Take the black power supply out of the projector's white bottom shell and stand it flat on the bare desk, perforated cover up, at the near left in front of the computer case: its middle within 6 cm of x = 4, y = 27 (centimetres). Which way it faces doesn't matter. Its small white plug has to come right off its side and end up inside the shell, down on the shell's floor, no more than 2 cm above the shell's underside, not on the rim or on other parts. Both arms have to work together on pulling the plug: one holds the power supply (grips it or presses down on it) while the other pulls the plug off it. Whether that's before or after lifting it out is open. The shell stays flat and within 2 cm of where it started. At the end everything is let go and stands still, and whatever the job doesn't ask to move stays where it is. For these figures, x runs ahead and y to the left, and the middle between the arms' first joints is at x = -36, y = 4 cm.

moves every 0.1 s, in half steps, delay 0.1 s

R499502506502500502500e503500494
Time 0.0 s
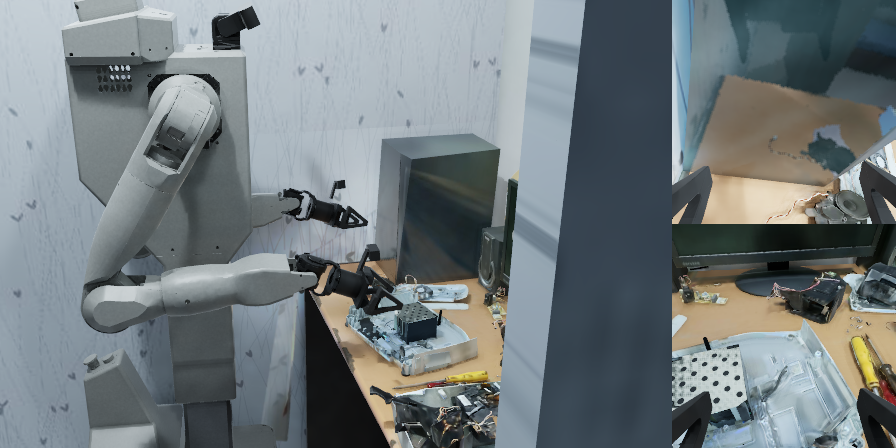C520 R536687637592537515516500401089e377678617 L519684758593533514524472407089e367678712

R499506524509500507500e508502483 L500506502
R495512546516498516500e519504468 L500506502
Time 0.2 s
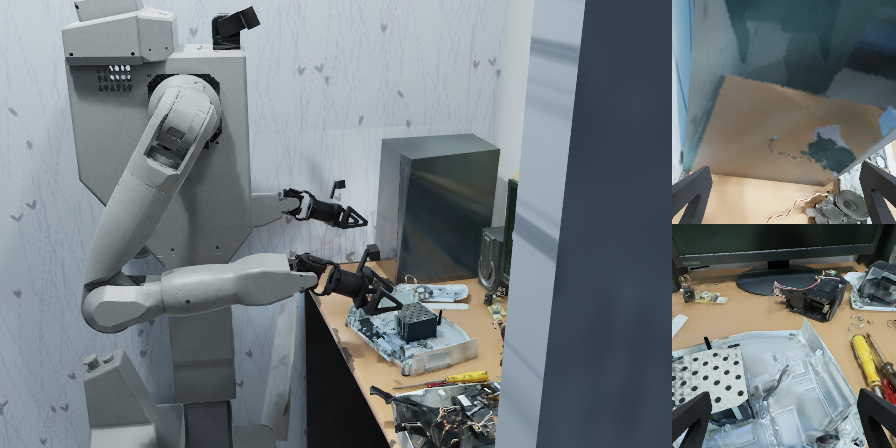C520 R536688638591538515515502401089e378678616 L519684758593533514524472407089e367678712

R489520565519494525500e529506452 L500504502
R478528570518492529500e534504444
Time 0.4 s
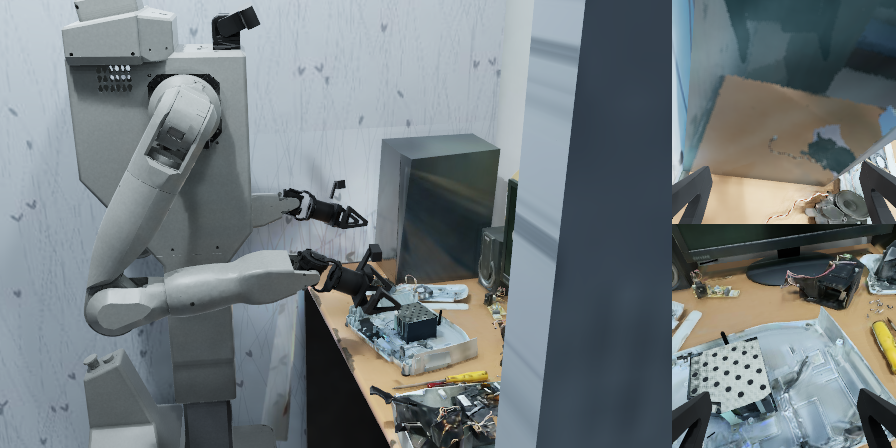C520 R535690644588544519516511402089e380679613 L519684758593533514524472407089e367678712

R468534572514488532500e535502440
R460536565508488531500e534500446
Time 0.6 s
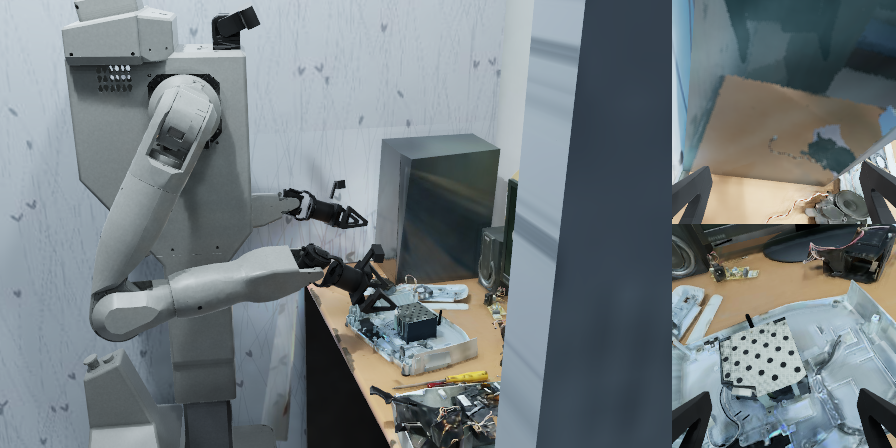C520 R532694652581553525517520403089e383679608 L519684758593533514524472407089e367678712

R465528550503488525500e529500456
R476516527502492516500e518498472
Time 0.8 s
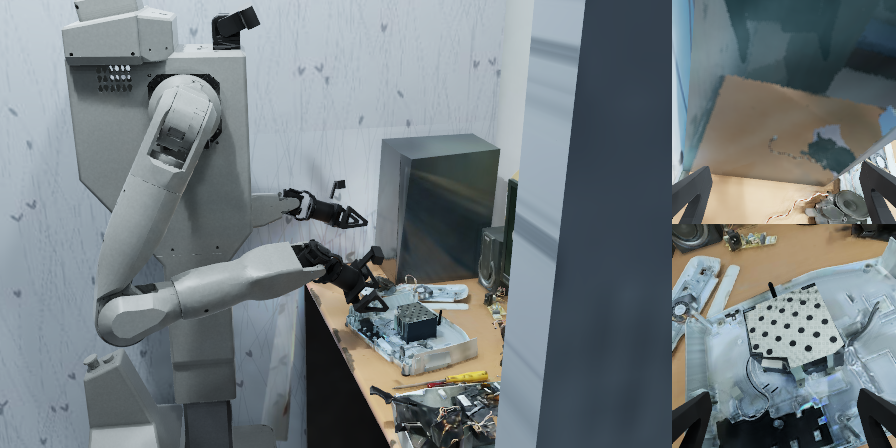C520 R528698659574561530519524405089e386679603 L519684758593533514524472407089e367678712

R489506508499496506500e508498487
hold
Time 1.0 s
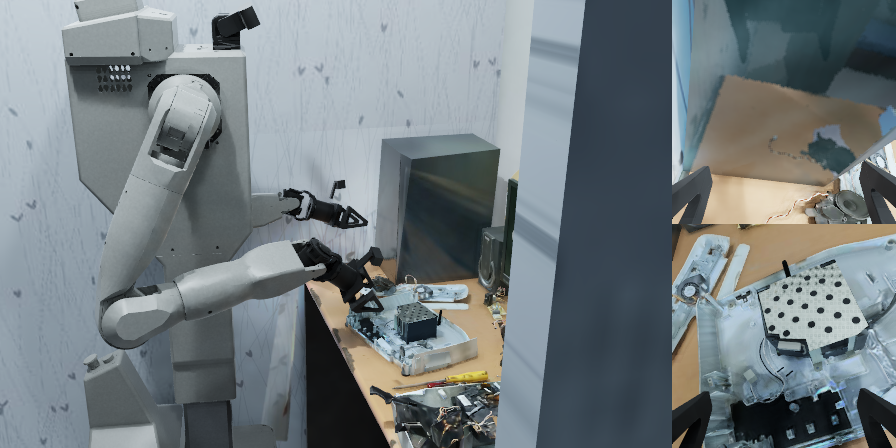C520 R526699661570564532520526406089e388679601 L519684758593533514524472407089e367678712

hold
hold
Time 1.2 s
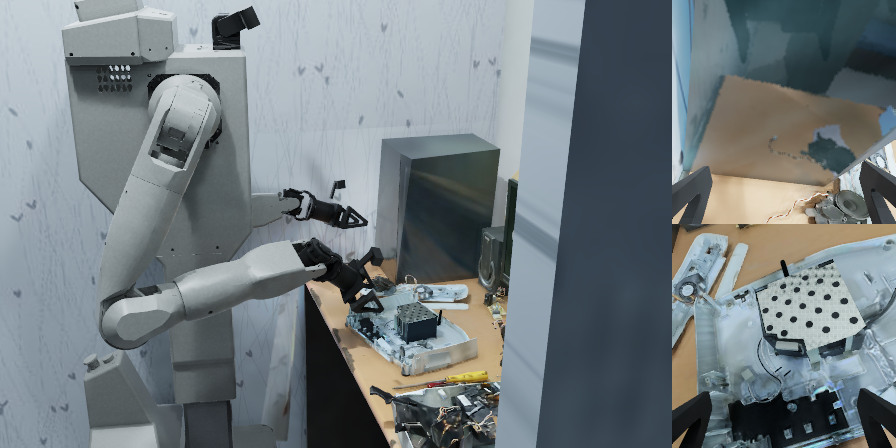C520 R526699661570564532520525405089e388679600 L519684758593533514524472407089e367678712

hold
L503498496500502500500e502500500
L510496485502508498500e506502501
L519492468505516495500e510504499
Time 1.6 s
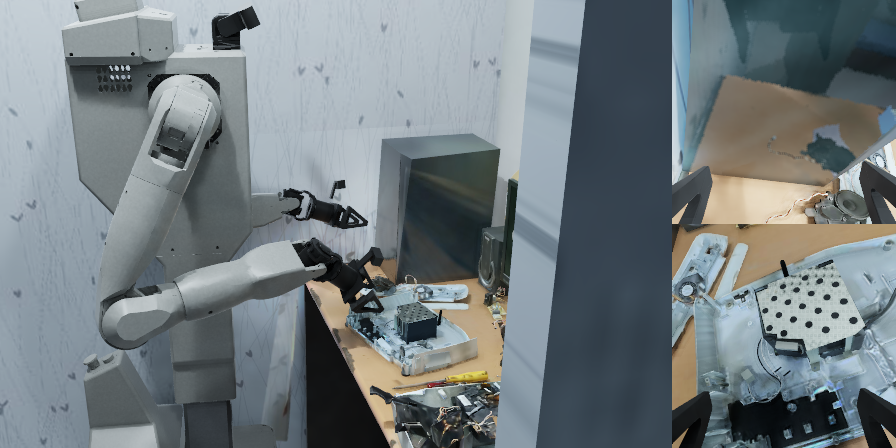C520 R526699661570564532520525405089e388679600 L519684758593533513523472407089e367678712

L529484454507522493500e518506501
L535482436509528493500e524510499
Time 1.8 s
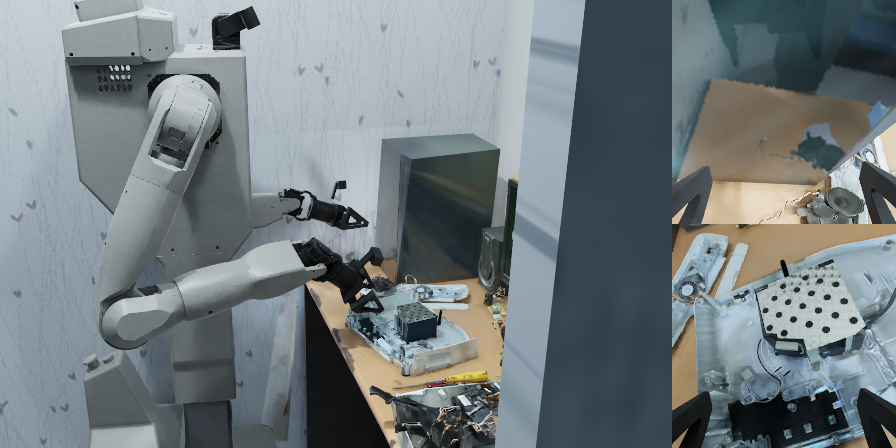C520 R526699661570564532520525405089e388679600 L521683754595531507516474405089e368679712

L539480425513534492500e530510500
L539480413513540492500e534512501
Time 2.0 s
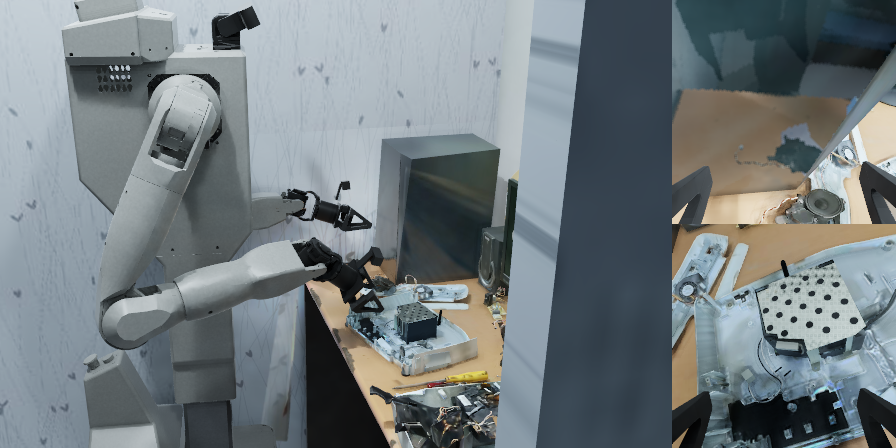C520 R526699661570564532520525405089e388679600 L524681747596529497504477403089e370680712

L534484404515544494500e538512501
L529486399517546496500e540512500
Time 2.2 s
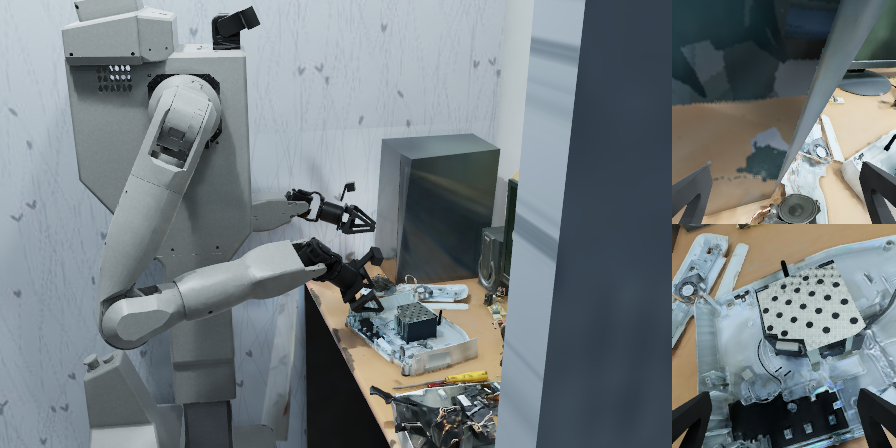C520 R526699661570564532520525405089e388679600 L528680737595527484488483402089e373681712

L521492396517548496500e542512500
L513498397516550498500e544512500
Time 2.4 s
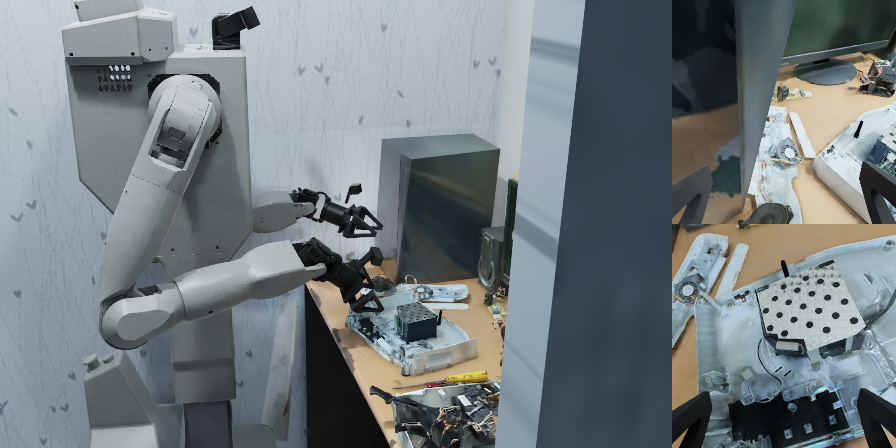C520 R526699661570564532520525405089e388679600 L530679725591528469470489405089e377682712

L504506398518552503500e546510501
L497510405520550505500e546510501
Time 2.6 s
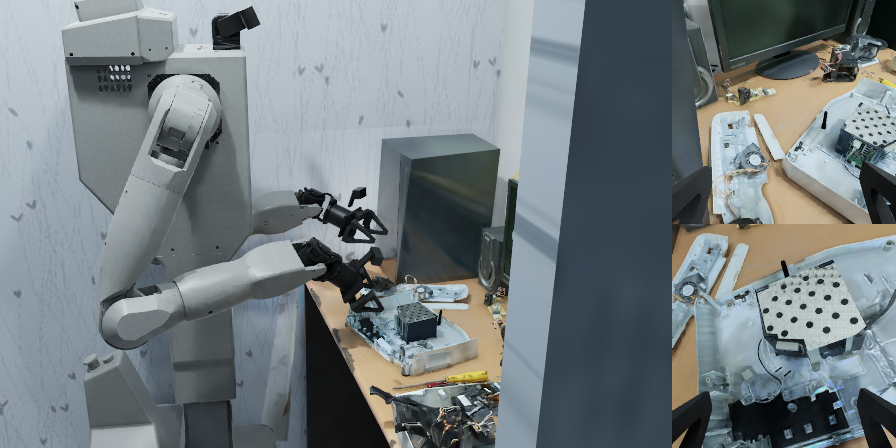C520 R526699661570564532520525405089e388679600 L530680714583531453452495412089e381683712

L490510416519548507500e544508500
L482514425517546508500e542508500
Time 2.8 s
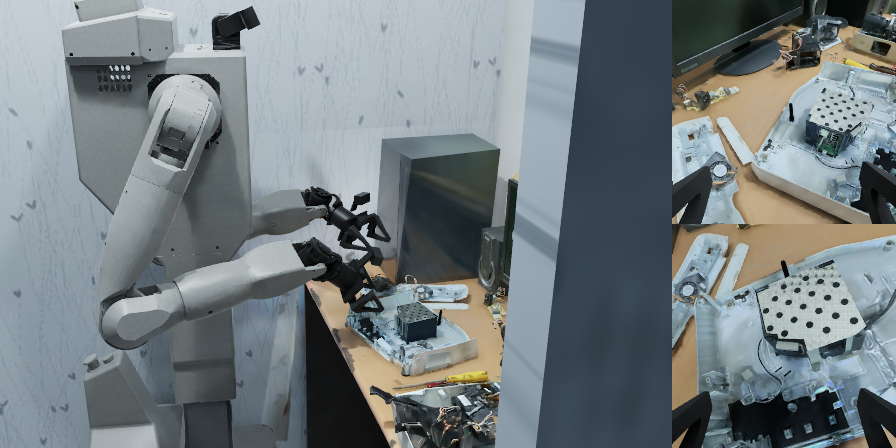C520 R526699661570564532520525405089e388679600 L529681704572537441437499423089e385684712

L480518439517540510500e540506500
L477520448517536510500e536504499
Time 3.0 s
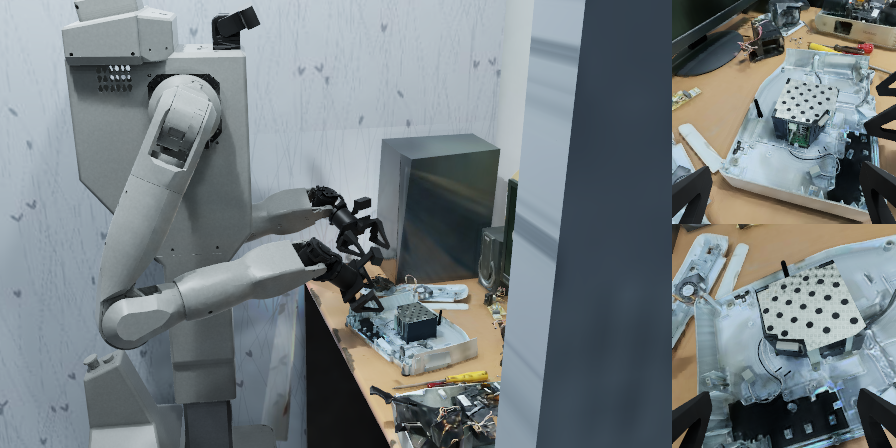C520 R526699661570564532520525405089e388679600 L526683696560543433425501434089e389684712

L476516458517534510500e533504499
L478514469514528512500e530504500
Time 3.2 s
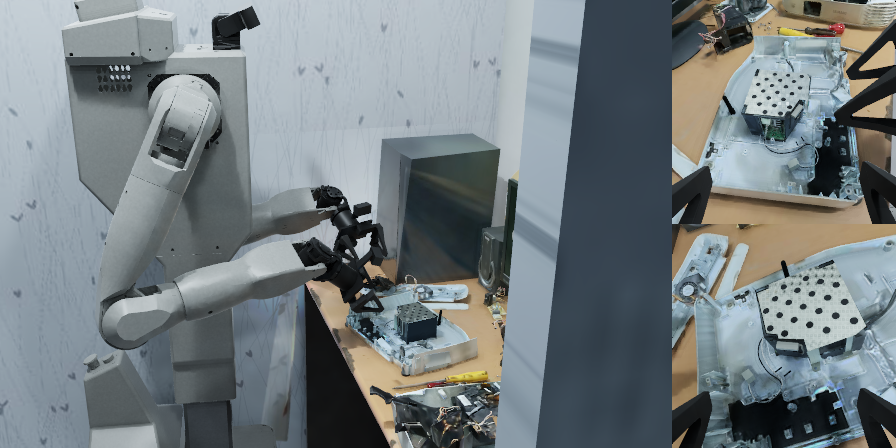C520 R526699661570564532520525405089e388679600 L523686691548550428417501445089e392685712

L485508480511520510500e526502500
L490506486507516505500e518502499
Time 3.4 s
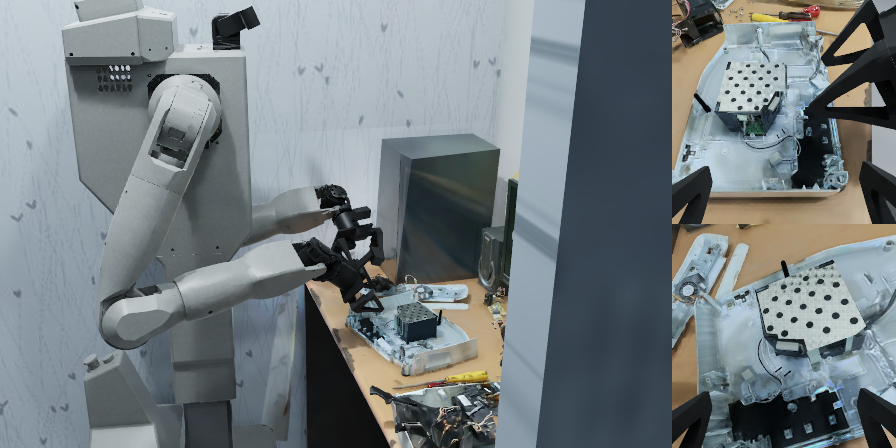C520 R526699661570564532520525405089e388679600 L520687688539556427412500453089e395685712

L495504491506510503500e512500500
L499502496e506500499
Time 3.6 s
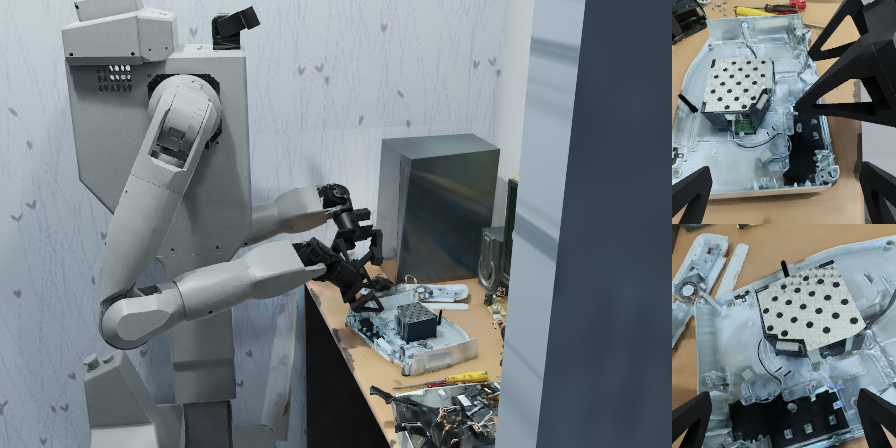C520 R526699661570564532520525405089e388679600 L519688687534558426409499458089e396685712

hold
hold
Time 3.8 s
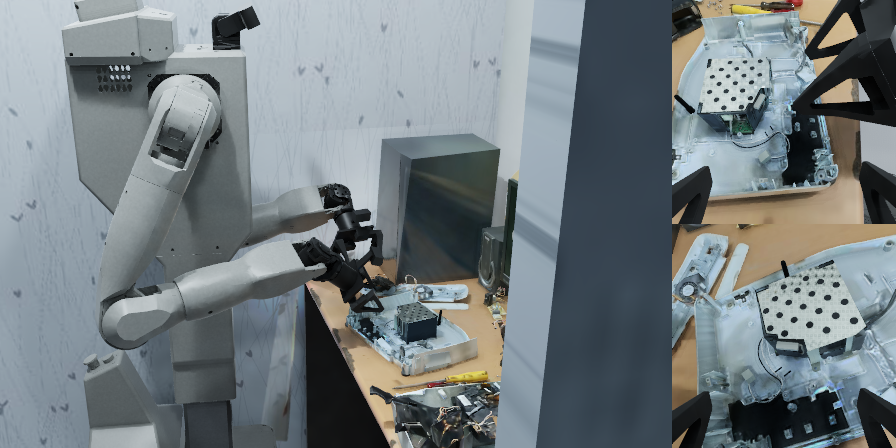C520 R526699661570564532520525405089e388679600 L519688687533559426409499459089e397685712

hold
hold
R504502501500502500486 L516506488500500500481
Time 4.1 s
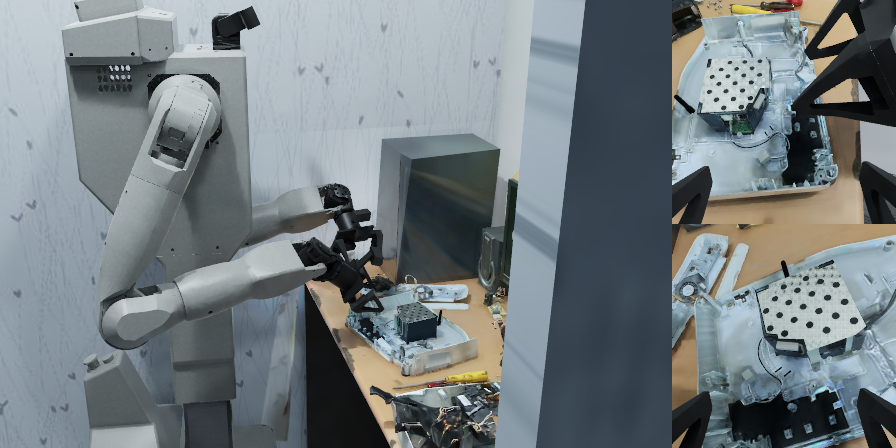C520 R526699661570564532520525405089e388679600 L519688687533559426409499459089e397685712

R506506503500504500486 L531510480500502500481
R507510505502504500479 L549514467498504500473e547510541
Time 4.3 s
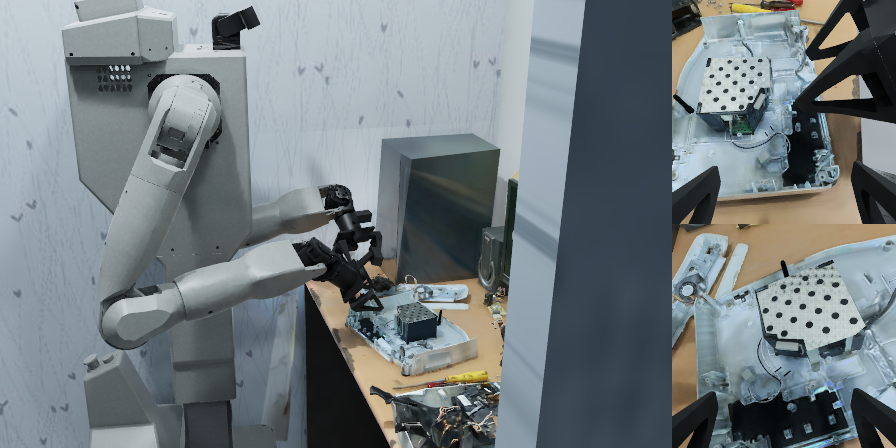C520 R526699661570564531520525405078e388679600 L520690685533559426409499459074e398685712

R509512507502504500487e516502486 L560514462498504500483e557510557
R507512505500504500494e519500478 L548518477502506500492
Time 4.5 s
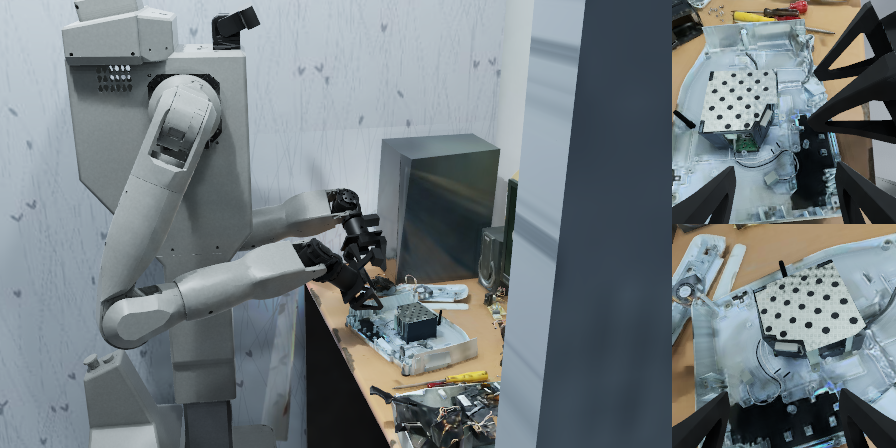C520 R526700661571564530518525405064e389680600 L525690680532557424408499461056e403686714

R510512503500504500486 L555522486504502501482
R514514500500506500486 L557518468500504500482e561500529
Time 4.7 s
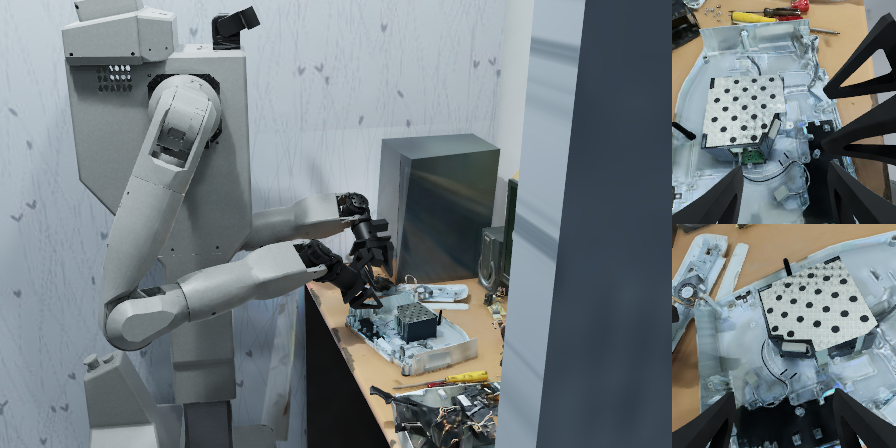C520 R526701663571564530518526405057e390680599 L531693679530559425408499462047e408687718

R511516506500506502493e516504500 L557514458500506500491e562500535
R513514506500506500486e519504497 L557516468502506500482
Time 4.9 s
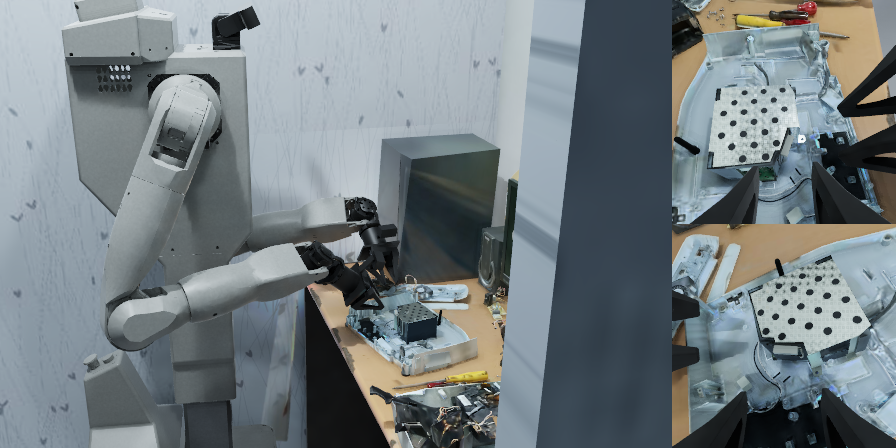C520 R528703662571564528515525404045e391680599 L535695673528558424407498464032e413687719

R513514508502504500486 L567520481502502498482
R512516502500506500493 L559516470500504498492e563490515
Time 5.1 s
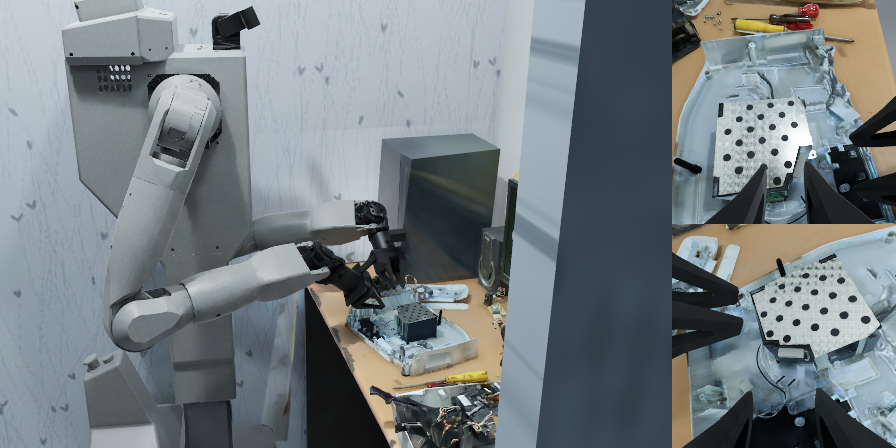C520 R529704664572564527514526404034e392681600 L541697671527559424406498465018e420686721

R514516504500506500500 L549520465e556492520
R513514506e516504502 L540526473500504500500
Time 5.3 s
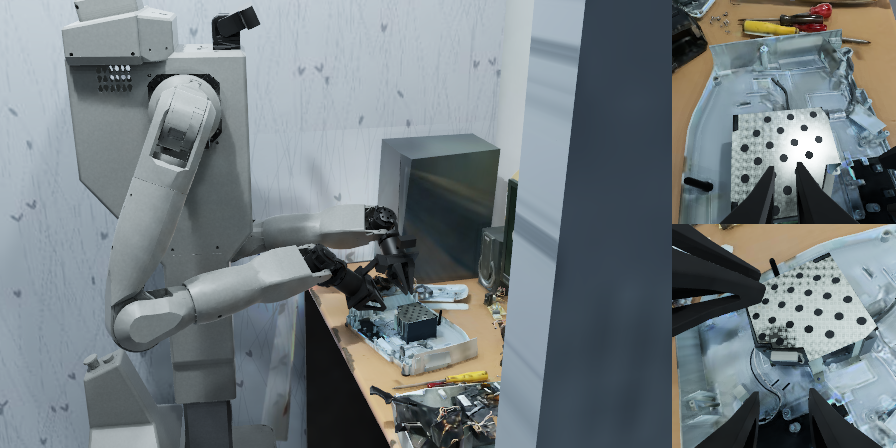C520 R530705663572564526512525404030e393681600 L546699666526558423406499467013e425685722

R511512508502504500500e516504498 L539528493
R510508503 L521518493
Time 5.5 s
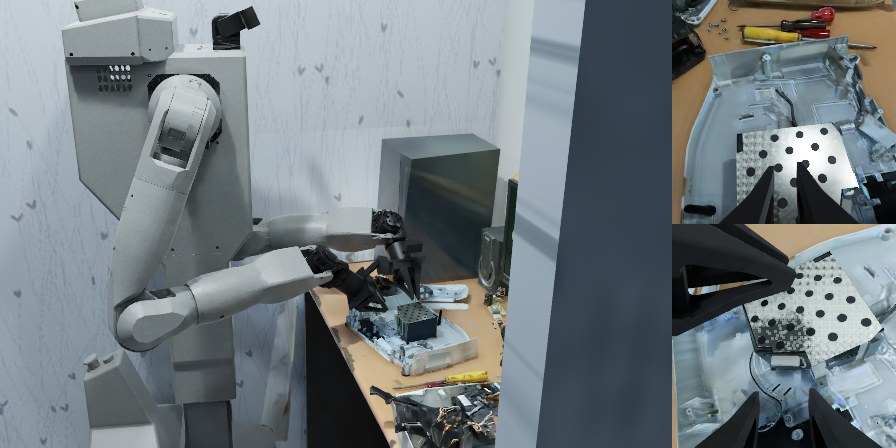C520 R531707664573564525510526404030e394681601 L550701664526558423405499468014e429684723

R510510499 L507516495e514498526
R510512501 L500520498e507500535
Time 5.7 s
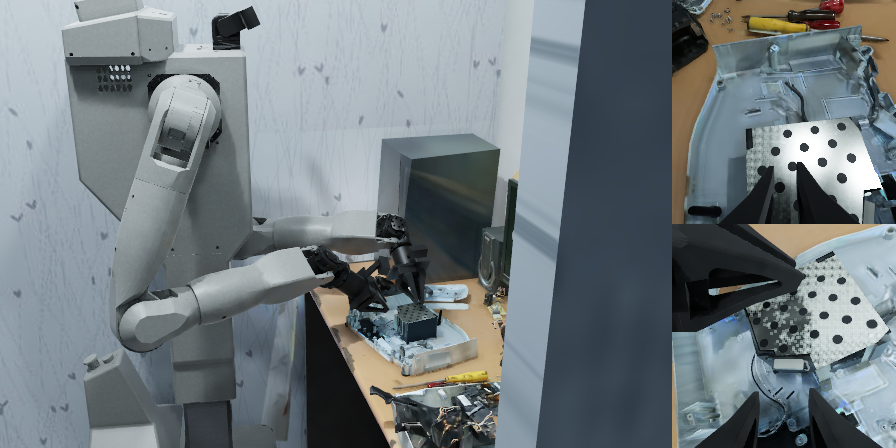C520 R532707665573564525510526404030e395682601 L552704663526558423406499467014e431684723

R510510501 L497524508
R510508503 L507522519
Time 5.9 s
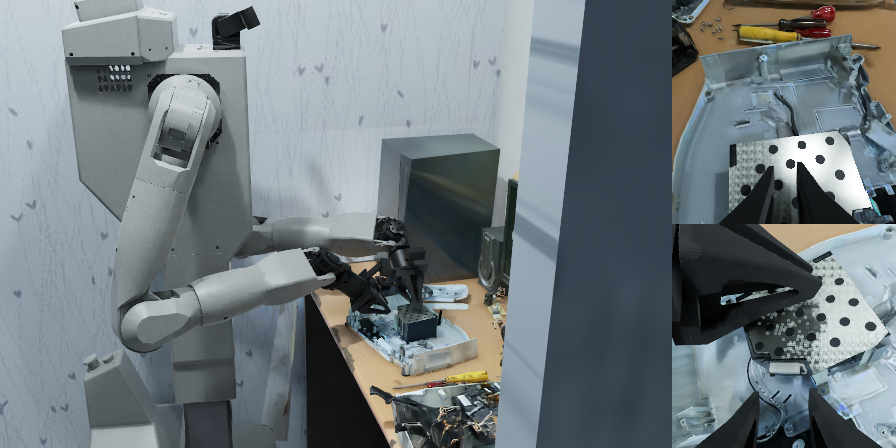C520 R533708664573564524509525404030e396682601 L551705661525557422405498468014e431684726

R507506505 L503516508
R508506503 L501514504e505500523
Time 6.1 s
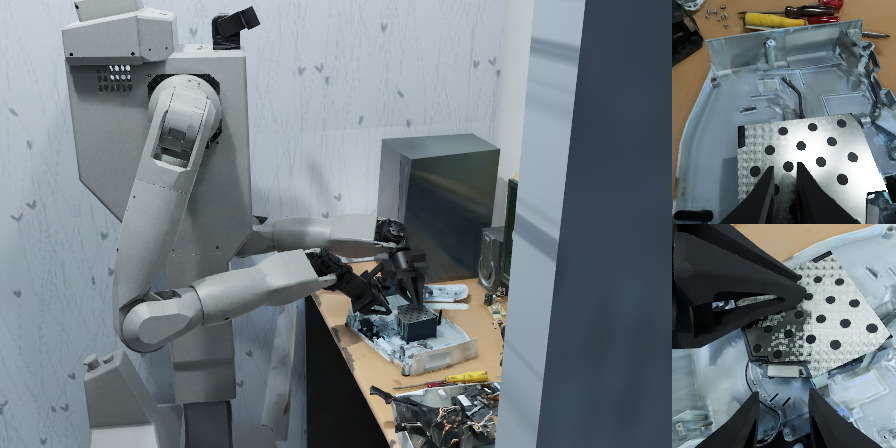C520 R533709664573564524509525404030e397682601 L552707664526558423405499468014e431684727

R506506503e514500490 L499514506e504500527
R504504503e512500488 L496516514
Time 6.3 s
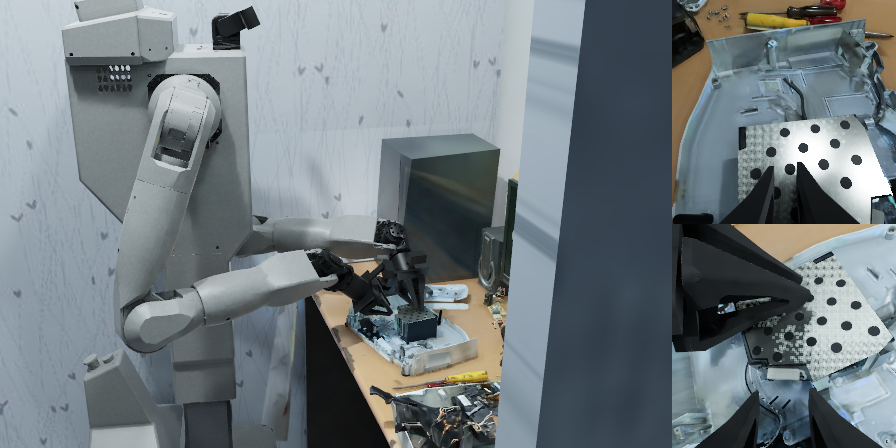C520 R534709665573564524509526404030e398682601 L552707663526557422405499468014e431684728

R504502501 L499516520
R505502495 L500514514
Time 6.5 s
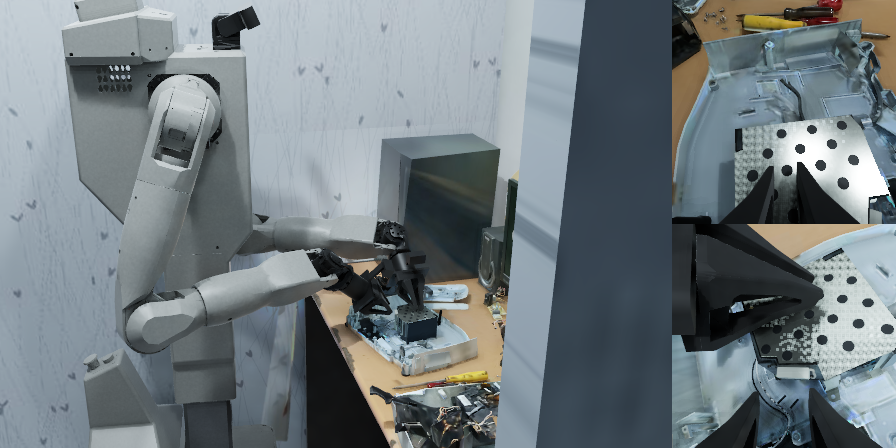C520 R534709666573564525510526404030e398682600 L552707663526557422405500468014e432684730

R503504496 L501512510
R501504496 L501512510
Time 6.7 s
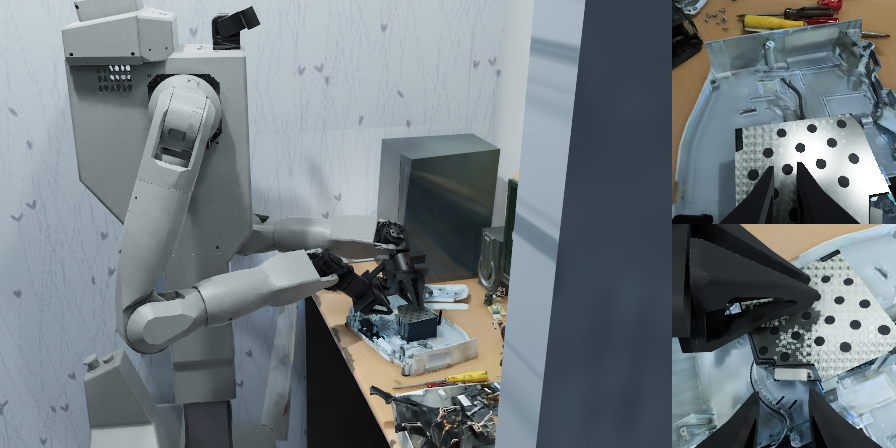C520 R534709666573564525510526404030e399682600 L552707663526557422405500469014e432684730

R501504496 L501512510
L499512510
L501512510
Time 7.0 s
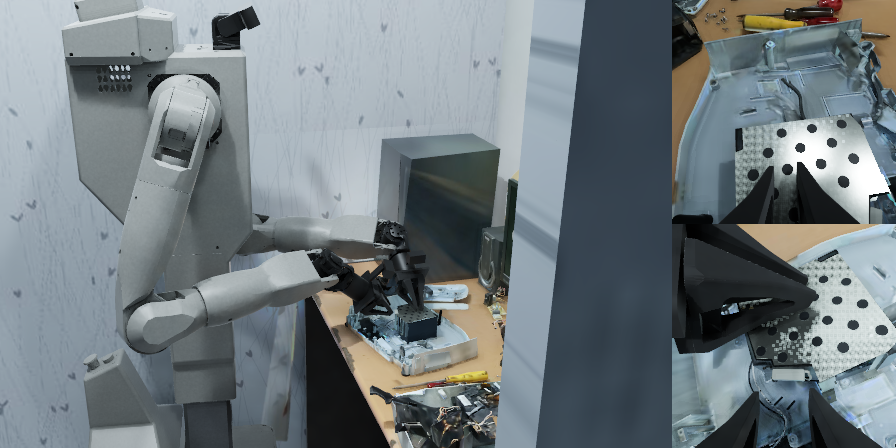C520 R534710666573564525510526404030e399682600 L552707663526557422405500469014e432684730

L501512510
L499510508
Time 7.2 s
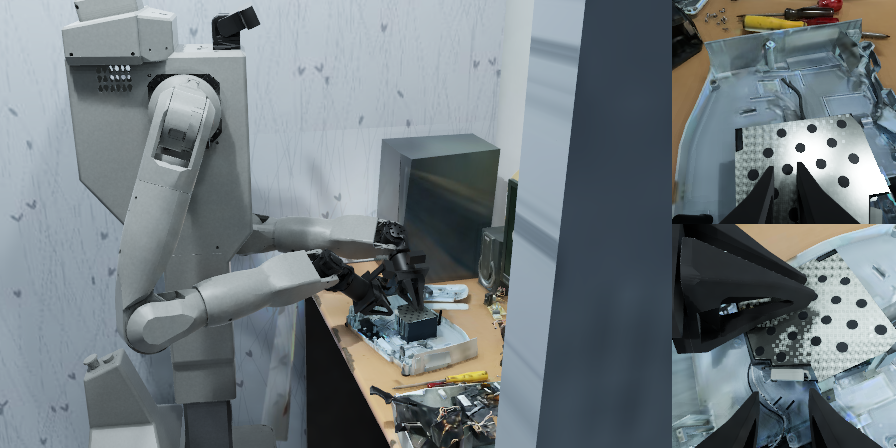C520 R534710666573564525510526404030e399682600 L552707663526556422405500469014e432684730

L499510508
L499510506
L499510506
L499508506
L499508506
L499508506
L499508506
L499508506
L499510506
L499508506
L499508506
R504502501498502500500 L499508506
R508506501 L499508506
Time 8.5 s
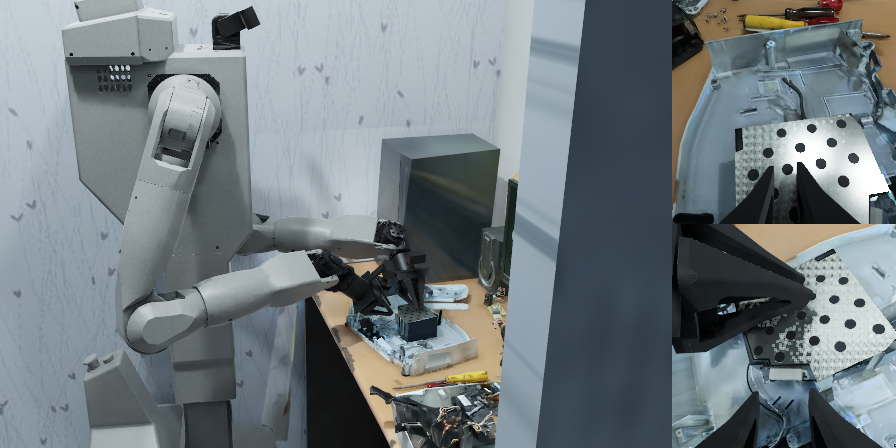C520 R534710665573564524509526404030e399682600 L552707663526556422405500468014e432684730

R512508504 L499508506
R513506506 L499508506
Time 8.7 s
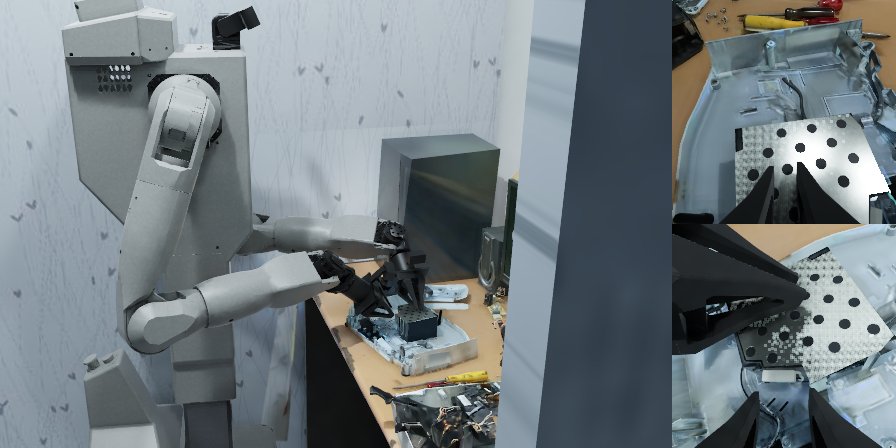C520 R535711665573564523509525404030e399682600 L552707663526556422405500468014e432684730

R511504506 L499508506
R509504507 L499508506
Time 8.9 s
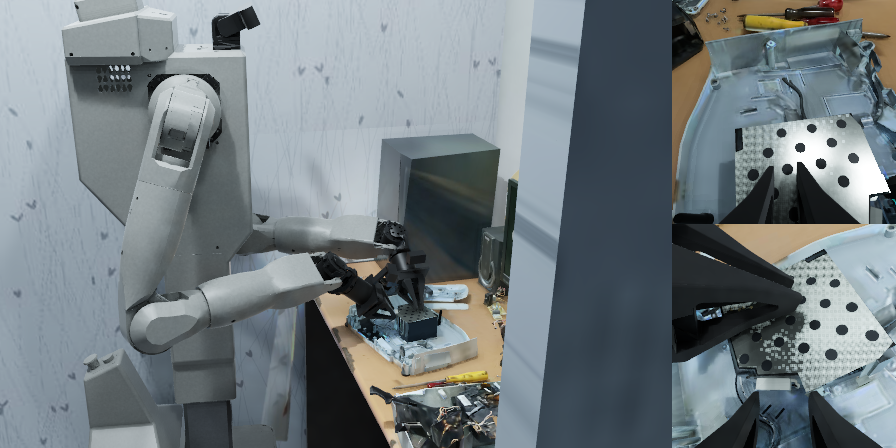C520 R536712664573564523508524403030e400683600 L552707663526556422405500468014e432684730

R509506509 L499508506
R507504507 L499508506
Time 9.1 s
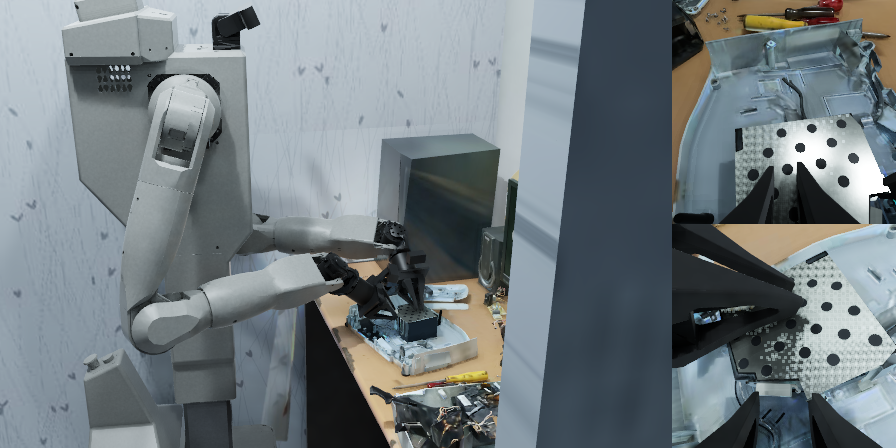C520 R537712665573564523508525403030e401683601 L552707664526556422405500468014e432684730

R503502505 L497508504
L496508501
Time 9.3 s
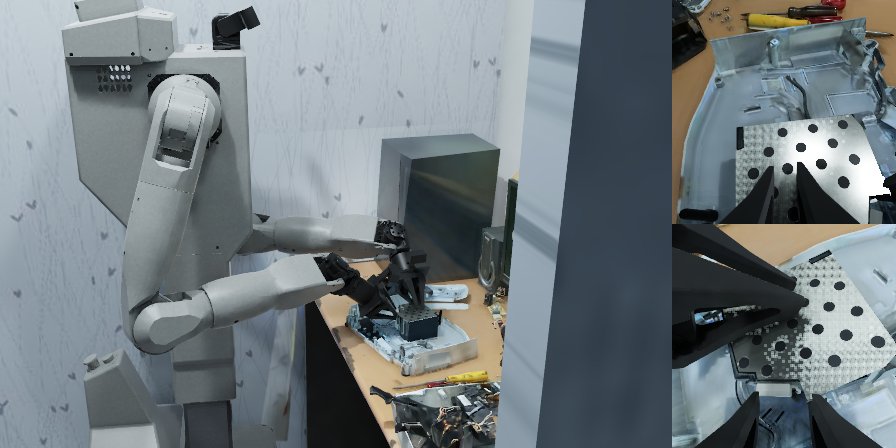C520 R538712666573564523509525404030e402683601 L553707664527557422405500468014e432684730

L496508501
L496508501
L496508501
L496508501
L494508499
L496508499
L496508499
L494508499
L494508499
L496508501
R501502506500502500500 L496508501
R503502510 L494508499
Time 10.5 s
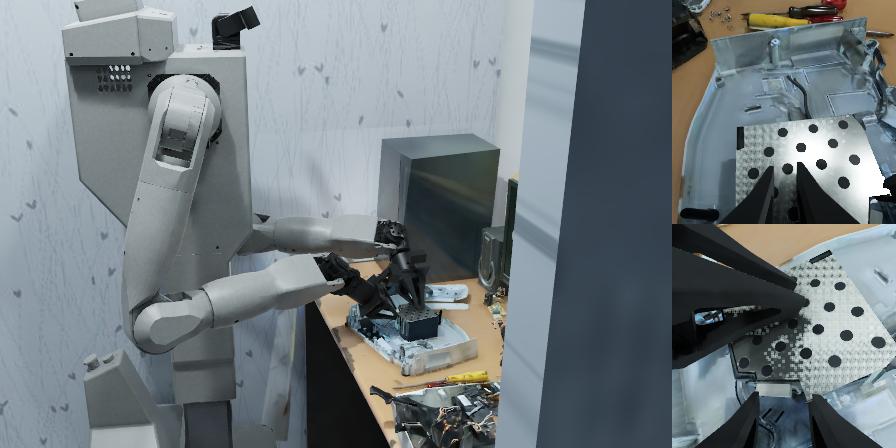C520 R538712666573564523509525404030e402683602 L553707664527557422405500468014e432684730

R504502513502504500500 L494508499
R503500507 L494508499
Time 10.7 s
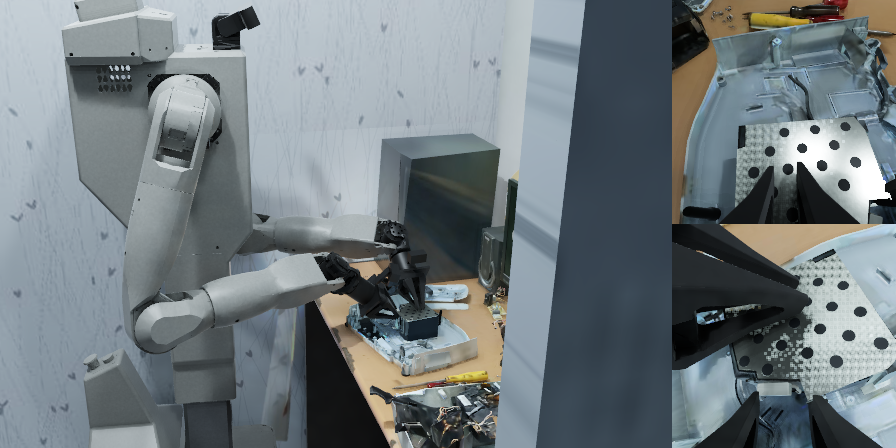C520 R538713667574564522508525403030e402684603 L553707665527557422405500467014e432684730

L494508499
L494508499
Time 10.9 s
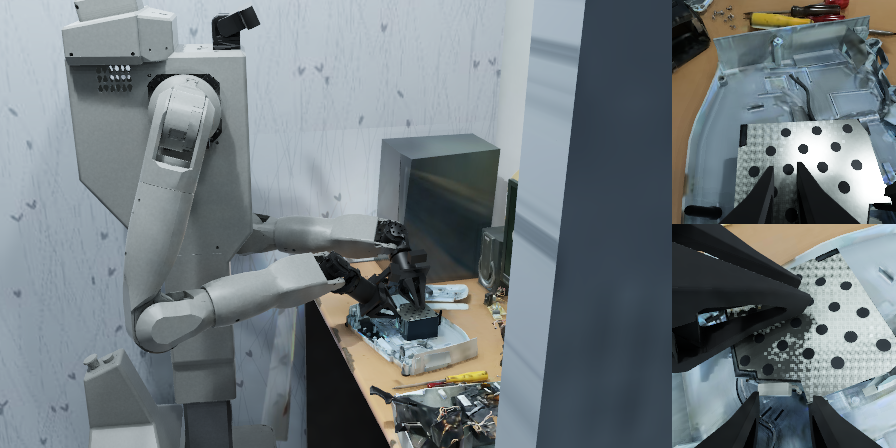C520 R538713667574564522507525403030e402684604 L553707665527557422406501467014e432684730

L494508499
L494506497
L494506497
L494508499
L494508499
L494506499
L494508499
L494508497
L494508497
L494508499
R496496501 L494506499
R492494501 L494506497
R492492503490506503500 L494508497
R495492505479512503500 L494508499
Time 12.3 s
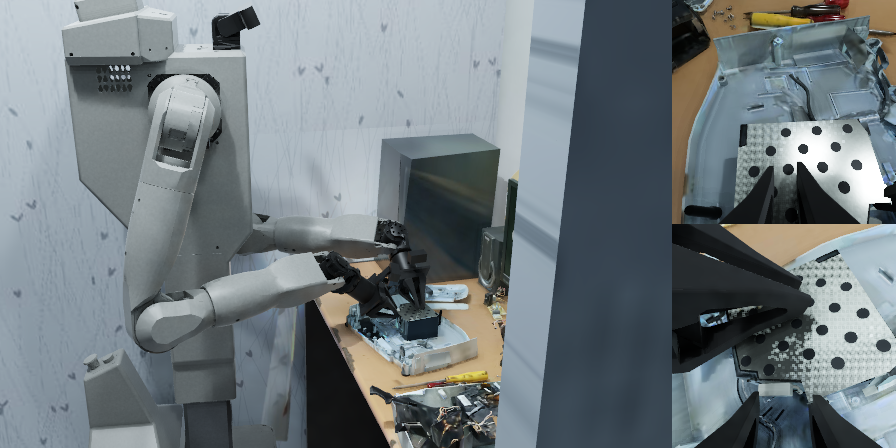C520 R538713667574564520505524403030e402684605 L553707665527557422406501467014e432684730

R496490516477512503500 L494506499
R499488518480512501500 L494506497
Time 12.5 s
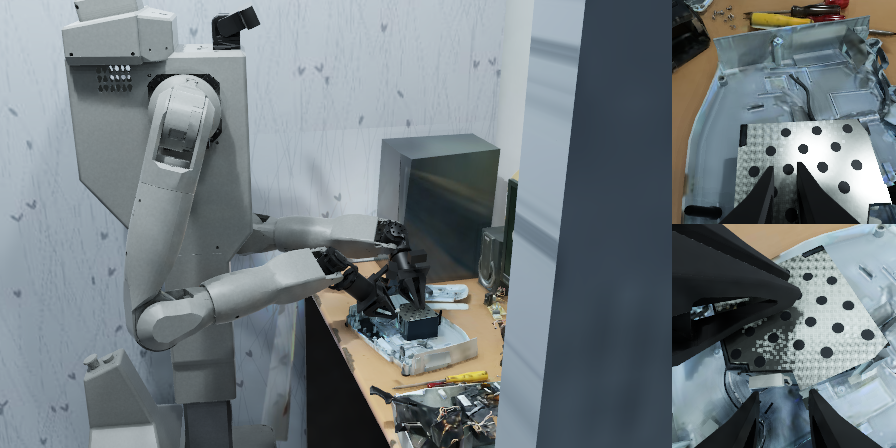C520 R537712667574567510500515401030e402685608 L553707665527557422406501467014e432684730

R501492508488508500500 L494508499
R499498508e494502525 L494508499
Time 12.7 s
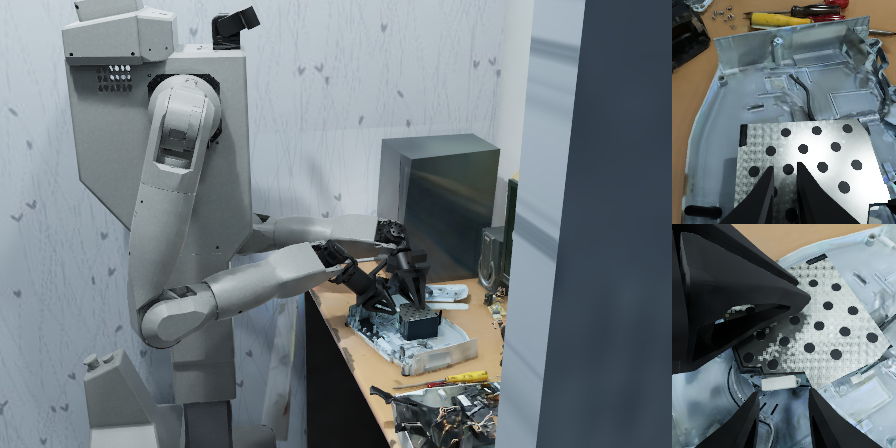C520 R537711668574567503496509400030e402685613 L553707665527557422406501467014e432684730

Re494500515 L494508497
L494508497
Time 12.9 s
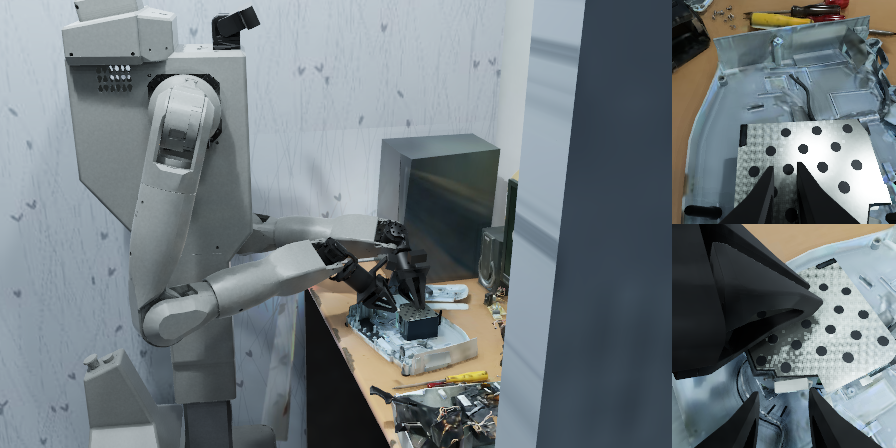C520 R538710669575567503496509400030e402686615 L553707665527557422406501467014e432684730

R496502501 L494508499
L494506499
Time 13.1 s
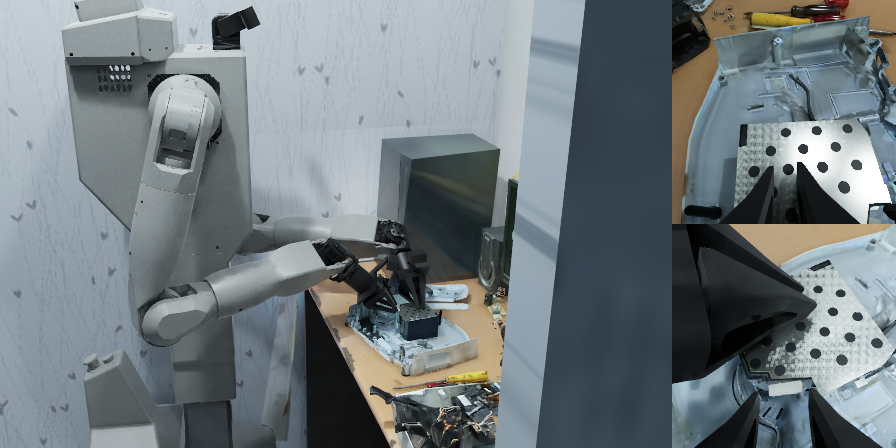C520 R538710669575567503496509400030e402686615 L553707665527557422406501467014e432684730

L494508499
L494508497
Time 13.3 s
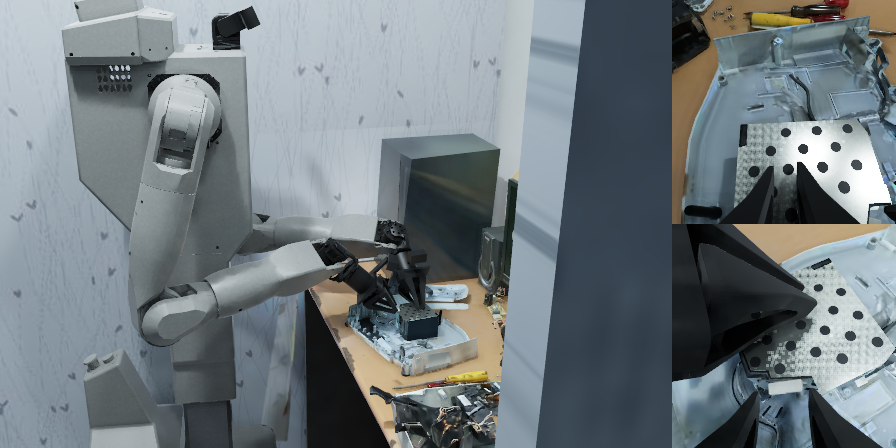C520 R538710669574567503496508400030e402686615 L553707665527557422406501467014e432684730

L494506499
L494508499
L494508497
L494506497
L494508499
R502506500 L494506499
R506510499 L494508497
R508512499 L494508497
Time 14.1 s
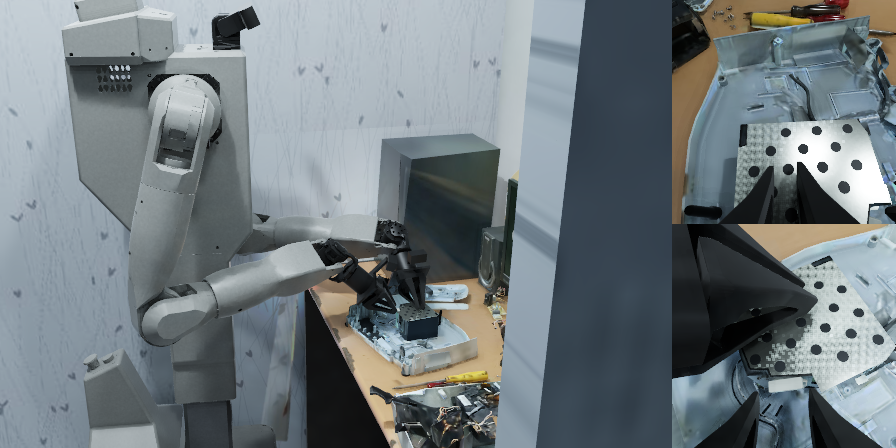C520 R537711669574567502496508400030e402686615 L553707665527557422406501467014e432684730

R510512499e497502524 L494506499
R508506499e495502523 L494508499
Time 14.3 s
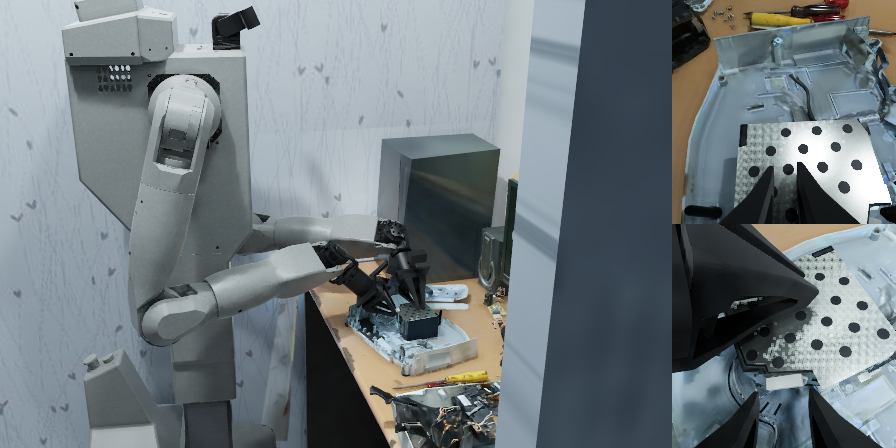C520 R538713669574567503496508400030e402686616 L553707665527557422406501467014e432684730

L494508497
R499500504 L494506497
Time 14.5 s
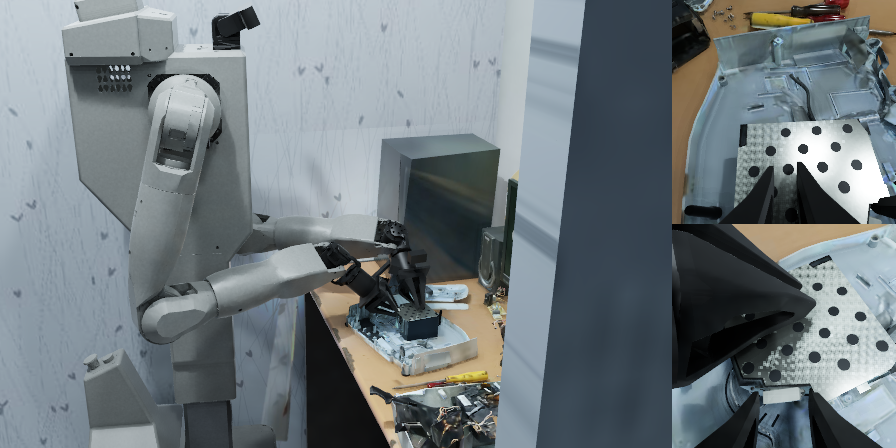C520 R539713668574567502496508400030e401686618 L553707665527557422406501467014e432684730

L494508499
L494508499
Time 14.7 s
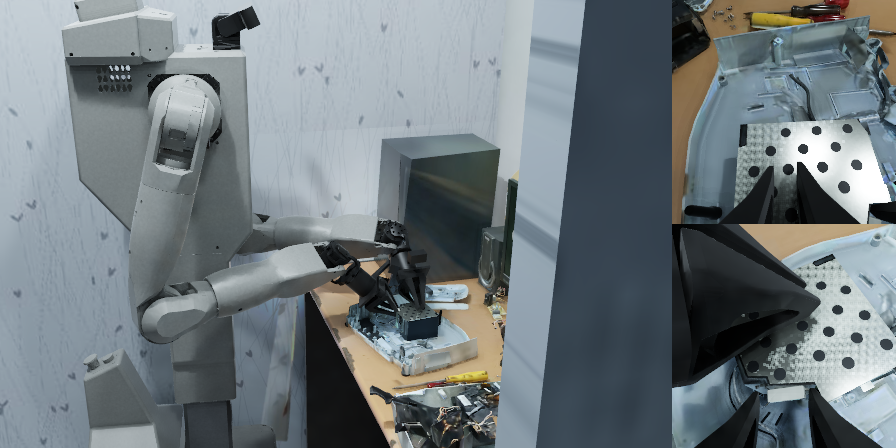C520 R539713669574567502496508400030e401686619 L553707665527557422406501467014e432684730

L494508497
L494508499
L494508499
L494508497
L494506497
L494506499
L494508499
L494508497
R500498498494500501500 L494508497
R502496498488500500500 L494508499
R502498500490500501470 L494508499
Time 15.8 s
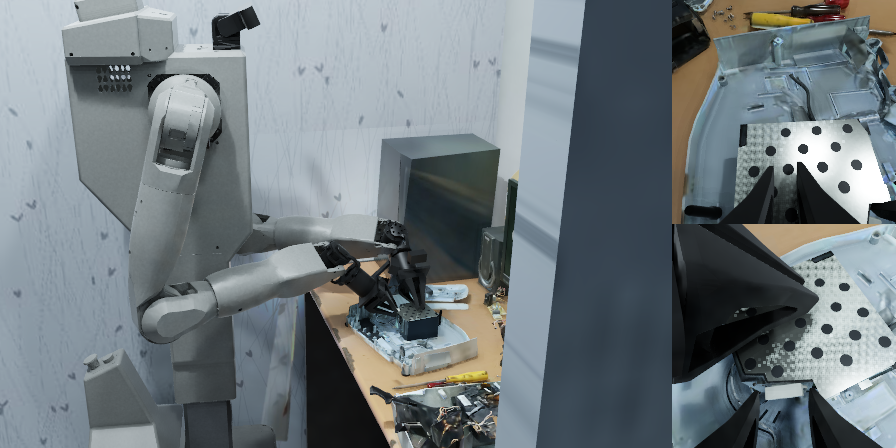C520 R538713668574568501495506400030e402686619 L553707665527557422406501467014e432684730

R504496503498500500470e500500512 L494508499
R502496500500500500480e496500512 L494508499
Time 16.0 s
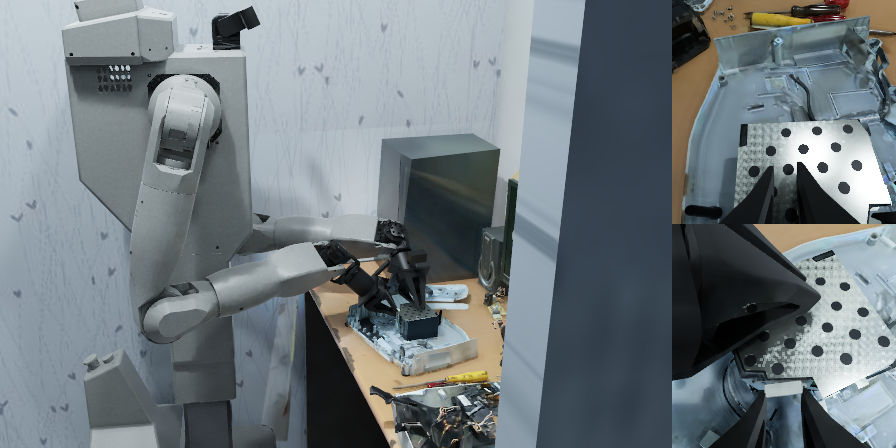C520 R538713669573568499496503400021e402686619 L553707665527557422406501467014e432684730

R502498500500500500480 L494508497
R502498500500500500480 L494508497
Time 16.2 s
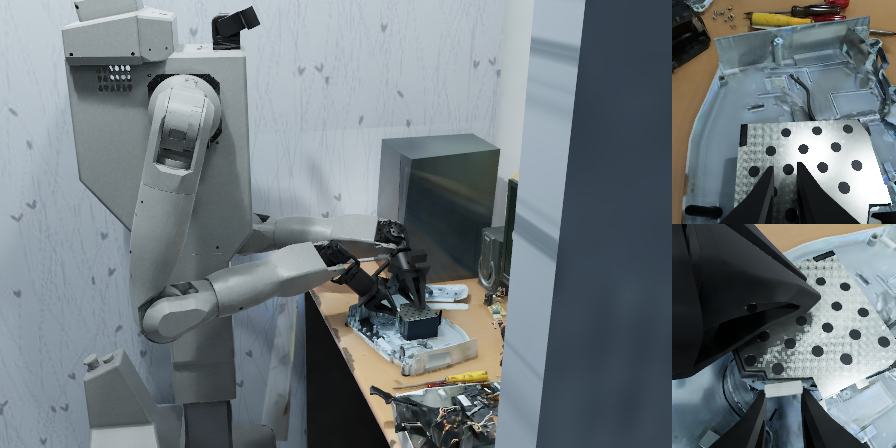C520 R538713669573568499496503400021e402686620 L553707665527557422406501467014e432684730

R498498500 L494506499
R494498499 L494506497
R490498501 L494508497
R486498500e477496517 L494508499
R486500502e475496521 L494506499
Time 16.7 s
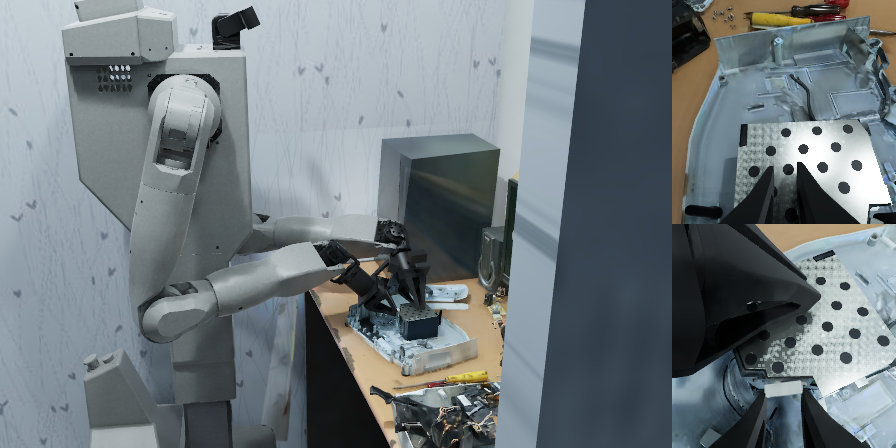C520 R538713669574568499496503400021e401686620 L553707665527557422406501467014e432684730

R482500501 L494506497
R483500504 L494508497
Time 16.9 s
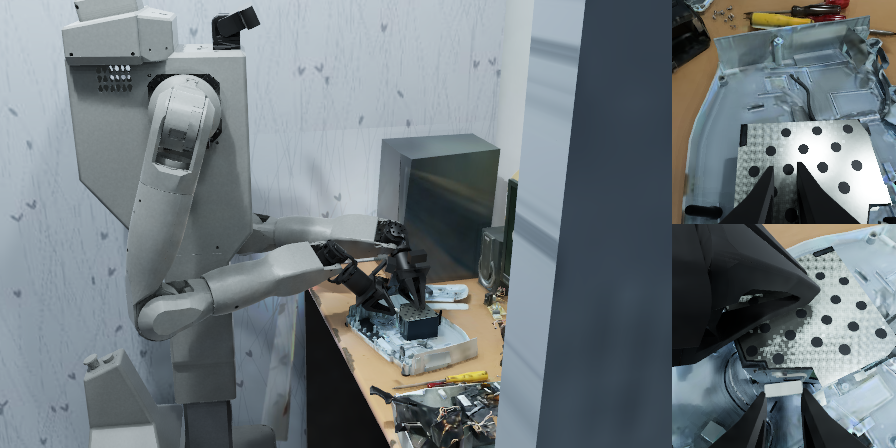C520 R536713669573568499496503400021e398685622 L553707665527557422406501467014e432684730

R486496500 L494508497
R492498499 L494506499
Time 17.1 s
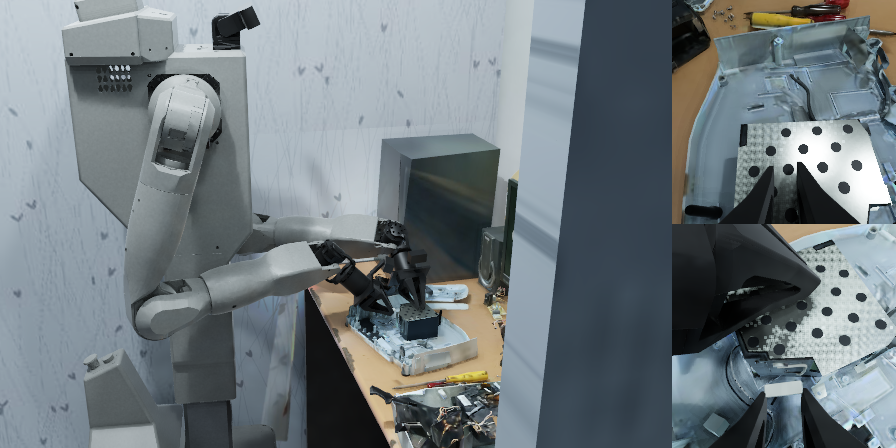C520 R535713669573568499496503400021e397685622 L553707665527557422406501467014e432684730

L494506499
Re495498509 L494508497
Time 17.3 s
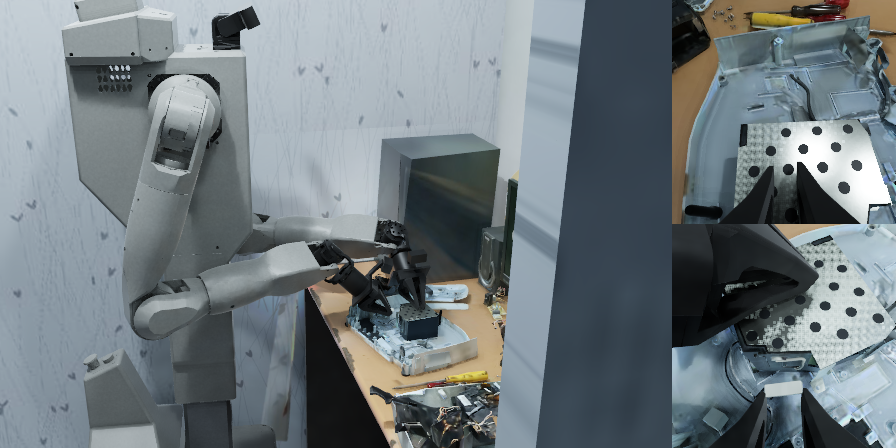C520 R534713669573568499496503400021e397685622 L553707665527557422406501467014e432684730

Re495498509 L494508497
R497500504 L494506499
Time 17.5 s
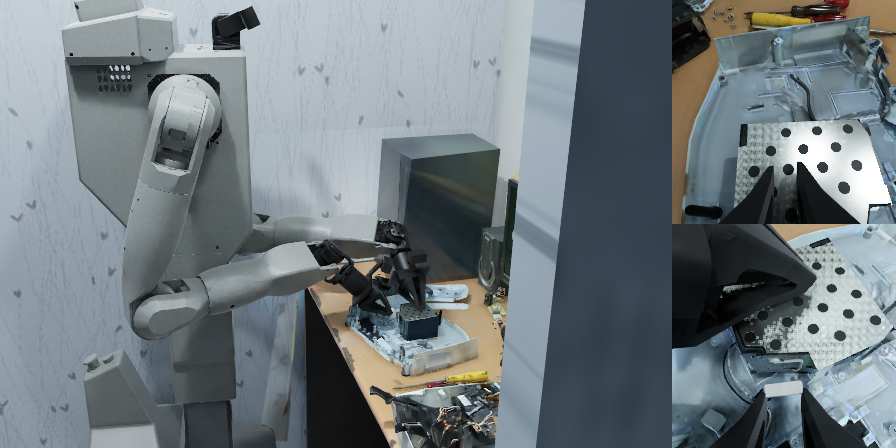C520 R535713668573568499496502400021e396685622 L553707665527557422406501467014e432684730

L494508499
L494508497
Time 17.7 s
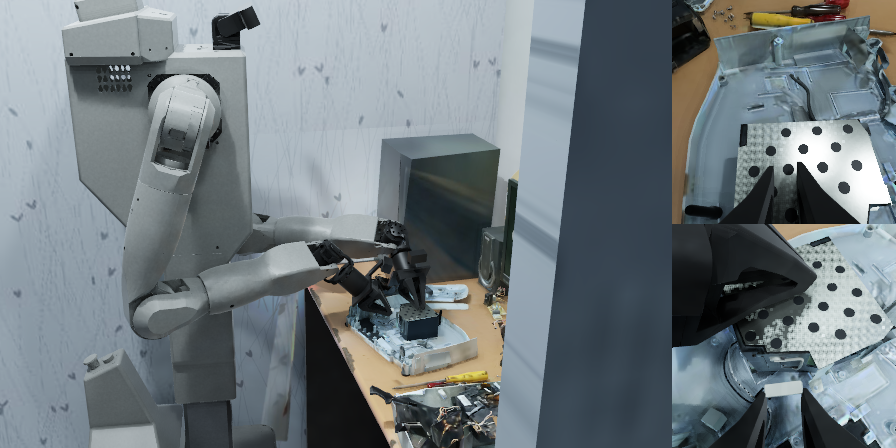C520 R534713669573568499496503400021e396685623 L553707665527557422406501467014e432684730

L494506497
L494506499
L494506499
L494506497
L494508497
L494508499
R500486486500492500490 L497498493
R500472472500486500490 L498490486
R506466456498482498490 L498460486
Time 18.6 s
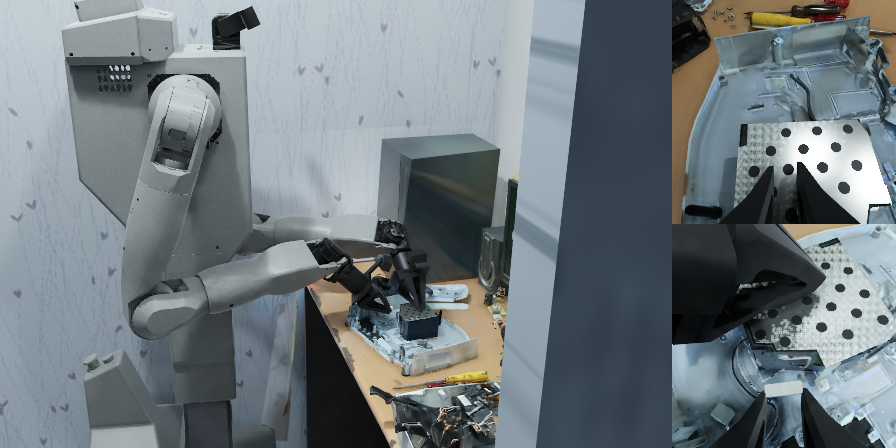C520 R534711669573568503500504400021e396685621 L553707665527557423406500467014e432684730

R509472453496478499490 L498432484e517496510
R506480469496480499490 L503424480494504497500e520494513
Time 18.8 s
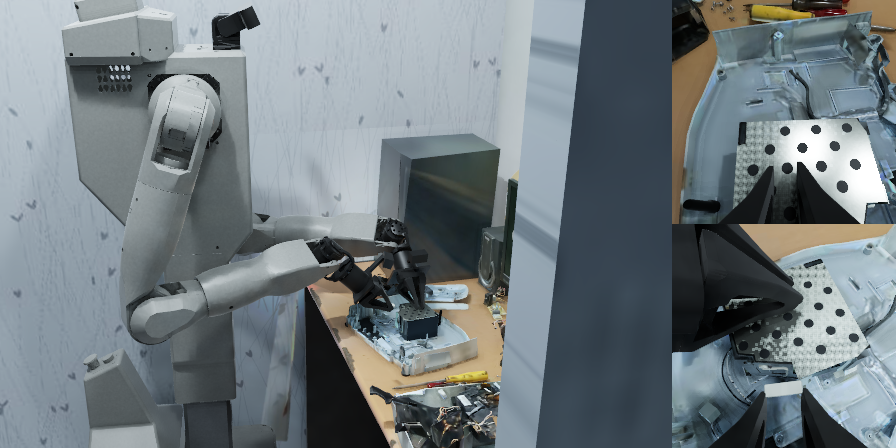C520 R534708665573568508507504400021e397684614 L552707665526561425406498466014e432684731

R514484472496476499490e545486393 L507442481493506495500
R520488475496468501490e565478368 L512452484493504493500
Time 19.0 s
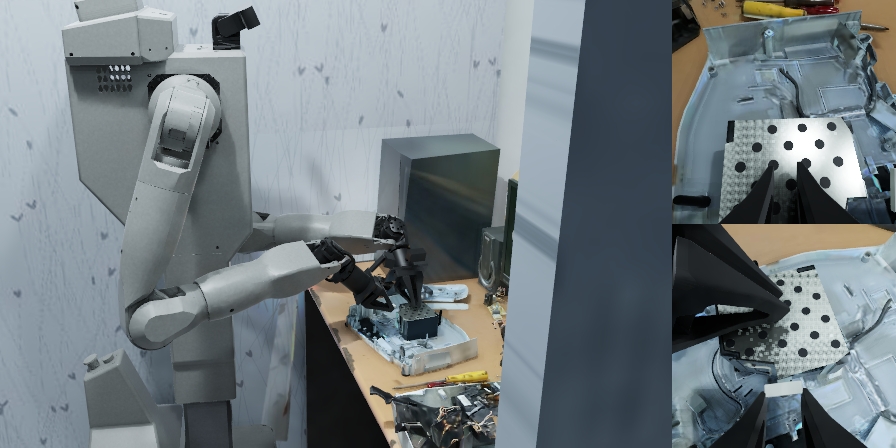C520 R535707662572568512513503401021e399684606 L551706665524562425406497467014e432684733

R529486470496460499490e584466348 L507460481493504495500
R536486459492458499490e596452338 L503464480493504495500
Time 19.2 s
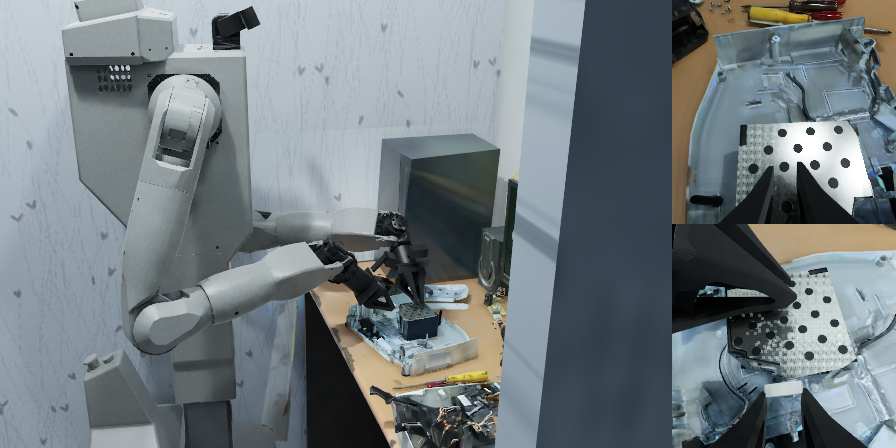C520 R535706662570569519522504403021e403682598 L552704666525562426406498467014e434684733

R538490461492454499490e606438335 L503464480493504495500
R540492463492450501490e616424335 L503464478493504495500
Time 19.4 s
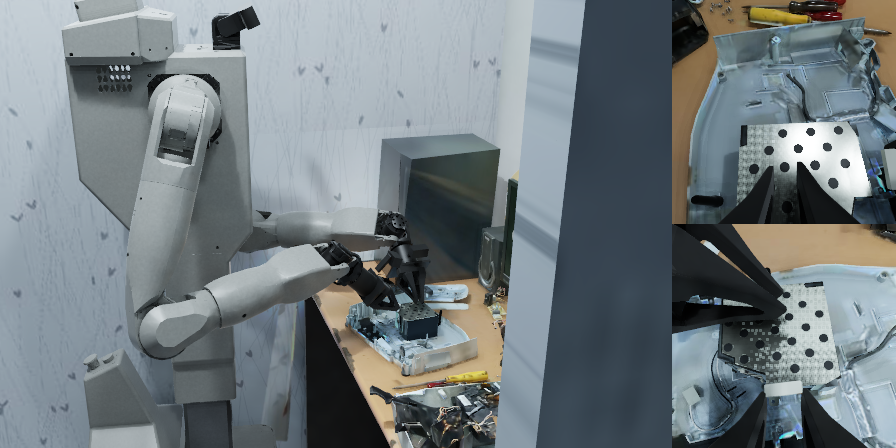C520 R538705660568569525532503405021e409680588 L552704665525562425406498467014e434684733

R544496462492448503490e624412336 L502476486494502497500
R549496456492446503490e634398341 L501484490e507498511
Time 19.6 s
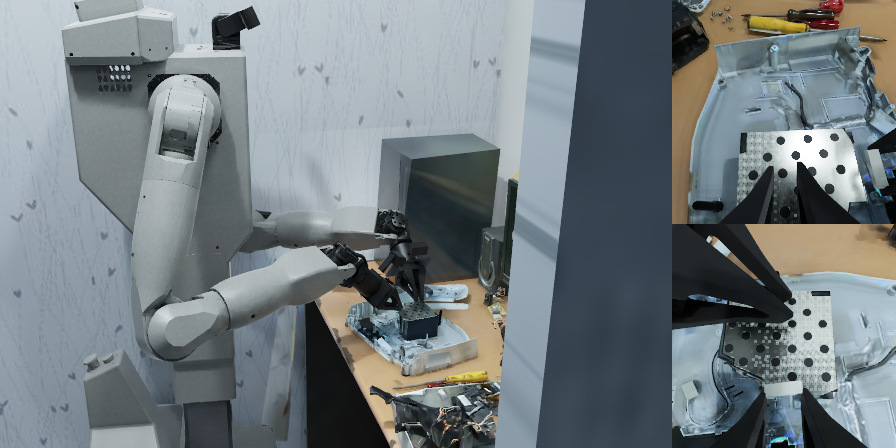C520 R539704659565569531542502409021e415676578 L552702665525560424406498467014e434684733

R555496455490444503490e639388350 L503490494e506498515
R559494452490442503490e642382365 L502496500
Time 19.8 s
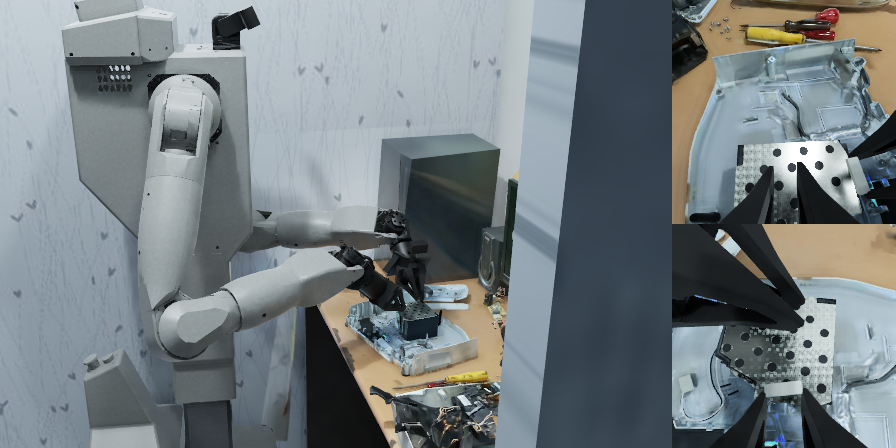C520 R541704659561570538552502414021e423672570 L552700662524559423405497468014e434684733

R566494451488440502490e644382383 L503500507
R572492450488442502490e643384403
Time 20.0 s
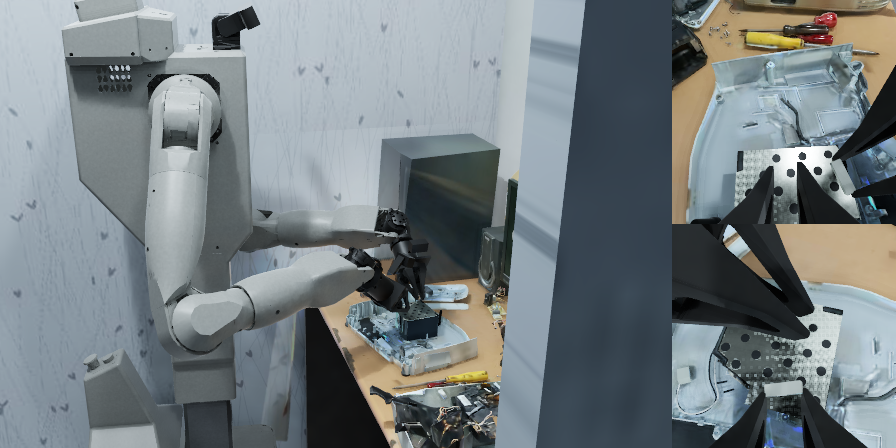C520 R543705659554571545563502422021e431666562 L552699662525558423405498468014e435684734

R580490451484444502490e639394429
R585490456483446504490e636406453
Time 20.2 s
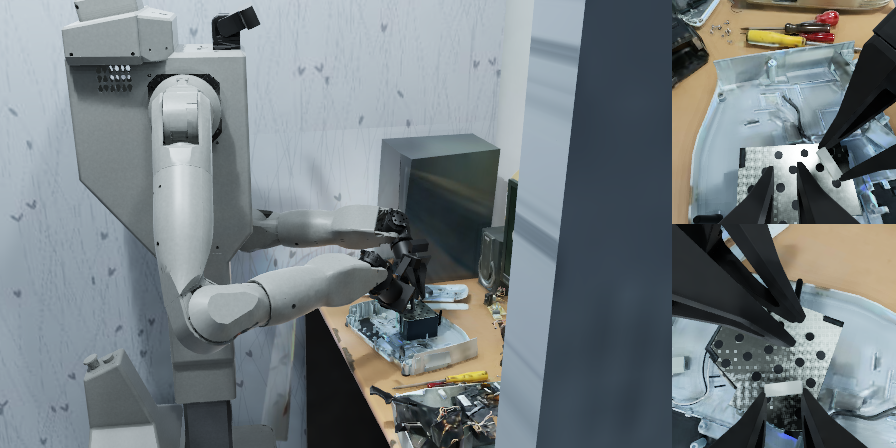C520 R546705657547572551573501431021e439660557 L552700663525559423405498468014e435684734

R592492465481446505490e641418478
R601494470479446507490e648426497
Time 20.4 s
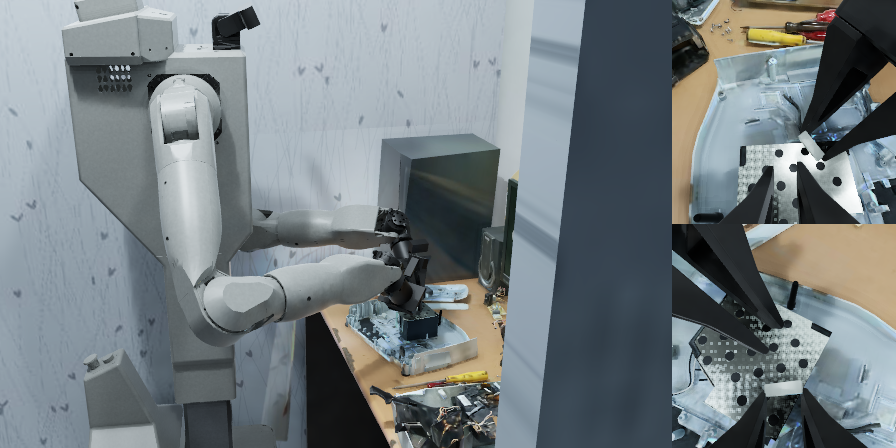C520 R550705656541574553580500439021e447655554 L552700663525559423405498468014e435684734

R610502479477444509490e657434520
R622510483472442510490e666440540
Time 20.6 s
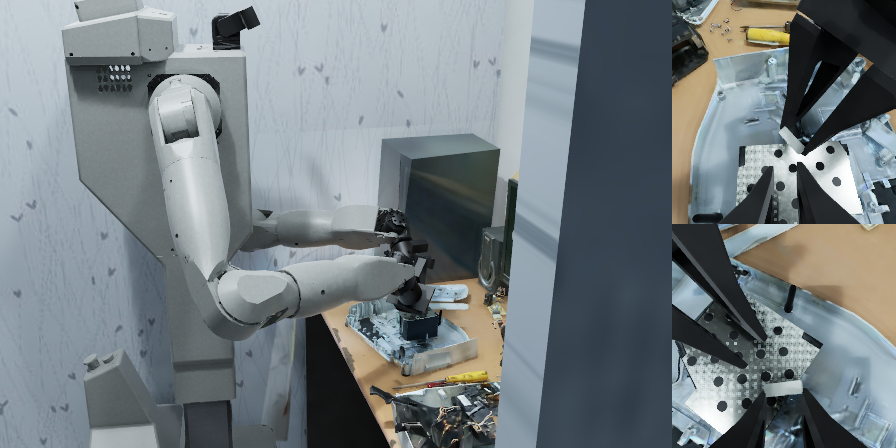C520 R554706656534576555585500447021e453652554 L552700663525559423405498468014e435684734

R613530486475448508490e649454549
R603542486477456509490e630466555 Le502498512
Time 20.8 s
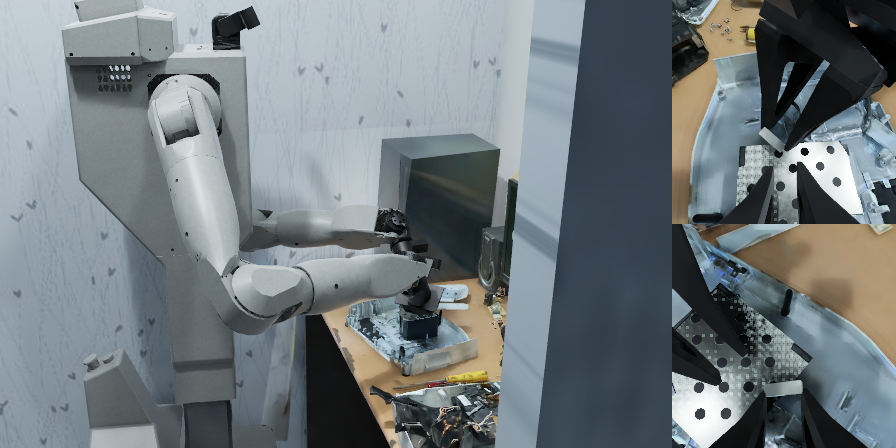C520 R557707656528578555589499455021e460650555 L552700663525559423405498468014e435684734

R590550491481464507490e609478556 Le502498512
R574544492485472506490e586486551
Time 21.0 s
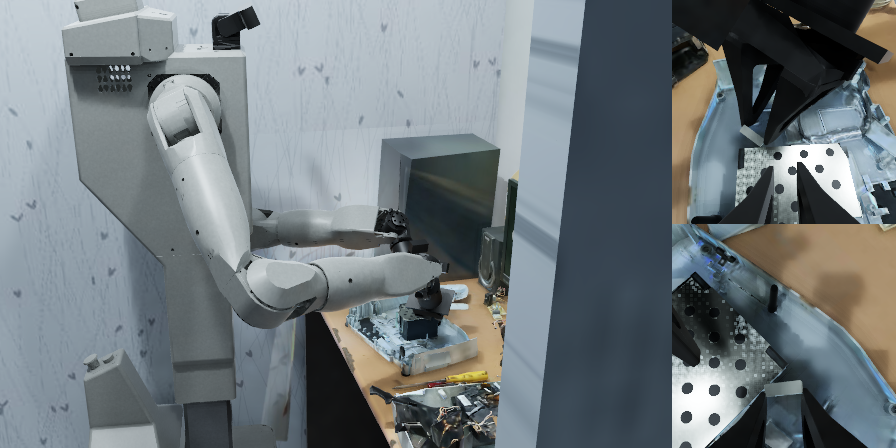C520 R562711655522581554593499463021e466648557 L552700662525559423405498468014e435684735

R557538494490482503490e559494539
R539524497496494497490e531500527
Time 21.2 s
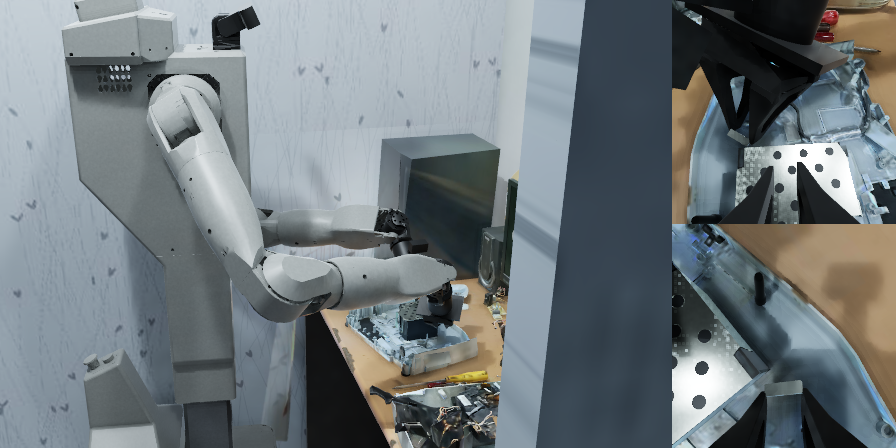C520 R567716655516584552596500471021e472648561 L552700663525559423405498468014e435683736

R518512501
R502516502
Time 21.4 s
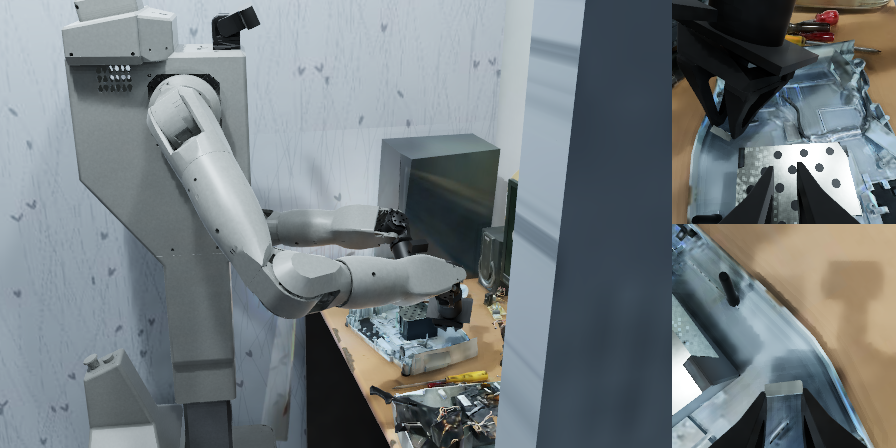C520 R571717655517584551596498472021e475647564 L552700663525559423405498468014e435683736

R500520500
R500514500
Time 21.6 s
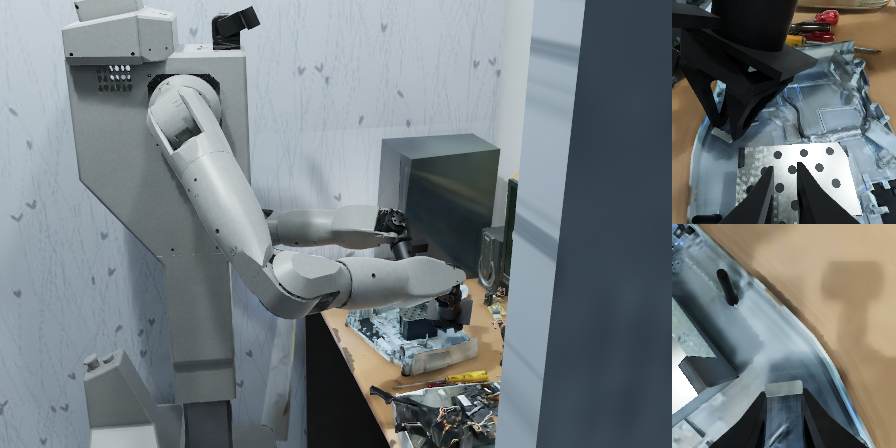C520 R571718655516584551596498472021e475648564 L552700663525559423405498468014e435683736

R500512502
R502516500
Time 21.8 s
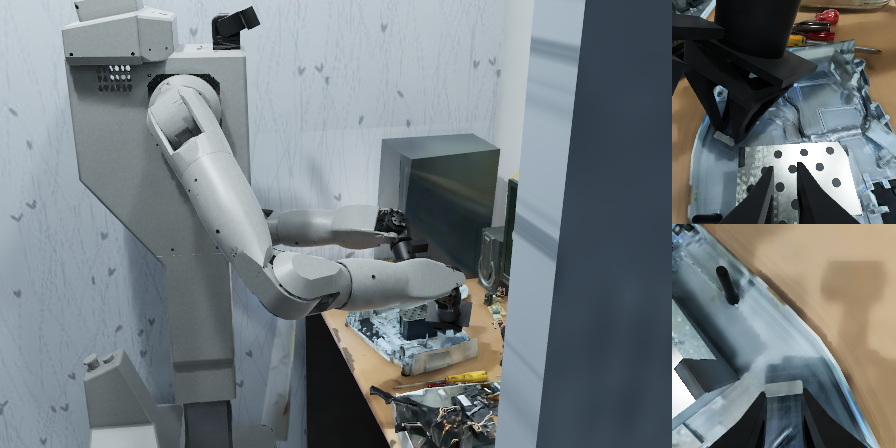C520 R571719655516584552596499472021e475648565 L552700663525559423405498468014e435683736

R502512498
R500506498500500500514
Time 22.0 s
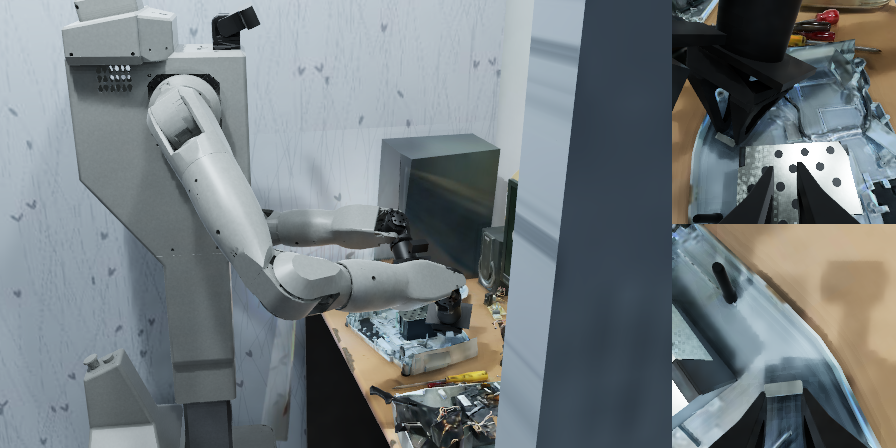C520 R571721655516584552596499472021e475649565 L552700663525559423405498468014e435683736

R502502498500500500513
R504500499500500500511
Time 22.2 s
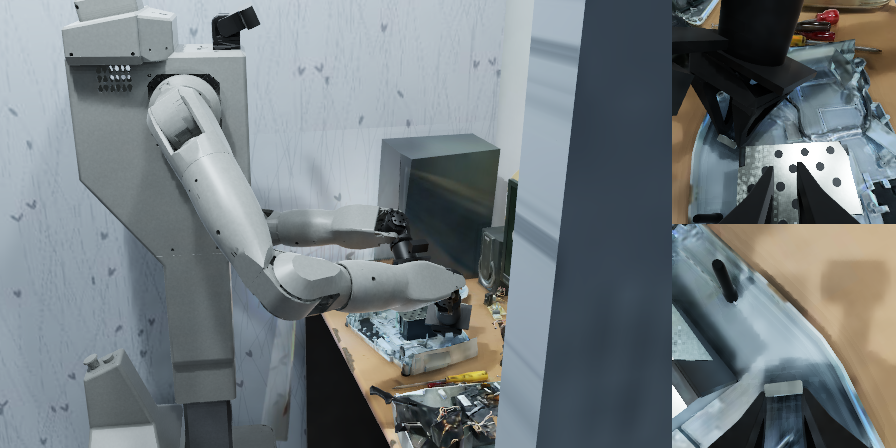C520 R570721655516584552596499472026e475649565 L552700663525559423405498468014e435683736

hold
hold
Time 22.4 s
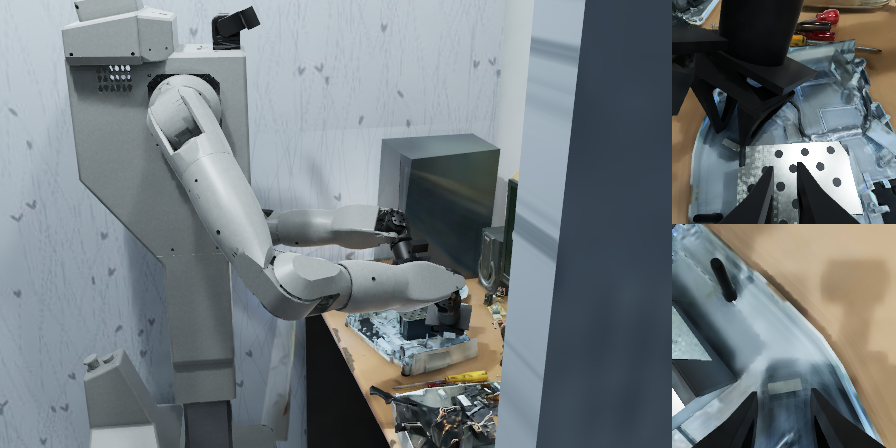C520 R570721655516584552596499472032e475649565 L552700663525559423405498468014e435683736

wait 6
L500494500500500498500e498500500
L500478500497498495500e492502497
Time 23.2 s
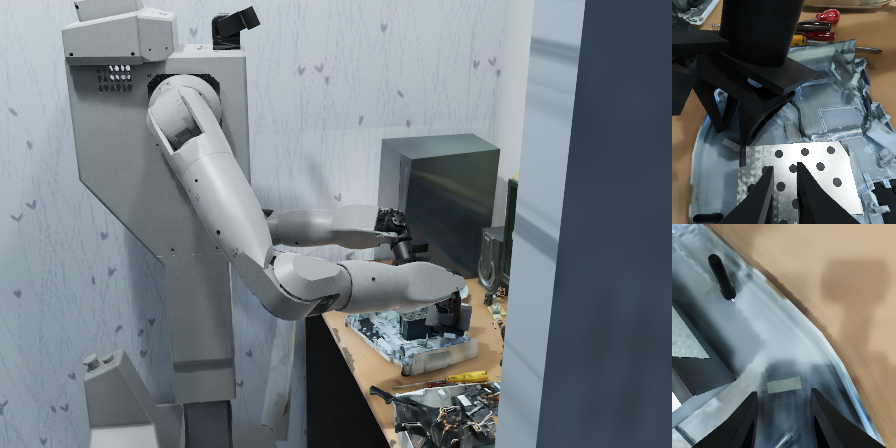C520 R571722655516584552596499472032e475649565 L552700663525559423405498468014e435683736

L500458502493494491500e483506494
L499436508492490487500e473508488
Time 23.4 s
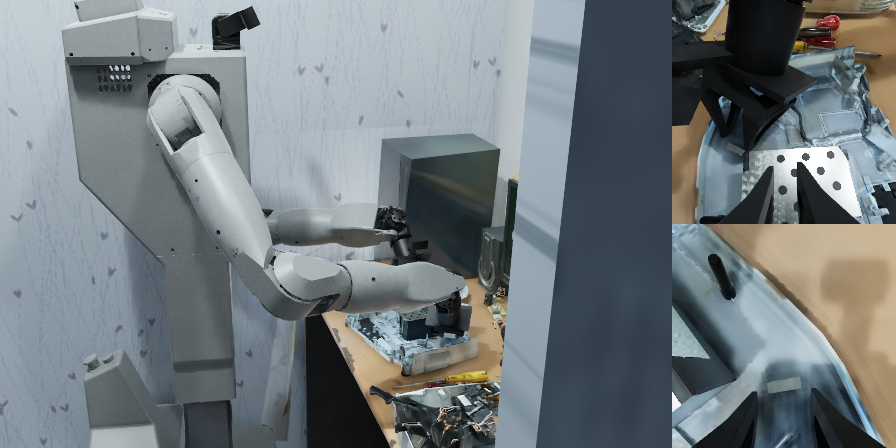C520 R571722655516584552596499472032e475649565 L553696663527557423406501467014e435684736

L492420513490488484500e464510485
L486402514489486480500e458510480
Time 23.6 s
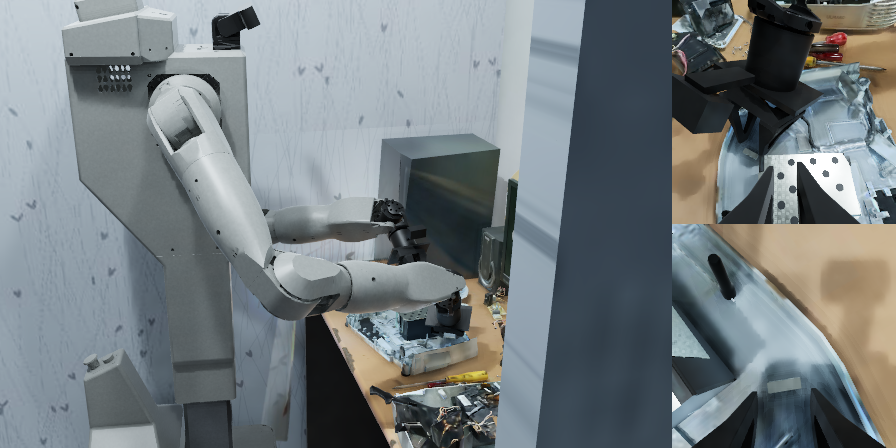C520 R571722655516584552596499472032e475649565 L553689665533553422407504463014e432684735

L482388526487482478500e453510477
L478380539485480476500e447510476
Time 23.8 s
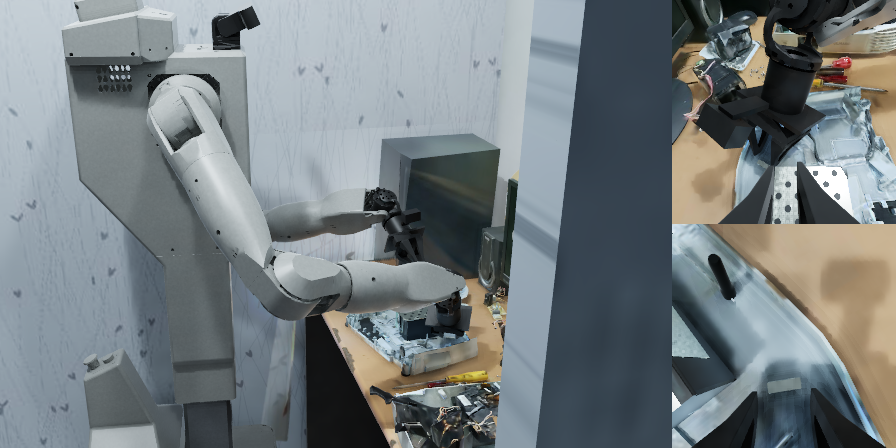C520 R571722655516584552596499472032e475649565 L552678667542547422410510458014e428685733

L470376552485478476500e443510476
L461370561487476476500e441508475
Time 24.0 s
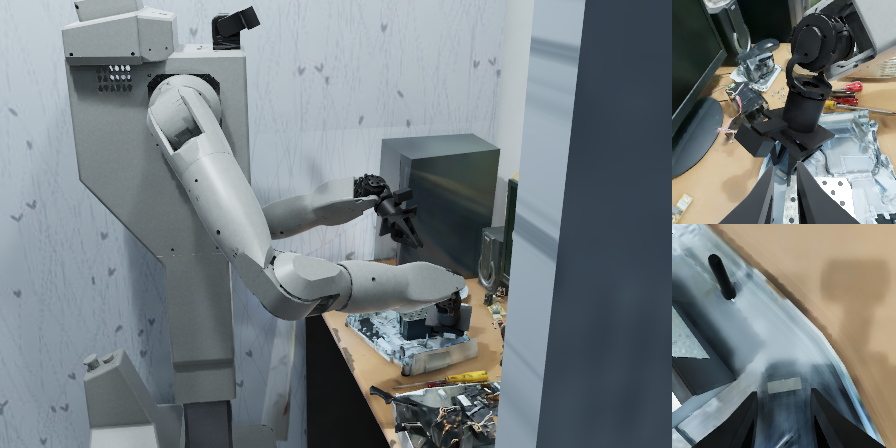C520 R571722655516584552596499472032e475649565 L551665672551539424415515450014e423686731

L452368570488472474500e439506473
L445370577488472474500e437506473
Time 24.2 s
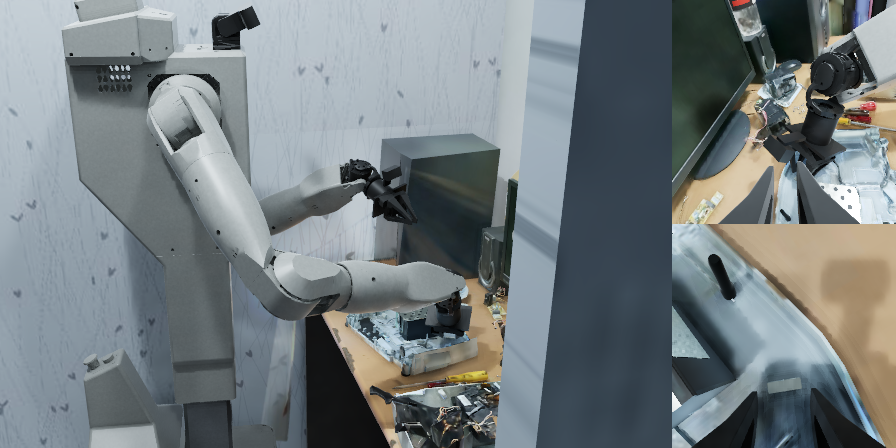C520 R571722655516584552596499472032e475649565 L547650679562530427421521442014e418687729

L436378582489472476500e437504475
L429386585491472477500e441502475
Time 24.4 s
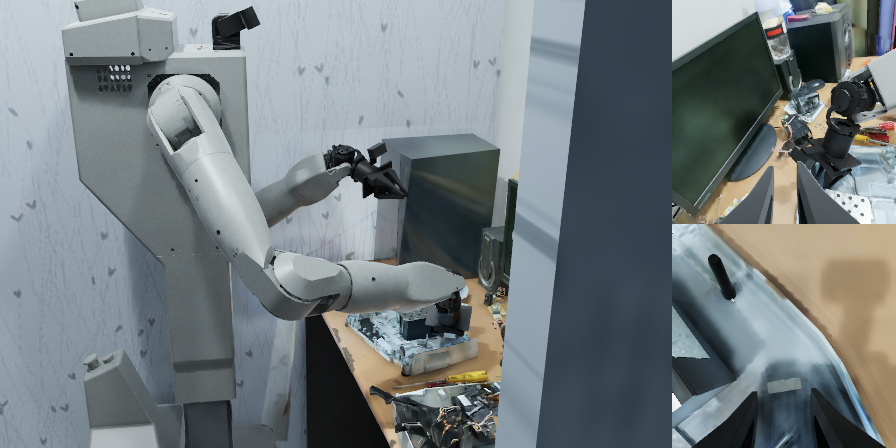C520 R571722655516584552596499472032e475649565 L541637688571521433430525433014e413687727

L424392580493472477500e443500476
L425404576495474479500e447498476
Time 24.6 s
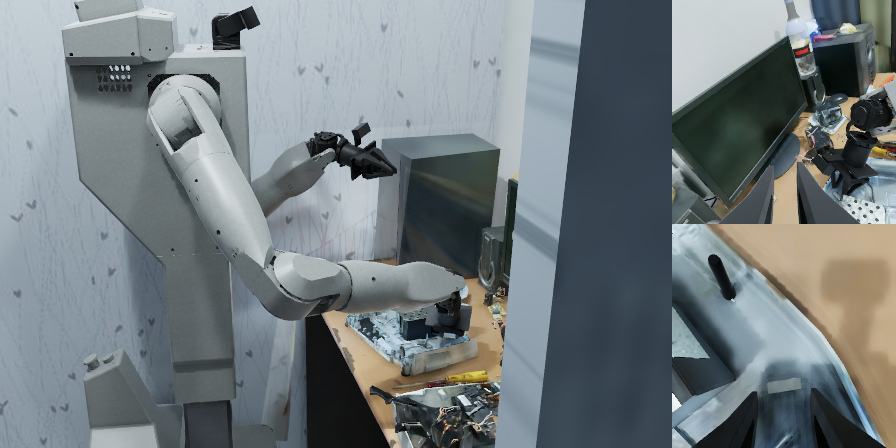C520 R571722655516584552596499472032e475649565 L534625697579512440440529426014e407687725

L428416566494478483500e452498479
L435430559496478485500e460496482
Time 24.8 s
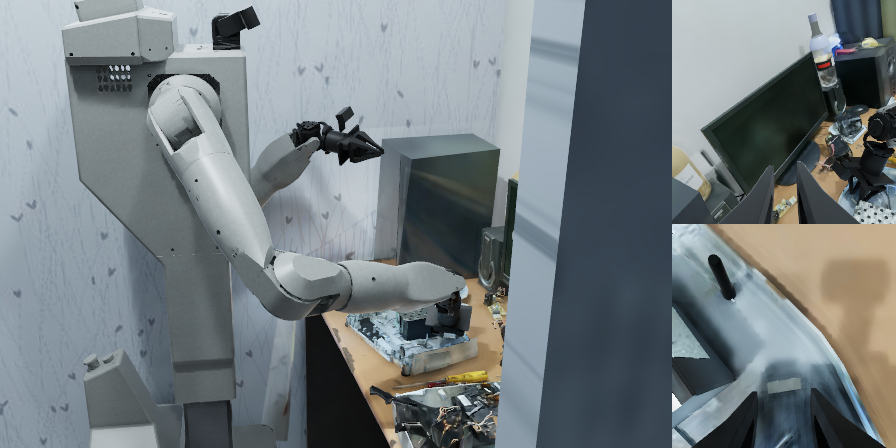C520 R571722655516584552596499472032e475649565 L527615704585505447449532420014e402687723

L443444544498482488500e466496485
L457462532499488492500e475496488
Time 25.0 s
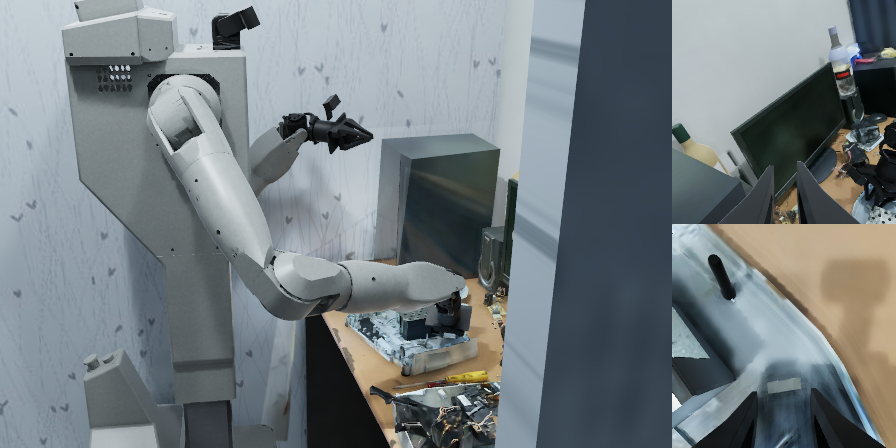C520 R571722655516584552596499472032e475649565 L521607710589500454456533416014e399687721

L475478521499492496500e487498492
L490494511e495500495
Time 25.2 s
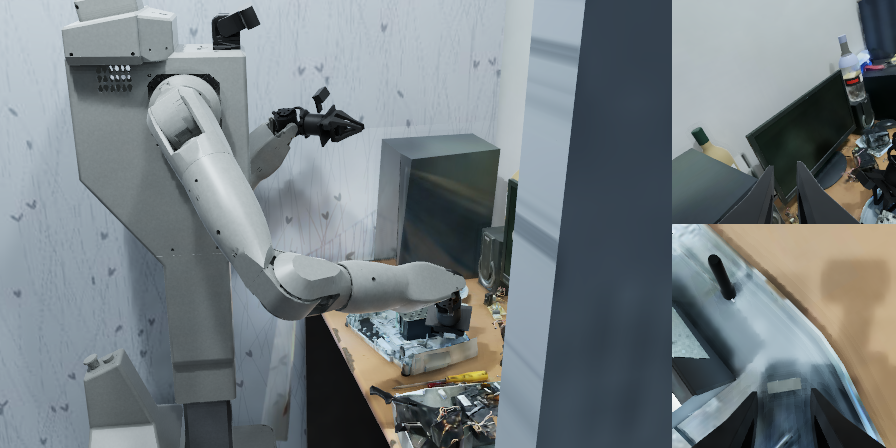C520 R571722655516584552596499472032e475649565 L516602712590496457461535415014e396687721

L499504504
L500504502
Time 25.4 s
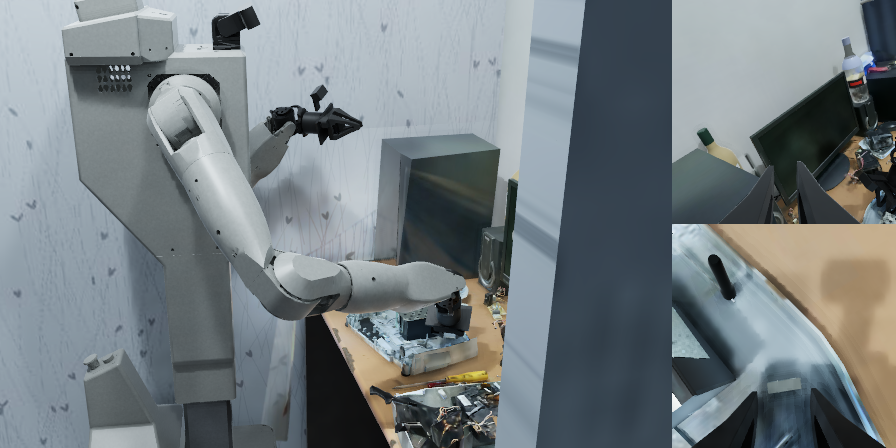C520 R571722655516584552596499472032e475649565 L515602713591496458462535414014e396687720

hold
hold
L502504502
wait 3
R496484499498496500500
R494466501498492500500
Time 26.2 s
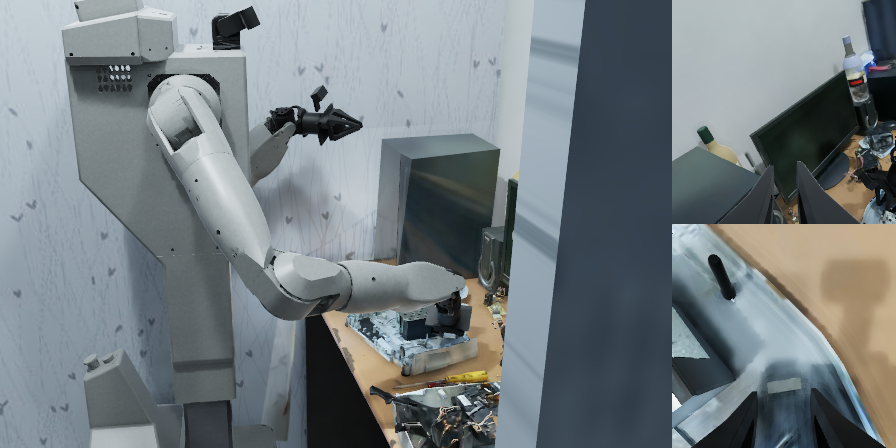C520 R570722655515584551596499473032e476649565 L515602713591496458462534414014e396687720

R494436499498488500511
R497418493498486498511
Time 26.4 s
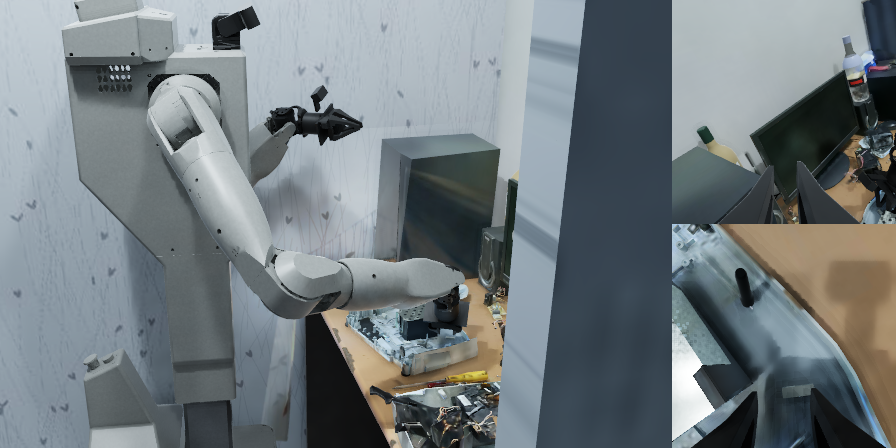C520 R568718657512585552597500477035e476647564 L515602713591496458462534414014e396687720

R495408493499482496525
R486410500496476497520
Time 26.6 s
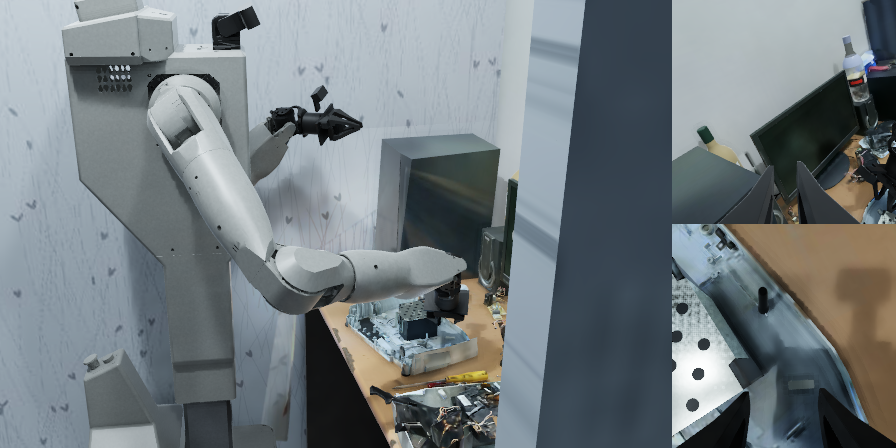C520 R567710657509585552598500483047e478644562 L515602713591496458462534414014e396687720

R470440514496470499529
R460468527496468497521
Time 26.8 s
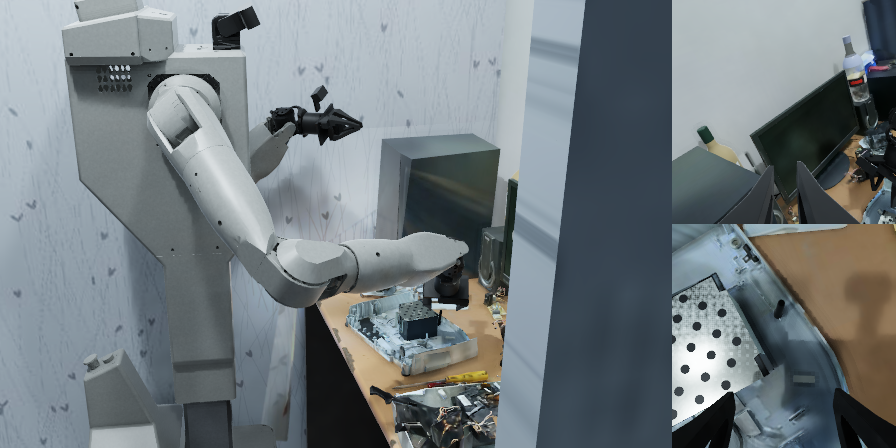C520 R565702657504585552600500492065e479640560 L515602713591496458462534414014e396687720

R457494530496470497520
R453512532498474500511
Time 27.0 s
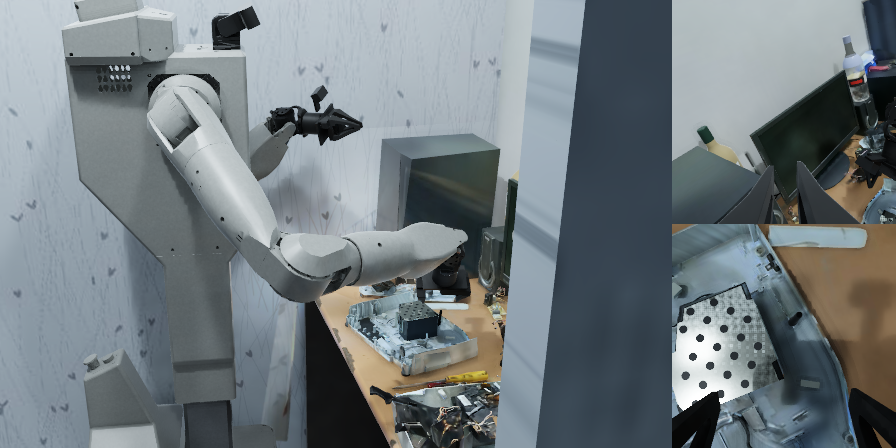C520 R562699659500586551600498503082e481638559 L515602713591496458462534414014e396687720

R466510527498480500506
R481502518500488500500
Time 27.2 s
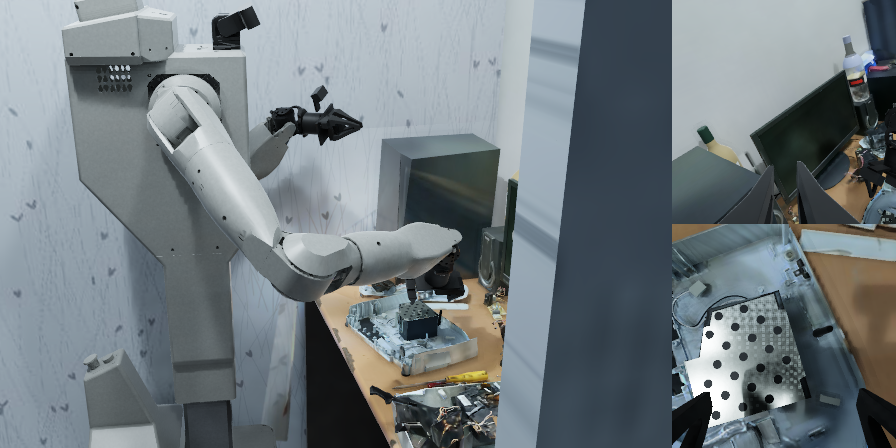C520 R557701662495587549599499512089e482638560 L515602713591496458462534414014e396687720

R488500516500490500500
R486502514500490498500
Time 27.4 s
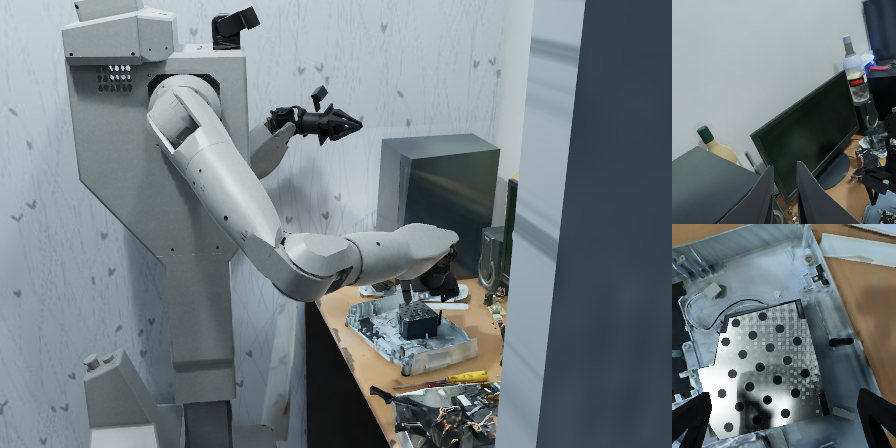C520 R554702664492587549599500516089e482638561 L515602713591496458462534414014e396687720

R486502516500490500500
R484504514500492500500
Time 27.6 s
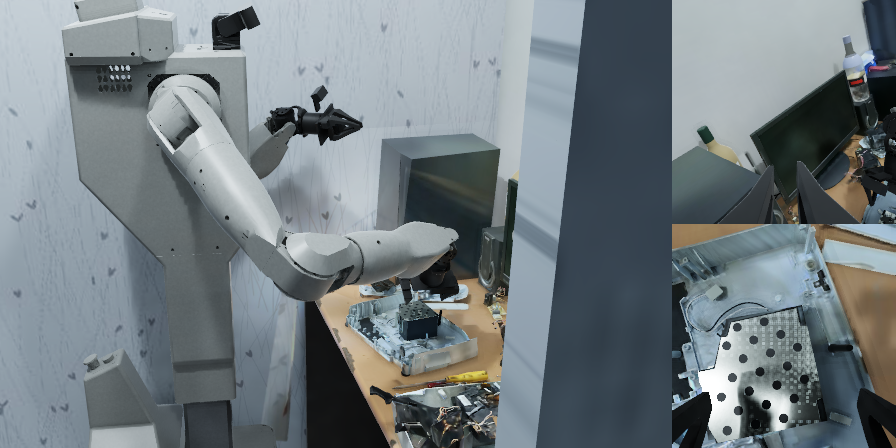C520 R554702665491587549598499519089e483638561 L515602713591496458462534414014e396687720

R486504512498492500500
R491502507
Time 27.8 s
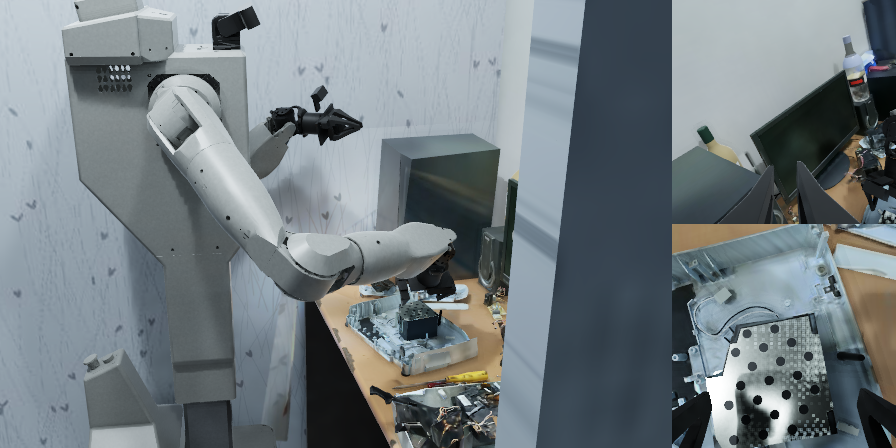C520 R552703666490587548598499522089e483638562 L515602713591496458462534414014e396687720

R493500509500494500500
R490500511500492500500
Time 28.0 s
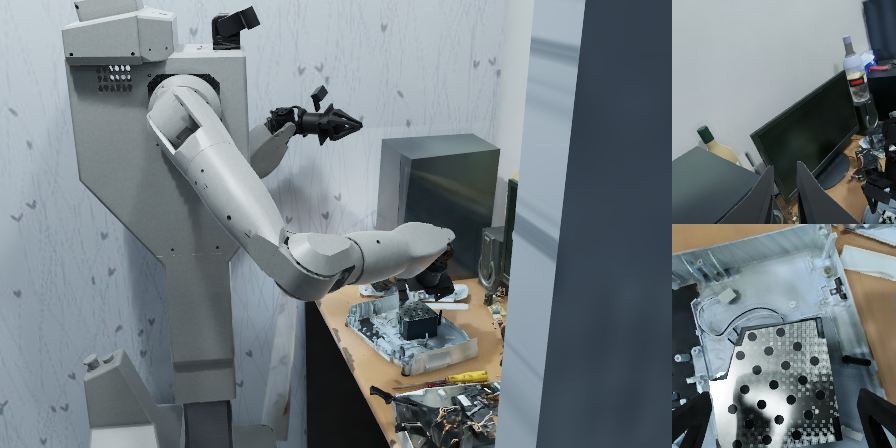C520 R551704667489587547597500524089e483638562 L515602713591496458462534414014e396687720

R491500509
R495500505
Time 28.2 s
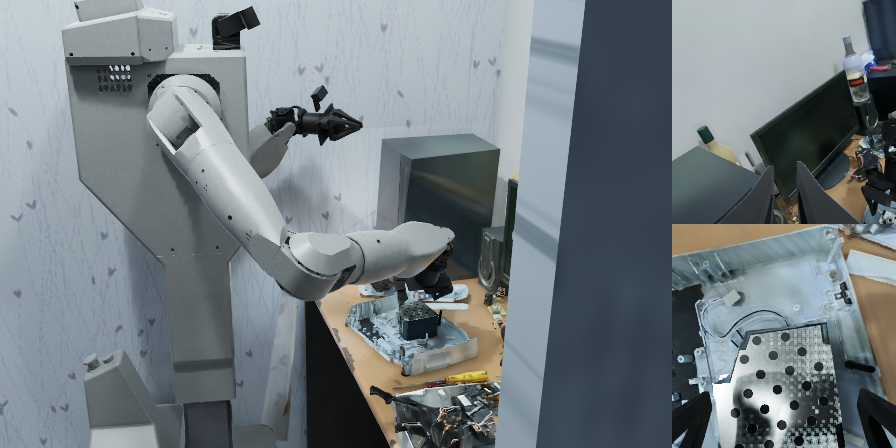C520 R550704667487587547596500526089e484638562 L515602713591496458462534414014e396687720

hold
hold
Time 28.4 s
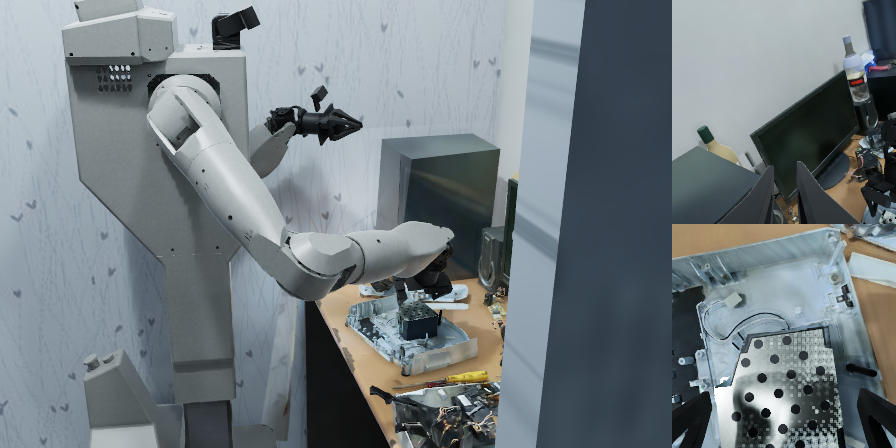C520 R550704668487587547596500527089e484639563 L515602713591496458462534414014e396687720

hold
R497508508500498498500
R494516513502496498500
R491526521
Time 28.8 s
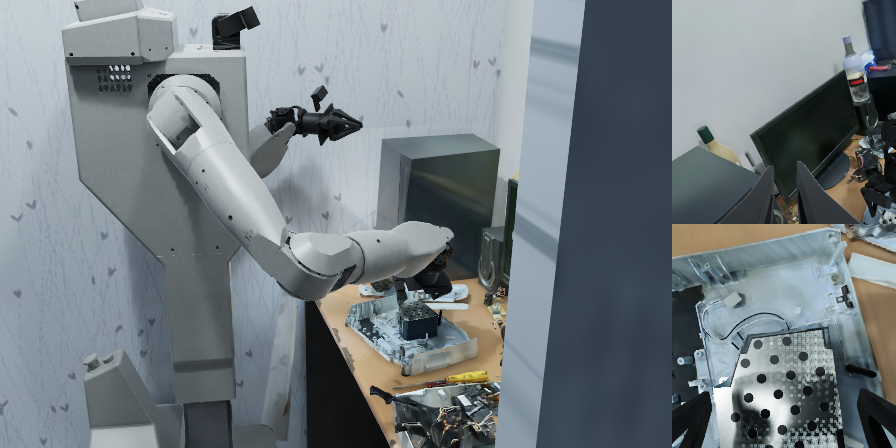C520 R549704668487587547596499528089e484639563 L515602713591496458462534414014e396687720

R491530523502496500500
R489532519
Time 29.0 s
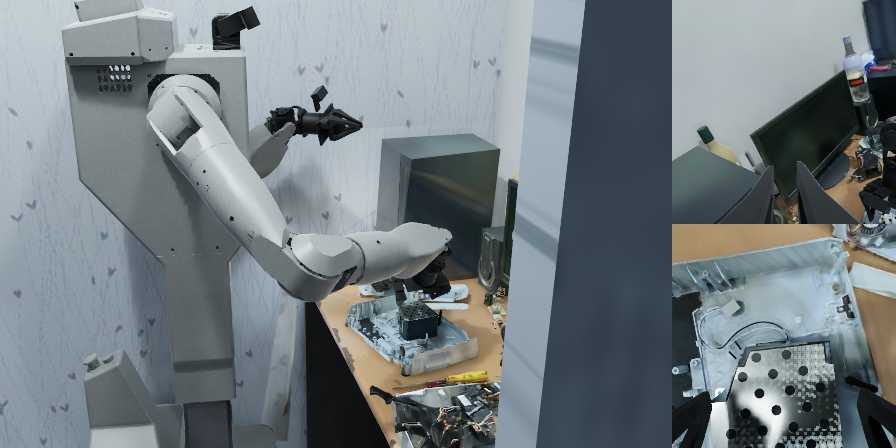C520 R549706671487587548596498529089e484640564 L515602713591496458462534414014e396687720

R492526515
R497520510
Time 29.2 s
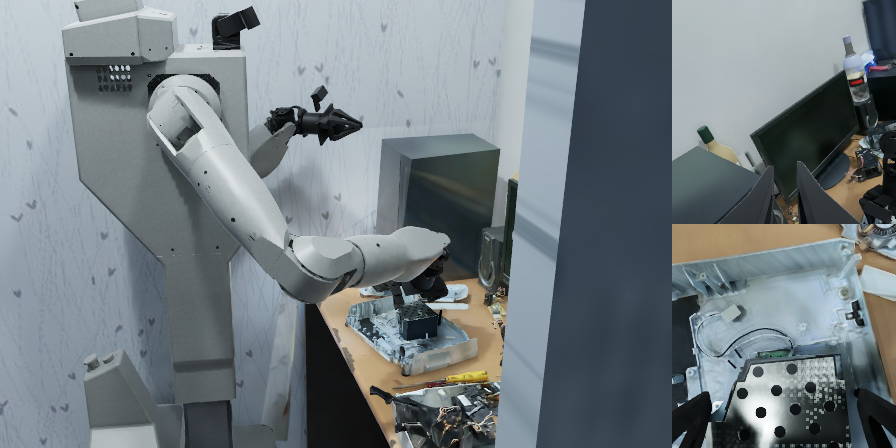C520 R548709672486587547595498530089e484641566 L515602713591496458462534414014e396687720

R499516508
R499516508
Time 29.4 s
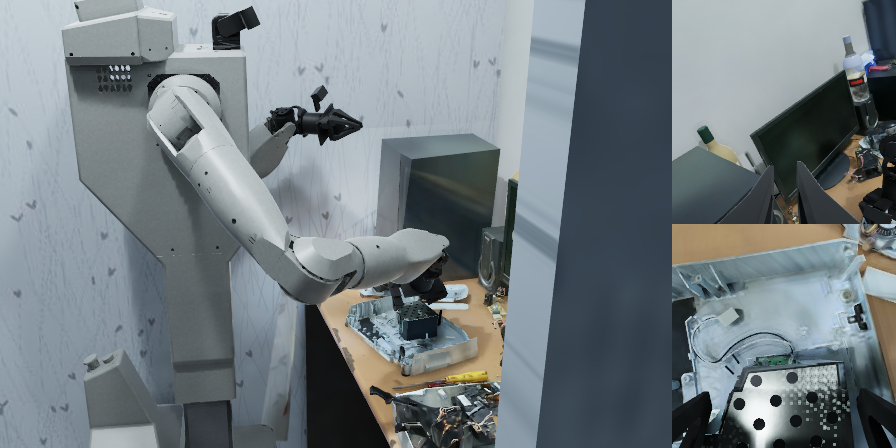C520 R548710673487587548595498530089e484642567 L515602713591496458462534414014e396687720

R497514508
R497514508
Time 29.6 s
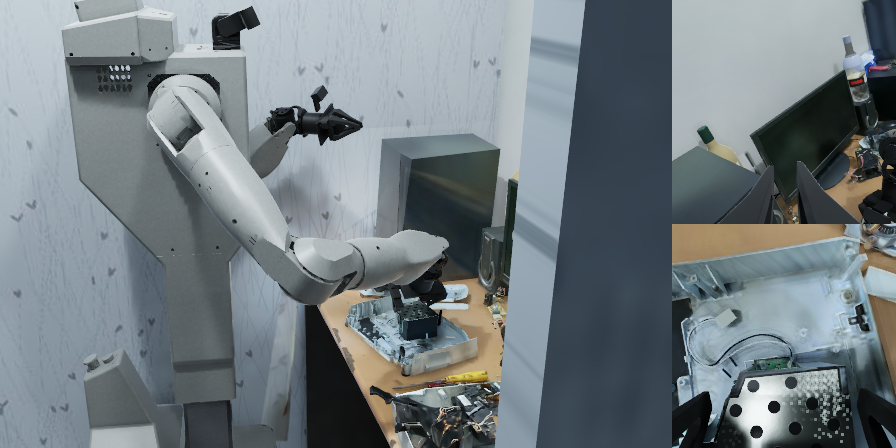C520 R547712674487587548595498530089e484643567 L515602713591496458462534414014e396687720

R497516508
R499512504
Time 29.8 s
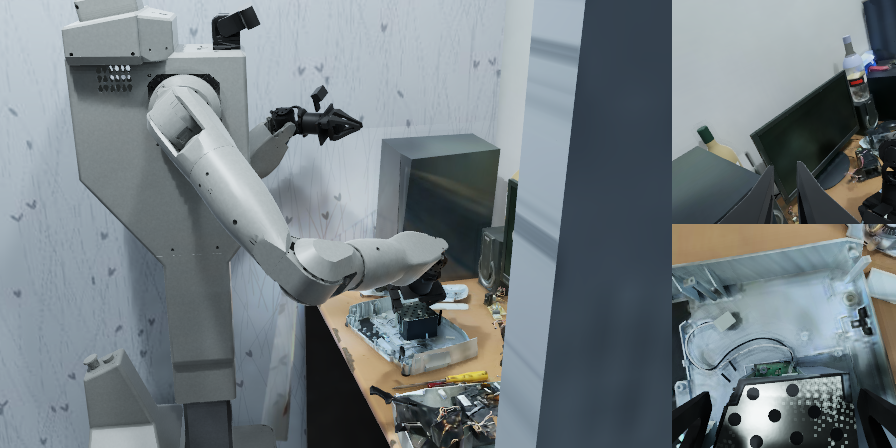C520 R547713675487587548595498530089e484643568 L515602713591496458462534414014e396687720

R498506502500500502460
R500502500500500502460
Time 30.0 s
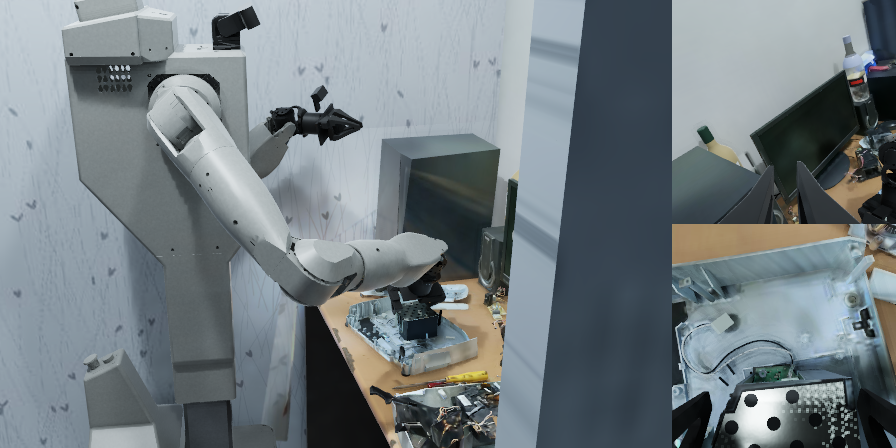C520 R547714675486587548595498530084e484644568 L515602713591496458462534414014e396687720

R500502500500500500460
R500502500500500500460
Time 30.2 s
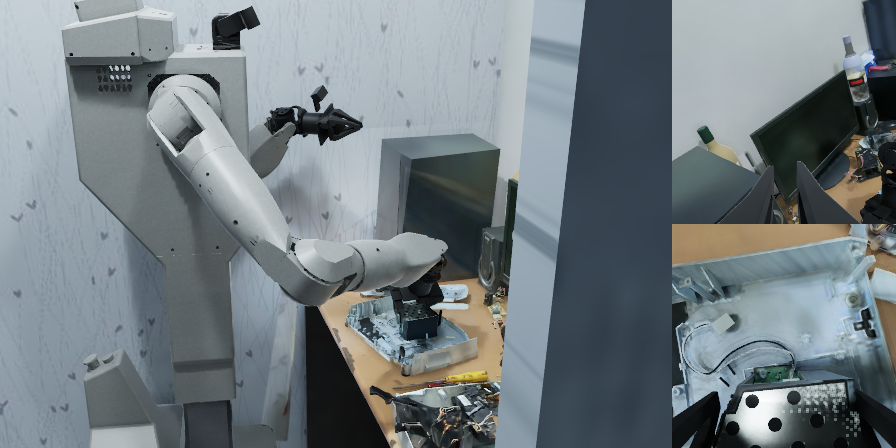C520 R547714675486587547595498531079e484644569 L515602713591496458462534414014e396687720

R500502500500500500460
hold
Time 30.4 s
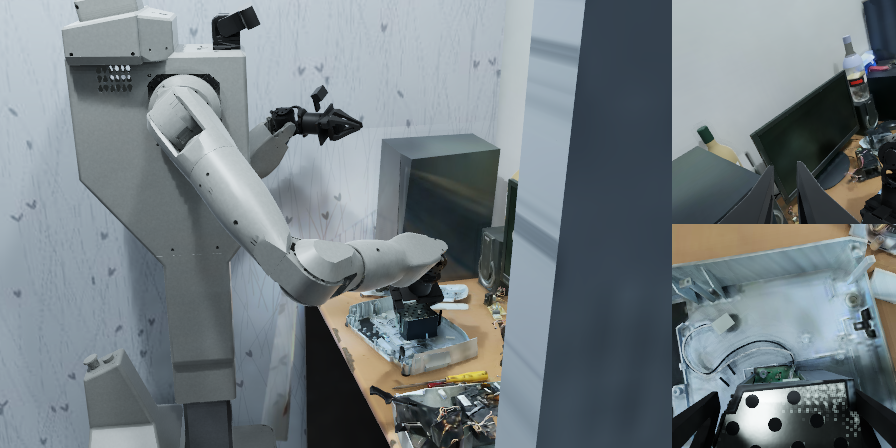C520 R547714675486587548595499531079e484644569 L515602713591496458462534414014e396687720

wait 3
R500480500
R500458500
R500428500
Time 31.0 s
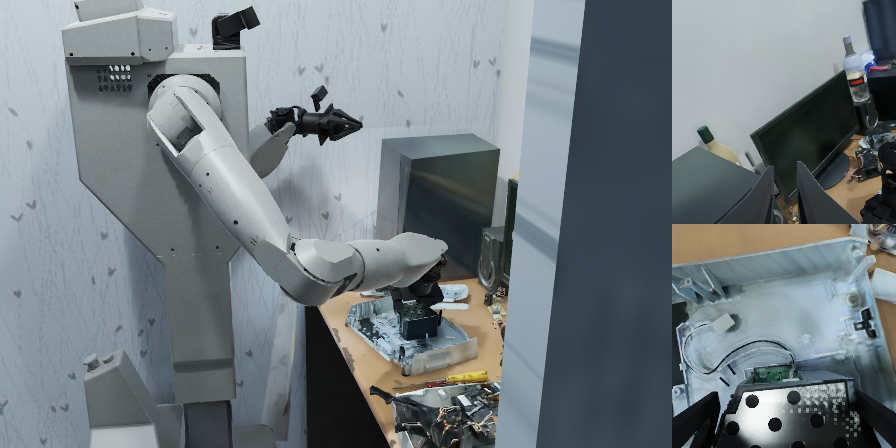C520 R546713675486587547595499531079e484644568 L515602713591496458462534414014e396687720

R503400505
R498396530503498496490
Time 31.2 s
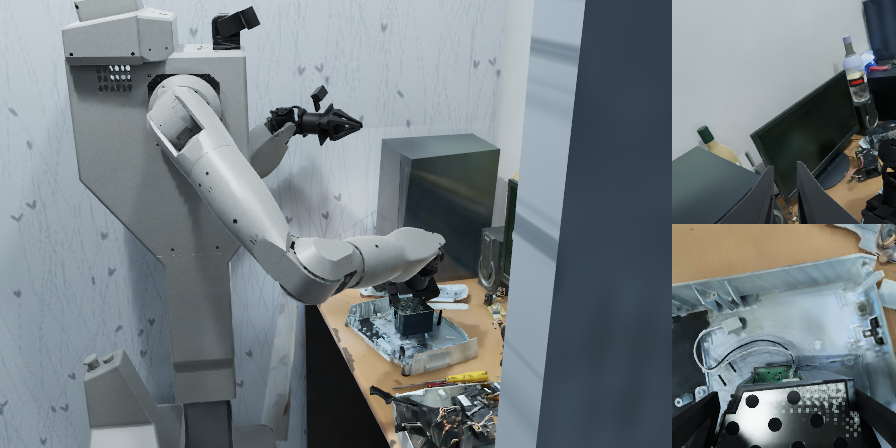C520 R544708676484587546595501531079e485642567 L515602713591496458462534414014e396687720

R482410558
R464448572502494498490
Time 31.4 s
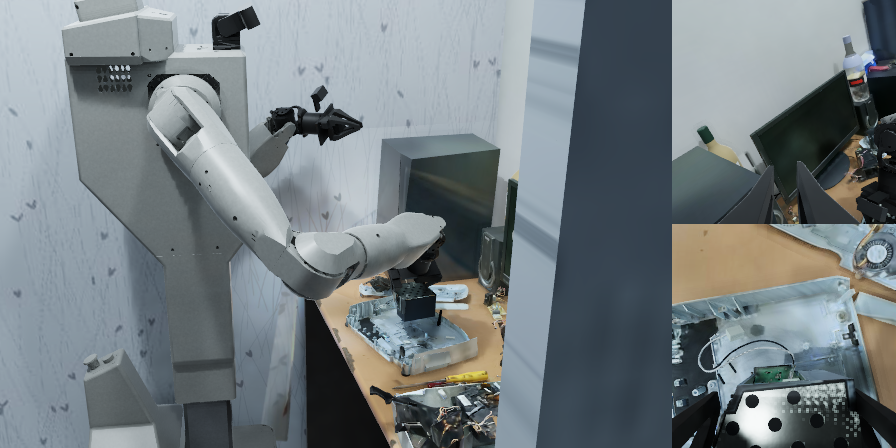C520 R545699677486588546595500530079e486640566 L515602713591496458462534414014e396687720

R454476578504492501490
R458490571502494500490
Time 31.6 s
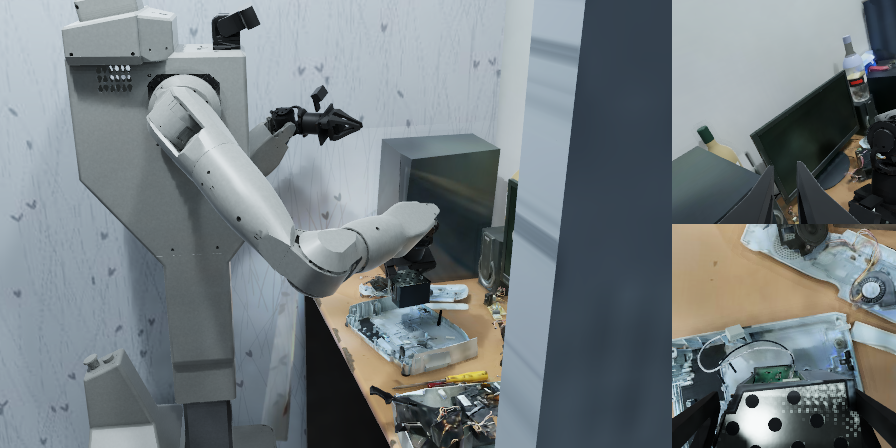C520 R541695685485587546595500532079e488640569 L515602713591496458462534414014e396687720

R462492569500494498490
R464488572502494498490
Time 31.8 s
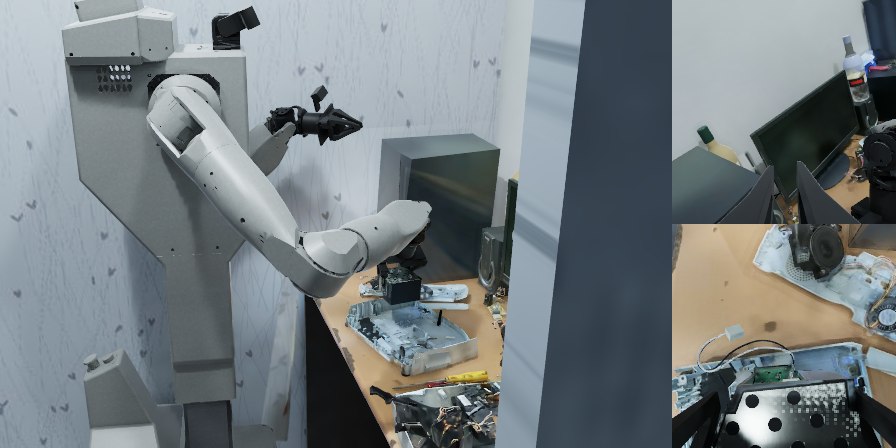C520 R536696691483588545594501534079e489642572 L515602713591496458462534414014e396687720

R466484572504494499490
R464484570502494498490
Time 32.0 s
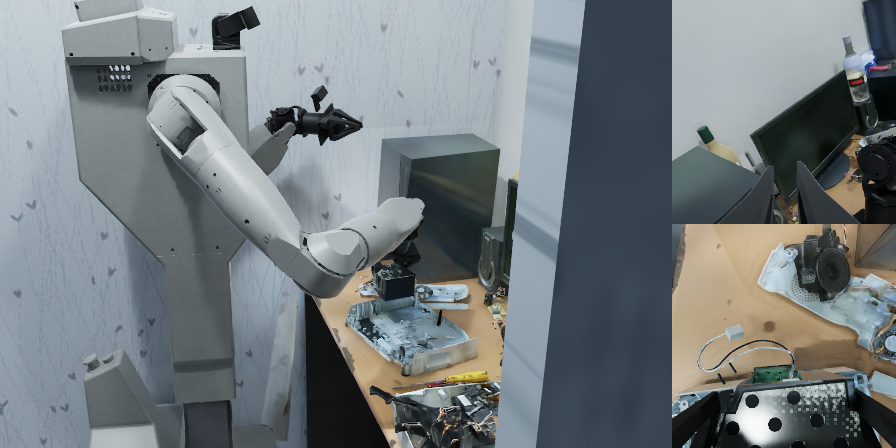C520 R532696697482588545593500536079e490644576 L515602713591496458462534414014e396687720

R464488570502494498490
R464486572502494498490
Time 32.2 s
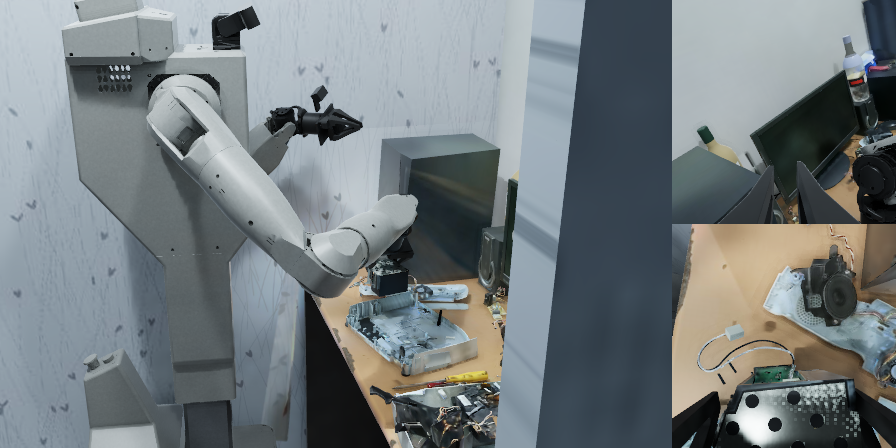C520 R529696703482588544593500537079e492646580 L515602713591496458462534414014e396687720

R464486572502494498490
R464488572502494498490
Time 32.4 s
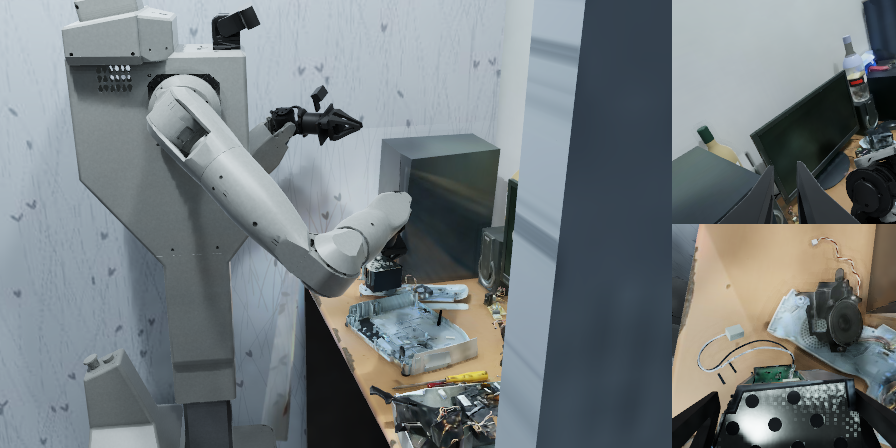C520 R525696710481588544592500539079e493647585 L515602713591496458462534414014e396687720

R464490570504496499490
R464492570504496501490
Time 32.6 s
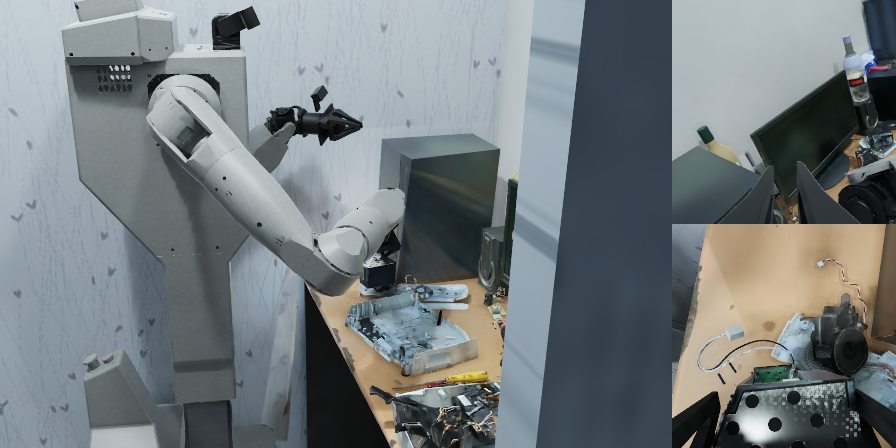C520 R521696716481588544591500541079e494649590 L515602713591496458462534414014e396687720

R464496568
R462498567502496500490
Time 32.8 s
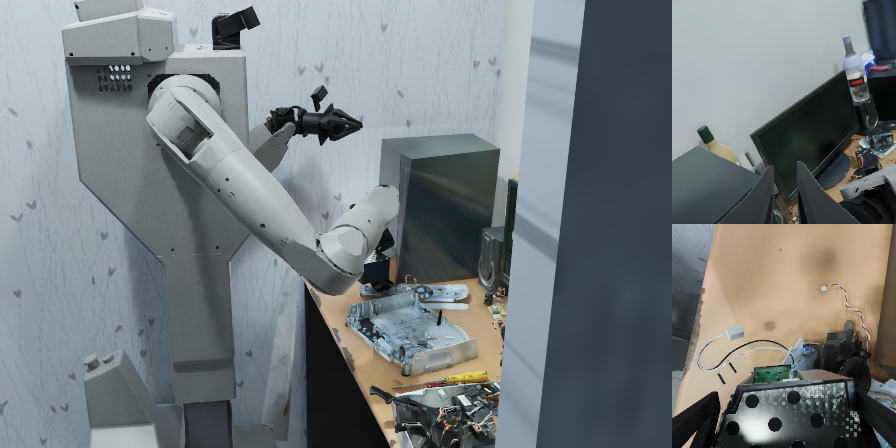C520 R517696722480587544591500542079e494651594 L515602713591496458462534414014e396687720

R462498569502494498490
R462498569
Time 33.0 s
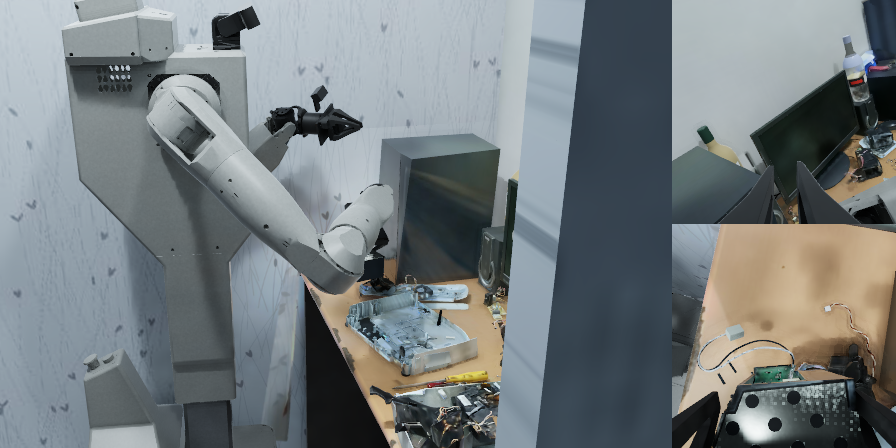C520 R514698728479587544590500543079e495652600 L515602713591496458462534414014e396687720

R464496570
R464498570502496500490
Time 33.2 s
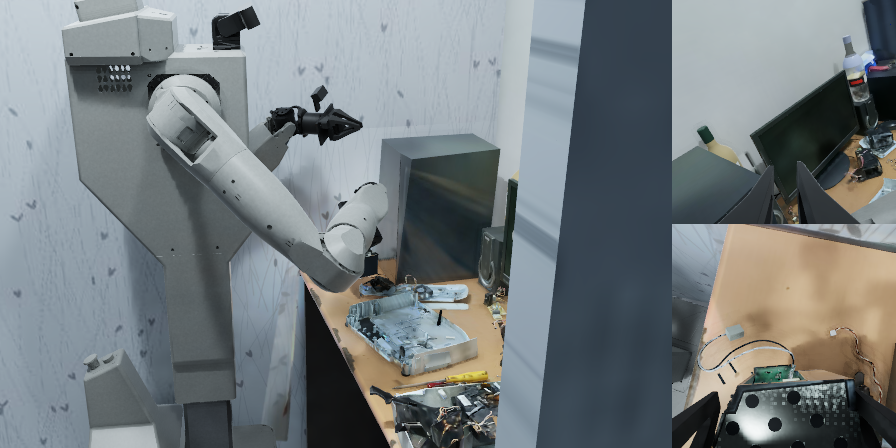C520 R510698735479588544590500544079e495654605 L515602713591496458462534414014e396687720

R462502569
R462504567502496500490
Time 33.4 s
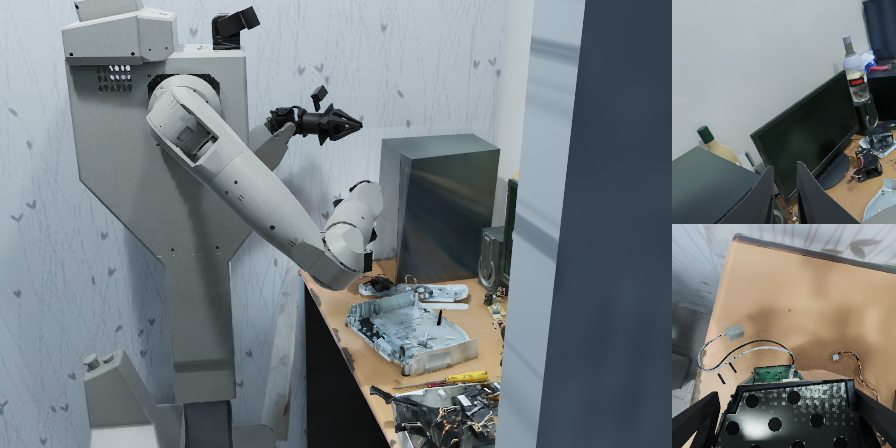C520 R506700741478588543589500545079e495656611 L515602713591496458462534414014e396687720

R470520556
R477536545
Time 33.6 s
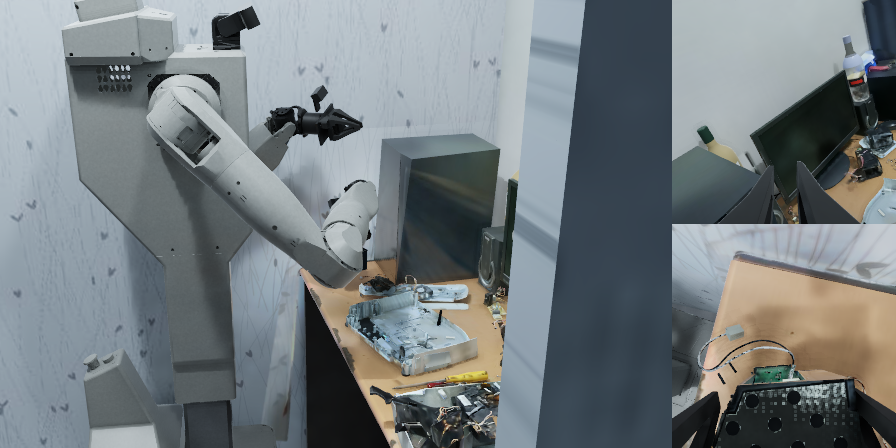C520 R503701747478587543589500546079e494657616 L515602713591496458462534414014e396687720

R483540534502498500490
R487526518
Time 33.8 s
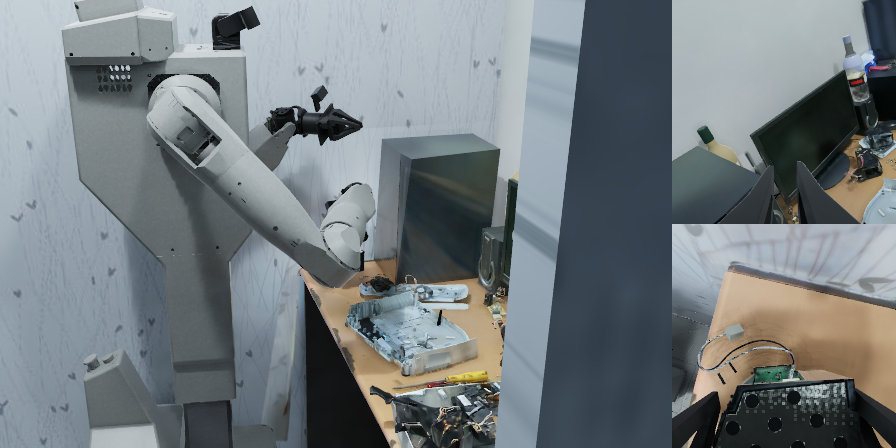C520 R501706751478587543589499546079e493659620 L515602713591496458462534414014e396687720

R493518509
R501514508
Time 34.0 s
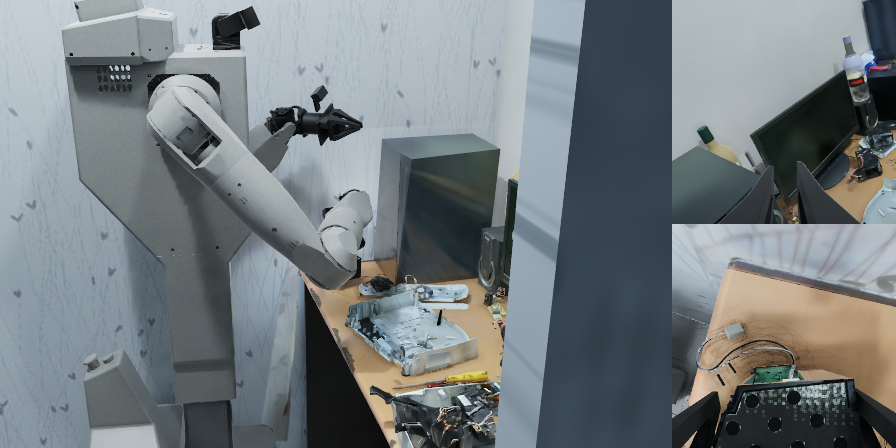C520 R499710752477588542588500547079e491660621 L515602713591496458462534414014e396687720

R505516507
R499516504
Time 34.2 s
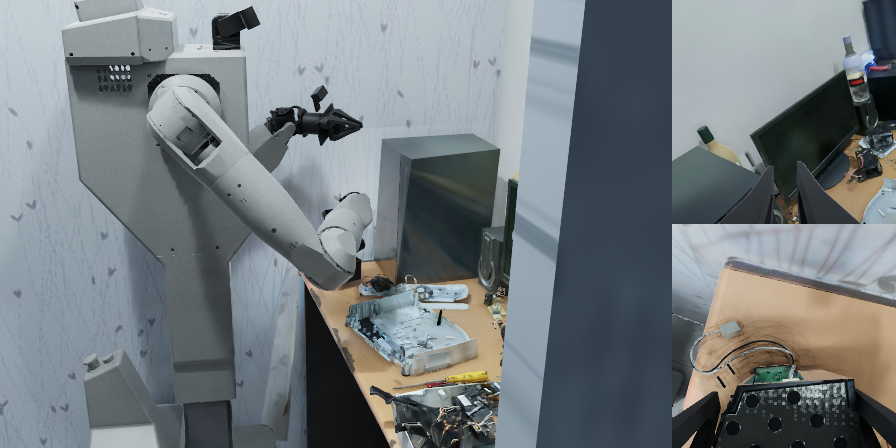C520 R500712752477587543588500547079e491661622 L515602713591496458462534414014e396687720

R497510504
R499502506
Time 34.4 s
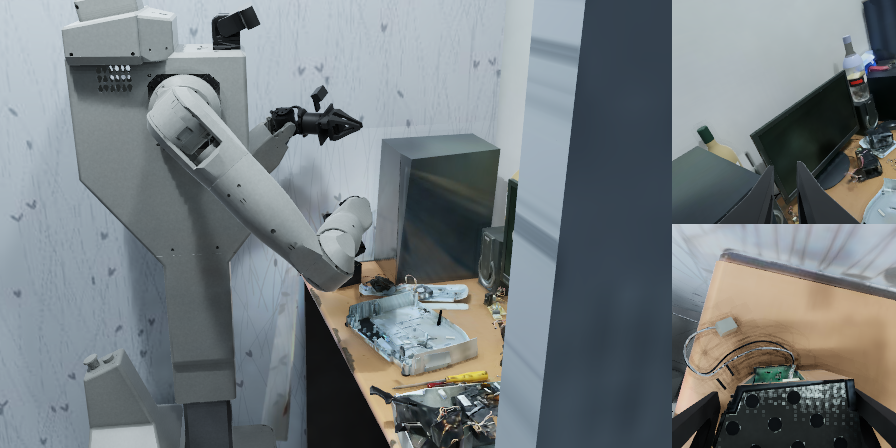C520 R500715752477588543588500547079e490662622 L515602713591496458462534414014e396687720

R501502506
R501504506
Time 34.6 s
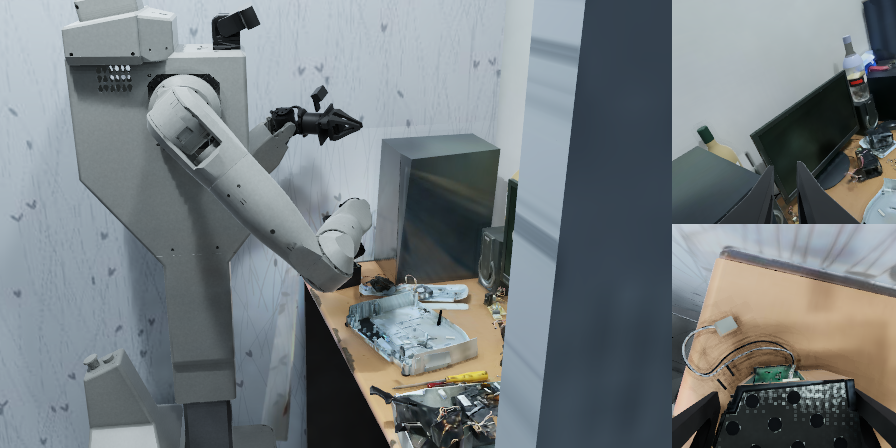C520 R500715752477587543588500547079e490662622 L515602713591496458462534414014e396687720

R499508504
R499508504
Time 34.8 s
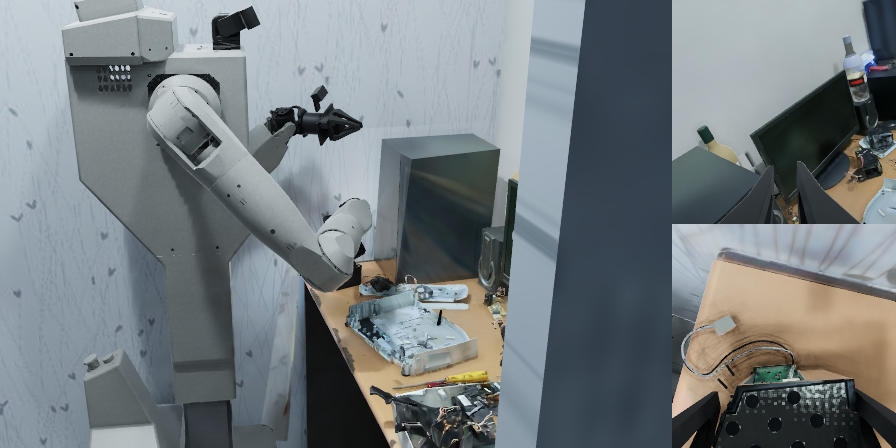C520 R500716753477587543588499547079e490662622 L515602713591496458462534414014e396687720

R502504502
hold
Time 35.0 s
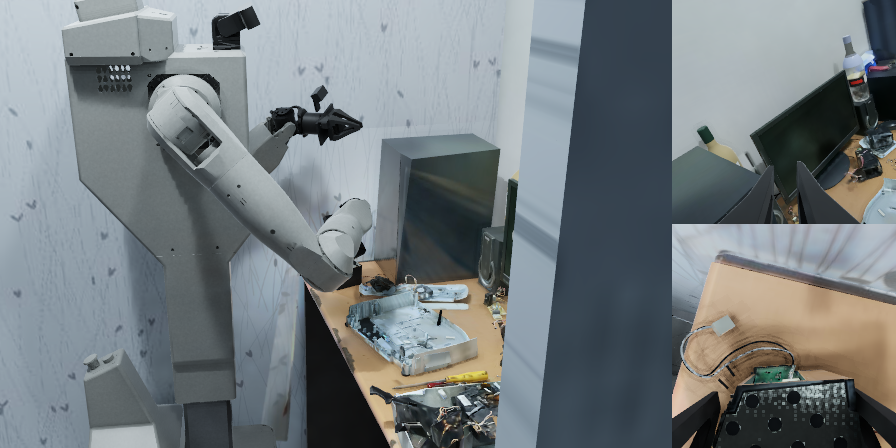C520 R500716753478587544588499547079e490662622 L515602713591496458462534414014e396687720

R500504498
R500504498
R500504498
hold
R500502498500500500514
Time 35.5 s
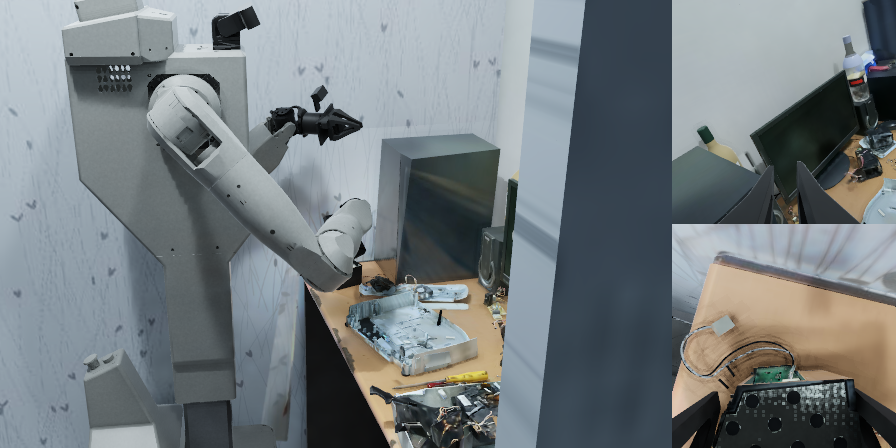C520 R500716753478587544588499547079e489662623 L515602713591496458462534414014e396687720

R500502498500500500512
R500502498500500500511
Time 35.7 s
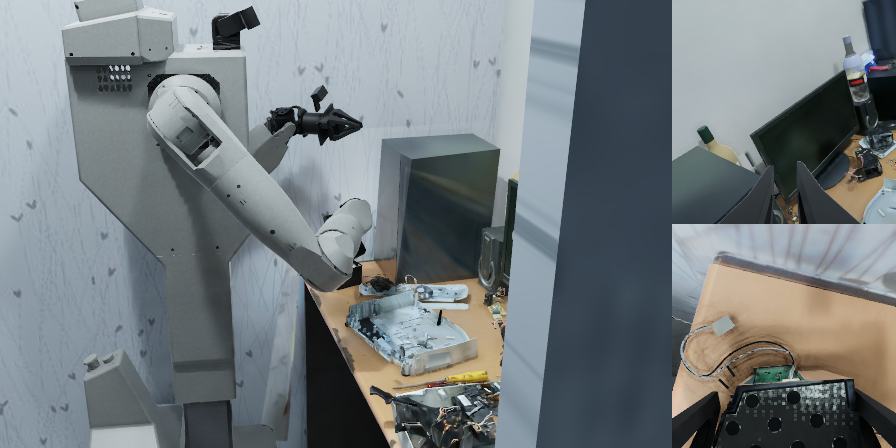C520 R500716753478587544588499547083e489662623 L515602713591496458462534414014e396687720

R500496502
R502494502
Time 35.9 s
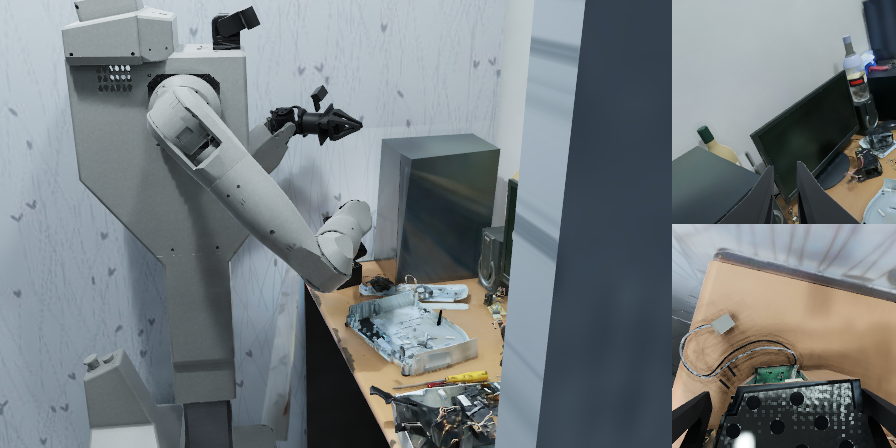C520 R500717753477587544588499547089e489662622 L515602713591496458462534414014e396687720

R500494502
hold
R500478500
R500458500
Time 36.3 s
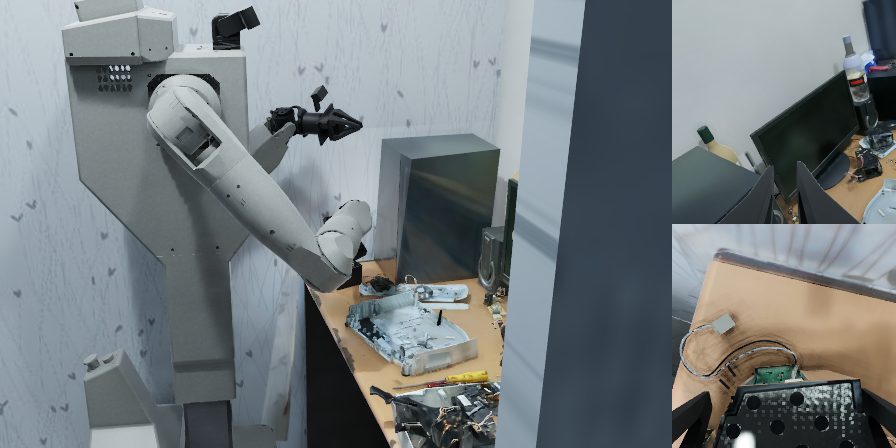C520 R500716753477587544588499547089e489662622 L515602713591496458462534414014e396687720

R506430487
R518414472
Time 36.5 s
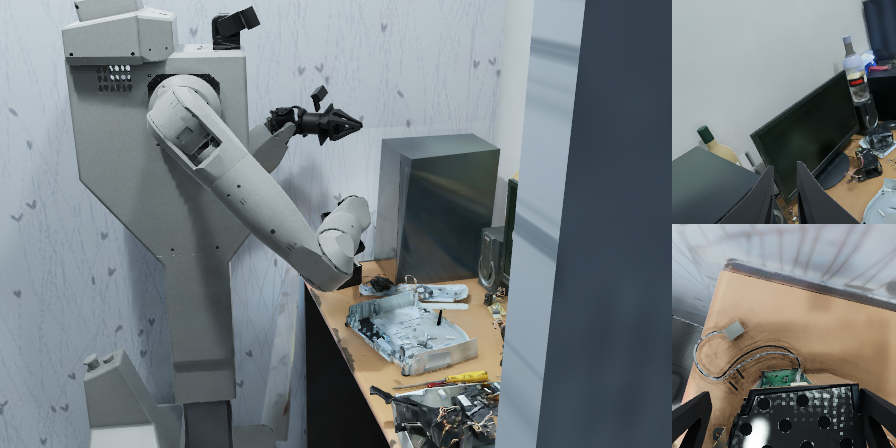C520 R498712753477587544588499548089e490661622 L515602713591496458462534414014e396687720

R527426451
R531448440
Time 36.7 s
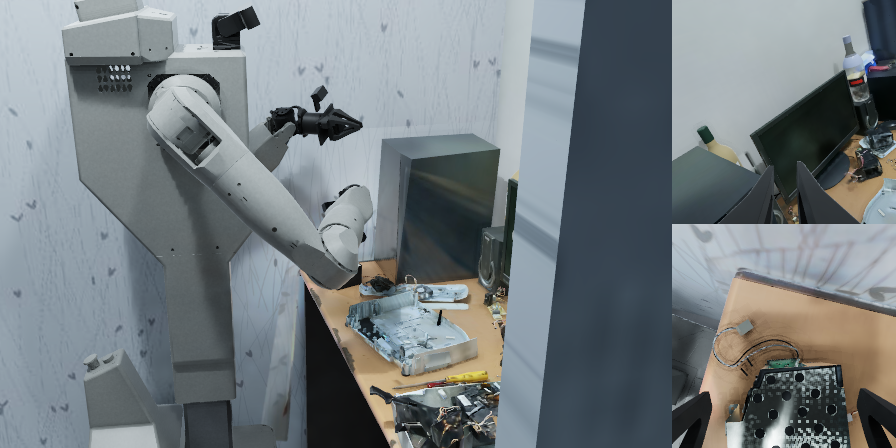C520 R500703751477587544588499548089e493659619 L515602713591496458462534414014e396687720

R522470447
R514482462
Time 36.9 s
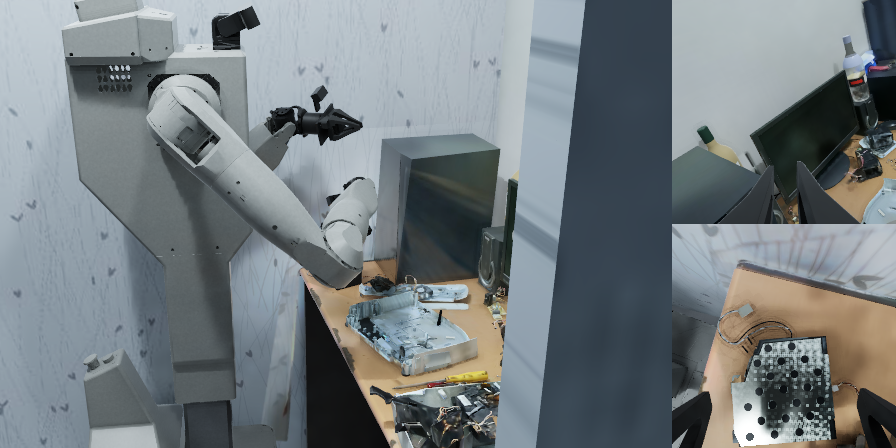C520 R504698745478587545588498547089e495656614 L515602713591496458462534414014e396687720

R503492482
R499494496
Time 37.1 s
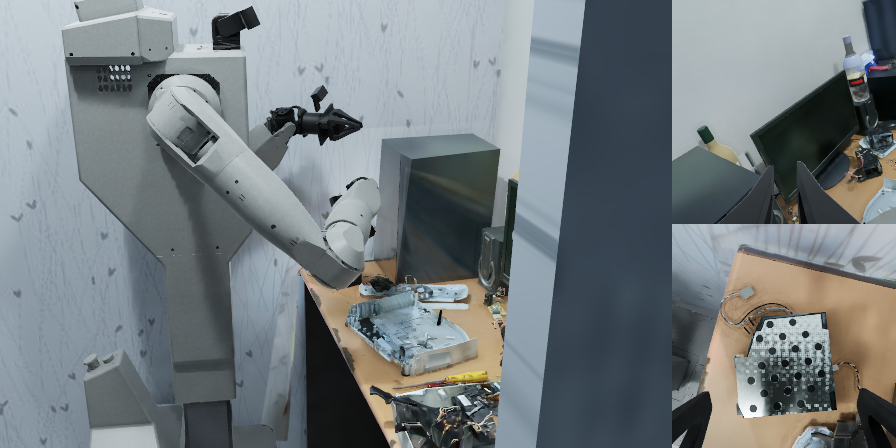C520 R505697741478587544588498547089e496655610 L515602713591496458462534414014e396687720

hold
hold
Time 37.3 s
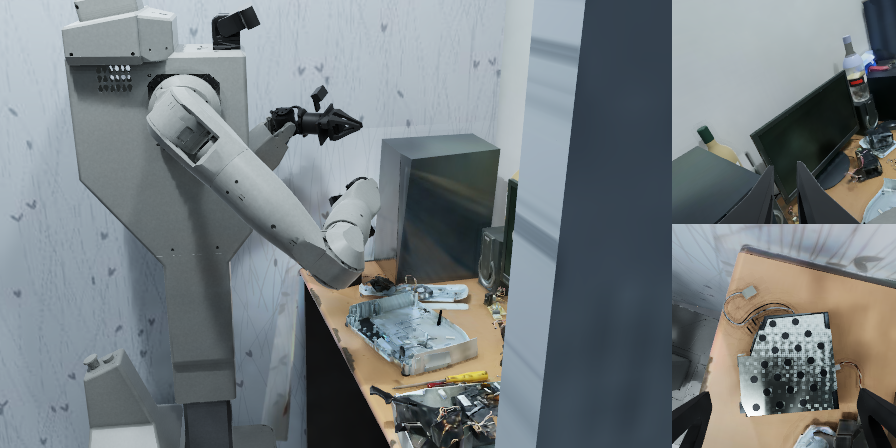C520 R505697741478587544588498547089e496655610 L515602713591496458462534414014e396687720

hold
hold
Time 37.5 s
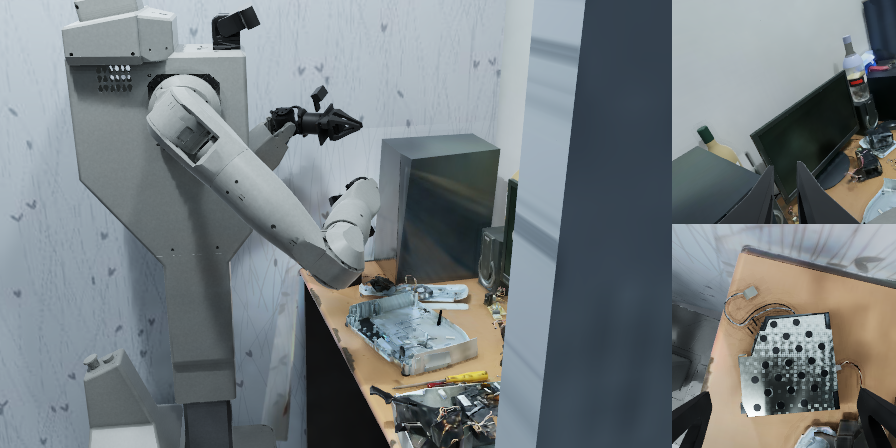C520 R505697741478587544588499547089e496655610 L515602713591496458462534414014e396687720

hold
hold
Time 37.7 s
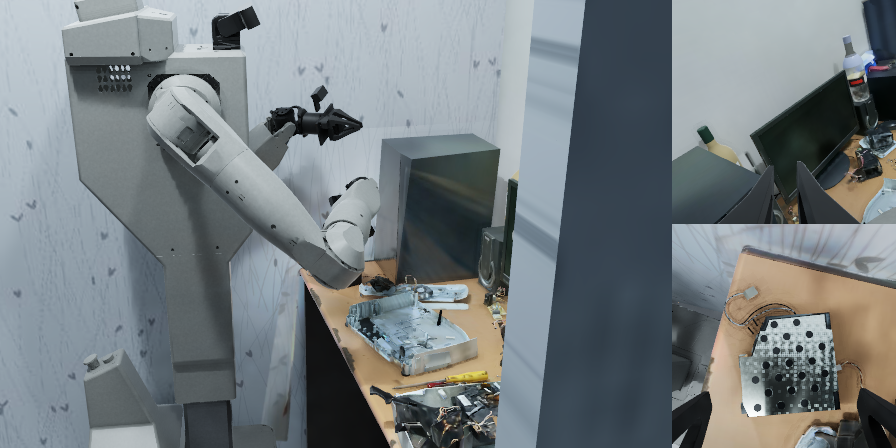C520 R504697741478587544588499547089e496655610 L515602713591496458462534414014e396687720

hold
hold
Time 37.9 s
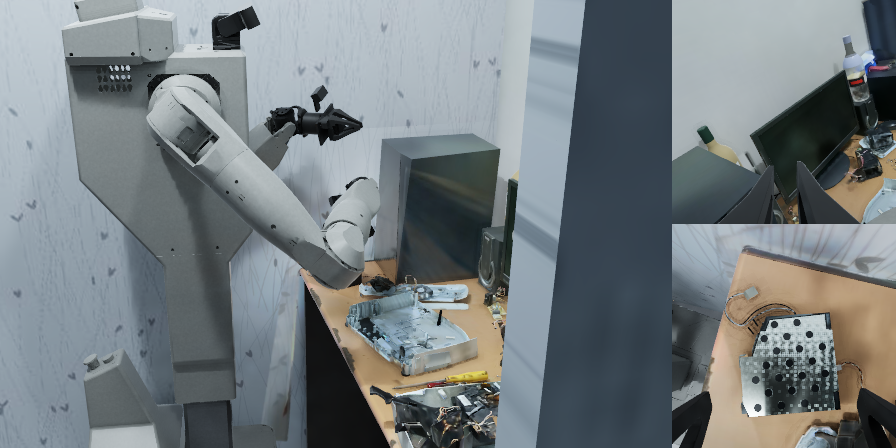C520 R504697741478587544588499547089e496655610 L515602713591496458462534414014e396687720

hold
hold
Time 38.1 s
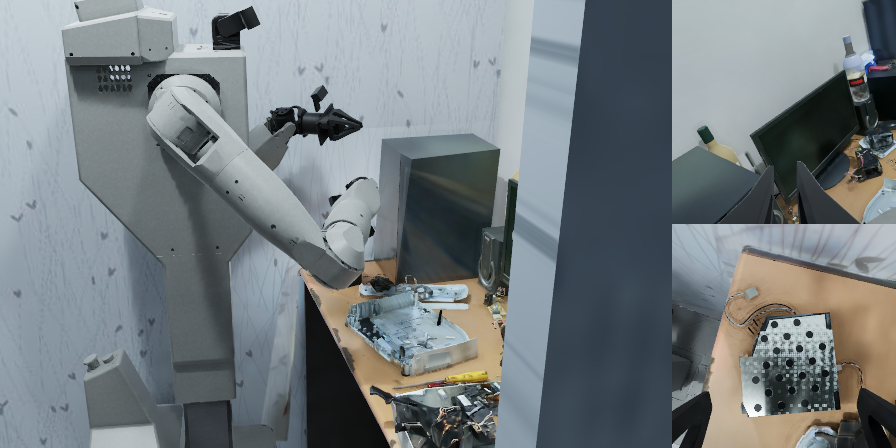C520 R504697741478587544588499547089e496655610 L515602713591496458462534414014e396687720

hold
hold
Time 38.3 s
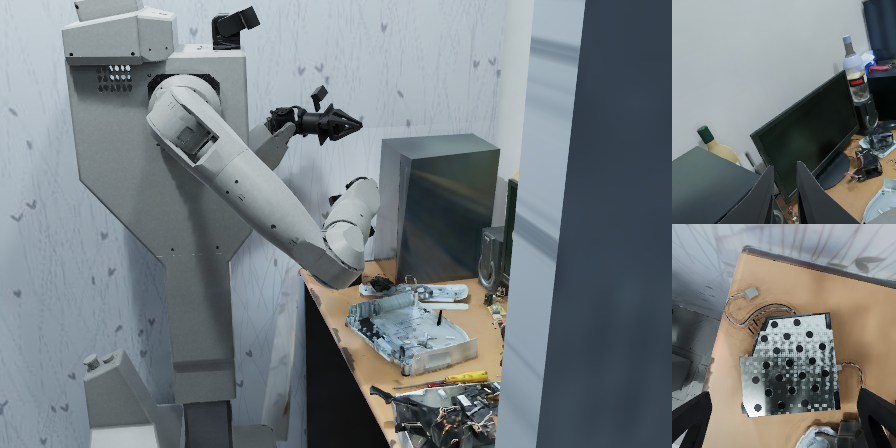C520 R504697741478587544588499547089e496655610 L515602713591496458462534414014e396687720

done
